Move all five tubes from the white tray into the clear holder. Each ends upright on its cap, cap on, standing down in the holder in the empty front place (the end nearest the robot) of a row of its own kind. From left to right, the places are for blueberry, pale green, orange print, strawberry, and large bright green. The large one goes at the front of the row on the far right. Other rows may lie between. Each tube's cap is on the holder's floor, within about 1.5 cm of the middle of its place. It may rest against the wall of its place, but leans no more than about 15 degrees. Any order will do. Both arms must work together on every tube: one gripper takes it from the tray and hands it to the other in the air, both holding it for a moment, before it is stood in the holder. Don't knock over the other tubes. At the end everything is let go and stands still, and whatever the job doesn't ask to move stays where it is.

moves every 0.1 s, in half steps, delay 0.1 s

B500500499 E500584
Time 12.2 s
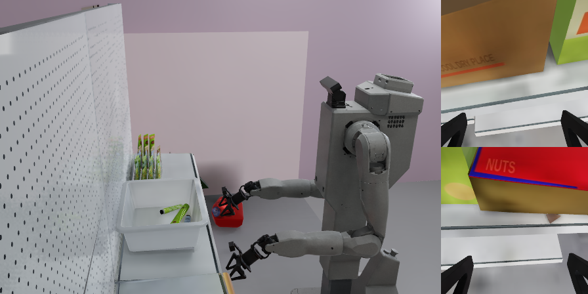C520 R498786766421561499490489599089e650756770 L506788627423562489497514599089e657756643 E500535

R498498498 L498496498 E500583
R498496498 L498494500 E500538
R498498498 L498494500
L498496500
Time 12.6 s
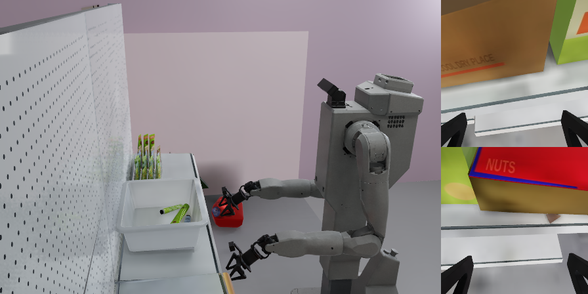C520 R498786766421561499490489599089e650756771 L506788627423562489497514599089e657756643 E500549

R498484502502492500500 L506486500498506500500
R498470506506486498500 L514476501494514498500
R492442526514472497500 L532452494488530497500
R486412535518462499500 L547436485482540495500
R481388543522450499500e449450679 L555420483476548495500e544456336
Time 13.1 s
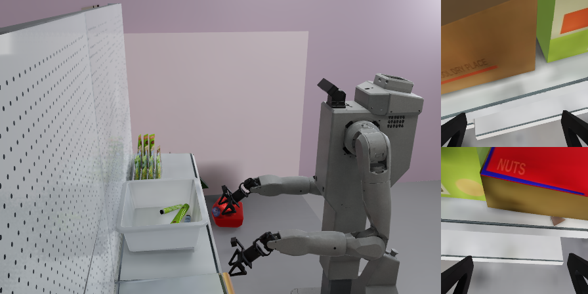C520 R498782765423563491478487597089e648754780 L509783629422563497510516598089e660754635 E500549

R481372547526444498500e436426702 L557408483474556494500e535438316
R485362547528434496500e423400720 L547398489472564492500e514418298
R485348549532426494500e410372733 L541388492470570492500e495398285
R485332555535418492500e397342744 L533378488467578490500e474376274
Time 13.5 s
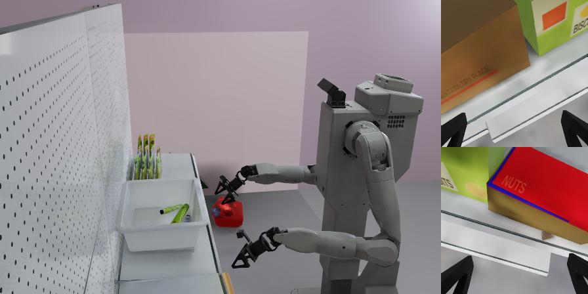C520 R496768770426564480458479588089e642748801 L515772627424565509532524592089e664748614 E500549

R484314563539412492500e385312748 L527364488463584490500e454354269
R486298569543404493500e375288743 L521354485461592490500e436332268
R487284575547398491500e370266733 L517340483459598489500e422312271
R489276583549394489500e367256714 L519332481455604489500e411298278
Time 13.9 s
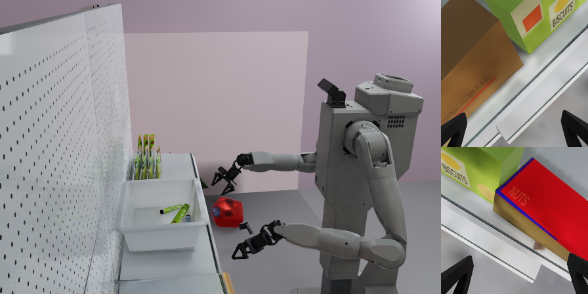C520 R493755772433567468438473573089e632737819 L517762626430568521553531579089e661738594 E500549

R493276590551394489500e368256690 L519326477453608487500e402286292
R496300592547408491500e388280660 L522352475457592487500e416312329
R498318598545420491500e404302630 L516354471457588487500e411318350
R502354592539440492500e430338602 L514372467461576490500e423342379
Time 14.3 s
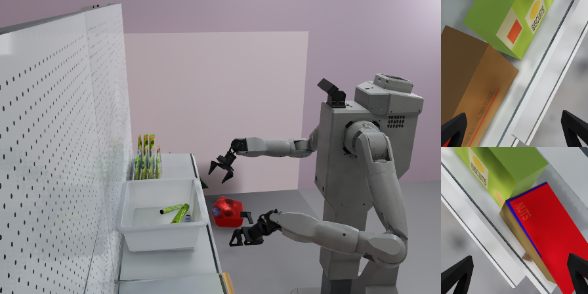C520 R492738773446571455418467547089e621721835 L517748627439572534575537556089e653724577 E500549

R501374582532450494500e443366577 L506376464462570492500e422358403
R498408566524468497500e463406550 L500394462468556494500e434386430
R493442546514486501500e480446527 L490404465472548496500e435412454
R493474520506498502500 L482422471478538497500e442440472
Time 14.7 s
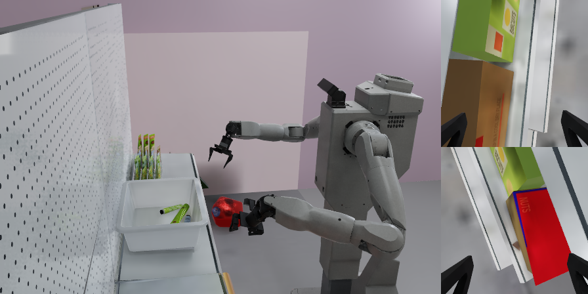C520 R492721783460579454408465520089e613704845 L519733626456579541590539522089e643708565 E500549

R500506500 L475430478482536499500e439458488
R504516494 L475438486486532499500e444472497
R500504498 L473436488486532499500e442478502
L469432488488532499500
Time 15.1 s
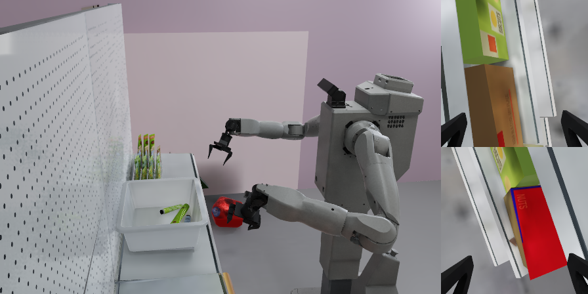C520 R492720784460580455408465518089e612701846 L517724622468585541593537497089e633700562 E500549

L474448494492522502500
L482466499496512504500
L492486502
hold
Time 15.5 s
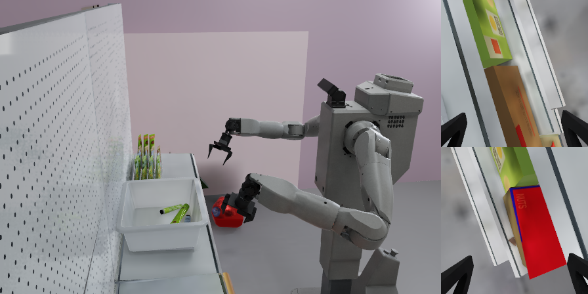C520 R492719784460580455408465518089e612701846 L513714621472587541591538483089e626698563 E500549

L500504502
hold
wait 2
R500486500e500486500 L500488500e500486500
R500472500e500472500 L500474500e500472500
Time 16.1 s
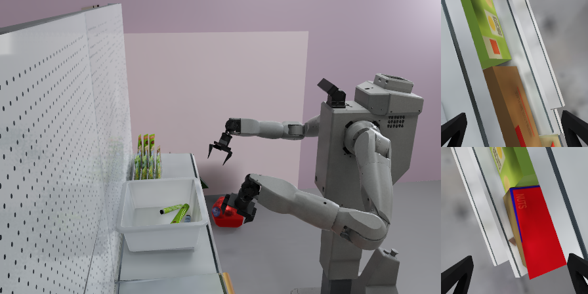C520 R492719784460580455408465518089e612701846 L513715621473587541591537482089e625697563 E500549

R498462502e500462498 L500460498e500462502
R496450508e504454496 L498452492e504456504
R498448506e504448494 L500450494e506450506
R498448506e506446492 L498452496e506448508
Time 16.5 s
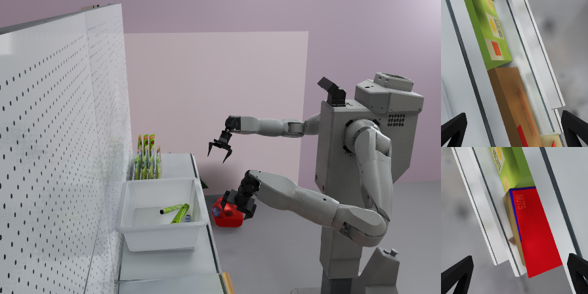C520 R492715784460580455408465519089e611697847 L512710622473587541591537482089e624694563 E500549

R500466502e507460490 L500466498e505460510
R500464502e507458490 L500466500e506460508
R502464500e505458490 L500464498e506458508
R502458498e504452492 L502456500e504452508
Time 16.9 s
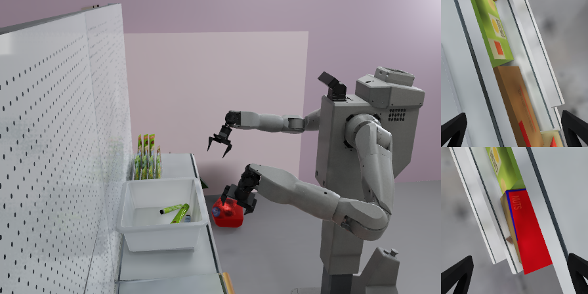C520 R491709785460580455408465519089e611691847 L513705621473587541591537482089e625687562 E500549

R500456500e504450492 L500452498e504452508
R500450502e505446490 L500452500e503448510
R498460506e507460490 L498464498e505462510
R500462502e507458488 L498464498e505460512
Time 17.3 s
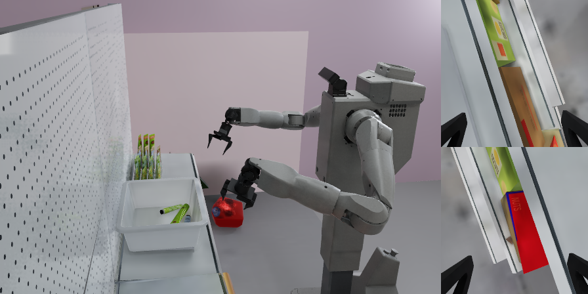C520 R491703784460580455408465519089e611685847 L513699622473587541591537482089e624682562 E500549

R500462500e507454488 L500462498e505456512
R502472500e507462488 L500468500e505464510
R500466498e505462490 L500466500e506462508
R500464500e504458492 L500464502e504460508
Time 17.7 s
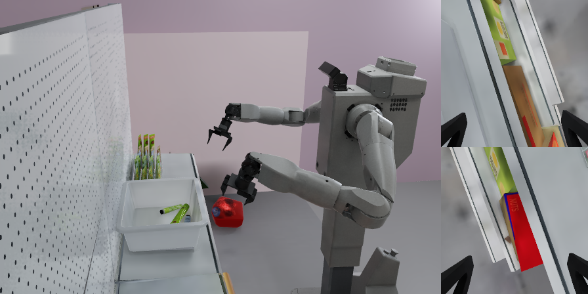C520 R492698785460580455408465519089e611679847 L513694621473587541591537482089e625676562 E500549

R500458502e507452490 L498454500e505454510
R500462504e507460490 L500464500e505462510
R500460502e505458490 L500462500e506460508
R500464498e505458490 L502464500e506460508
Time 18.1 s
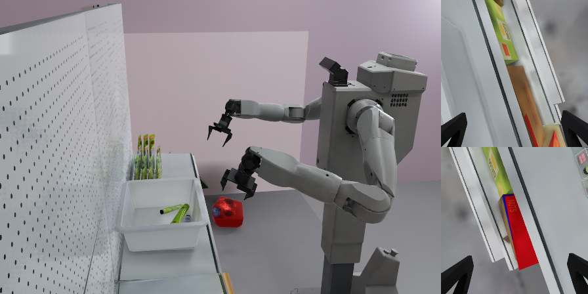C520 R491692785460580455408465519089e611674847 L512688621473587541591537482089e625671562 E500549

R502460496e504452492 L502458500e504454508
R500456500e504450492 L500456498e504452508
R498448502e505446490 L500454500e503448510
R498460506e507460490 L498466498e505462510
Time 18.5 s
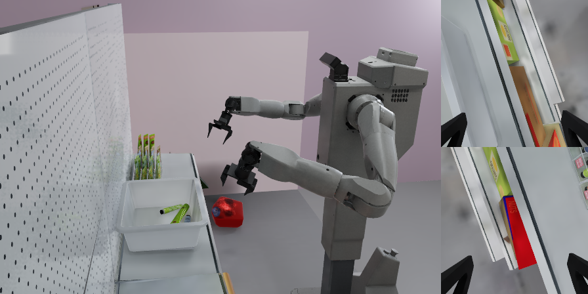C520 R492687784461580455408465519089e611669847 L513683622473587541591537482089e625666562 E500549

R500464502e507458488 L500464498e505460512
R500462500e507456488 L500460500e505456512
R502470500e507462488 L500468500e505464510
R500464500e505462490 L500464500e504462508
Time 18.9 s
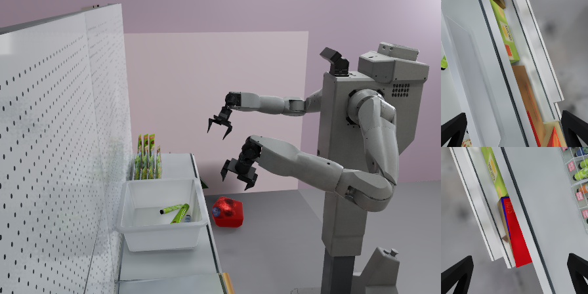C520 R492682784460580455408465519089e611664847 L513677621473587541591537482089e625660562 E500549

R500464500e504458492 L500464502e504460508
R500460502e507452490 L500458500e505454510
R500464502e507460490 L500466500e505462510
R500460502e505458490 L500464500e505460510
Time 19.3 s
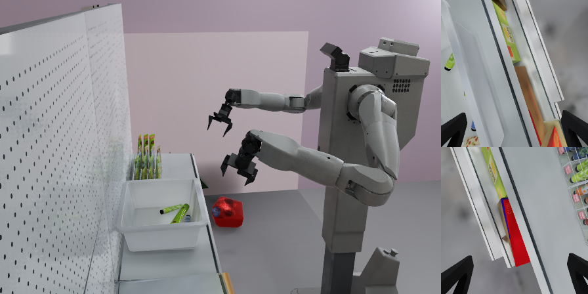C520 R492677784460580455408465519089e611659847 L513672621473587541591537482089e625655562 E500549

R500462500e504456492 L500464500e504458508
R502460498e504452492 L502458500e504454508
R500456502e505450490 L498452498e504452508
R498446504e505446490 L498450500e503448510
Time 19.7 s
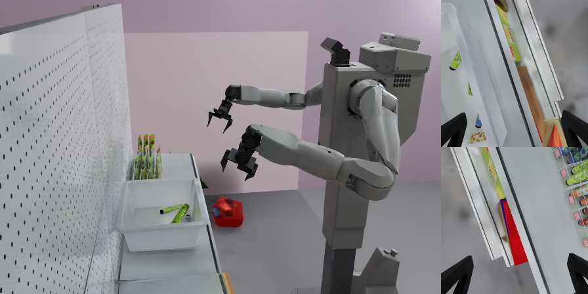C520 R492672784461580455408466519089e611653847 L513667621473587541591537482089e625650562 E500549

R498446500e504446492 L500450500e504448508
R500456500e505452490 L500456498e506454508
R500468502e507464490 L500472500e505466510
R502484500e506476492 L500484500e506478508
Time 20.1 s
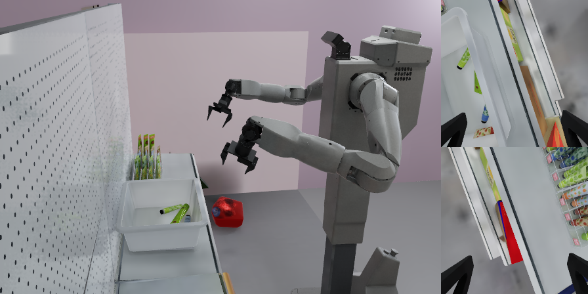C520 R491664785460580455408465519089e611647847 L513660621473587541591537482089e625643562 E500549

R500494498e504488492 L500492502e502490508
Re504492492 L500496502e502494508
Re504494492 L500496502e504494506
R502496498
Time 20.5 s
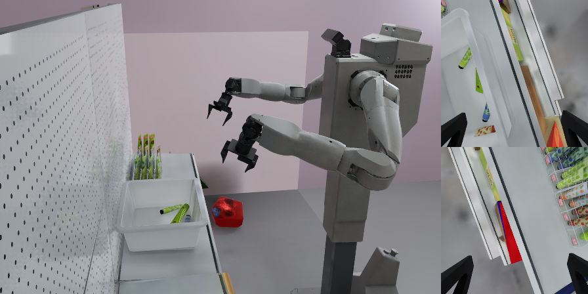C520 R491663785460580455408465519089e611645847 L513659621473587541591537482089e625642563 E500549

R500496498 L500494500
L500496500
R500496500 L500496500
R500494500
R500496500
L500496500
R500496500
R500496500 L500496498
hold
hold
R500496500
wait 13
B505501500
B510501500
B515502500
B518503500
B520504500
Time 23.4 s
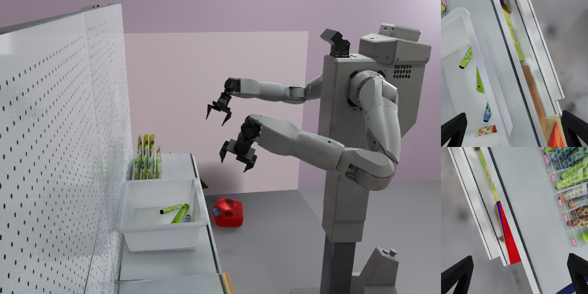C520 R490663784460580455408465519089e610645847 L511659621473587541591537482089e623642562 E500549

B520504500
B520504500
B520504500
B520504500
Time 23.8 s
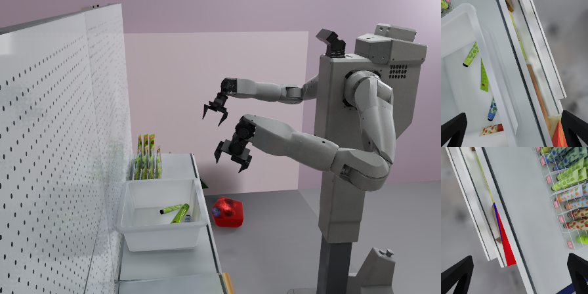C520 R485663783460580455408465519089e605645846 L506659620473587541591537482089e618642561 E500549

B520504500
B520504500
B520504500
B520504500
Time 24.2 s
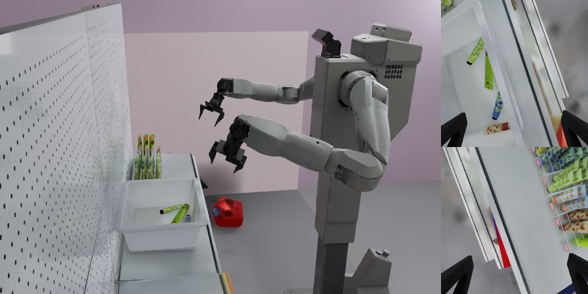C520 R480663782460580455408465519089e600645845 L501659619473587541591537482089e613642560 E500549

B519504500
B519505500
B519505500
B520505500
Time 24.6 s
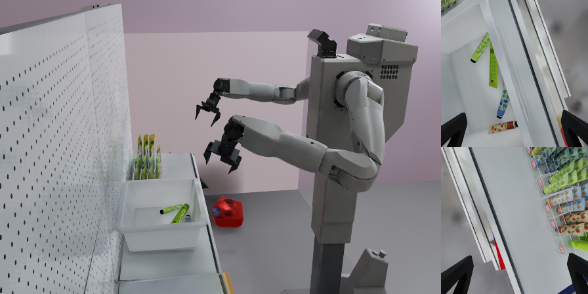C520 R475663781460580455408465519089e595645844 L496659618473587541591537482089e608642559 E500549

B520504500
B520504500
B520504500
B520504500
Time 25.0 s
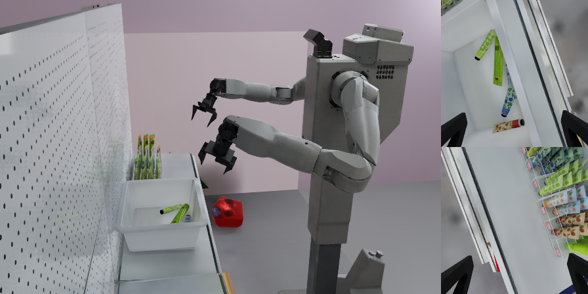C520 R470663780460580455408465519089e590645843 L491659617473587541591537482089e604642558 E500549

B520504500
L500496500 B520504500
B520504500
B520504500
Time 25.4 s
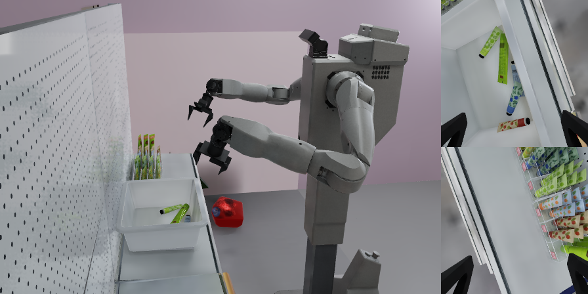C520 R465663779460580455408465519089e585645842 L486659616473587541591537482089e599642557 E500549

B520505500
B520505500
B520505500
B520504500
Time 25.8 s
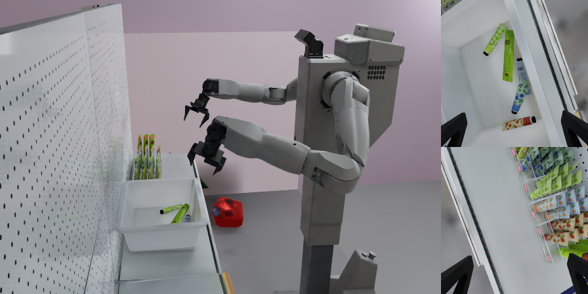C520 R460663778460580455408465519089e580645841 L481659615473587541591537482089e594642556 E500549

B520504500
B520504500
B520504500
B520504500
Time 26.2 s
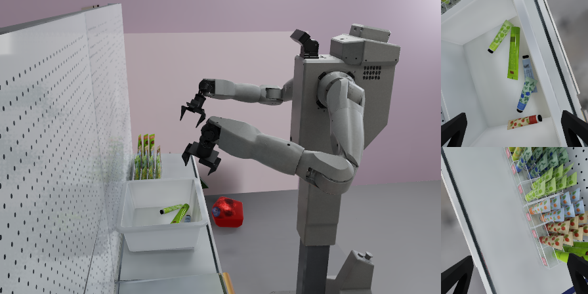C520 R455663777460580455408465519089e575645840 L477659614473587541591537482089e589642555 E500549

B520504500
B520504500
B520504500
B520504500
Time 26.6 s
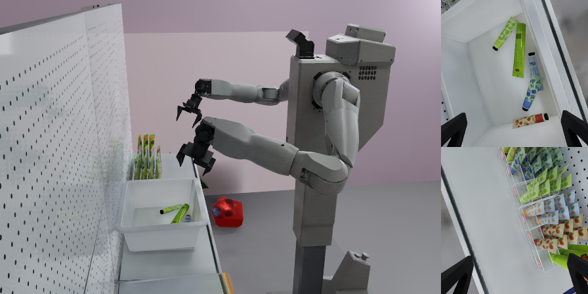C520 R450663776460580455408465519089e570645839 L472659613473587541591537482089e584642554 E500549

B519505500
B519505500
B519505500
B520504500
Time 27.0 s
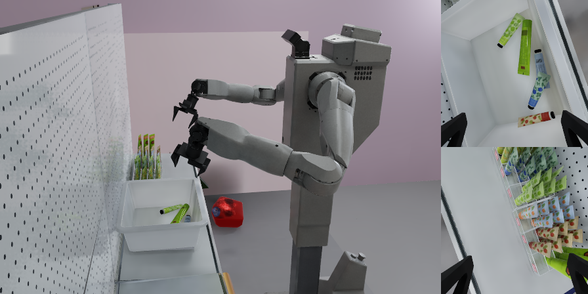C520 R446663775460580455408465519089e566645837 L467659611473587541591537482089e579642553 E500549

B520504500
B520504500
B515503500
B510503500
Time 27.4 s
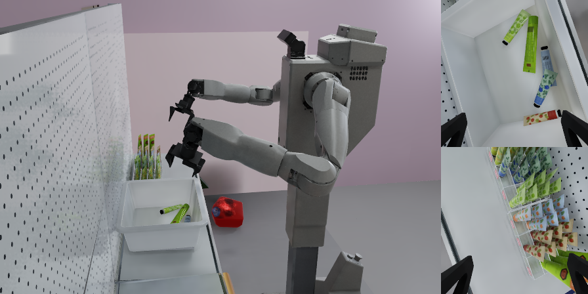C520 R441663774460580455408465519089e561645836 L462659610473587541591537482089e575642552 E500549

B506502500
hold
hold
hold
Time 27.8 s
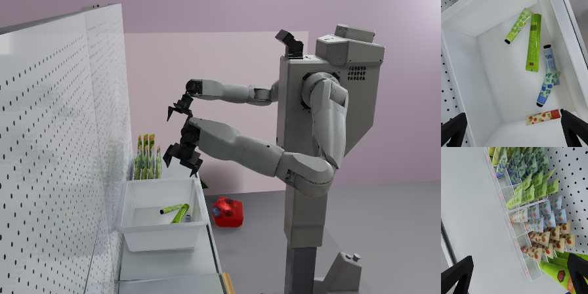C520 R439663773460580455408465519089e559645836 L460659610473587541591537482089e573642552 E500549

hold
L498516498498502496460
L496534494494506494460
L493570488489512487471
L489596483485518485491
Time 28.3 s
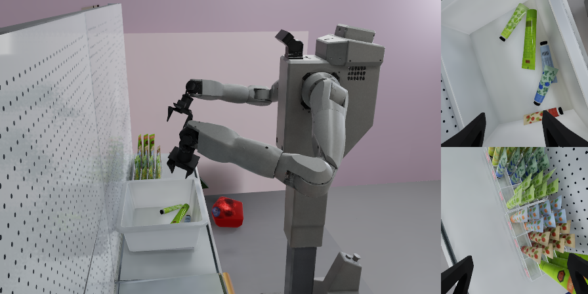C520 R439663773460580455408465519089e559645836 L460664609477589538592533478049e571643553 E500549

L483612481483520483500e463512524
L483616481483522481500e458510526
L479608475481520483500
L475604476483520485500
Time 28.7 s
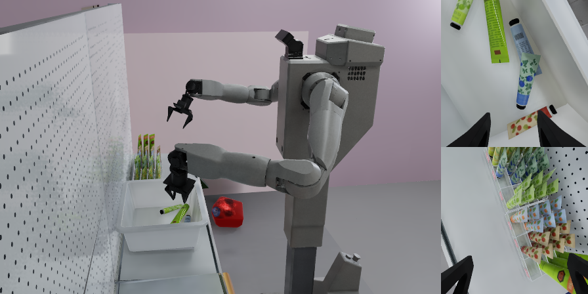C520 R439663773460580455408465519089e559645836 L459690604496596528591516461044e565646557 E500549

L479598485485520485500
L485596489487518483500
L488560495491512489500e465494520
L490530497494506496500e476480505
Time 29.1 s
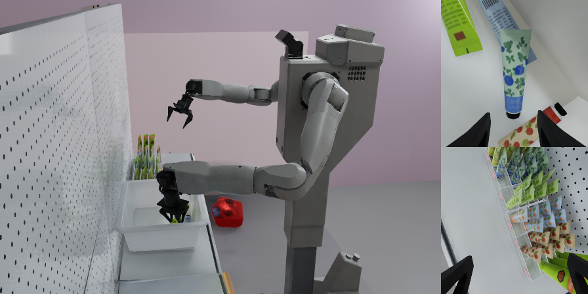C520 R439663773460580455408465519089e559645836 L457711600510598517586501448044e557651565 E500549

L486492495
L483476489
L492488492
L498496496
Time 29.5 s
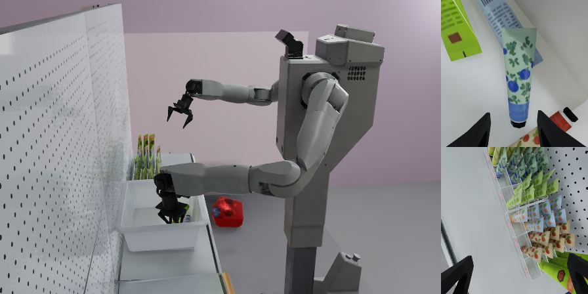C520 R439663774460580455408465519089e559645836 L455713601511598515584499446044e554650566 E500549

hold
hold
hold
L500496498
L500496498
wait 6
L504506502504498498500
L508514502506498496500
L512530503508498494500
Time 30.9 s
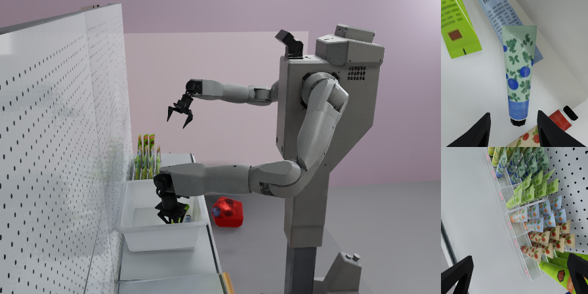C520 R439663774460580455408465519089e559645836 L456713600511598516585500447044e554650565 E500549

L512540507508500494500e500498502
L510540509e498496502
L508532508
L498514508
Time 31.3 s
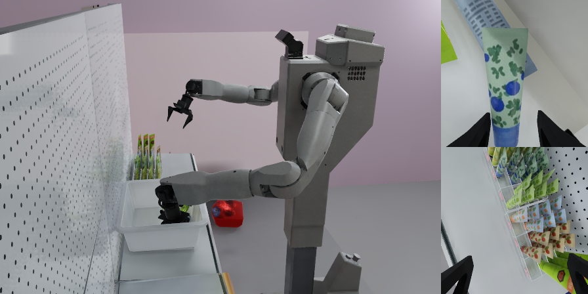C520 R439663773460580455408465519089e559645836 L459722600514597520585499447044e555651565 E500549

L500512508
L500508508
L502506508
L500502506500500500494e494488498
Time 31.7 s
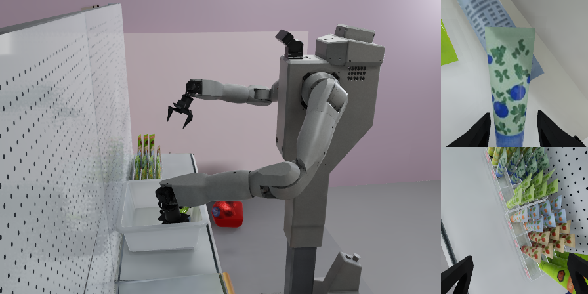C520 R439663773460580455408465519089e559645836 L458724601513597521585500448044e555651566 E500549

L500498504500500500494e494488496
L500496502500500500489
L502498502500500500489
L502498502500500498489
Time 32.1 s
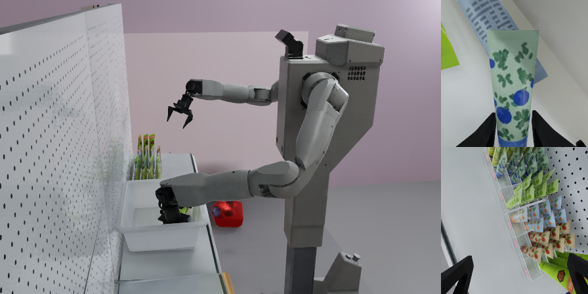C520 R439663773460580455408465519089e559645836 L458724602513597521585500447031e554650566 E500549

L502498502500500498489
L500496500500500500494
L498496498500500500489
L498496500500500500494
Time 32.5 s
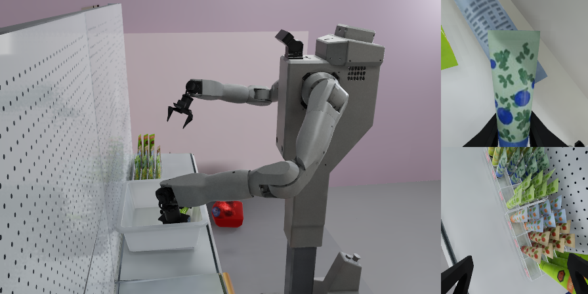C520 R439663773460580455408465519089e559645836 L458724602513597521585500447027e554650566 E500549

L498496500500500500494
R503494488496504498500 L500488500500500500494
R508492474492508496500 L498480502500500500505
R515488445486514493494 L493454510
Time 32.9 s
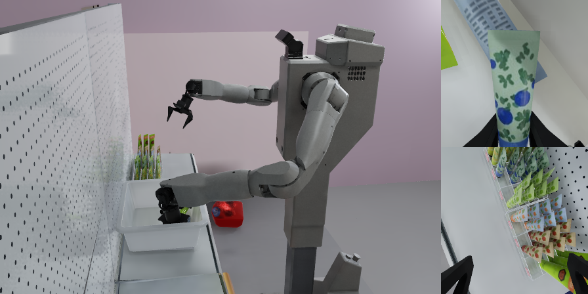C520 R439663773460580456408466521089e559646835 L458724601514597521585499447027e554650566 E500549

R523486417479520489494 L485430517
R528486399475522486489 L477410543510496507500
R530488396475522486489 L474404559519490509500e493468484
R536488396475522486489 L485420587531486512500e505480484
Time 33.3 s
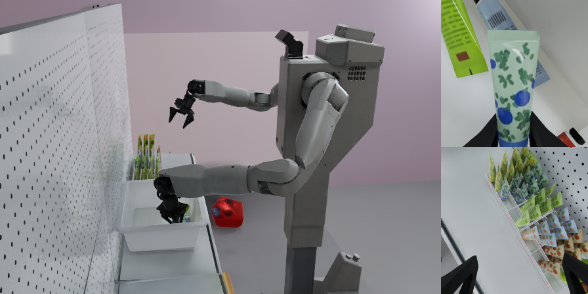C520 R443660759458577452411477540077e558652831 L456712608513596526586502449027e553648565 E500549

R538486398473522486489 L486430599539482514500
R538484398473522486489 L493440614545480513500
R539478410477528485489e475368577 L499452616543480511500
R529456414475540484489e464380560 L501452618543480511500
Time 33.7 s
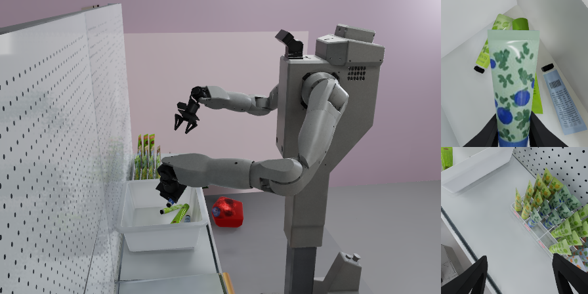C520 R449661739459571443415491551059e556655828 L451697628497585553591524466027e555648563 E500549

R541460390469544478489e458420528 L501450622545482511500
R544474370466546472489e452470491 L497444622547482513500
R545482354462548468493e446514457 L498446628547482513500
R535480344462550466500e434542428 L502448628547482511500
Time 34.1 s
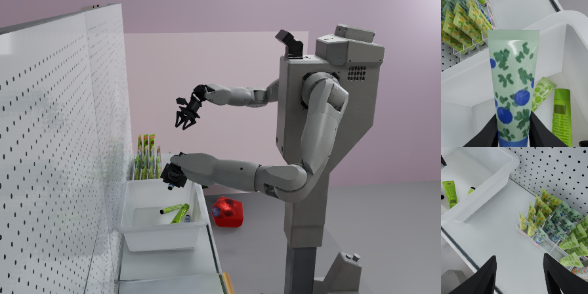C520 R450654729451565442424501565043e552647831 L449686650479563575591540491027e560655566 E500549

R528478331460548464500e424560403 L502448628547480511500e521572555
R528474327460546466500e420562393 L501448620543482511500e520574563
R528476331460542466500e420556391 L503454616541484510500
R528480359468532472500e433534414 L507470587530492506500
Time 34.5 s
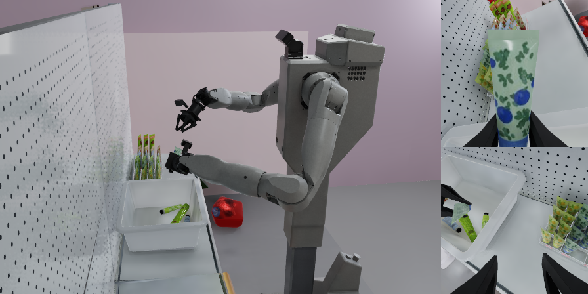C520 R451652712446560442440521577042e546652823 L447675673462534586586548519027e563667575 E500549

R527480391477522479500e446514439 L507476555520496503500
R518478439488508491500e468500468 L501482522508498502500
R501478486 L496486502
R491488509 L498488500
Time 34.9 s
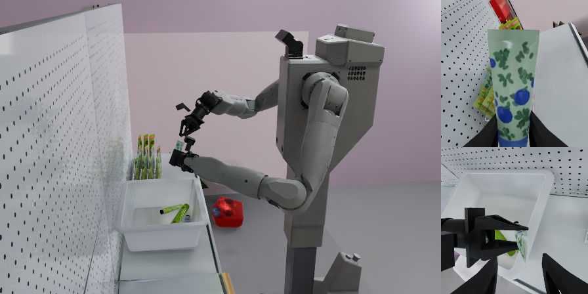C520 R456650693447559439452538579042e537656813 L448673683459524588585546527027e564673582 E500549

R496498506 L498490500
R496498504 L498490500
R496496504 L500490500
R498498504 L500490500
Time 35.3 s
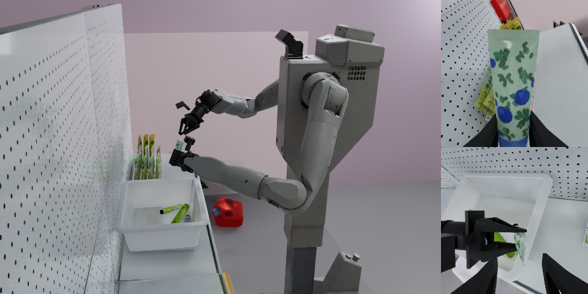C520 R455649694446559440452537579042e537656813 L448673683459524588585546527027e565673581 E500549

L500492500
L500494500
L500496500
hold
hold
hold
hold
R500496498
R500496498
R500496500
R500496498
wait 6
R500496500
R498504496500498500494
R495508492502496502494
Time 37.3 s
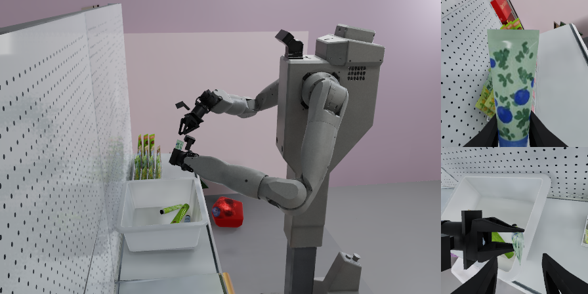C520 R455649694446559440452537580041e537656814 L448672683459523588584546527027e564673581 E500549

R491522483504490506494e488478507
R492530475505486508500e484474505
R487524483506490506500
R480516493504496506500
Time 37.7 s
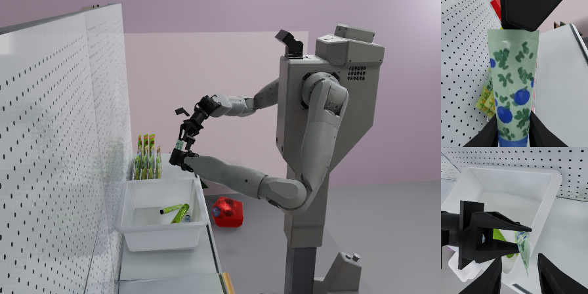C520 R454656690448558437445533576034e535654814 L448672683459523588584546527027e564673581 E500549

R491510489
R501508488e490482503
R503502490500498498494e490480505
R496490500500500500494
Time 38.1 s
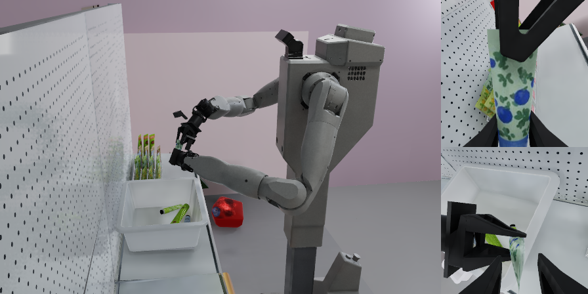C520 R453659688448558437443531576033e534653813 L448672683459523588584546527027e564673581 E500549

R492486507500502502489
R498496504500500500489
R502500502500500500489
R502500502500500500490
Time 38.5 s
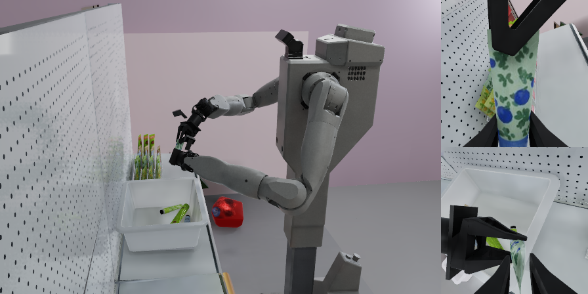C520 R452658688447558438443531576017e533652813 L448672683459523588584546527027e564673581 E500549

R502498502500500500492
R502498500500500500494
R500498500500500500495
R500498500500500500495
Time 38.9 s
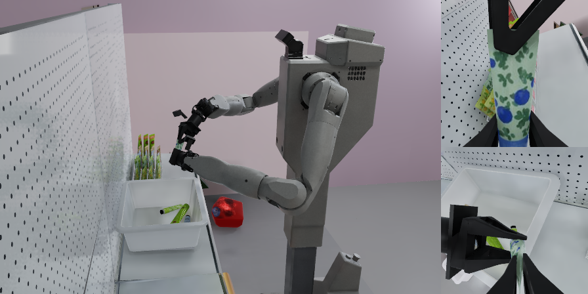C520 R452658688448558437443531576006e533652814 L448672683459523588584546527027e564673581 E500549

R500496500500500500495
R500496500500500500495
R500496500500500500495
R500496500500500500504
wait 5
L500498500500500500528
L500496500500500500528
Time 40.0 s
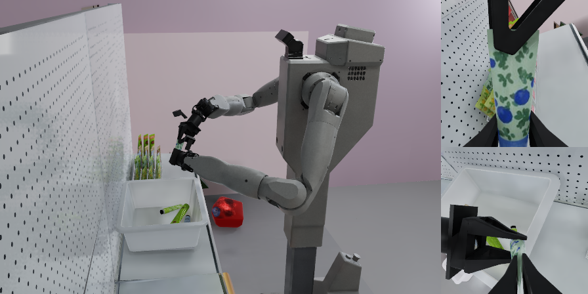C520 R452658688447558437443531576005e533652814 L448672683459523588584547527032e564673581 E500549

L500496500500500500518
hold
hold
hold
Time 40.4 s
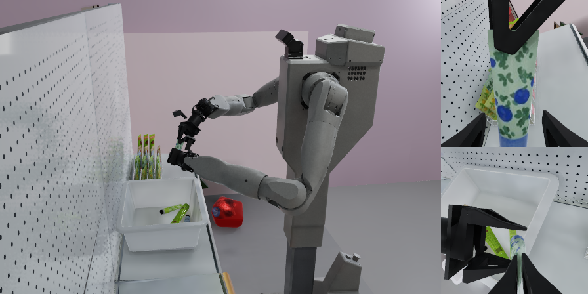C520 R452658689447558438443531576005e533652814 L448672683459523588584547527053e565673581 E500549

hold
R500500500 L505496488
R500500502 L509492479
R491514521508490499500 L515494459496502500500
R479528543516482499500e494450532 L521500445492504500500
R455548581528478500500e491426546 L511520445478512497500
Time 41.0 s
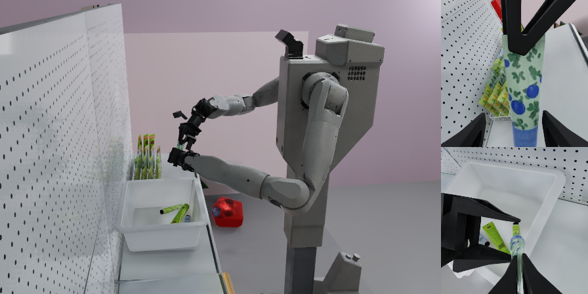C520 R453661689453560435439531573005e533650815 L450671678459524588584547526053e566671578 E500549

R437544604534472502500 L501534452468518496500
R427544616538470504500 L484538461460522499496
R431550610538470502500 L474538464456524499500
R439556606536468500500e467410516 L474544466454526497500
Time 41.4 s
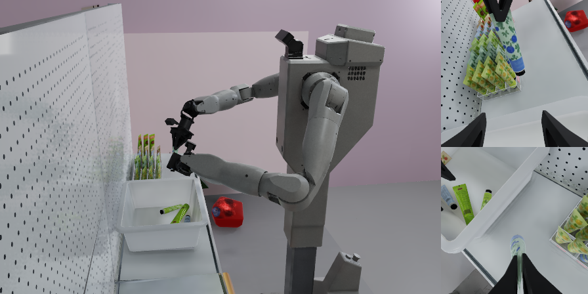C520 R444674707467574441423515562005e531637822 L452679668473546585588548502051e562664572 E500549

R435554608536466500500e462408506 L470540466456524499500
R431550610538462502500e456410497 L470538470456524499500
R426554622542458503500e453416487 L476540474456526497500
R431542610538466502500e461434486 L476540474456526497500
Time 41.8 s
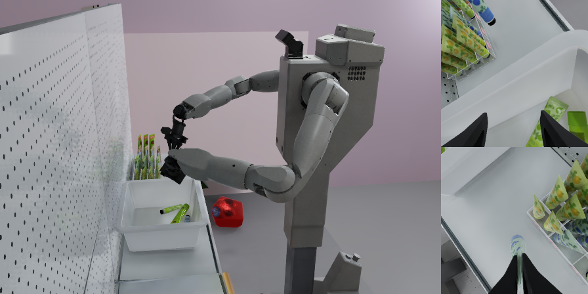C520 R438686721479585451412507548005e527627823 L448691661489573568586541470050e550657574 E500549

R443526585530474502500e467452484 L474540474456526497500
R462500536514488503500 L474542474456526497500
R480484499 L473540476458526497500
R499488484 L475540476458526497500
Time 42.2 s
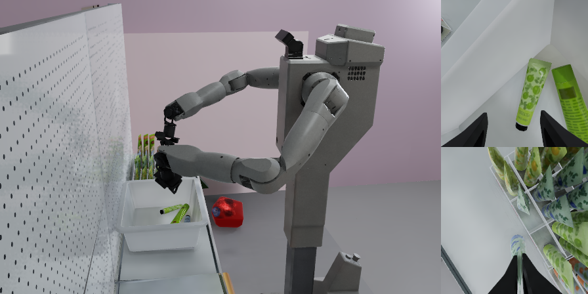C520 R429692737484592464407499537005e522620821 L444702654502591542579524444050e539652580 E500549

R503494488 L475542476456526497500
R502494492 L479534483464522498500
R500496494 L483524491474518498500
R500496496 L490510495486510499500
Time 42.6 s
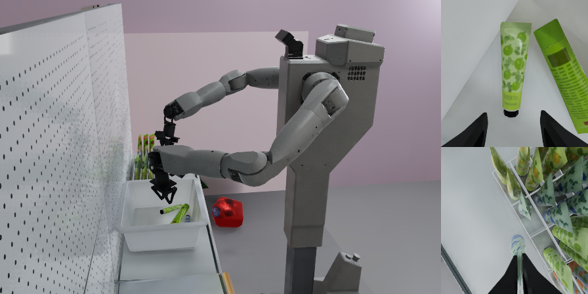C520 R429692736484592463407499536005e522620821 L441711649509599514568504427050e530650588 E500549

R500496498 L494502496492504499500e484476501
R500496500 Le490478495
R500496500 L494494494
R500496500 L492490494
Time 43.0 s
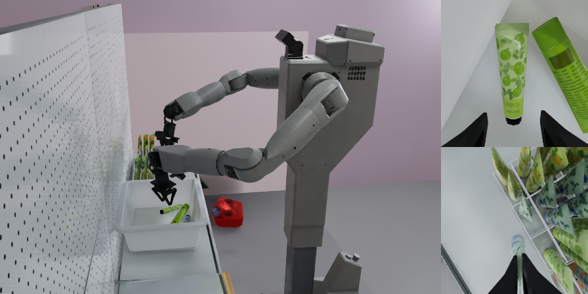C520 R429692735484591463407499536005e522620821 L441713650511599508564500424050e528648590 E500549

L498496494
R500496500
hold
hold
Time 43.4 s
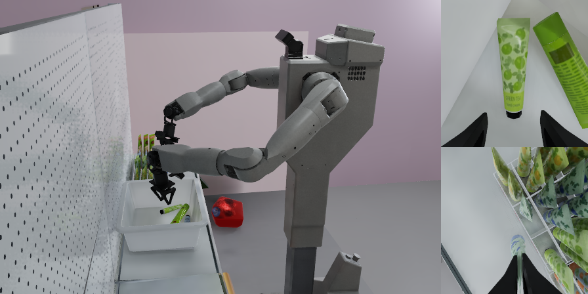C520 R429692735484591463407499536005e522620821 L440712649510599509565500424050e527647589 E500549

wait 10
R494494500498500502500 L500498500500498500506
R488492499496500502500 L500498500500498500506
R476492499494500502500 L502508496
R468492496494500502500 L504516494502498498500
R464496494 L506528496e500492496
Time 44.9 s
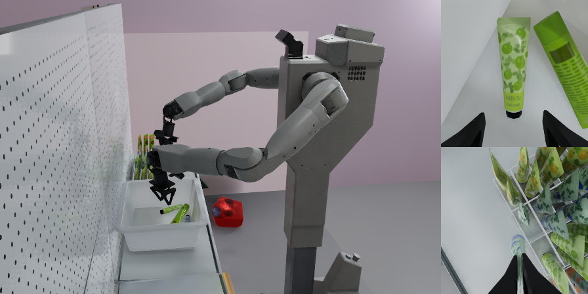C520 R427691735484590460406499535005e521620820 L440712649510599509566500425054e528647589 E500549

R467500488 L508538497e500494498
R475508486 L506532496
R483516489 L500522502
R492526494 L502520506
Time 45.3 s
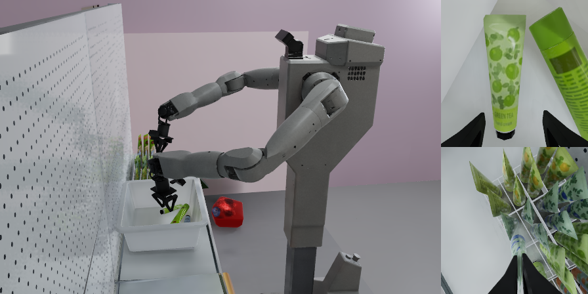C520 R421691733483589458407499536005e518621816 L441720648511599509567500425054e528647589 E500549

R496532498 L502518506
R502538500 L506516506
R502538500e502526492 L505514508
R500528500e502524492 L503508508
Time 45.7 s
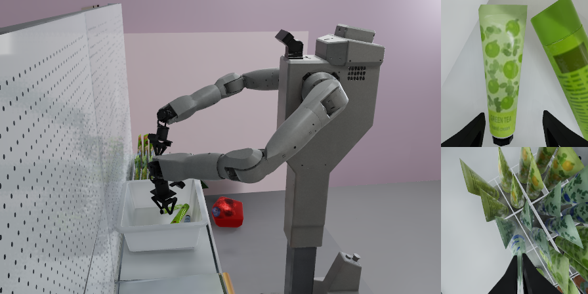C520 R420696732483589458407499536005e517623814 L441723647510599509567500426054e528648589 E500549

R502526500 L502506506
R504520500 L502502506
R500510500 L502502506
L502502506e496490500
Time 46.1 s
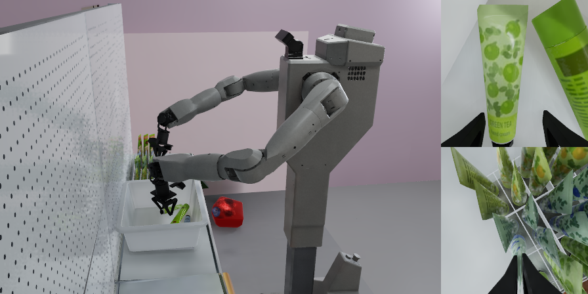C520 R421700732484589458407500536005e517626813 L441723647510599509567500426054e528649590 E500549

L502502506e496490500
L500496502
L500496502
hold
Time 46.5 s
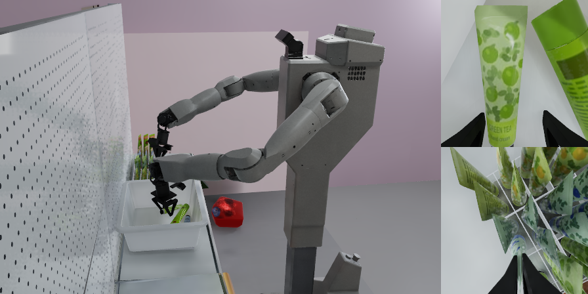C520 R420700732484589458407499535005e517626813 L442724647510599509567500425054e528648590 E500549

hold
L500496502
L500496502
L500496500
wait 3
R500498500500500500514 L500498500500500500494
R500498500500500500508 L500498500500500500494
L500498498500500500489
R502496498 L500496498500500500489
R502496498 L500496498500500500489
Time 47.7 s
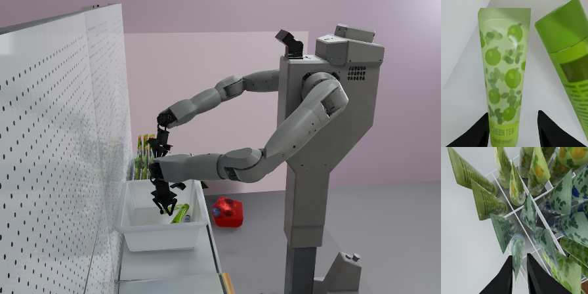C520 R420701732483589459407499536013e517626813 L442725648510599510567500426042e528648590 E500549

L500496500498500500489
L500496500500500500489
L500498500500500500489
L500498498500500500489
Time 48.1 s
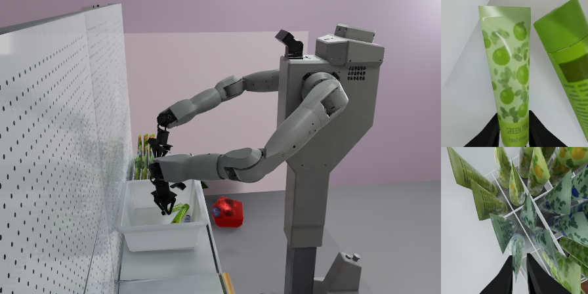C520 R420701732483589459407499536013e517626813 L442725648510599509567500425026e528648590 E500549

L500496500500500500489
L500496500500500500489
L500496500500500500494
L500498500500500500494
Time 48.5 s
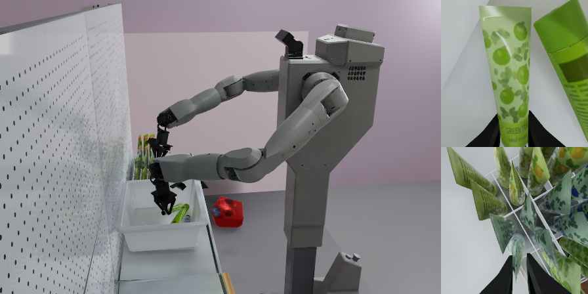C520 R420701732483589459407499536013e517626813 L442725648510599509567500425024e528648590 E500549

R500492500 L500488498500500500494
R500486502 L500480498500500500505
R500468502 L499454490
R502452500 L495430486
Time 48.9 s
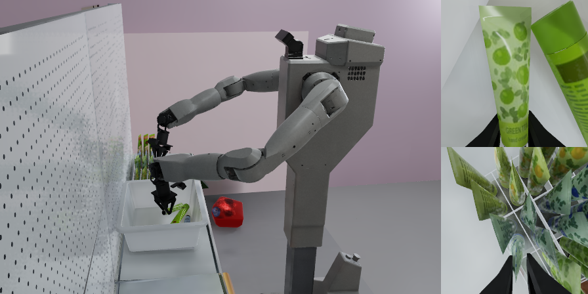C520 R420700732483590459407499535013e517626813 L443723648511599509566499425024e528647589 E500549

R506430496496502502510 L492414475508490502500
R510418493494504502510 L488412473516482503500
R522426463482512499507 L496430476526474500500
R528438440472520496500 L501448480530466498500
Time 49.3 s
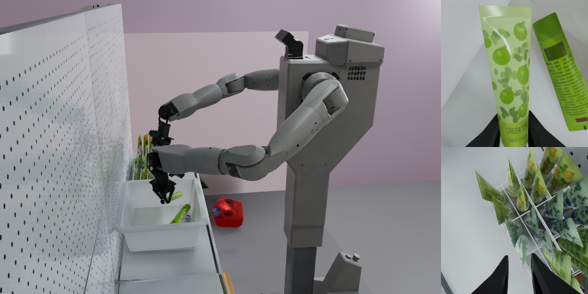C520 R422688730482588455407500538022e519624816 L441708646510598518572506431024e530644583 E500549

R540460410464524492519 L505460484534462498500
R546484401463528486519 L509468487536462498500
R551490393461530482511 L509468485536462498500
R549484383461530482500 L507466484534462498500
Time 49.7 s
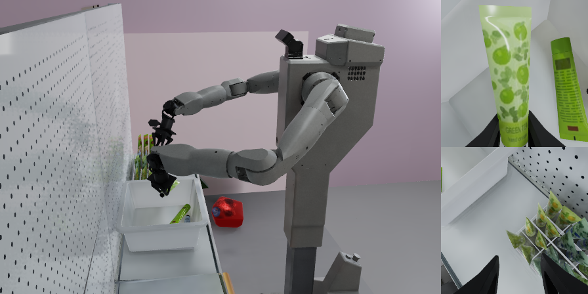C520 R425676714473575440417514555040e523631817 L441699644502589545587520455024e538644575 E500549

R548474377461530478500 L505462484534462498500
R548472375461532476500e499550460 L507462488536464498500
R550474373466530472500e491540453 L509464489536464498500
R544464378470530470500 L509468487536462496500
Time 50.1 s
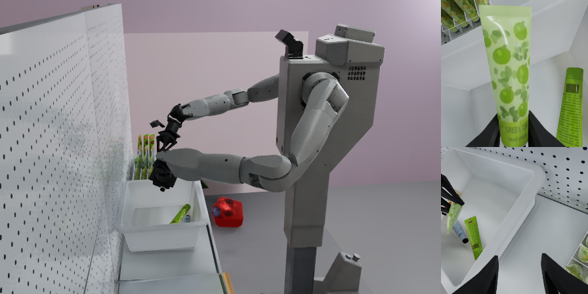C520 R432672693467563430437540566040e524644810 L440690643487574565595528487024e548646567 E500549

R534446378470530470500 L509472487532466496500
R540458376472526468500 L511476489526472498500
R537468394478520473500 L508484495516482497500
R531476416483514477500 L508492497510492499500
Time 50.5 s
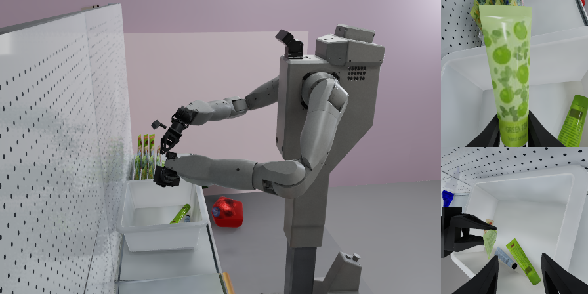C520 R437664672462556426464564568040e521652798 L441684641472559575595526515024e558649563 E500549

R519482451491508487500 L502494498
R505486480494504496500e506522472 L498490500
R500492498e509518485 L498492500
R504502496 L498490500
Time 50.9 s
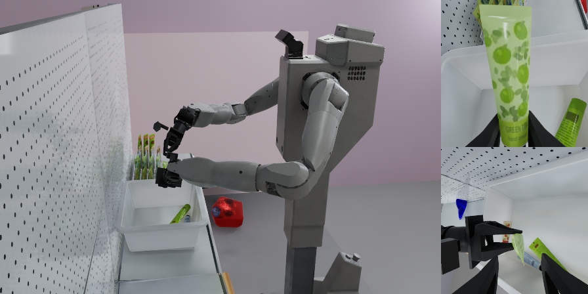C520 R440660663462554425473571565040e521657790 L442684641470558576595525518024e560650562 E500549

R508506493 L498490500
R502498494 L498492500
R500494498 L500494500
R500494498 L500494500
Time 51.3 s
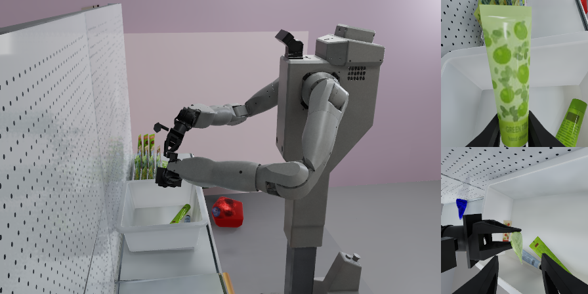C520 R441662663463555425474572565040e521659790 L442684641470557576595525518024e560650562 E500549

R500496500 L500496500
hold
R500496500
R500496500
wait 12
L500496500
hold
hold
R500498498502496504494
R498498496501490508494
R498498494501482514495
R496502494503476520500
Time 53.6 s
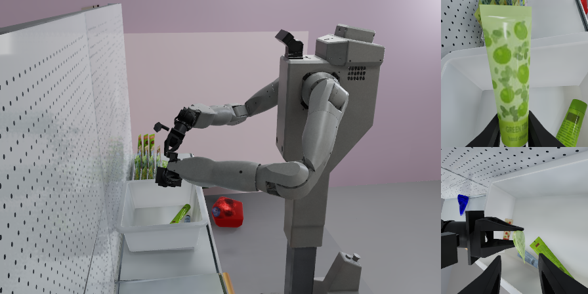C520 R442661661465553423466570563035e521658790 L442684641470557576595525519024e560649562 E500549

R494504494503474522500
R492504496502474524500
R488508495503480518500
R491512491503486512500
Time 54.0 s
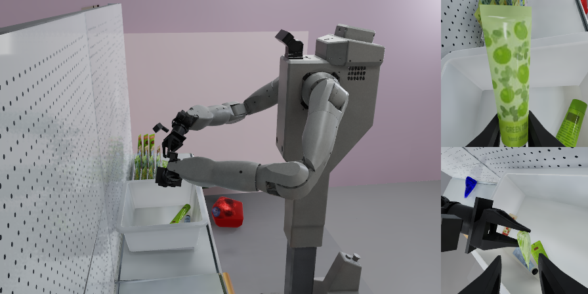C520 R442662658473548417444562554035e519656790 L442684641470557576595525519024e560649562 E500549

R493516484501494508500e484478497
R500520476e485482491
R498512476
R493504482
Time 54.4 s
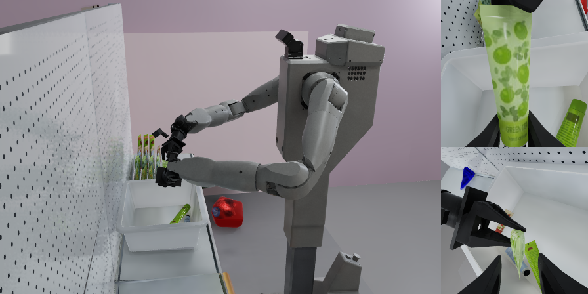C520 R442668655475549417439558553035e517653789 L442684641470557576595525519024e560649562 E500549

R497500488500500500494
R498498496500500500494
R498496500500500500489
R496498502500500500489
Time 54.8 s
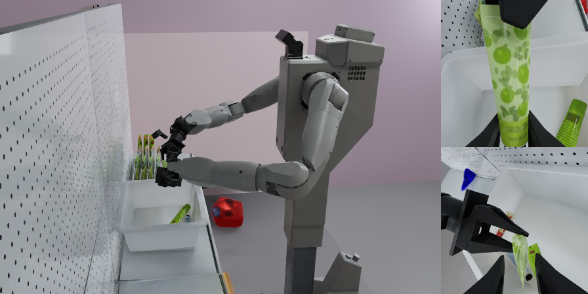C520 R442668653474548416439559553027e517654787 L442684641470557576595525519024e560649562 E500549

R498498502500500500489
R498496502500502500490
R498498500500500500491
R500496500500500500494
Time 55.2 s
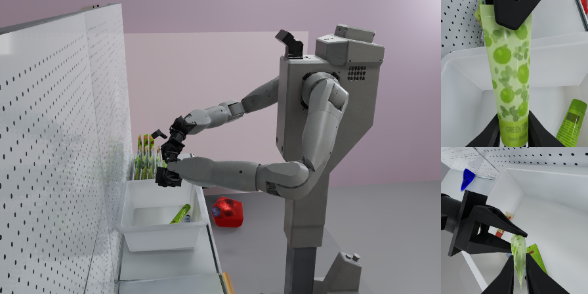C520 R441668653474549416439559553009e517654787 L442684641470557576595525519024e560649562 E500549

R502496498500500500495
R500496500500500500495
R498496500500500500495
R500496500500500500504
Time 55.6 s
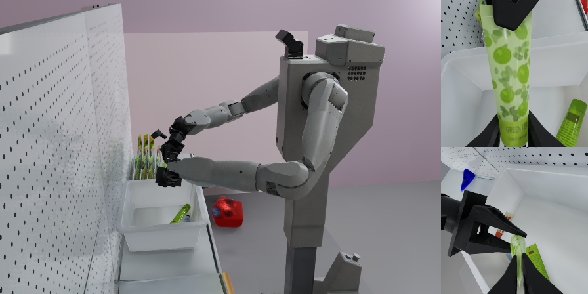C520 R441668653474548416439559553005e517654787 L441683641470557576595525519024e560649562 E500549

hold
hold
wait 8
L500496500500500500531
L500498500498500500531
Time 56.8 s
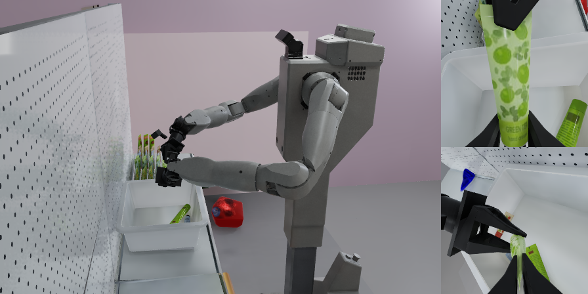C520 R441668653474548416439559553005e516654787 L441683641470557576595525519029e560649562 E500549

L500498500500500500520
L498496500
hold
hold
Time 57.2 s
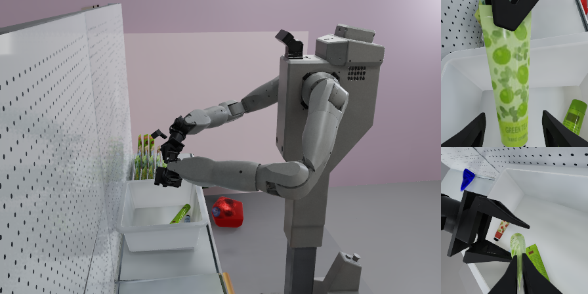C520 R441668653474548416439559553005e517654788 L442683641470557576595525519053e560649561 E500549

hold
R500498502 L505490490
R500498504 L507482482
R496498530504504502500 L516474461498494498500
R495500554508506502500 L525468445496490496500
R490504598513504509500 L540482440495478490500
R484506627519502515500 L548498443491466483500
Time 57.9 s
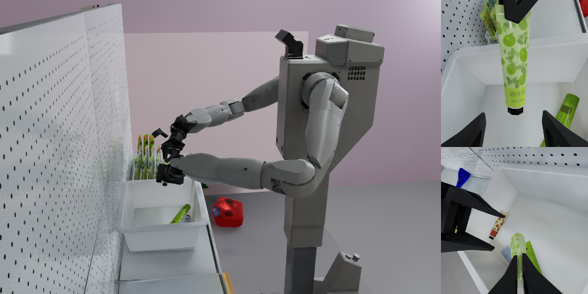C520 R441668659472551419438556556005e518652792 L444677634467558574594524523053e565645557 E500549

R487512643525492520500 L559518452489460479494
R489512644529484524500 L559524456489456477494
R489510642533480522500 L557532457490454475491
R489512638535478520500e519414581 L553532457489454477495
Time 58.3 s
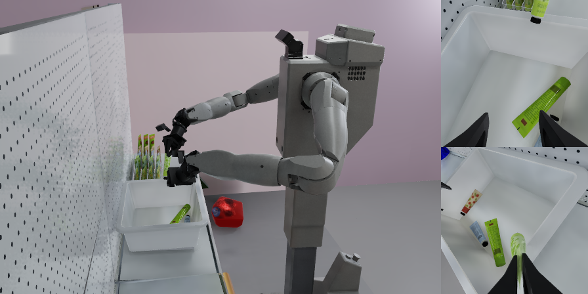C520 R440672684471560425427536557005e523643809 L453680624454568558585514551046e577639549 E500549

R483522637539478516500e514412567 L545534459489456477500
R479524639541478515500 L543540459492456475500
R464522634539482512500 L531542458491456477500
R452526627538484508500 L526544462491456477500
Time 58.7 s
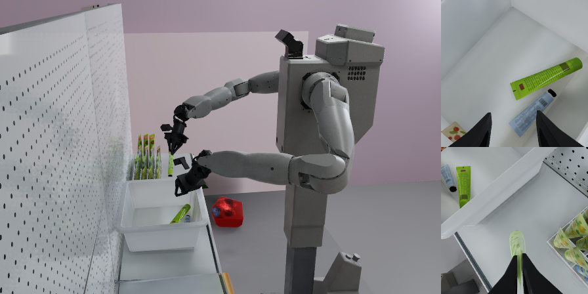C520 R440679709478576439414514549005e526629821 L460685614449579535564507576042e584638547 E500549

R450532621540488504500 L518548463491454477500
R451534615540490503500 L512550473493456478500
R460520594532492502500 L500546464492456475500e454460493
R465508576526494502500 L479530445487448479500e444468500
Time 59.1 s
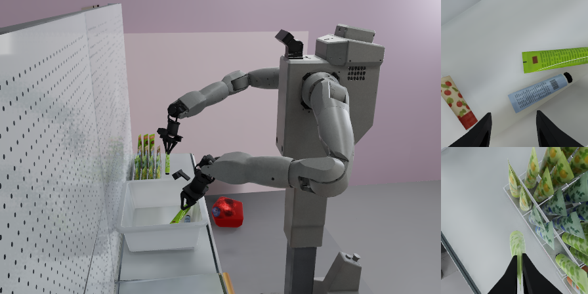C520 R432689734481590460409500542005e524620824 L465697610455587518541503591042e584640548 E500549

R481498541514496501500 L469534424483438477500e437488512
R489490513 L471548424484434473500e434508524
R498494500 L480554435486434471500e434518530
L489558453490438469500e424496525
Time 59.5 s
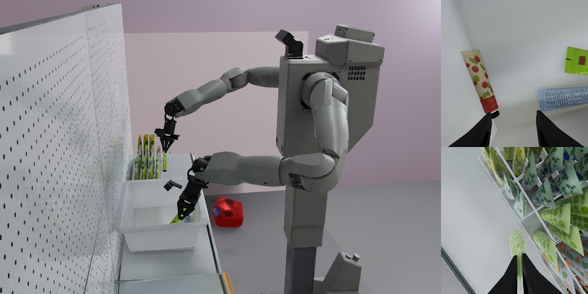C520 R428690743481593469409495540005e523617824 L462702597463593496511509599042e577637548 E500549

L496542466492450475500e420440505
L496522462491456481500e416396493
L493504459491464487500e431402490
L493496455491468491500e444414491
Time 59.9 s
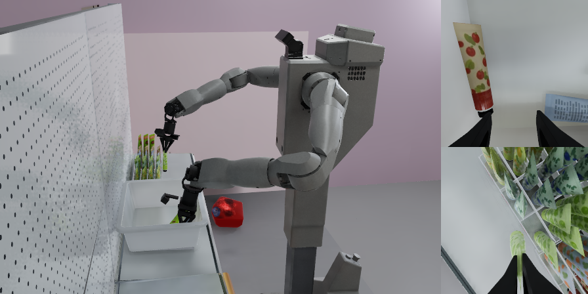C520 R428690743481593468408495540005e523617824 L462711597475596490495509599042e568636551 E500549

L495496456491472491500e456426491
L496494462492478494500e468442492
L494490468494484498500e478456495
L490484475496490500500e488470497
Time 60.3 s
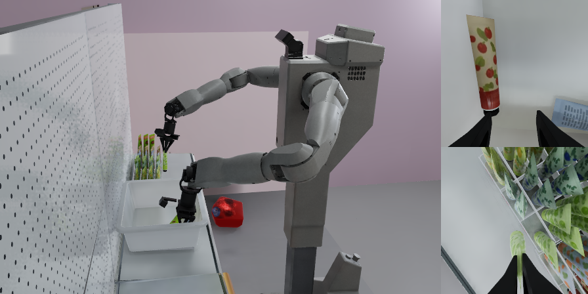C520 R428690743481593468408495540005e523617824 L463713594480597485486513598042e563630550 E500549

L487480485
L494488494
L500498496
L502500496
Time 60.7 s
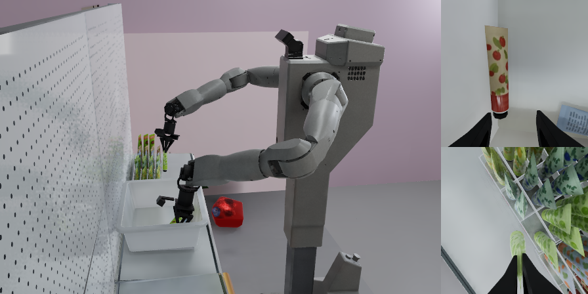C520 R428690743481593468408495540005e523617824 L461710592480596483483514598042e562627550 E500549

L502500496
L502500496
hold
hold
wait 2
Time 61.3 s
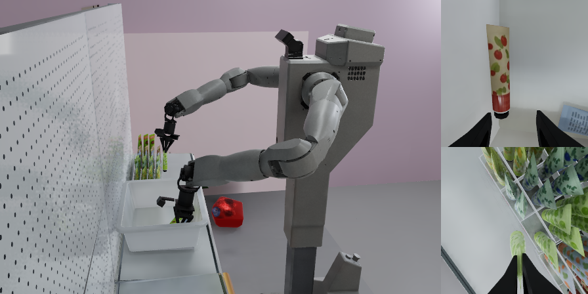C520 R428690743481593468408495540005e523617824 L461710592480597483483514598042e562627550 E500549

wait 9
L496504496
L492510494
L489524489
R498498500 L487534489e482494507
R492498500502500500500 L488536495e477492509
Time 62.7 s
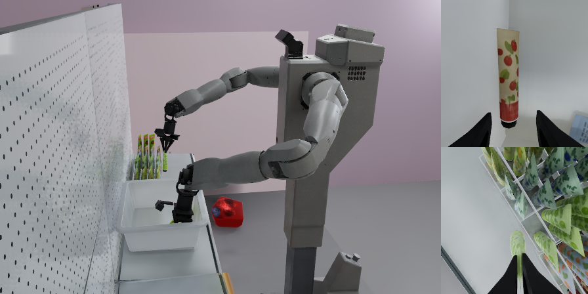C520 R428690743481593468408495540005e523617823 L460714588481597483482514597042e562627550 E500549

R486500501504502500500 L484522497
R476498499 L476500499
R470496500e489510483 L486502503
R468494498e487510481 L491504511
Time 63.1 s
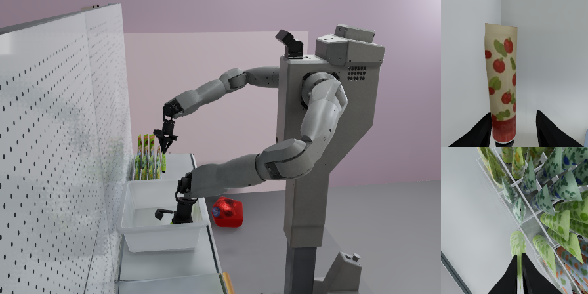C520 R426690742482593469408495539005e521617821 L460721587482597483482514597042e559627551 E500549

R472498496 L491506515
R482510497 L492504526
R482508497 L492502532
R488510497 L492500538
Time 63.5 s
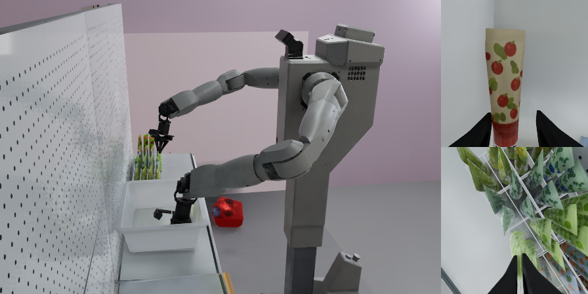C520 R421690741481593469409495540005e519619818 L458722589481597482482515597042e557628552 E500549

R494514498 L489498541
R498520500 L492498538
R498522502 L494496534
R498524504 L497496514506500502500
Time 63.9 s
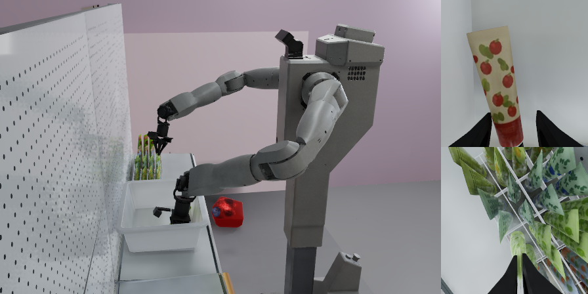C520 R420693740481593469408495540005e518620816 L457722594481596482482515597042e555630554 E500549

R498524502 L500496498508500502500
R498520502 L503498486508500502500
R500518502 L504496474508500502500
R500516502 L501500478
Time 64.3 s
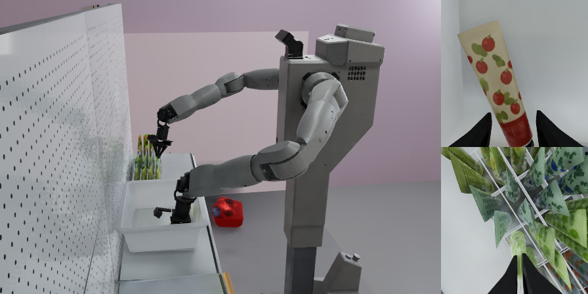C520 R419697740481593469409495540005e518622815 L457723595480597487482509598042e556630554 E500549

R498512502 L501504486
R498510500 L498506498
R498508500e504512498 L498504504
R500504502e504510500 L498502506
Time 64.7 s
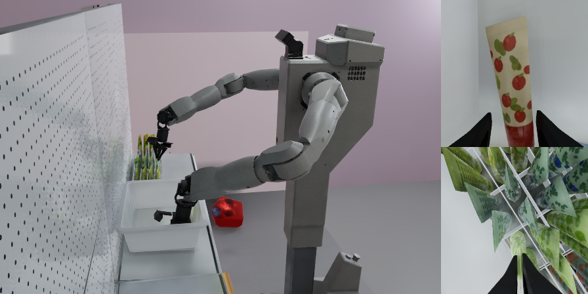C520 R419700740481593469409494540005e517623815 L458724591479597488481508598042e558629552 E500549

R504508502 L496500508
R502504504 L496498508
L498498508
L498498508
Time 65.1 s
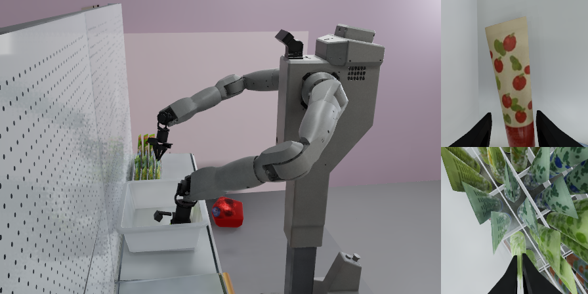C520 R419700740481593469408494540005e518624815 L458724591479597488482508598042e558629552 E500549

L498498508
L498498508
L498498506
L500498504
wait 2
R502498500500502502514 L500498502502500500494
R502498500500502502508 L500498502502500500494
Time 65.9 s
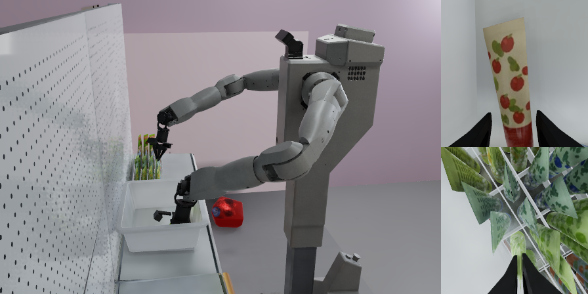C520 R419700740480593470409494540006e518625815 L457724592479597488482508598041e558630553 E500549

R504500502 L500496500500500500489
R502496500 L500496496500500500489
R498494500 L502496494498500500489
R498494502 L502496492498498500489
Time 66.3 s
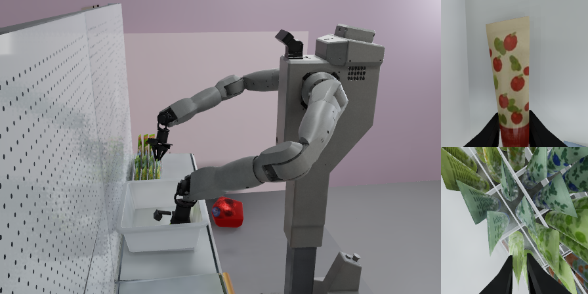C520 R419701741480593470409493541013e518625815 L457725593479597490482506598026e558630553 E500549

R500494500 L502496494498498500489
R500494500 L500496498500500500489
R500496500 L500496498500500500489
L500498500500500500494
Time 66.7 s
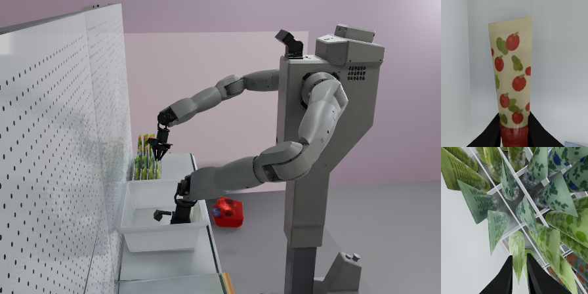C520 R419701741480593470409493541013e518625815 L457725593479597489482507598023e558630553 E500549

L500496500500500500494
R500492500 L500488502500500500494
R500486502 L498480504500500500505
R502470502 L491454511
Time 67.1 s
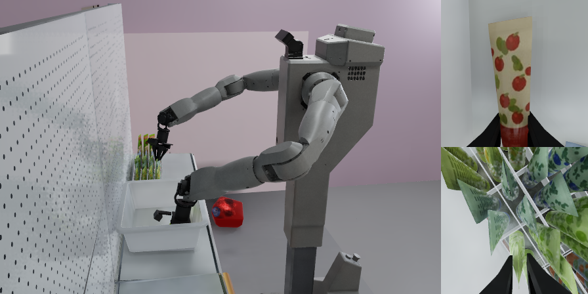C520 R419701741480593470409493541013e518625815 L457724592479597489482508598023e558629553 E500549

R502454502 L487430519
R506436502500500500510 L480400537499506508500
R510428503500500502510 L475386551499512514500
R510442503500500502507 L479388573499520522500
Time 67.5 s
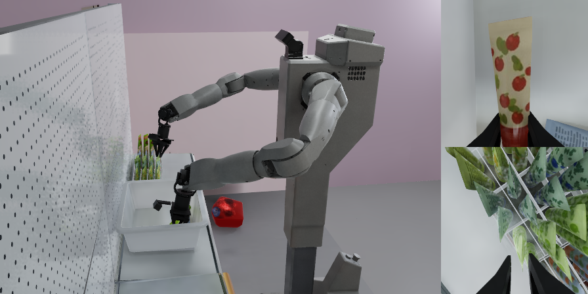C520 R421694741481594471409494541019e519622817 L456713597478597488483509598023e557626552 E500549

R508460504 L485392583496526528500
R504480502500500500519 L488396589494528530500e495462492
R502492500500498500519 L490396592494528530500e488462495
R502498498500498500511 L482394595496530534500
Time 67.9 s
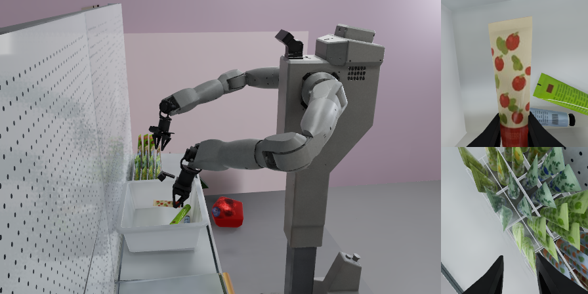C520 R421686741479593470409493541035e520619820 L454694613460591490499511599023e557622550 E500549

L482398603498530536500
L485434611500528536500
L488464624502530538500
R502494498498500500500 L493486642503532540500
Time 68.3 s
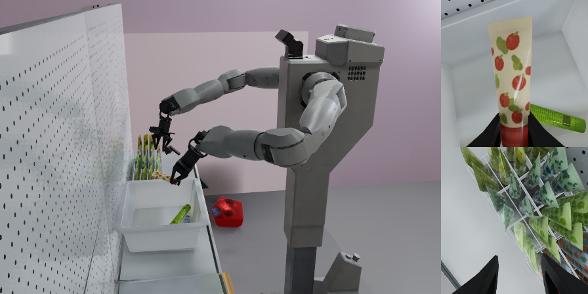C520 R422687741480593470409493541040e520618820 L449677631436577497515516598023e554620551 E500549

R504490496496498498500 L499500644505532540500
R512478493490492495500e501480508 L497500642505528540500e467566546
R517462491484490493500 L493496640505524540500e466578556
R519440491478486493500 L493498648505520542500e462586570
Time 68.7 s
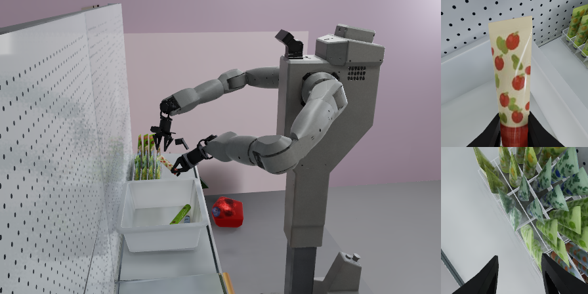C520 R425686740485593465407499537040e521617820 L447676657417555513528522593023e547628559 E500549

R521430487474484492500 L500508656508520539500
R525432486475484490500 L499510650506514536500
R527436486477484491500 L491506640502510536500e466590598
R529436484477482491500 L487506641498506536500e473602615
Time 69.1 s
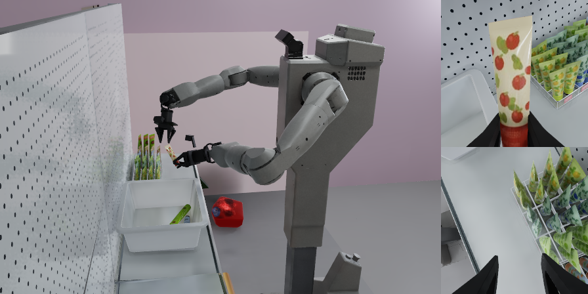C520 R430674737496586449404511526040e522614823 L447678684407530524532528590023e540644573 E500549

R529432484476480493500 L491518648498502536500e480610633
R527434484476482493500 L498534654496502532500e485606643
R525440486478484495500 L500532656496500532500e493602650
R516460493486490497500 L498518626496500526500e502584626
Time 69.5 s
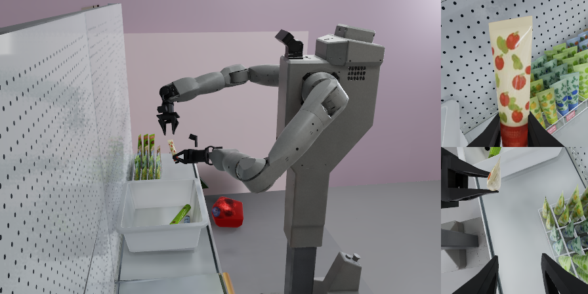C520 R437661732510575435403520509040e523612825 L444681704404512524527537589023e537659591 E500549

R508476497492494498500 L498510598499500520500e512570601
R504486498e500506498 L500504556499500510500e512540559
R500492498e500506498 L505506522
L496500494
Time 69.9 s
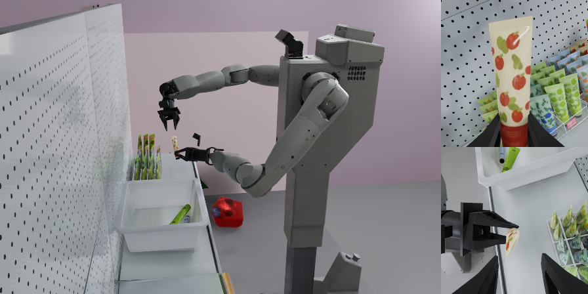C520 R439655731513571431402522504040e524612825 L445683721403500525523540589023e538671607 E500549

R502508500 L493490490
R502504500 L492490494
L494488498
L496490498
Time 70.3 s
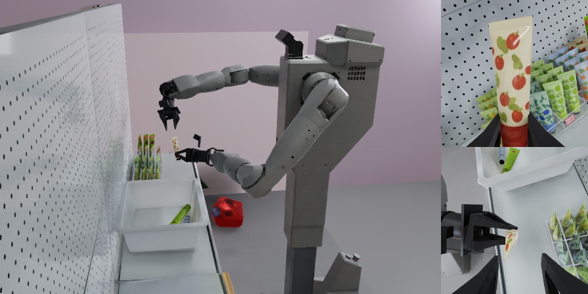C520 R439656732513571431402522504040e524612825 L445683720403501525523541588023e538671607 E500549

L498494500
hold
hold
R500500498502504498494
R502502498504510494494
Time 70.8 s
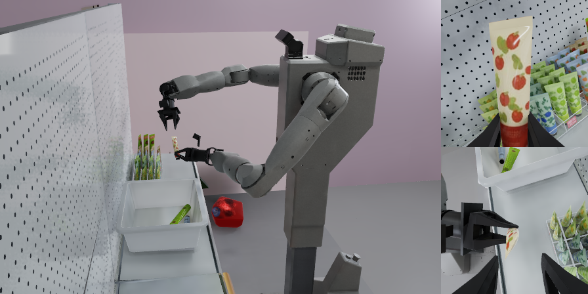C520 R439656732513571431403522505040e524613826 L444682720403500525523541588023e538670607 E500549

R504504496507520490495
R510504493509528487500
R514508493509532483500
R512508495509532483500
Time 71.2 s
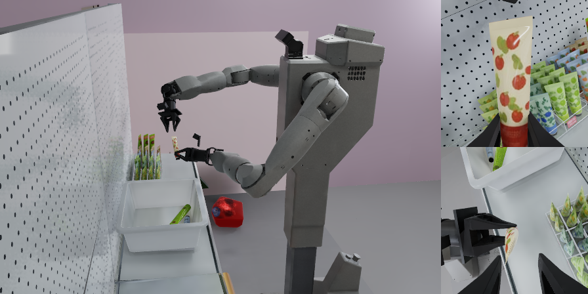C520 R439658731508575434407529522035e525613826 L444682720403500525523541588023e538670607 E500549

R512510495509530485500
R514512493509528485500
R515518489507520488500e502484504
R513520489504512492500
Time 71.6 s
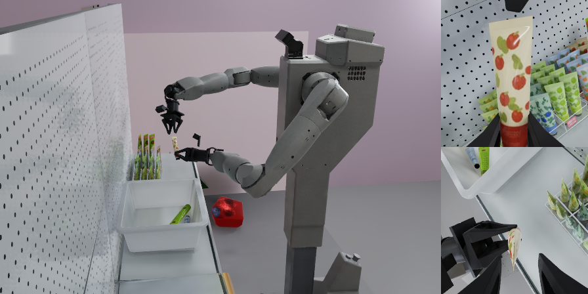C520 R441662729502579438418536543035e527615827 L444682720403500525523541588023e538670606 E500549

R505514486
R499506484
R501510486
R505512484e494480498
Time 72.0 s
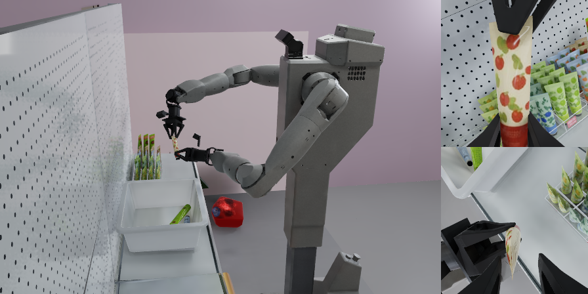C520 R442667728501580440420537548035e527613828 L444682720403500525523541588023e538670606 E500549

R505506488498498500494e494478500
R498488494498498502494
R491470491496500506489
R494482496498500504489
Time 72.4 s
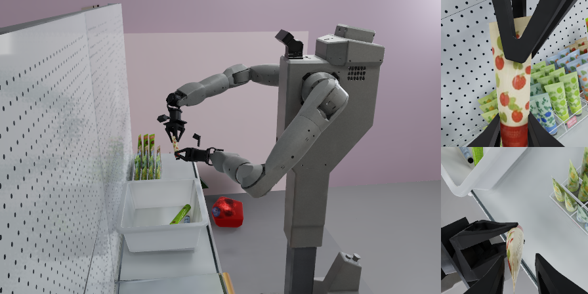C520 R443670727502579439421538547027e526612827 L444682720403500525523541588023e538670606 E500549

R500492498500500502489
R500496498500500500490
R500494498500500500491
R498496500500500500493
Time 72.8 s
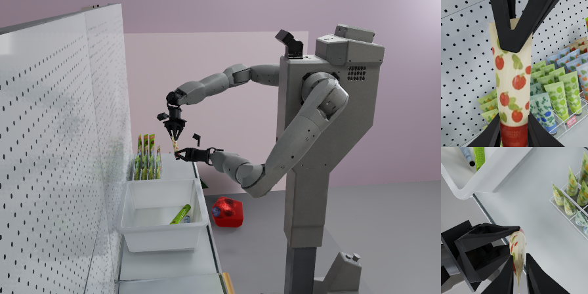C520 R443668726502579439420538547010e526612827 L444683720403501525523541588023e538670606 E500549

R498496502500500502495 L500496500
R498496500500500500495
R498496500500500500495
R498496500500500500504
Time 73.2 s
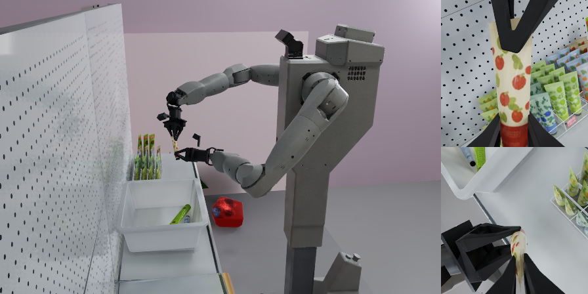C520 R443668726502579439420538547007e526612827 L444683720403501525523541589023e538670606 E500549

R500496500
R500496500
R500496500
R500496500
R500496500
R500496500
R500496500
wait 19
L500498500500500500532
L500496500500500500532
L500498500500500500520
hold
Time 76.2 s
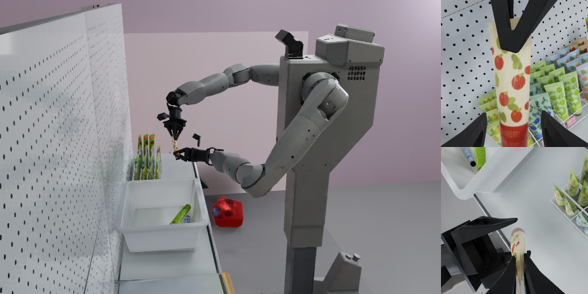C520 R444668726502579439420538546007e526612827 L444683720403501525523541588052e538670606 E500550

hold
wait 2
R500498502 L512496497
R498498504 L524496493
R490508525508498504500 L539494478498502498500e551528477
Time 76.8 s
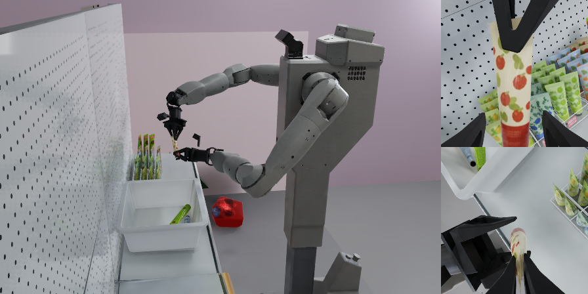C520 R444668726502579439420538546007e526612827 L445682719403500524522541589053e539671606 E500550

R481516547513494509500 L552492471494506496500e568534462
R467528580519492513500 L549490445487516487500e563502420
R456532606523492517500 L535484424477528483500
R451536621527494520500 L504466398471532482518e514410361
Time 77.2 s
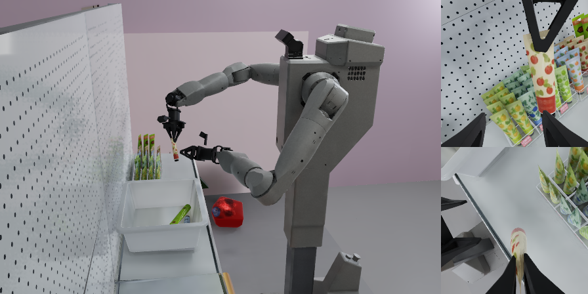C520 R440674736500585448415528545007e526610828 L454680715406507533533544584053e547673597 E500550

R451536621527492520500e517508513 L485448389469532486518e506394364
R470516570513496511500e512520507 L487458411475526488509e506410396
R476530569513496509500 L495474412471528484500e510404400
R495534548512496503500 L494484434481516491500
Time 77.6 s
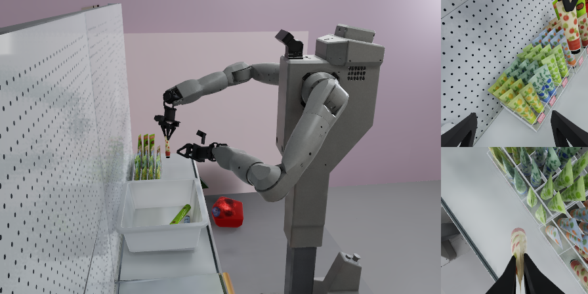C520 R430679756491592461411509544007e528610830 L454675701416522549553552567070e548659578 E500550

R482536569518494507500 L489488425479518491500
R467528582519492513500e510522505 L499500422471528480500
R458526596521494517500e512528505 L496494406463532478500
R478528567513496509500 L475476384463526482500
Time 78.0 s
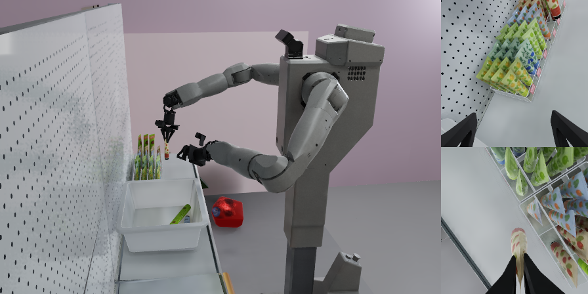C520 R426685769486595472408497539007e529611830 L456677689432543559572553545070e550644565 E500550

R501538546510498499500 L477478390463526480500
R505520518 L483490391461526476500
R498498504e506512500 L484490393462526474500
R498492500e506514500 L484500399464524474500
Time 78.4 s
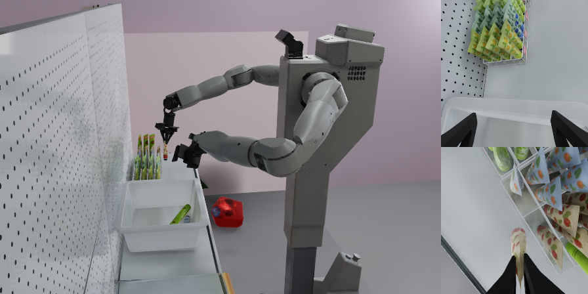C520 R424690778485596478408494538007e531614831 L455676670453567557587547516070e550627556 E500550

R502502500 L480508401464522474500
R512516503 L481540413467518476500e481486509
R508510502 L484568427471514478500e479508519
L499608444474514474500
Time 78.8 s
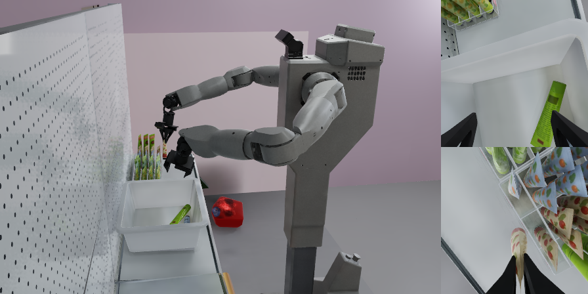C520 R424690778485596478408494538007e531616831 L451681650474587543594532492070e546620556 E500550

R498492498 L509622452474516470500
R498492500 L500604472474516472500
L496590492474514474500
L493556512481510483500e459540552
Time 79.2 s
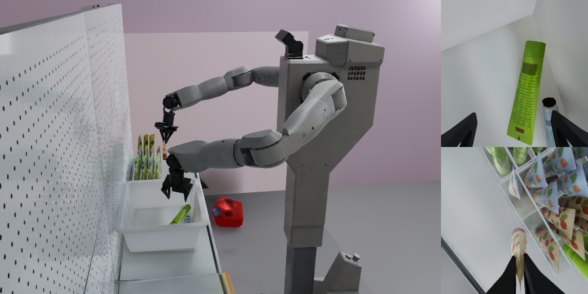C520 R424690778484596478408494538007e531616831 L454706639498597526597508478070e540624562 E500550

L495530520489508489500e478540539
L505518516496502494500
L512520501
L504506494
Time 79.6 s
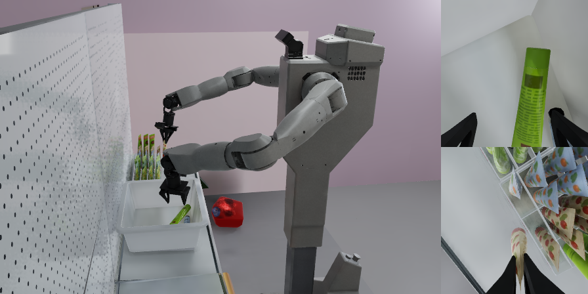C520 R424690778484596478408494538007e531616831 L453711644505598519596500472070e534629570 E500550

L500500494
L498498494
L498498494
L498498496
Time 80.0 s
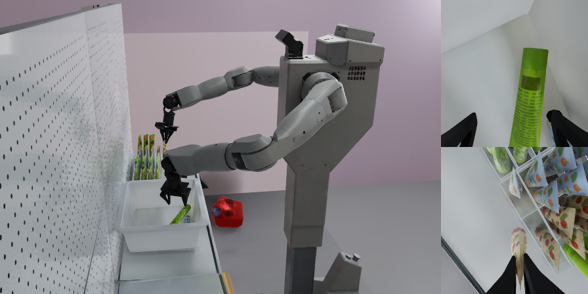C520 R424690778484596478408494538007e531616831 L453712643506598519596500472070e534630570 E500550

hold
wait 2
R494500500500502500500 L502500498504502498500
R488504501498504500500 L504502498508504498500
R476504499 L508510494516506495500
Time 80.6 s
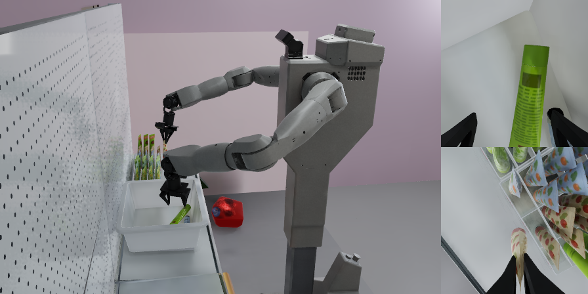C520 R424690778484596478408494538007e531616830 L453712642506598520596500472070e534630570 E500550

R466506496498504498500 L512516493522508493500
R465508488 L512526495518508493500
R465506482 L514532499514506493500
R475510484 L511534511510504497500e508526508
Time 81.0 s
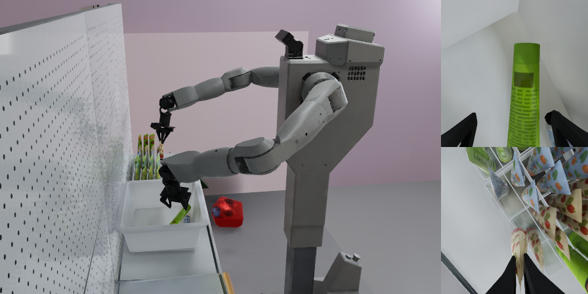C520 R418692779484596478409495541007e527617827 L455716641511594531594499467070e537633569 E500550

R483518491 L507532514e505526512
R492526496 L509530519
R498534498 L509524521
R500536494 L505516516
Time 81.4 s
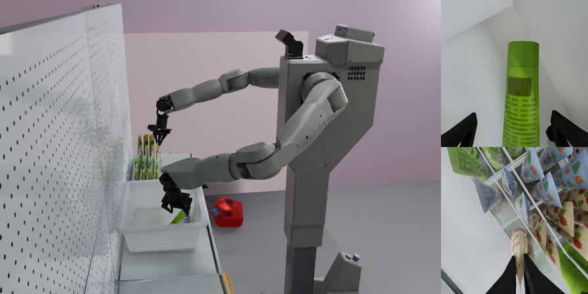C520 R415695778484596478409494541007e524619824 L456722642512593534595500467070e538637570 E500550

R498532492 L501512512
R498524492 L501508510
R498516492e498516492 L504506508
R498510494e500512494 L506504506
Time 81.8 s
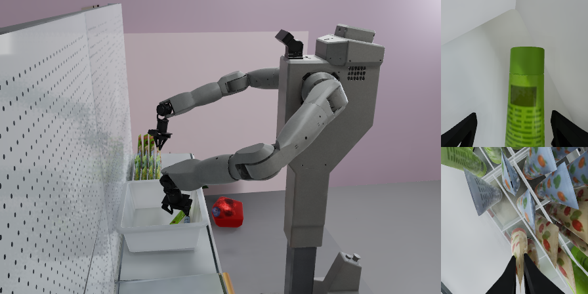C520 R415700778485596478409495541007e524622823 L456723643512593535594500467070e537638571 E500550

R500510496 L504504506
R502508496 L504504506
R498500494 L504502506
R498500494 L504502506
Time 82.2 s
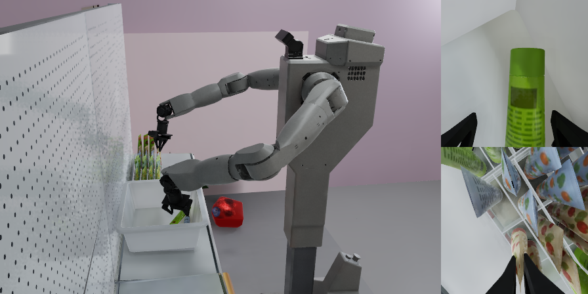C520 R415702778485596478409495541007e524623822 L456724643512593535594500467070e537638571 E500550

R498498494 L504502504
R498498494
R498500496
hold
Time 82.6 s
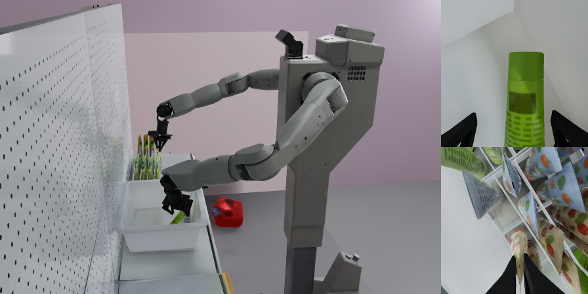C520 R415702778485596477409495541007e524623822 L457724644512593535594500467070e537638571 E500550

hold
hold
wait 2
R500496500502500500514 L500498500500500500494
R500496500500500500508 L500498500500500500494
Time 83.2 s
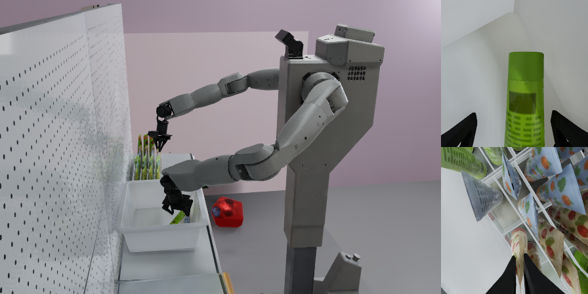C520 R415702778485596477409495541009e524623822 L456724644512593535594500467069e537638571 E500550

R500494498 L502498500500500498489
L502496498500500498489
L502496498500500498489
L502498498500500500489
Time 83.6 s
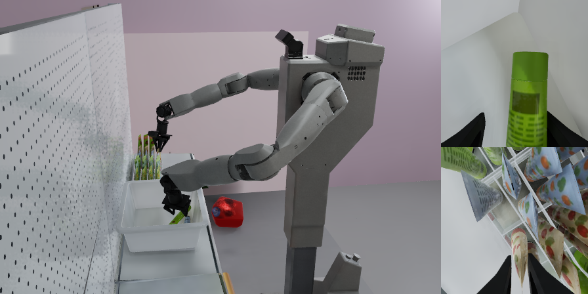C520 R415702778485596477409495541016e524623822 L456724644512593535594500467053e537638571 E500550

R500496500 L500498498500500500489
L502496500500500500489
L502496500500500500489
L500498500500500500489
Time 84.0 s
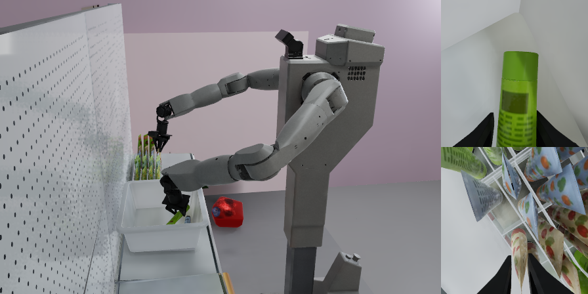C520 R415702778485596477409495541016e524623822 L456724644512593535594500467036e537638571 E500550

L500498500500500500489
L500496500500500500494
L500496500500500500494
R500492500 L500488498500500500494
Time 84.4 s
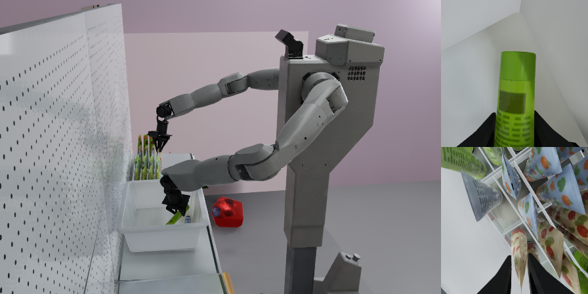C520 R415702778485596477409495541016e524623822 L456724644512593535594500467033e537638571 E500550

R500486500 L498480498500500500505
R502470502 L492452492
R504456502 L485426489
R506436504500500502508 L474396496495508510500
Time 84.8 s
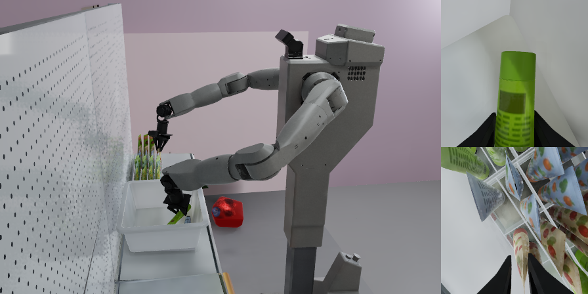C520 R416700777485596477409496541016e524622822 L458722643515593534594498465033e537637570 E500550

R510428509502502502508 L465376510493514516500
R511442509502502502505 L472368540489528523500
R509458509 L476370561486536529500
R508480506500500500519 L481372575484542529500e463458520
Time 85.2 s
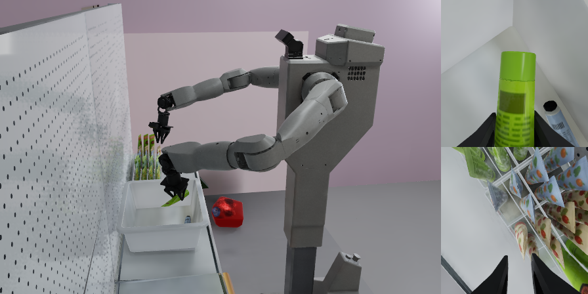C520 R417689777484596477409494541022e526618826 L455702645510596525588503453033e535628568 E500550

R504492504500500498519 L485376579482544529500e458460528
R502500502500500500511 L485402581484544529500
R502498500 L487422579482544529500
R509488489496496498500 L487450577482544529500
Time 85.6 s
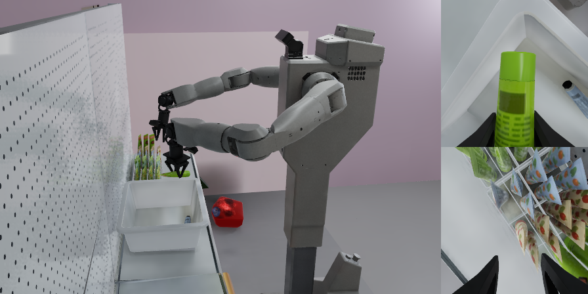C520 R418687778484596477409494541040e527617827 L453683658497599510569510429033e528622573 E500550

R515482479494494498500 L489468579484544529500
R520466461488488497500 L491480582484544529500
R527456448484486497500 L491484580484544529500
R528446442482484497500 L491484582484542529500e469506546
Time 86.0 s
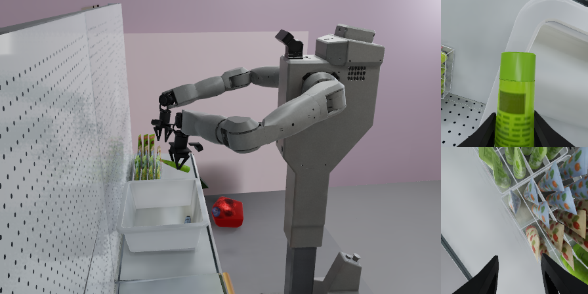C520 R422685772488595472407499536040e527617828 L451680671479598500543509410033e521618580 E500550

R530444440482484497500 L489478581484542531500e473514548
R530446440482484497500 L493484584484542529500
R532448440482484497500 L499492584482542527500
R532448442482484497500 L495490584482542529500
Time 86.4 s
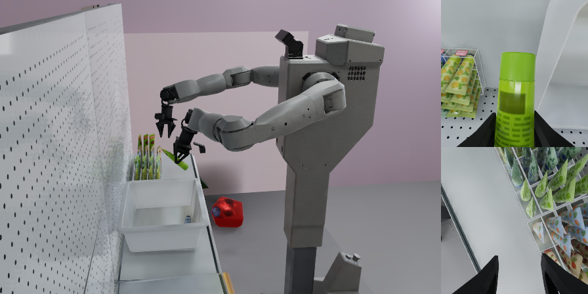C520 R428675760495591459403506525040e528615828 L449680685459591496514501401033e515620589 E500550

R532448442482484495500 L491480586484542533500e483526547
R532448442482484495500 L489480585484540535500e489540547
R530446438482484497500 L497500584484538531500
R532448436482484497500 L507522583482538529500
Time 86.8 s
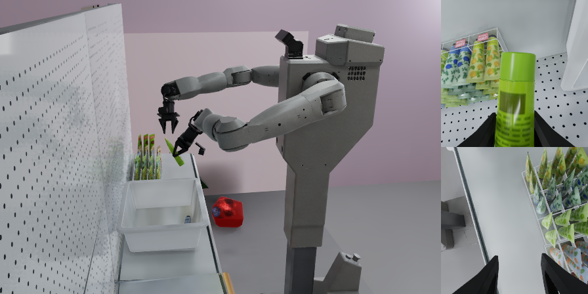C520 R434666749503585448402512514040e528614828 L446678699437578498487487402033e512624597 E500550

R532448436482484497500e493508490 L499510586484536533500e495542550
R530454440484484497500e491510487 L491496578486532533500e501552544
R527464444486486497500 L494502572488528527500
R522488463492490496500 L503514544489520513500
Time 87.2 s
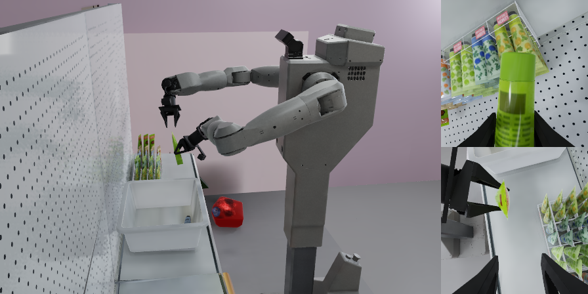C520 R439655737509578439401514502040e527615827 L446681715421562507469470410033e511632605 E500550

R513492477494494498500 L500500526496510508500e513538513
R507494490 L489476515502504508500e514536505
R504494494 L492488506e510522503
R502496496 L502510496
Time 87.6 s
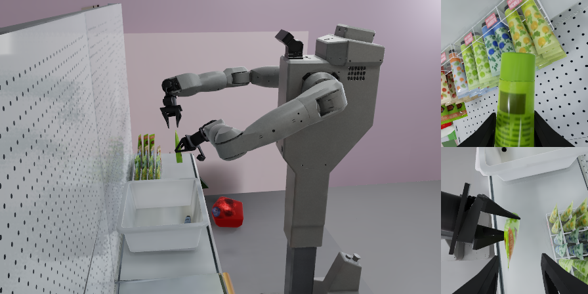C520 R441654734513576437401515499040e526615826 L446681721418557511464465414033e512637609 E500550

R500496498 L496498498
R502496498 L494488500
R502496498 L492484500
R500496498 L494486500
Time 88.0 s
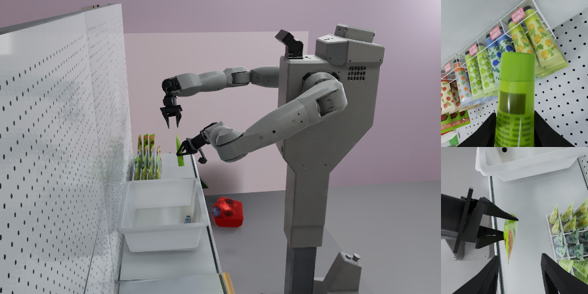C520 R442654734513576437401515498040e526615826 L447684720420558511463465414033e512638609 E500550

L496490500
L498494500
L500496500
L500496500
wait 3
R506500496500500500494
R510502495498500500494
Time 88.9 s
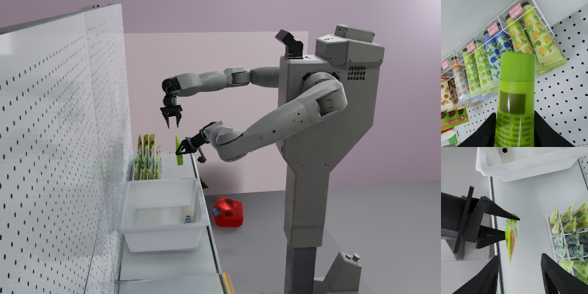C520 R442654733513576436401515498039e526615826 L447683720419558511463465414033e512638609 E500550

R517512491498502498495
R519520489
R517530489
R511534487
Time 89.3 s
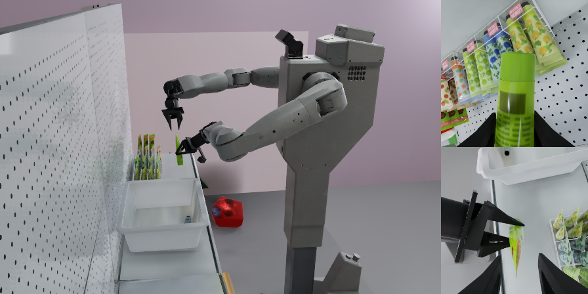C520 R444656730513575435401515498035e527617827 L447683720419558511463465414033e512638609 E500550

R509534487
R509532487
R509518487500500500494
R504506492500500500494
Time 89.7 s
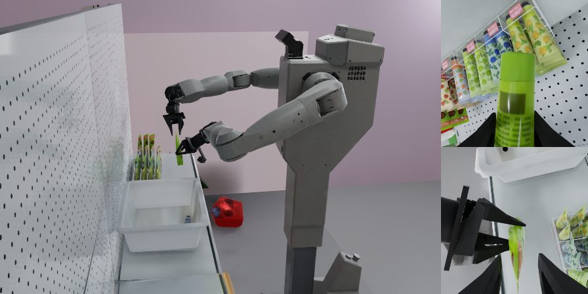C520 R445663729512575435401516499033e527619826 L447683720419558511463465414033e512638609 E500550

R502498498500498500489
R500496500500500500489
R500496500500500500489
R500496500500500500490
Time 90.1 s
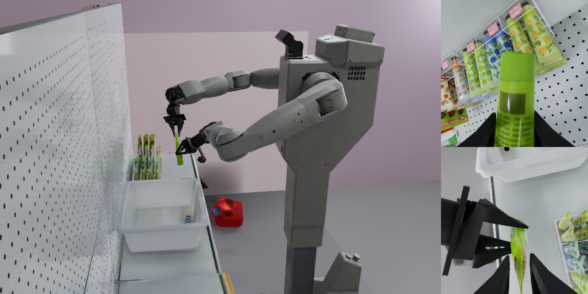C520 R446664728513575435401516499018e527620826 L447683720419558511463465414033e512638609 E500550

R498496500500500500491
R500496500500500500494
R502496500500500500495
R500498500500500500495
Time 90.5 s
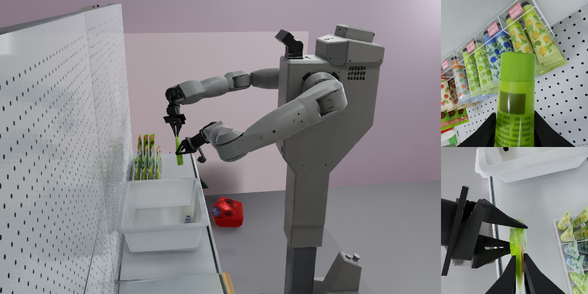C520 R446664728512575435401515499007e527620826 L447683720419558511463465414033e512638609 E500550

R500498500500500500495
R500496500500500500504
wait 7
L500498500500500498522
L500498500500500500522
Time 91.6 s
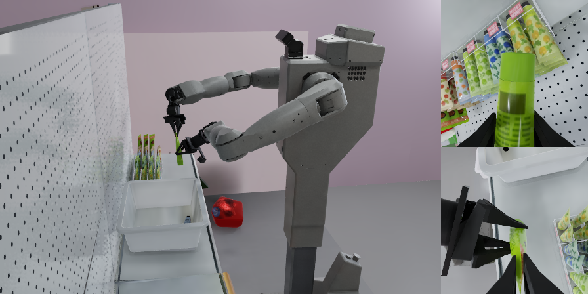C520 R446664728513575435401515499007e527620826 L447683720419558511463465414037e512638609 E500550

L500496500500500500514
hold
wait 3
R500498502 L510492499
R500498504 L520484497
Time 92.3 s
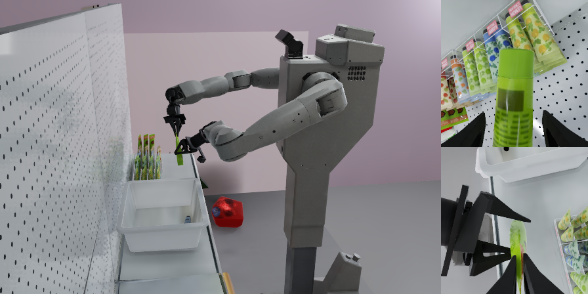C520 R446664728513575435401516499007e527620826 L446683720419558511464465414054e512638608 E500550

R490504529506504500500 L533476486500496498500e521528485
R481510553510506503500 L545470481504494494500e527536480
R471514588516510505500 L541494454513482487500
R459518620520514505500 L532520430515472479500
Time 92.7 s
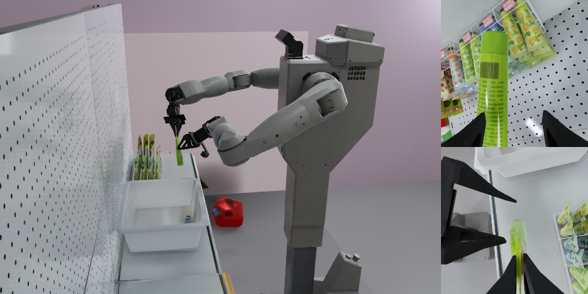C520 R445666732512578438401515500007e528619827 L452676717419559509467468411054e515642605 E500550

R454518633522516507500 L515524411519462477500
R452516631521516509500 L504524404521458477500
R454516627520516507500e521496517 L504528402521456477500
R456516626520516507500e517500513 L508528404521456477500
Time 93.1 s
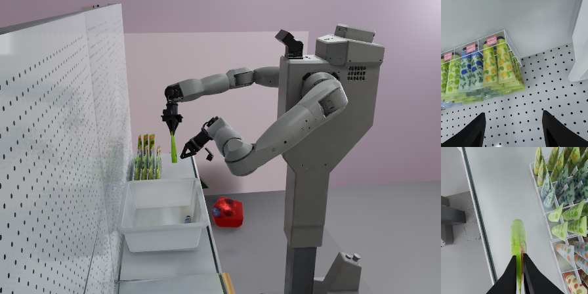C520 R436671757502587450401510512007e532616832 L454680700429570497488484402054e522647597 E500550

R458522624520516507500 L510530406521458477500
R464532628522514503500 L508526406521456479500
R462528628522514505500 L506526404519454479500
R458518624520516507500 L508528408517454479500
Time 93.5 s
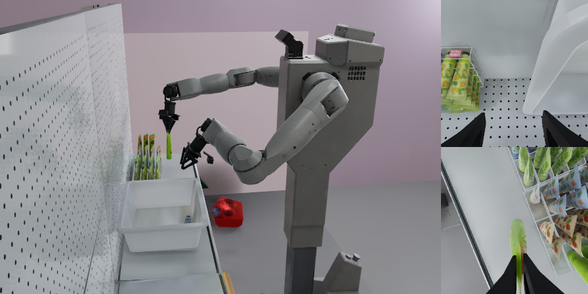C520 R429677781495593464403503523007e534616833 L455685682443581489518500402054e530650589 E500550

R462506604516514507500 L507528410517454479500e527490460
R469506586514510505500 L506528406517454479500e525482457
R483502549508504504500e498506496 L500520402515454481500
R491496521e500506498 L498516402513452481500
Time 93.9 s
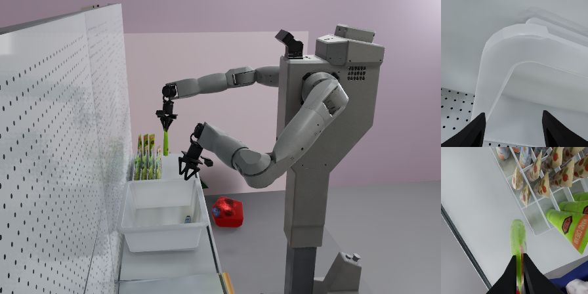C520 R422680801488596475405497532007e535616834 L457691665460591485548507413054e536649581 E500550

R498500504 L502522408515452479500
R504508500 L507530410515452479500e524478461
L510530408513452479500e523472459
L502520402513452481500
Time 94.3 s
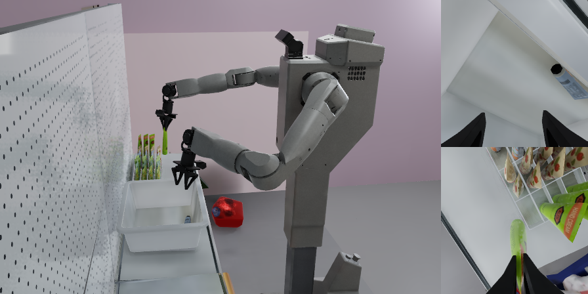C520 R421680803487596476405495532007e535617833 L459695647480597486575506435054e541648574 E500550

L494510403513452481500
R500496498 L502518406513452479500
L511536423513452477500e518480475
L514546433513452477500e513482479
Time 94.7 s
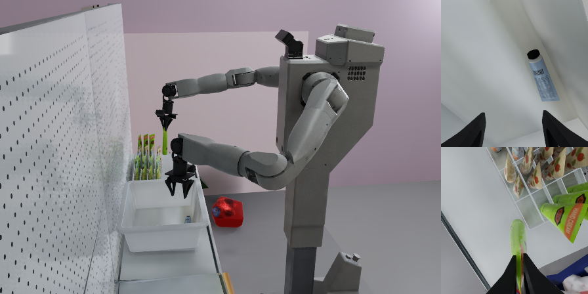C520 R421680803487596476405495532007e535617833 L458698630497600492593500464054e545645569 E500550

L507550454511456481500
L501550476511458485500
L506546496509472489500
L512540507507484490500e496498504
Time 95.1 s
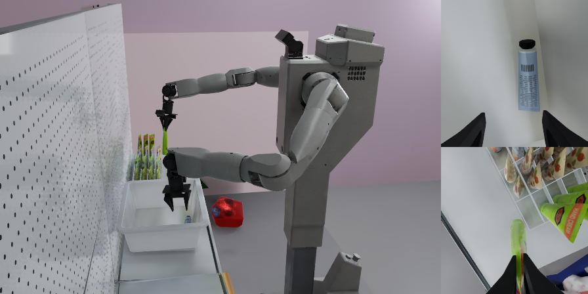C520 R421680803487596476405495532007e535617833 L459707620511599501599489493054e547645567 E500550

L509522511502494494500e494490500
L498496502
L486482499
L492488504
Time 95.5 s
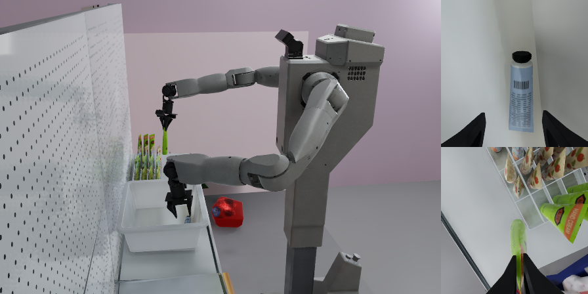C520 R421680803487596476405495532007e535617833 L461713621515599504599485497054e547645567 E500550

L500496502
hold
hold
R494498498502500498500 L502500502
R490500495 L504500504
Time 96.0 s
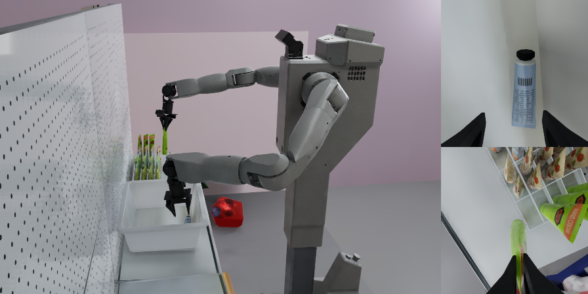C520 R421680803488596476405496532007e534617833 L460712621514599504599486498054e547645567 E500550

R477502489 L508508506500498500500
R467500488 L513516509
R463500490 L515528511e502492494
R463500488 L515534509e500492496
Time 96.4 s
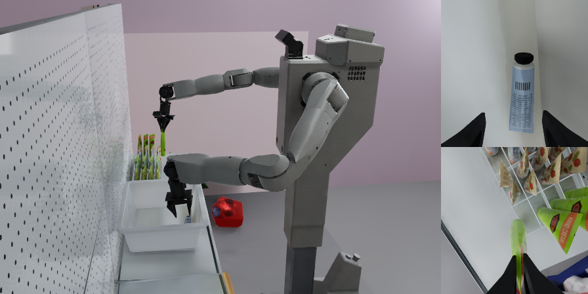C520 R417682801489596476405497532007e530618830 L462714622514599504599486499054e547645567 E500550

R472506492 L510526505
R482514495 L496516500
R492524500 L500518502
R496530504 L502520500
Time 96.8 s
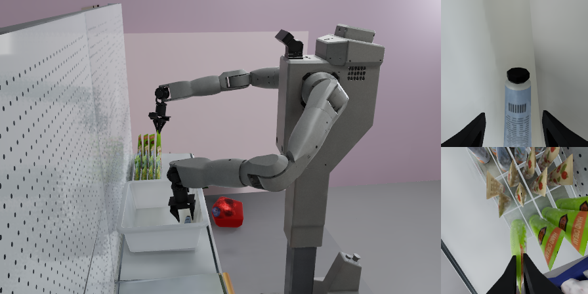C520 R412683800488596476405496531007e526619825 L464720624515599504599486498054e547646567 E500550

R500534502 L504516502
R500532500 L502510504e496492500
R500524500 L500506504e496488498
R500518500 L500500500
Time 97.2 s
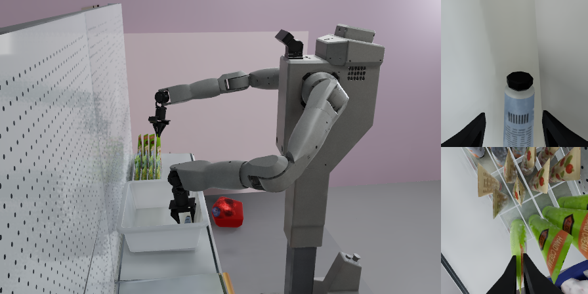C520 R412689800488596476405496531007e525621824 L465723624515599504599486499054e548646568 E500550

R500512502 L498498498
R500508500
hold
hold
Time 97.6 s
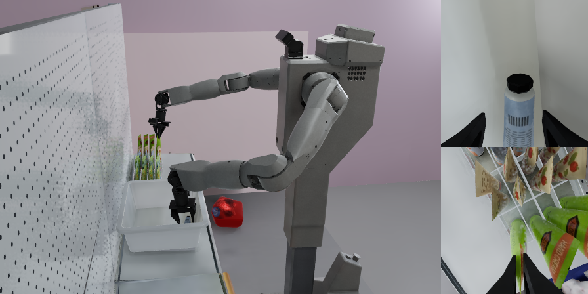C520 R412691800488596476405496531007e525622823 L464724624514599504599486499054e547646568 E500550

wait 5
R500500500502500500514 L500498500500498500494
R502500500502500500509 L500498502502498500494
R502500500500498498505 L500498500502500500489
R502494502 L500498500500500500489
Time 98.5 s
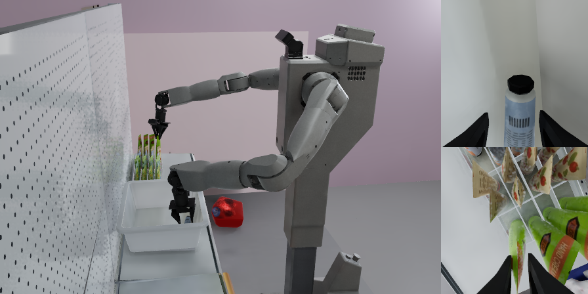C520 R412692800488596477405496531016e525622823 L464724624514599504599486499046e547646568 E500550

R498490500 L500498500500500500489
R498492500 L500496500500500500489
R500494502 L500498500500500500489
R500494502 L500498500500500500489
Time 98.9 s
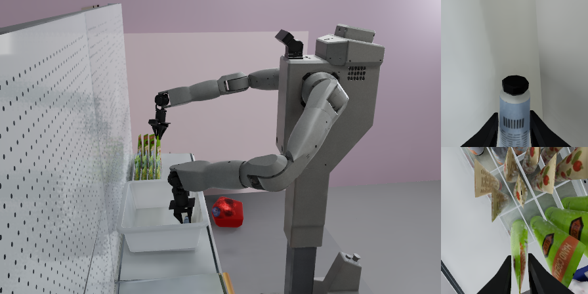C520 R412692800489596476405496531016e525622823 L464724624514599504599486499029e547646568 E500550

R500494502 L500496500500500500489
R500496502 L500496500500500500489
R498496500 L500498500500500500489
R500496500 L500498500500500500505
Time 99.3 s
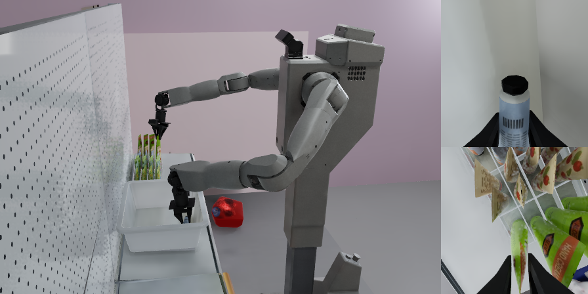C520 R412692800489596476405496531016e525622823 L464724624514599504599486499026e547646568 E500550

R500496500
R500490500 L498488500
R500486500 L496480500
R500470502 L488452499
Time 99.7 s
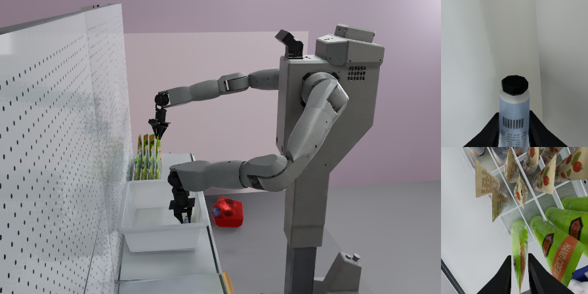C520 R412692800489596476405497531016e525622823 L464724624515599504599485499026e547645568 E500550

R502456502 L480428501
R510440507502502502508 L471404514496510508500
R513432509502502502508 L468394530491518513500
R513446511500502500505 L474394559487530519500
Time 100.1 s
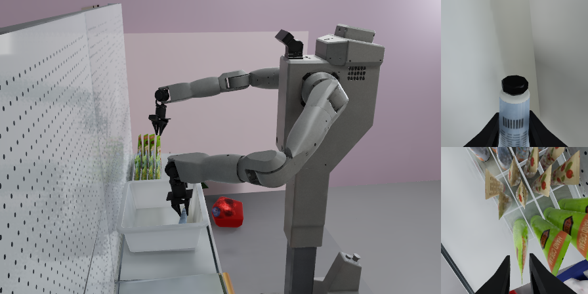C520 R413684799489596476405497530020e526619825 L461712625514599502599487496026e544641567 E500550

R509462513 L481402577483538523500e451438509
R508484506502500500519 L486406593482544525500e443434516
R506494502502500500519 L484396601480548527500e438430524
R502500502500500500511 L476386603478550531500e434430532
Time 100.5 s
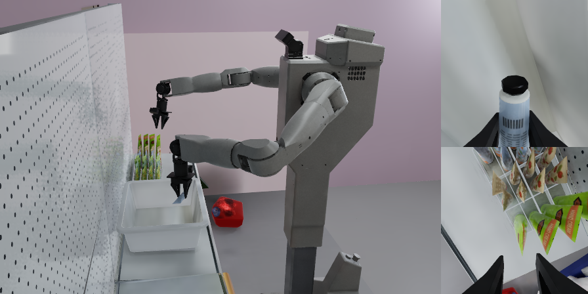C520 R414677800488596476405496531035e528616828 L460697636500599488597497474026e537632568 E500550

L477384607478552531500
R504498494 L479412605480550529500
R509496487498500498500 L486444599480546525500
R518486465492498494500 L494480594479546523500e451468551
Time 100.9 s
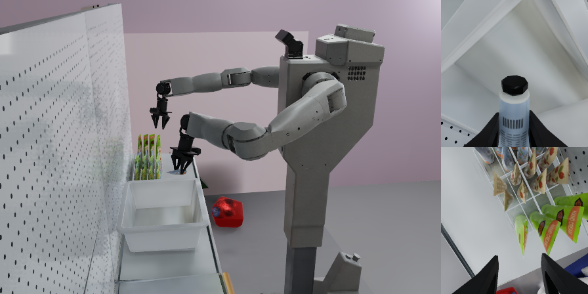C520 R415677800488596476405496530040e528616828 L455679655474594478582509443026e525622575 E500550

R525480449487496491500 L494492594479546523500e455476553
R526474433483496491500 L490486596480546525500
R528472430485496491500 L486482599482546525500
R532476430485496489500 L488488597481546523500
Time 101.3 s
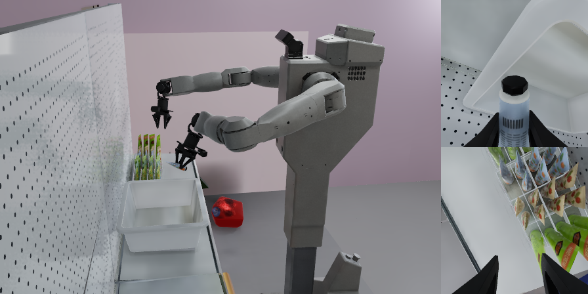C520 R419673789494594467404504528040e528616828 L452679672452584475559510420026e517620585 E500550

R533474428483494489500 L492494596481544523500e474524557
R530474430483494489500 L492492598480544525500e483538553
R531474428485496489500 L498502596481544521500
R531476428485496489500 L504512592479544519500
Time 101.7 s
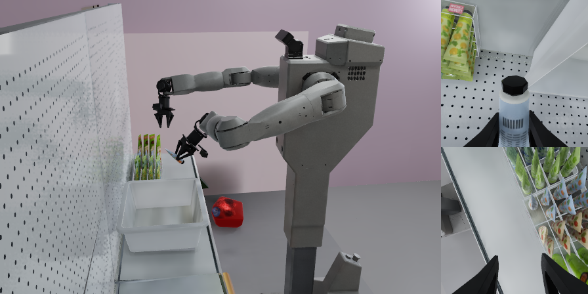C520 R425667776502590457404514524040e528616828 L449677690431570482529504404026e512623596 E500550

R531476422483494489500e493512490 L496498594481544523500e491534548
R531476422483494489500 L486486593480544525500e497542544
R533480422483494487500 L490496596481544523500
R535480422485494487500 L501516588477542521500
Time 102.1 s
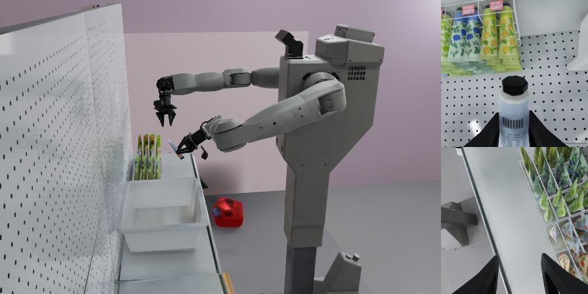C520 R431661761510584446405524519040e527618827 L447677708417556497498492400026e510627604 E500550

R533476422485494489500 L496502594479542523500e495526542
R531474428485494491500 L489482587483540523500e502534534
R526476435485494491500 L491492576487534519500
R519488455490496493500 L503516544487522509500
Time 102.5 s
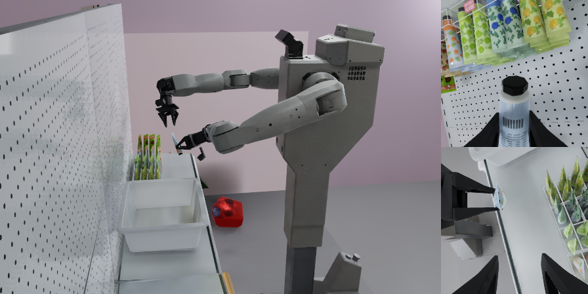C520 R437656747518576438406532512040e526619825 L446677726411543516472476407026e509632612 E500550

R512496471494498496500e494488496 L498500528492512507500e511532509
R507498486e496486500 L495482516498506506500e514532501
R500494498 L498494504
R496486498 L508516499
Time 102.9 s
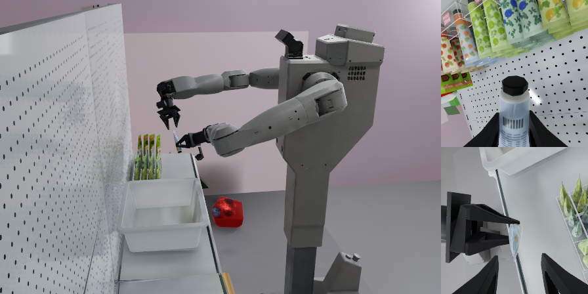C520 R439657742522573435407536509040e525619824 L446677732410538522465470411026e509636614 E500550

R496490500
R500496500 L500496498
R500496500 L498494498
L498494498
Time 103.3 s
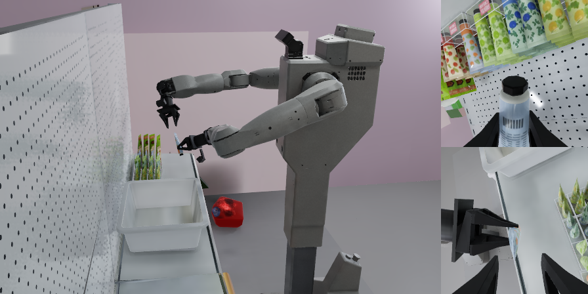C520 R439656742521573435407536509040e525619824 L447679732411540522465470411026e510637614 E500550

L500494500
L500496500
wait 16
R502498498500494502494
R506500496498490506494
R508502493495484512495
R515510491493478516500 L500496500
R517518489495484512500
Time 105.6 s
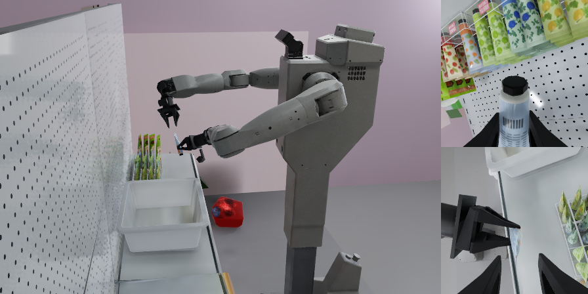C520 R440656741522573435404529500035e525619824 L447679731411540522465470411026e510636614 E500550

R517528489498490506500
R515532489
R511534487e502500500
R509528487e500498500
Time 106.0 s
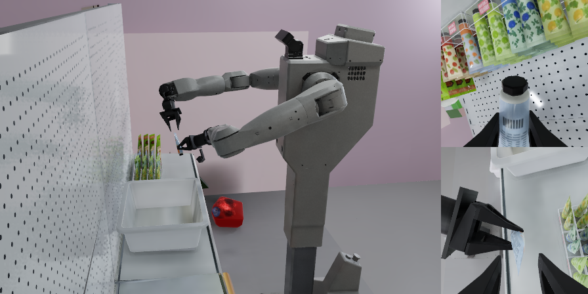C520 R443661738523573435403524493035e526621825 L447679731411540522465470411026e510636614 E500550

R507516490
R500496494498500502494
R498494494498500500494
R500498496500500500489
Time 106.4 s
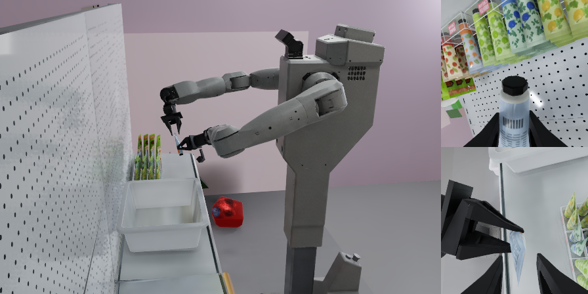C520 R444664737523573436403524493030e526621825 L447679731411540522465470411026e510636614 E500550

R500498498500500500489
R500498498500500500489
R500498498500500500490
R500498498500500500491
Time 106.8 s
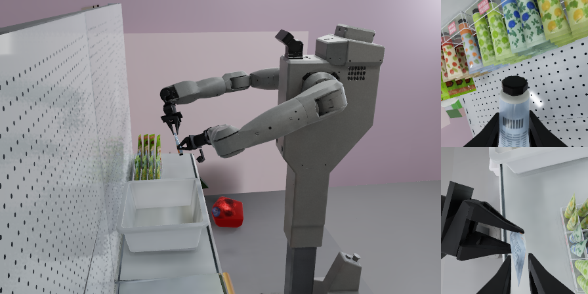C520 R444664737523573435403524493014e526621825 L447679731411540522465470411026e510636614 E500550

R500498500500500500494
R502496500500500498495
R502496500500500498495
R502496500500500500495
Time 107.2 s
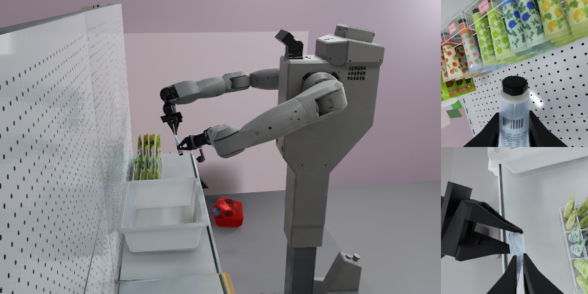C520 R443664737523573435403524493006e526621825 L447679732411540522465470411026e510636614 E500550

R502498500500498500495
R500498500500498500495
R500496498500500500504
R502496500
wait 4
L500498500500500498529
L498498500500500500529
L498496500500500500518
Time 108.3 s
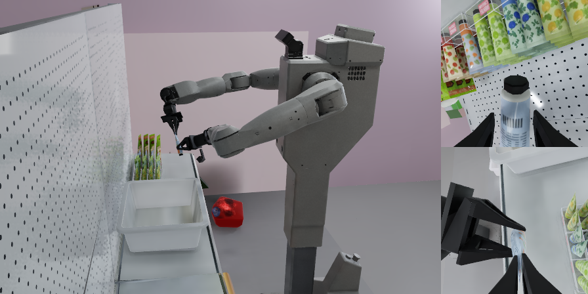C520 R444664737523573436403524493004e526621825 L447679731411540522465470411044e510636614 E500550

R496498502
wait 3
R498498502 L510492497
R498500502 L522488495
R489516521508508504500 L541482479e530540470
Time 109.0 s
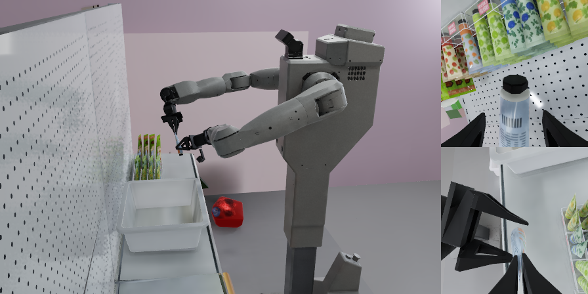C520 R444664737523573436403524493004e526621825 L447679731411540521465470411054e511637613 E500550

R478530539516514507500 L558476470e543552455
R466552570527524512500 L568492432e557550423
R454564589533532514500 L572516404
R452568599535534516500 L555512381
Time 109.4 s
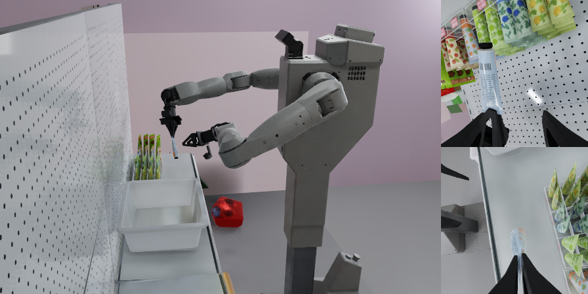C520 R438672745510582444402517508004e528621826 L458674724411540523464471411054e517643604 E500550

R454570599535534516500 L542500374e579510383
R461566586531530514500 L534496398e578518405
R467560576527526510500 L537508416e573520422
R479538549518516505500 L529520454
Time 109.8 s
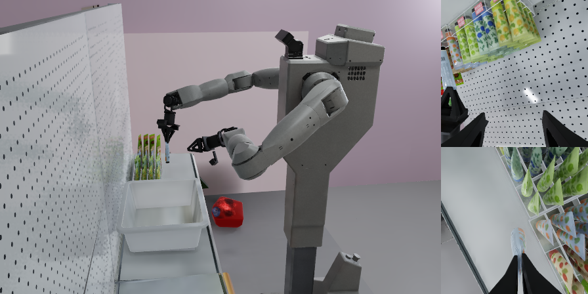C520 R428686763489593465405501532004e531621829 L464672703410538521466470411054e529645586 E500550

R490518525508508502500 L511508485
R496504508 L504494506
R498498504 L501494508e506510504
R498496502 L504496506e506510502
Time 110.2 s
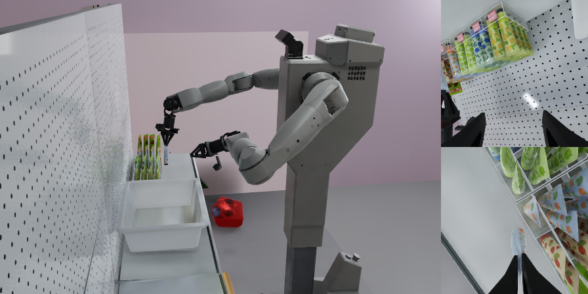C520 R426691769486595471407497537004e531623829 L467675698411541520466470411054e534646580 E500550

R498496502 L506500504
R498496500 L506504502
R500496500 L502496502
R500496502 L500496502
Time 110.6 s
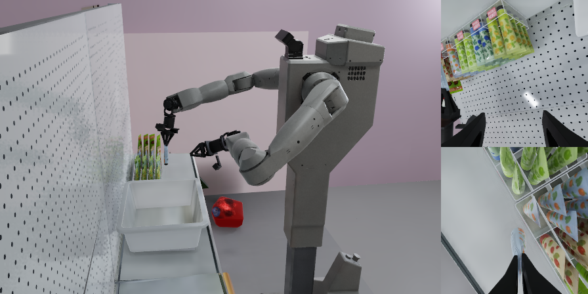C520 R426690769486595471407497537004e531623829 L467675698411540521466469411054e534647580 E500550

R500496502
hold
L500496498
L498494498
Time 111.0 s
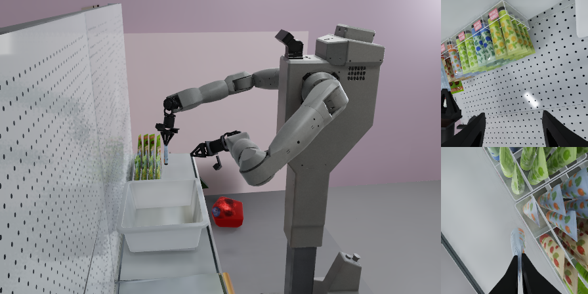C520 R426690769486595471407497538004e531623829 L467675699411540521465470411054e535647581 E500550

L500496500
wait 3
R494496502
R490494505
R477494509
R468492504
R460492493
R461494488
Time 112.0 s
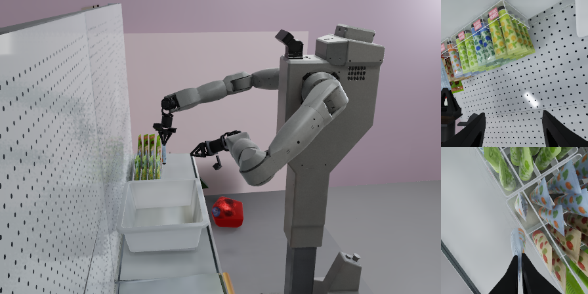C520 R422691771486595472408498539004e529623827 L467675699411540521465470411054e535647581 E500550

R471504486
R479510489
R488522493
R494530496
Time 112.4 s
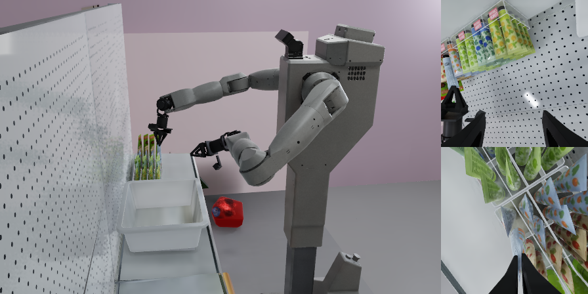C520 R416691770485595472408497538004e525624823 L467675699411540521465470411054e535647581 E500550

R500532496
R502536496
R502528496
R500522496
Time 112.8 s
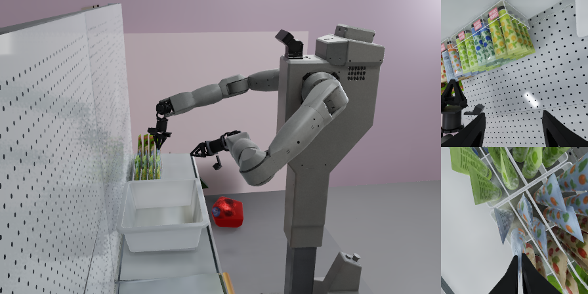C520 R416697770485595472408497538004e524626821 L467675699411540521465470411054e535647581 E500550

R500514496
R500510496
R500504496
hold
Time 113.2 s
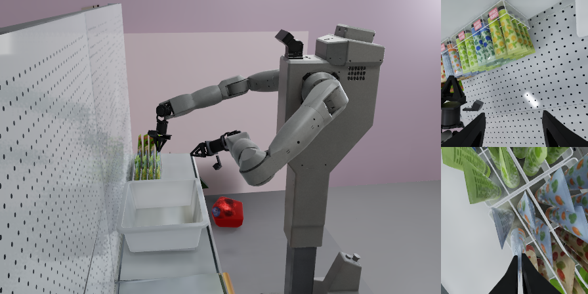C520 R416700770485595472408497538004e524627821 L467675699411540521465470411054e535647581 E500550

R500504496
R500504498
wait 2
R502500498502500500514
R502500500502500500509
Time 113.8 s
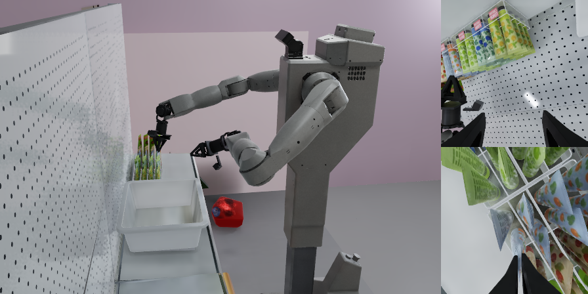C520 R415700770485595472408496538006e524627820 L467675699411540521465470411054e535647581 E500550

R502498498500500500505
R500494500
R500494500
R500494502
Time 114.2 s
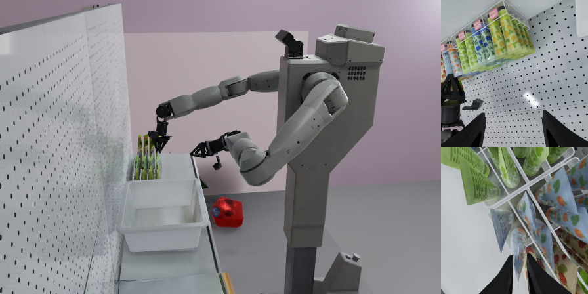C520 R416701770485595472408496538013e524627820 L467675699411540521465470411054e535647581 E500550

R500488502
R500484502
R500468500
R502452504
R511432509500500500510
R523420511500498502510
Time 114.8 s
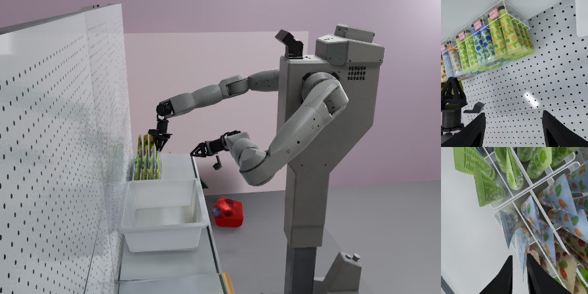C520 R417696769486595472407498538015e525625822 L467675699411540521465470411054e535647581 E500550

R555420517500490502528
R583426525502486502523
R602438532502482502512
R608446535502480502500
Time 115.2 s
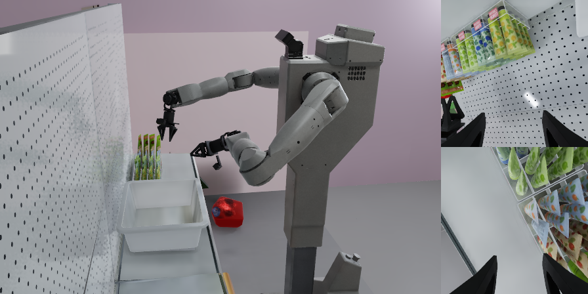C520 R429682769488595470404497530043e533619831 L467675699411540521465470411054e535647581 E500550

R586460529502482500500
R561468520500488500500
R526480508500494502500
R508490502
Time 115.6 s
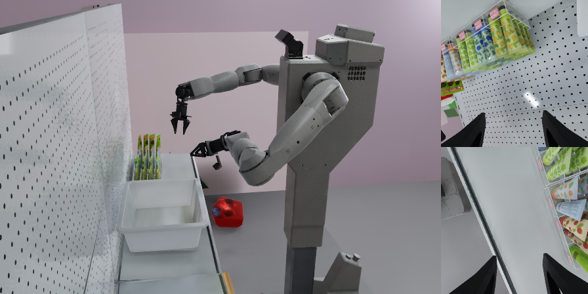C520 R445676775491595470402497520043e545614841 L467675699411540521465470411054e534647581 E500550

R500494500
R498494498
R498494498
R498494498
R500494498
R500496498
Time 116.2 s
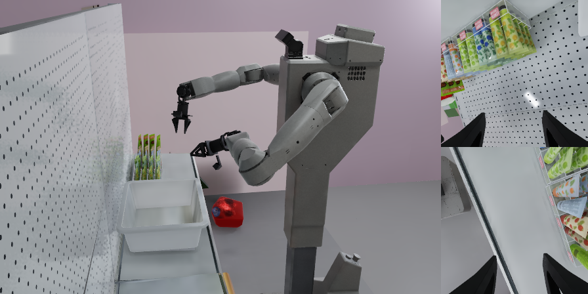C520 R446675775491595470402497520043e546613842 L467675699411540521465470411054e534647581 E500550

hold
hold
hold
hold
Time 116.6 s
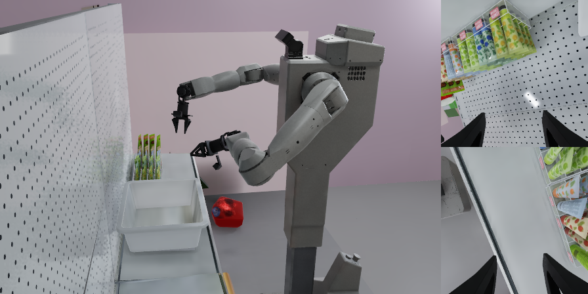C520 R446675775491595470402497519043e546613842 L467675699411540521465470411054e534647581 E500550

hold
hold
hold
hold
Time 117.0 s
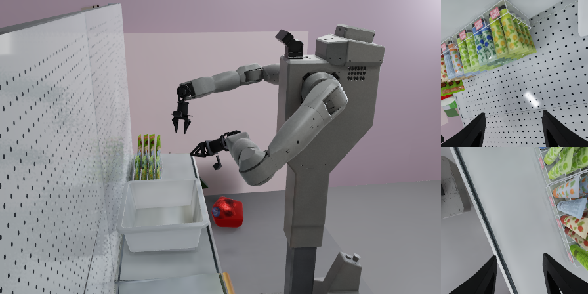C520 R446675775491595470402497519043e546613842 L467675699411540521465470411054e534647581 E500550

hold
hold
hold
hold
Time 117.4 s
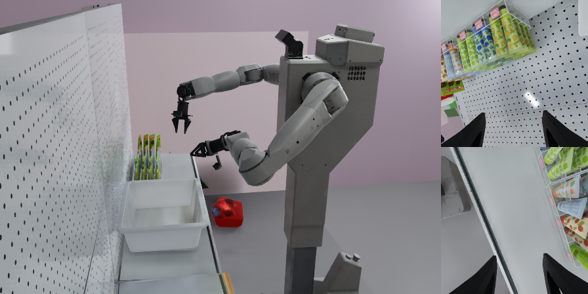C520 R446675775491595470402497519043e546613842 L467675699411540521465470411054e534647581 E500550

done
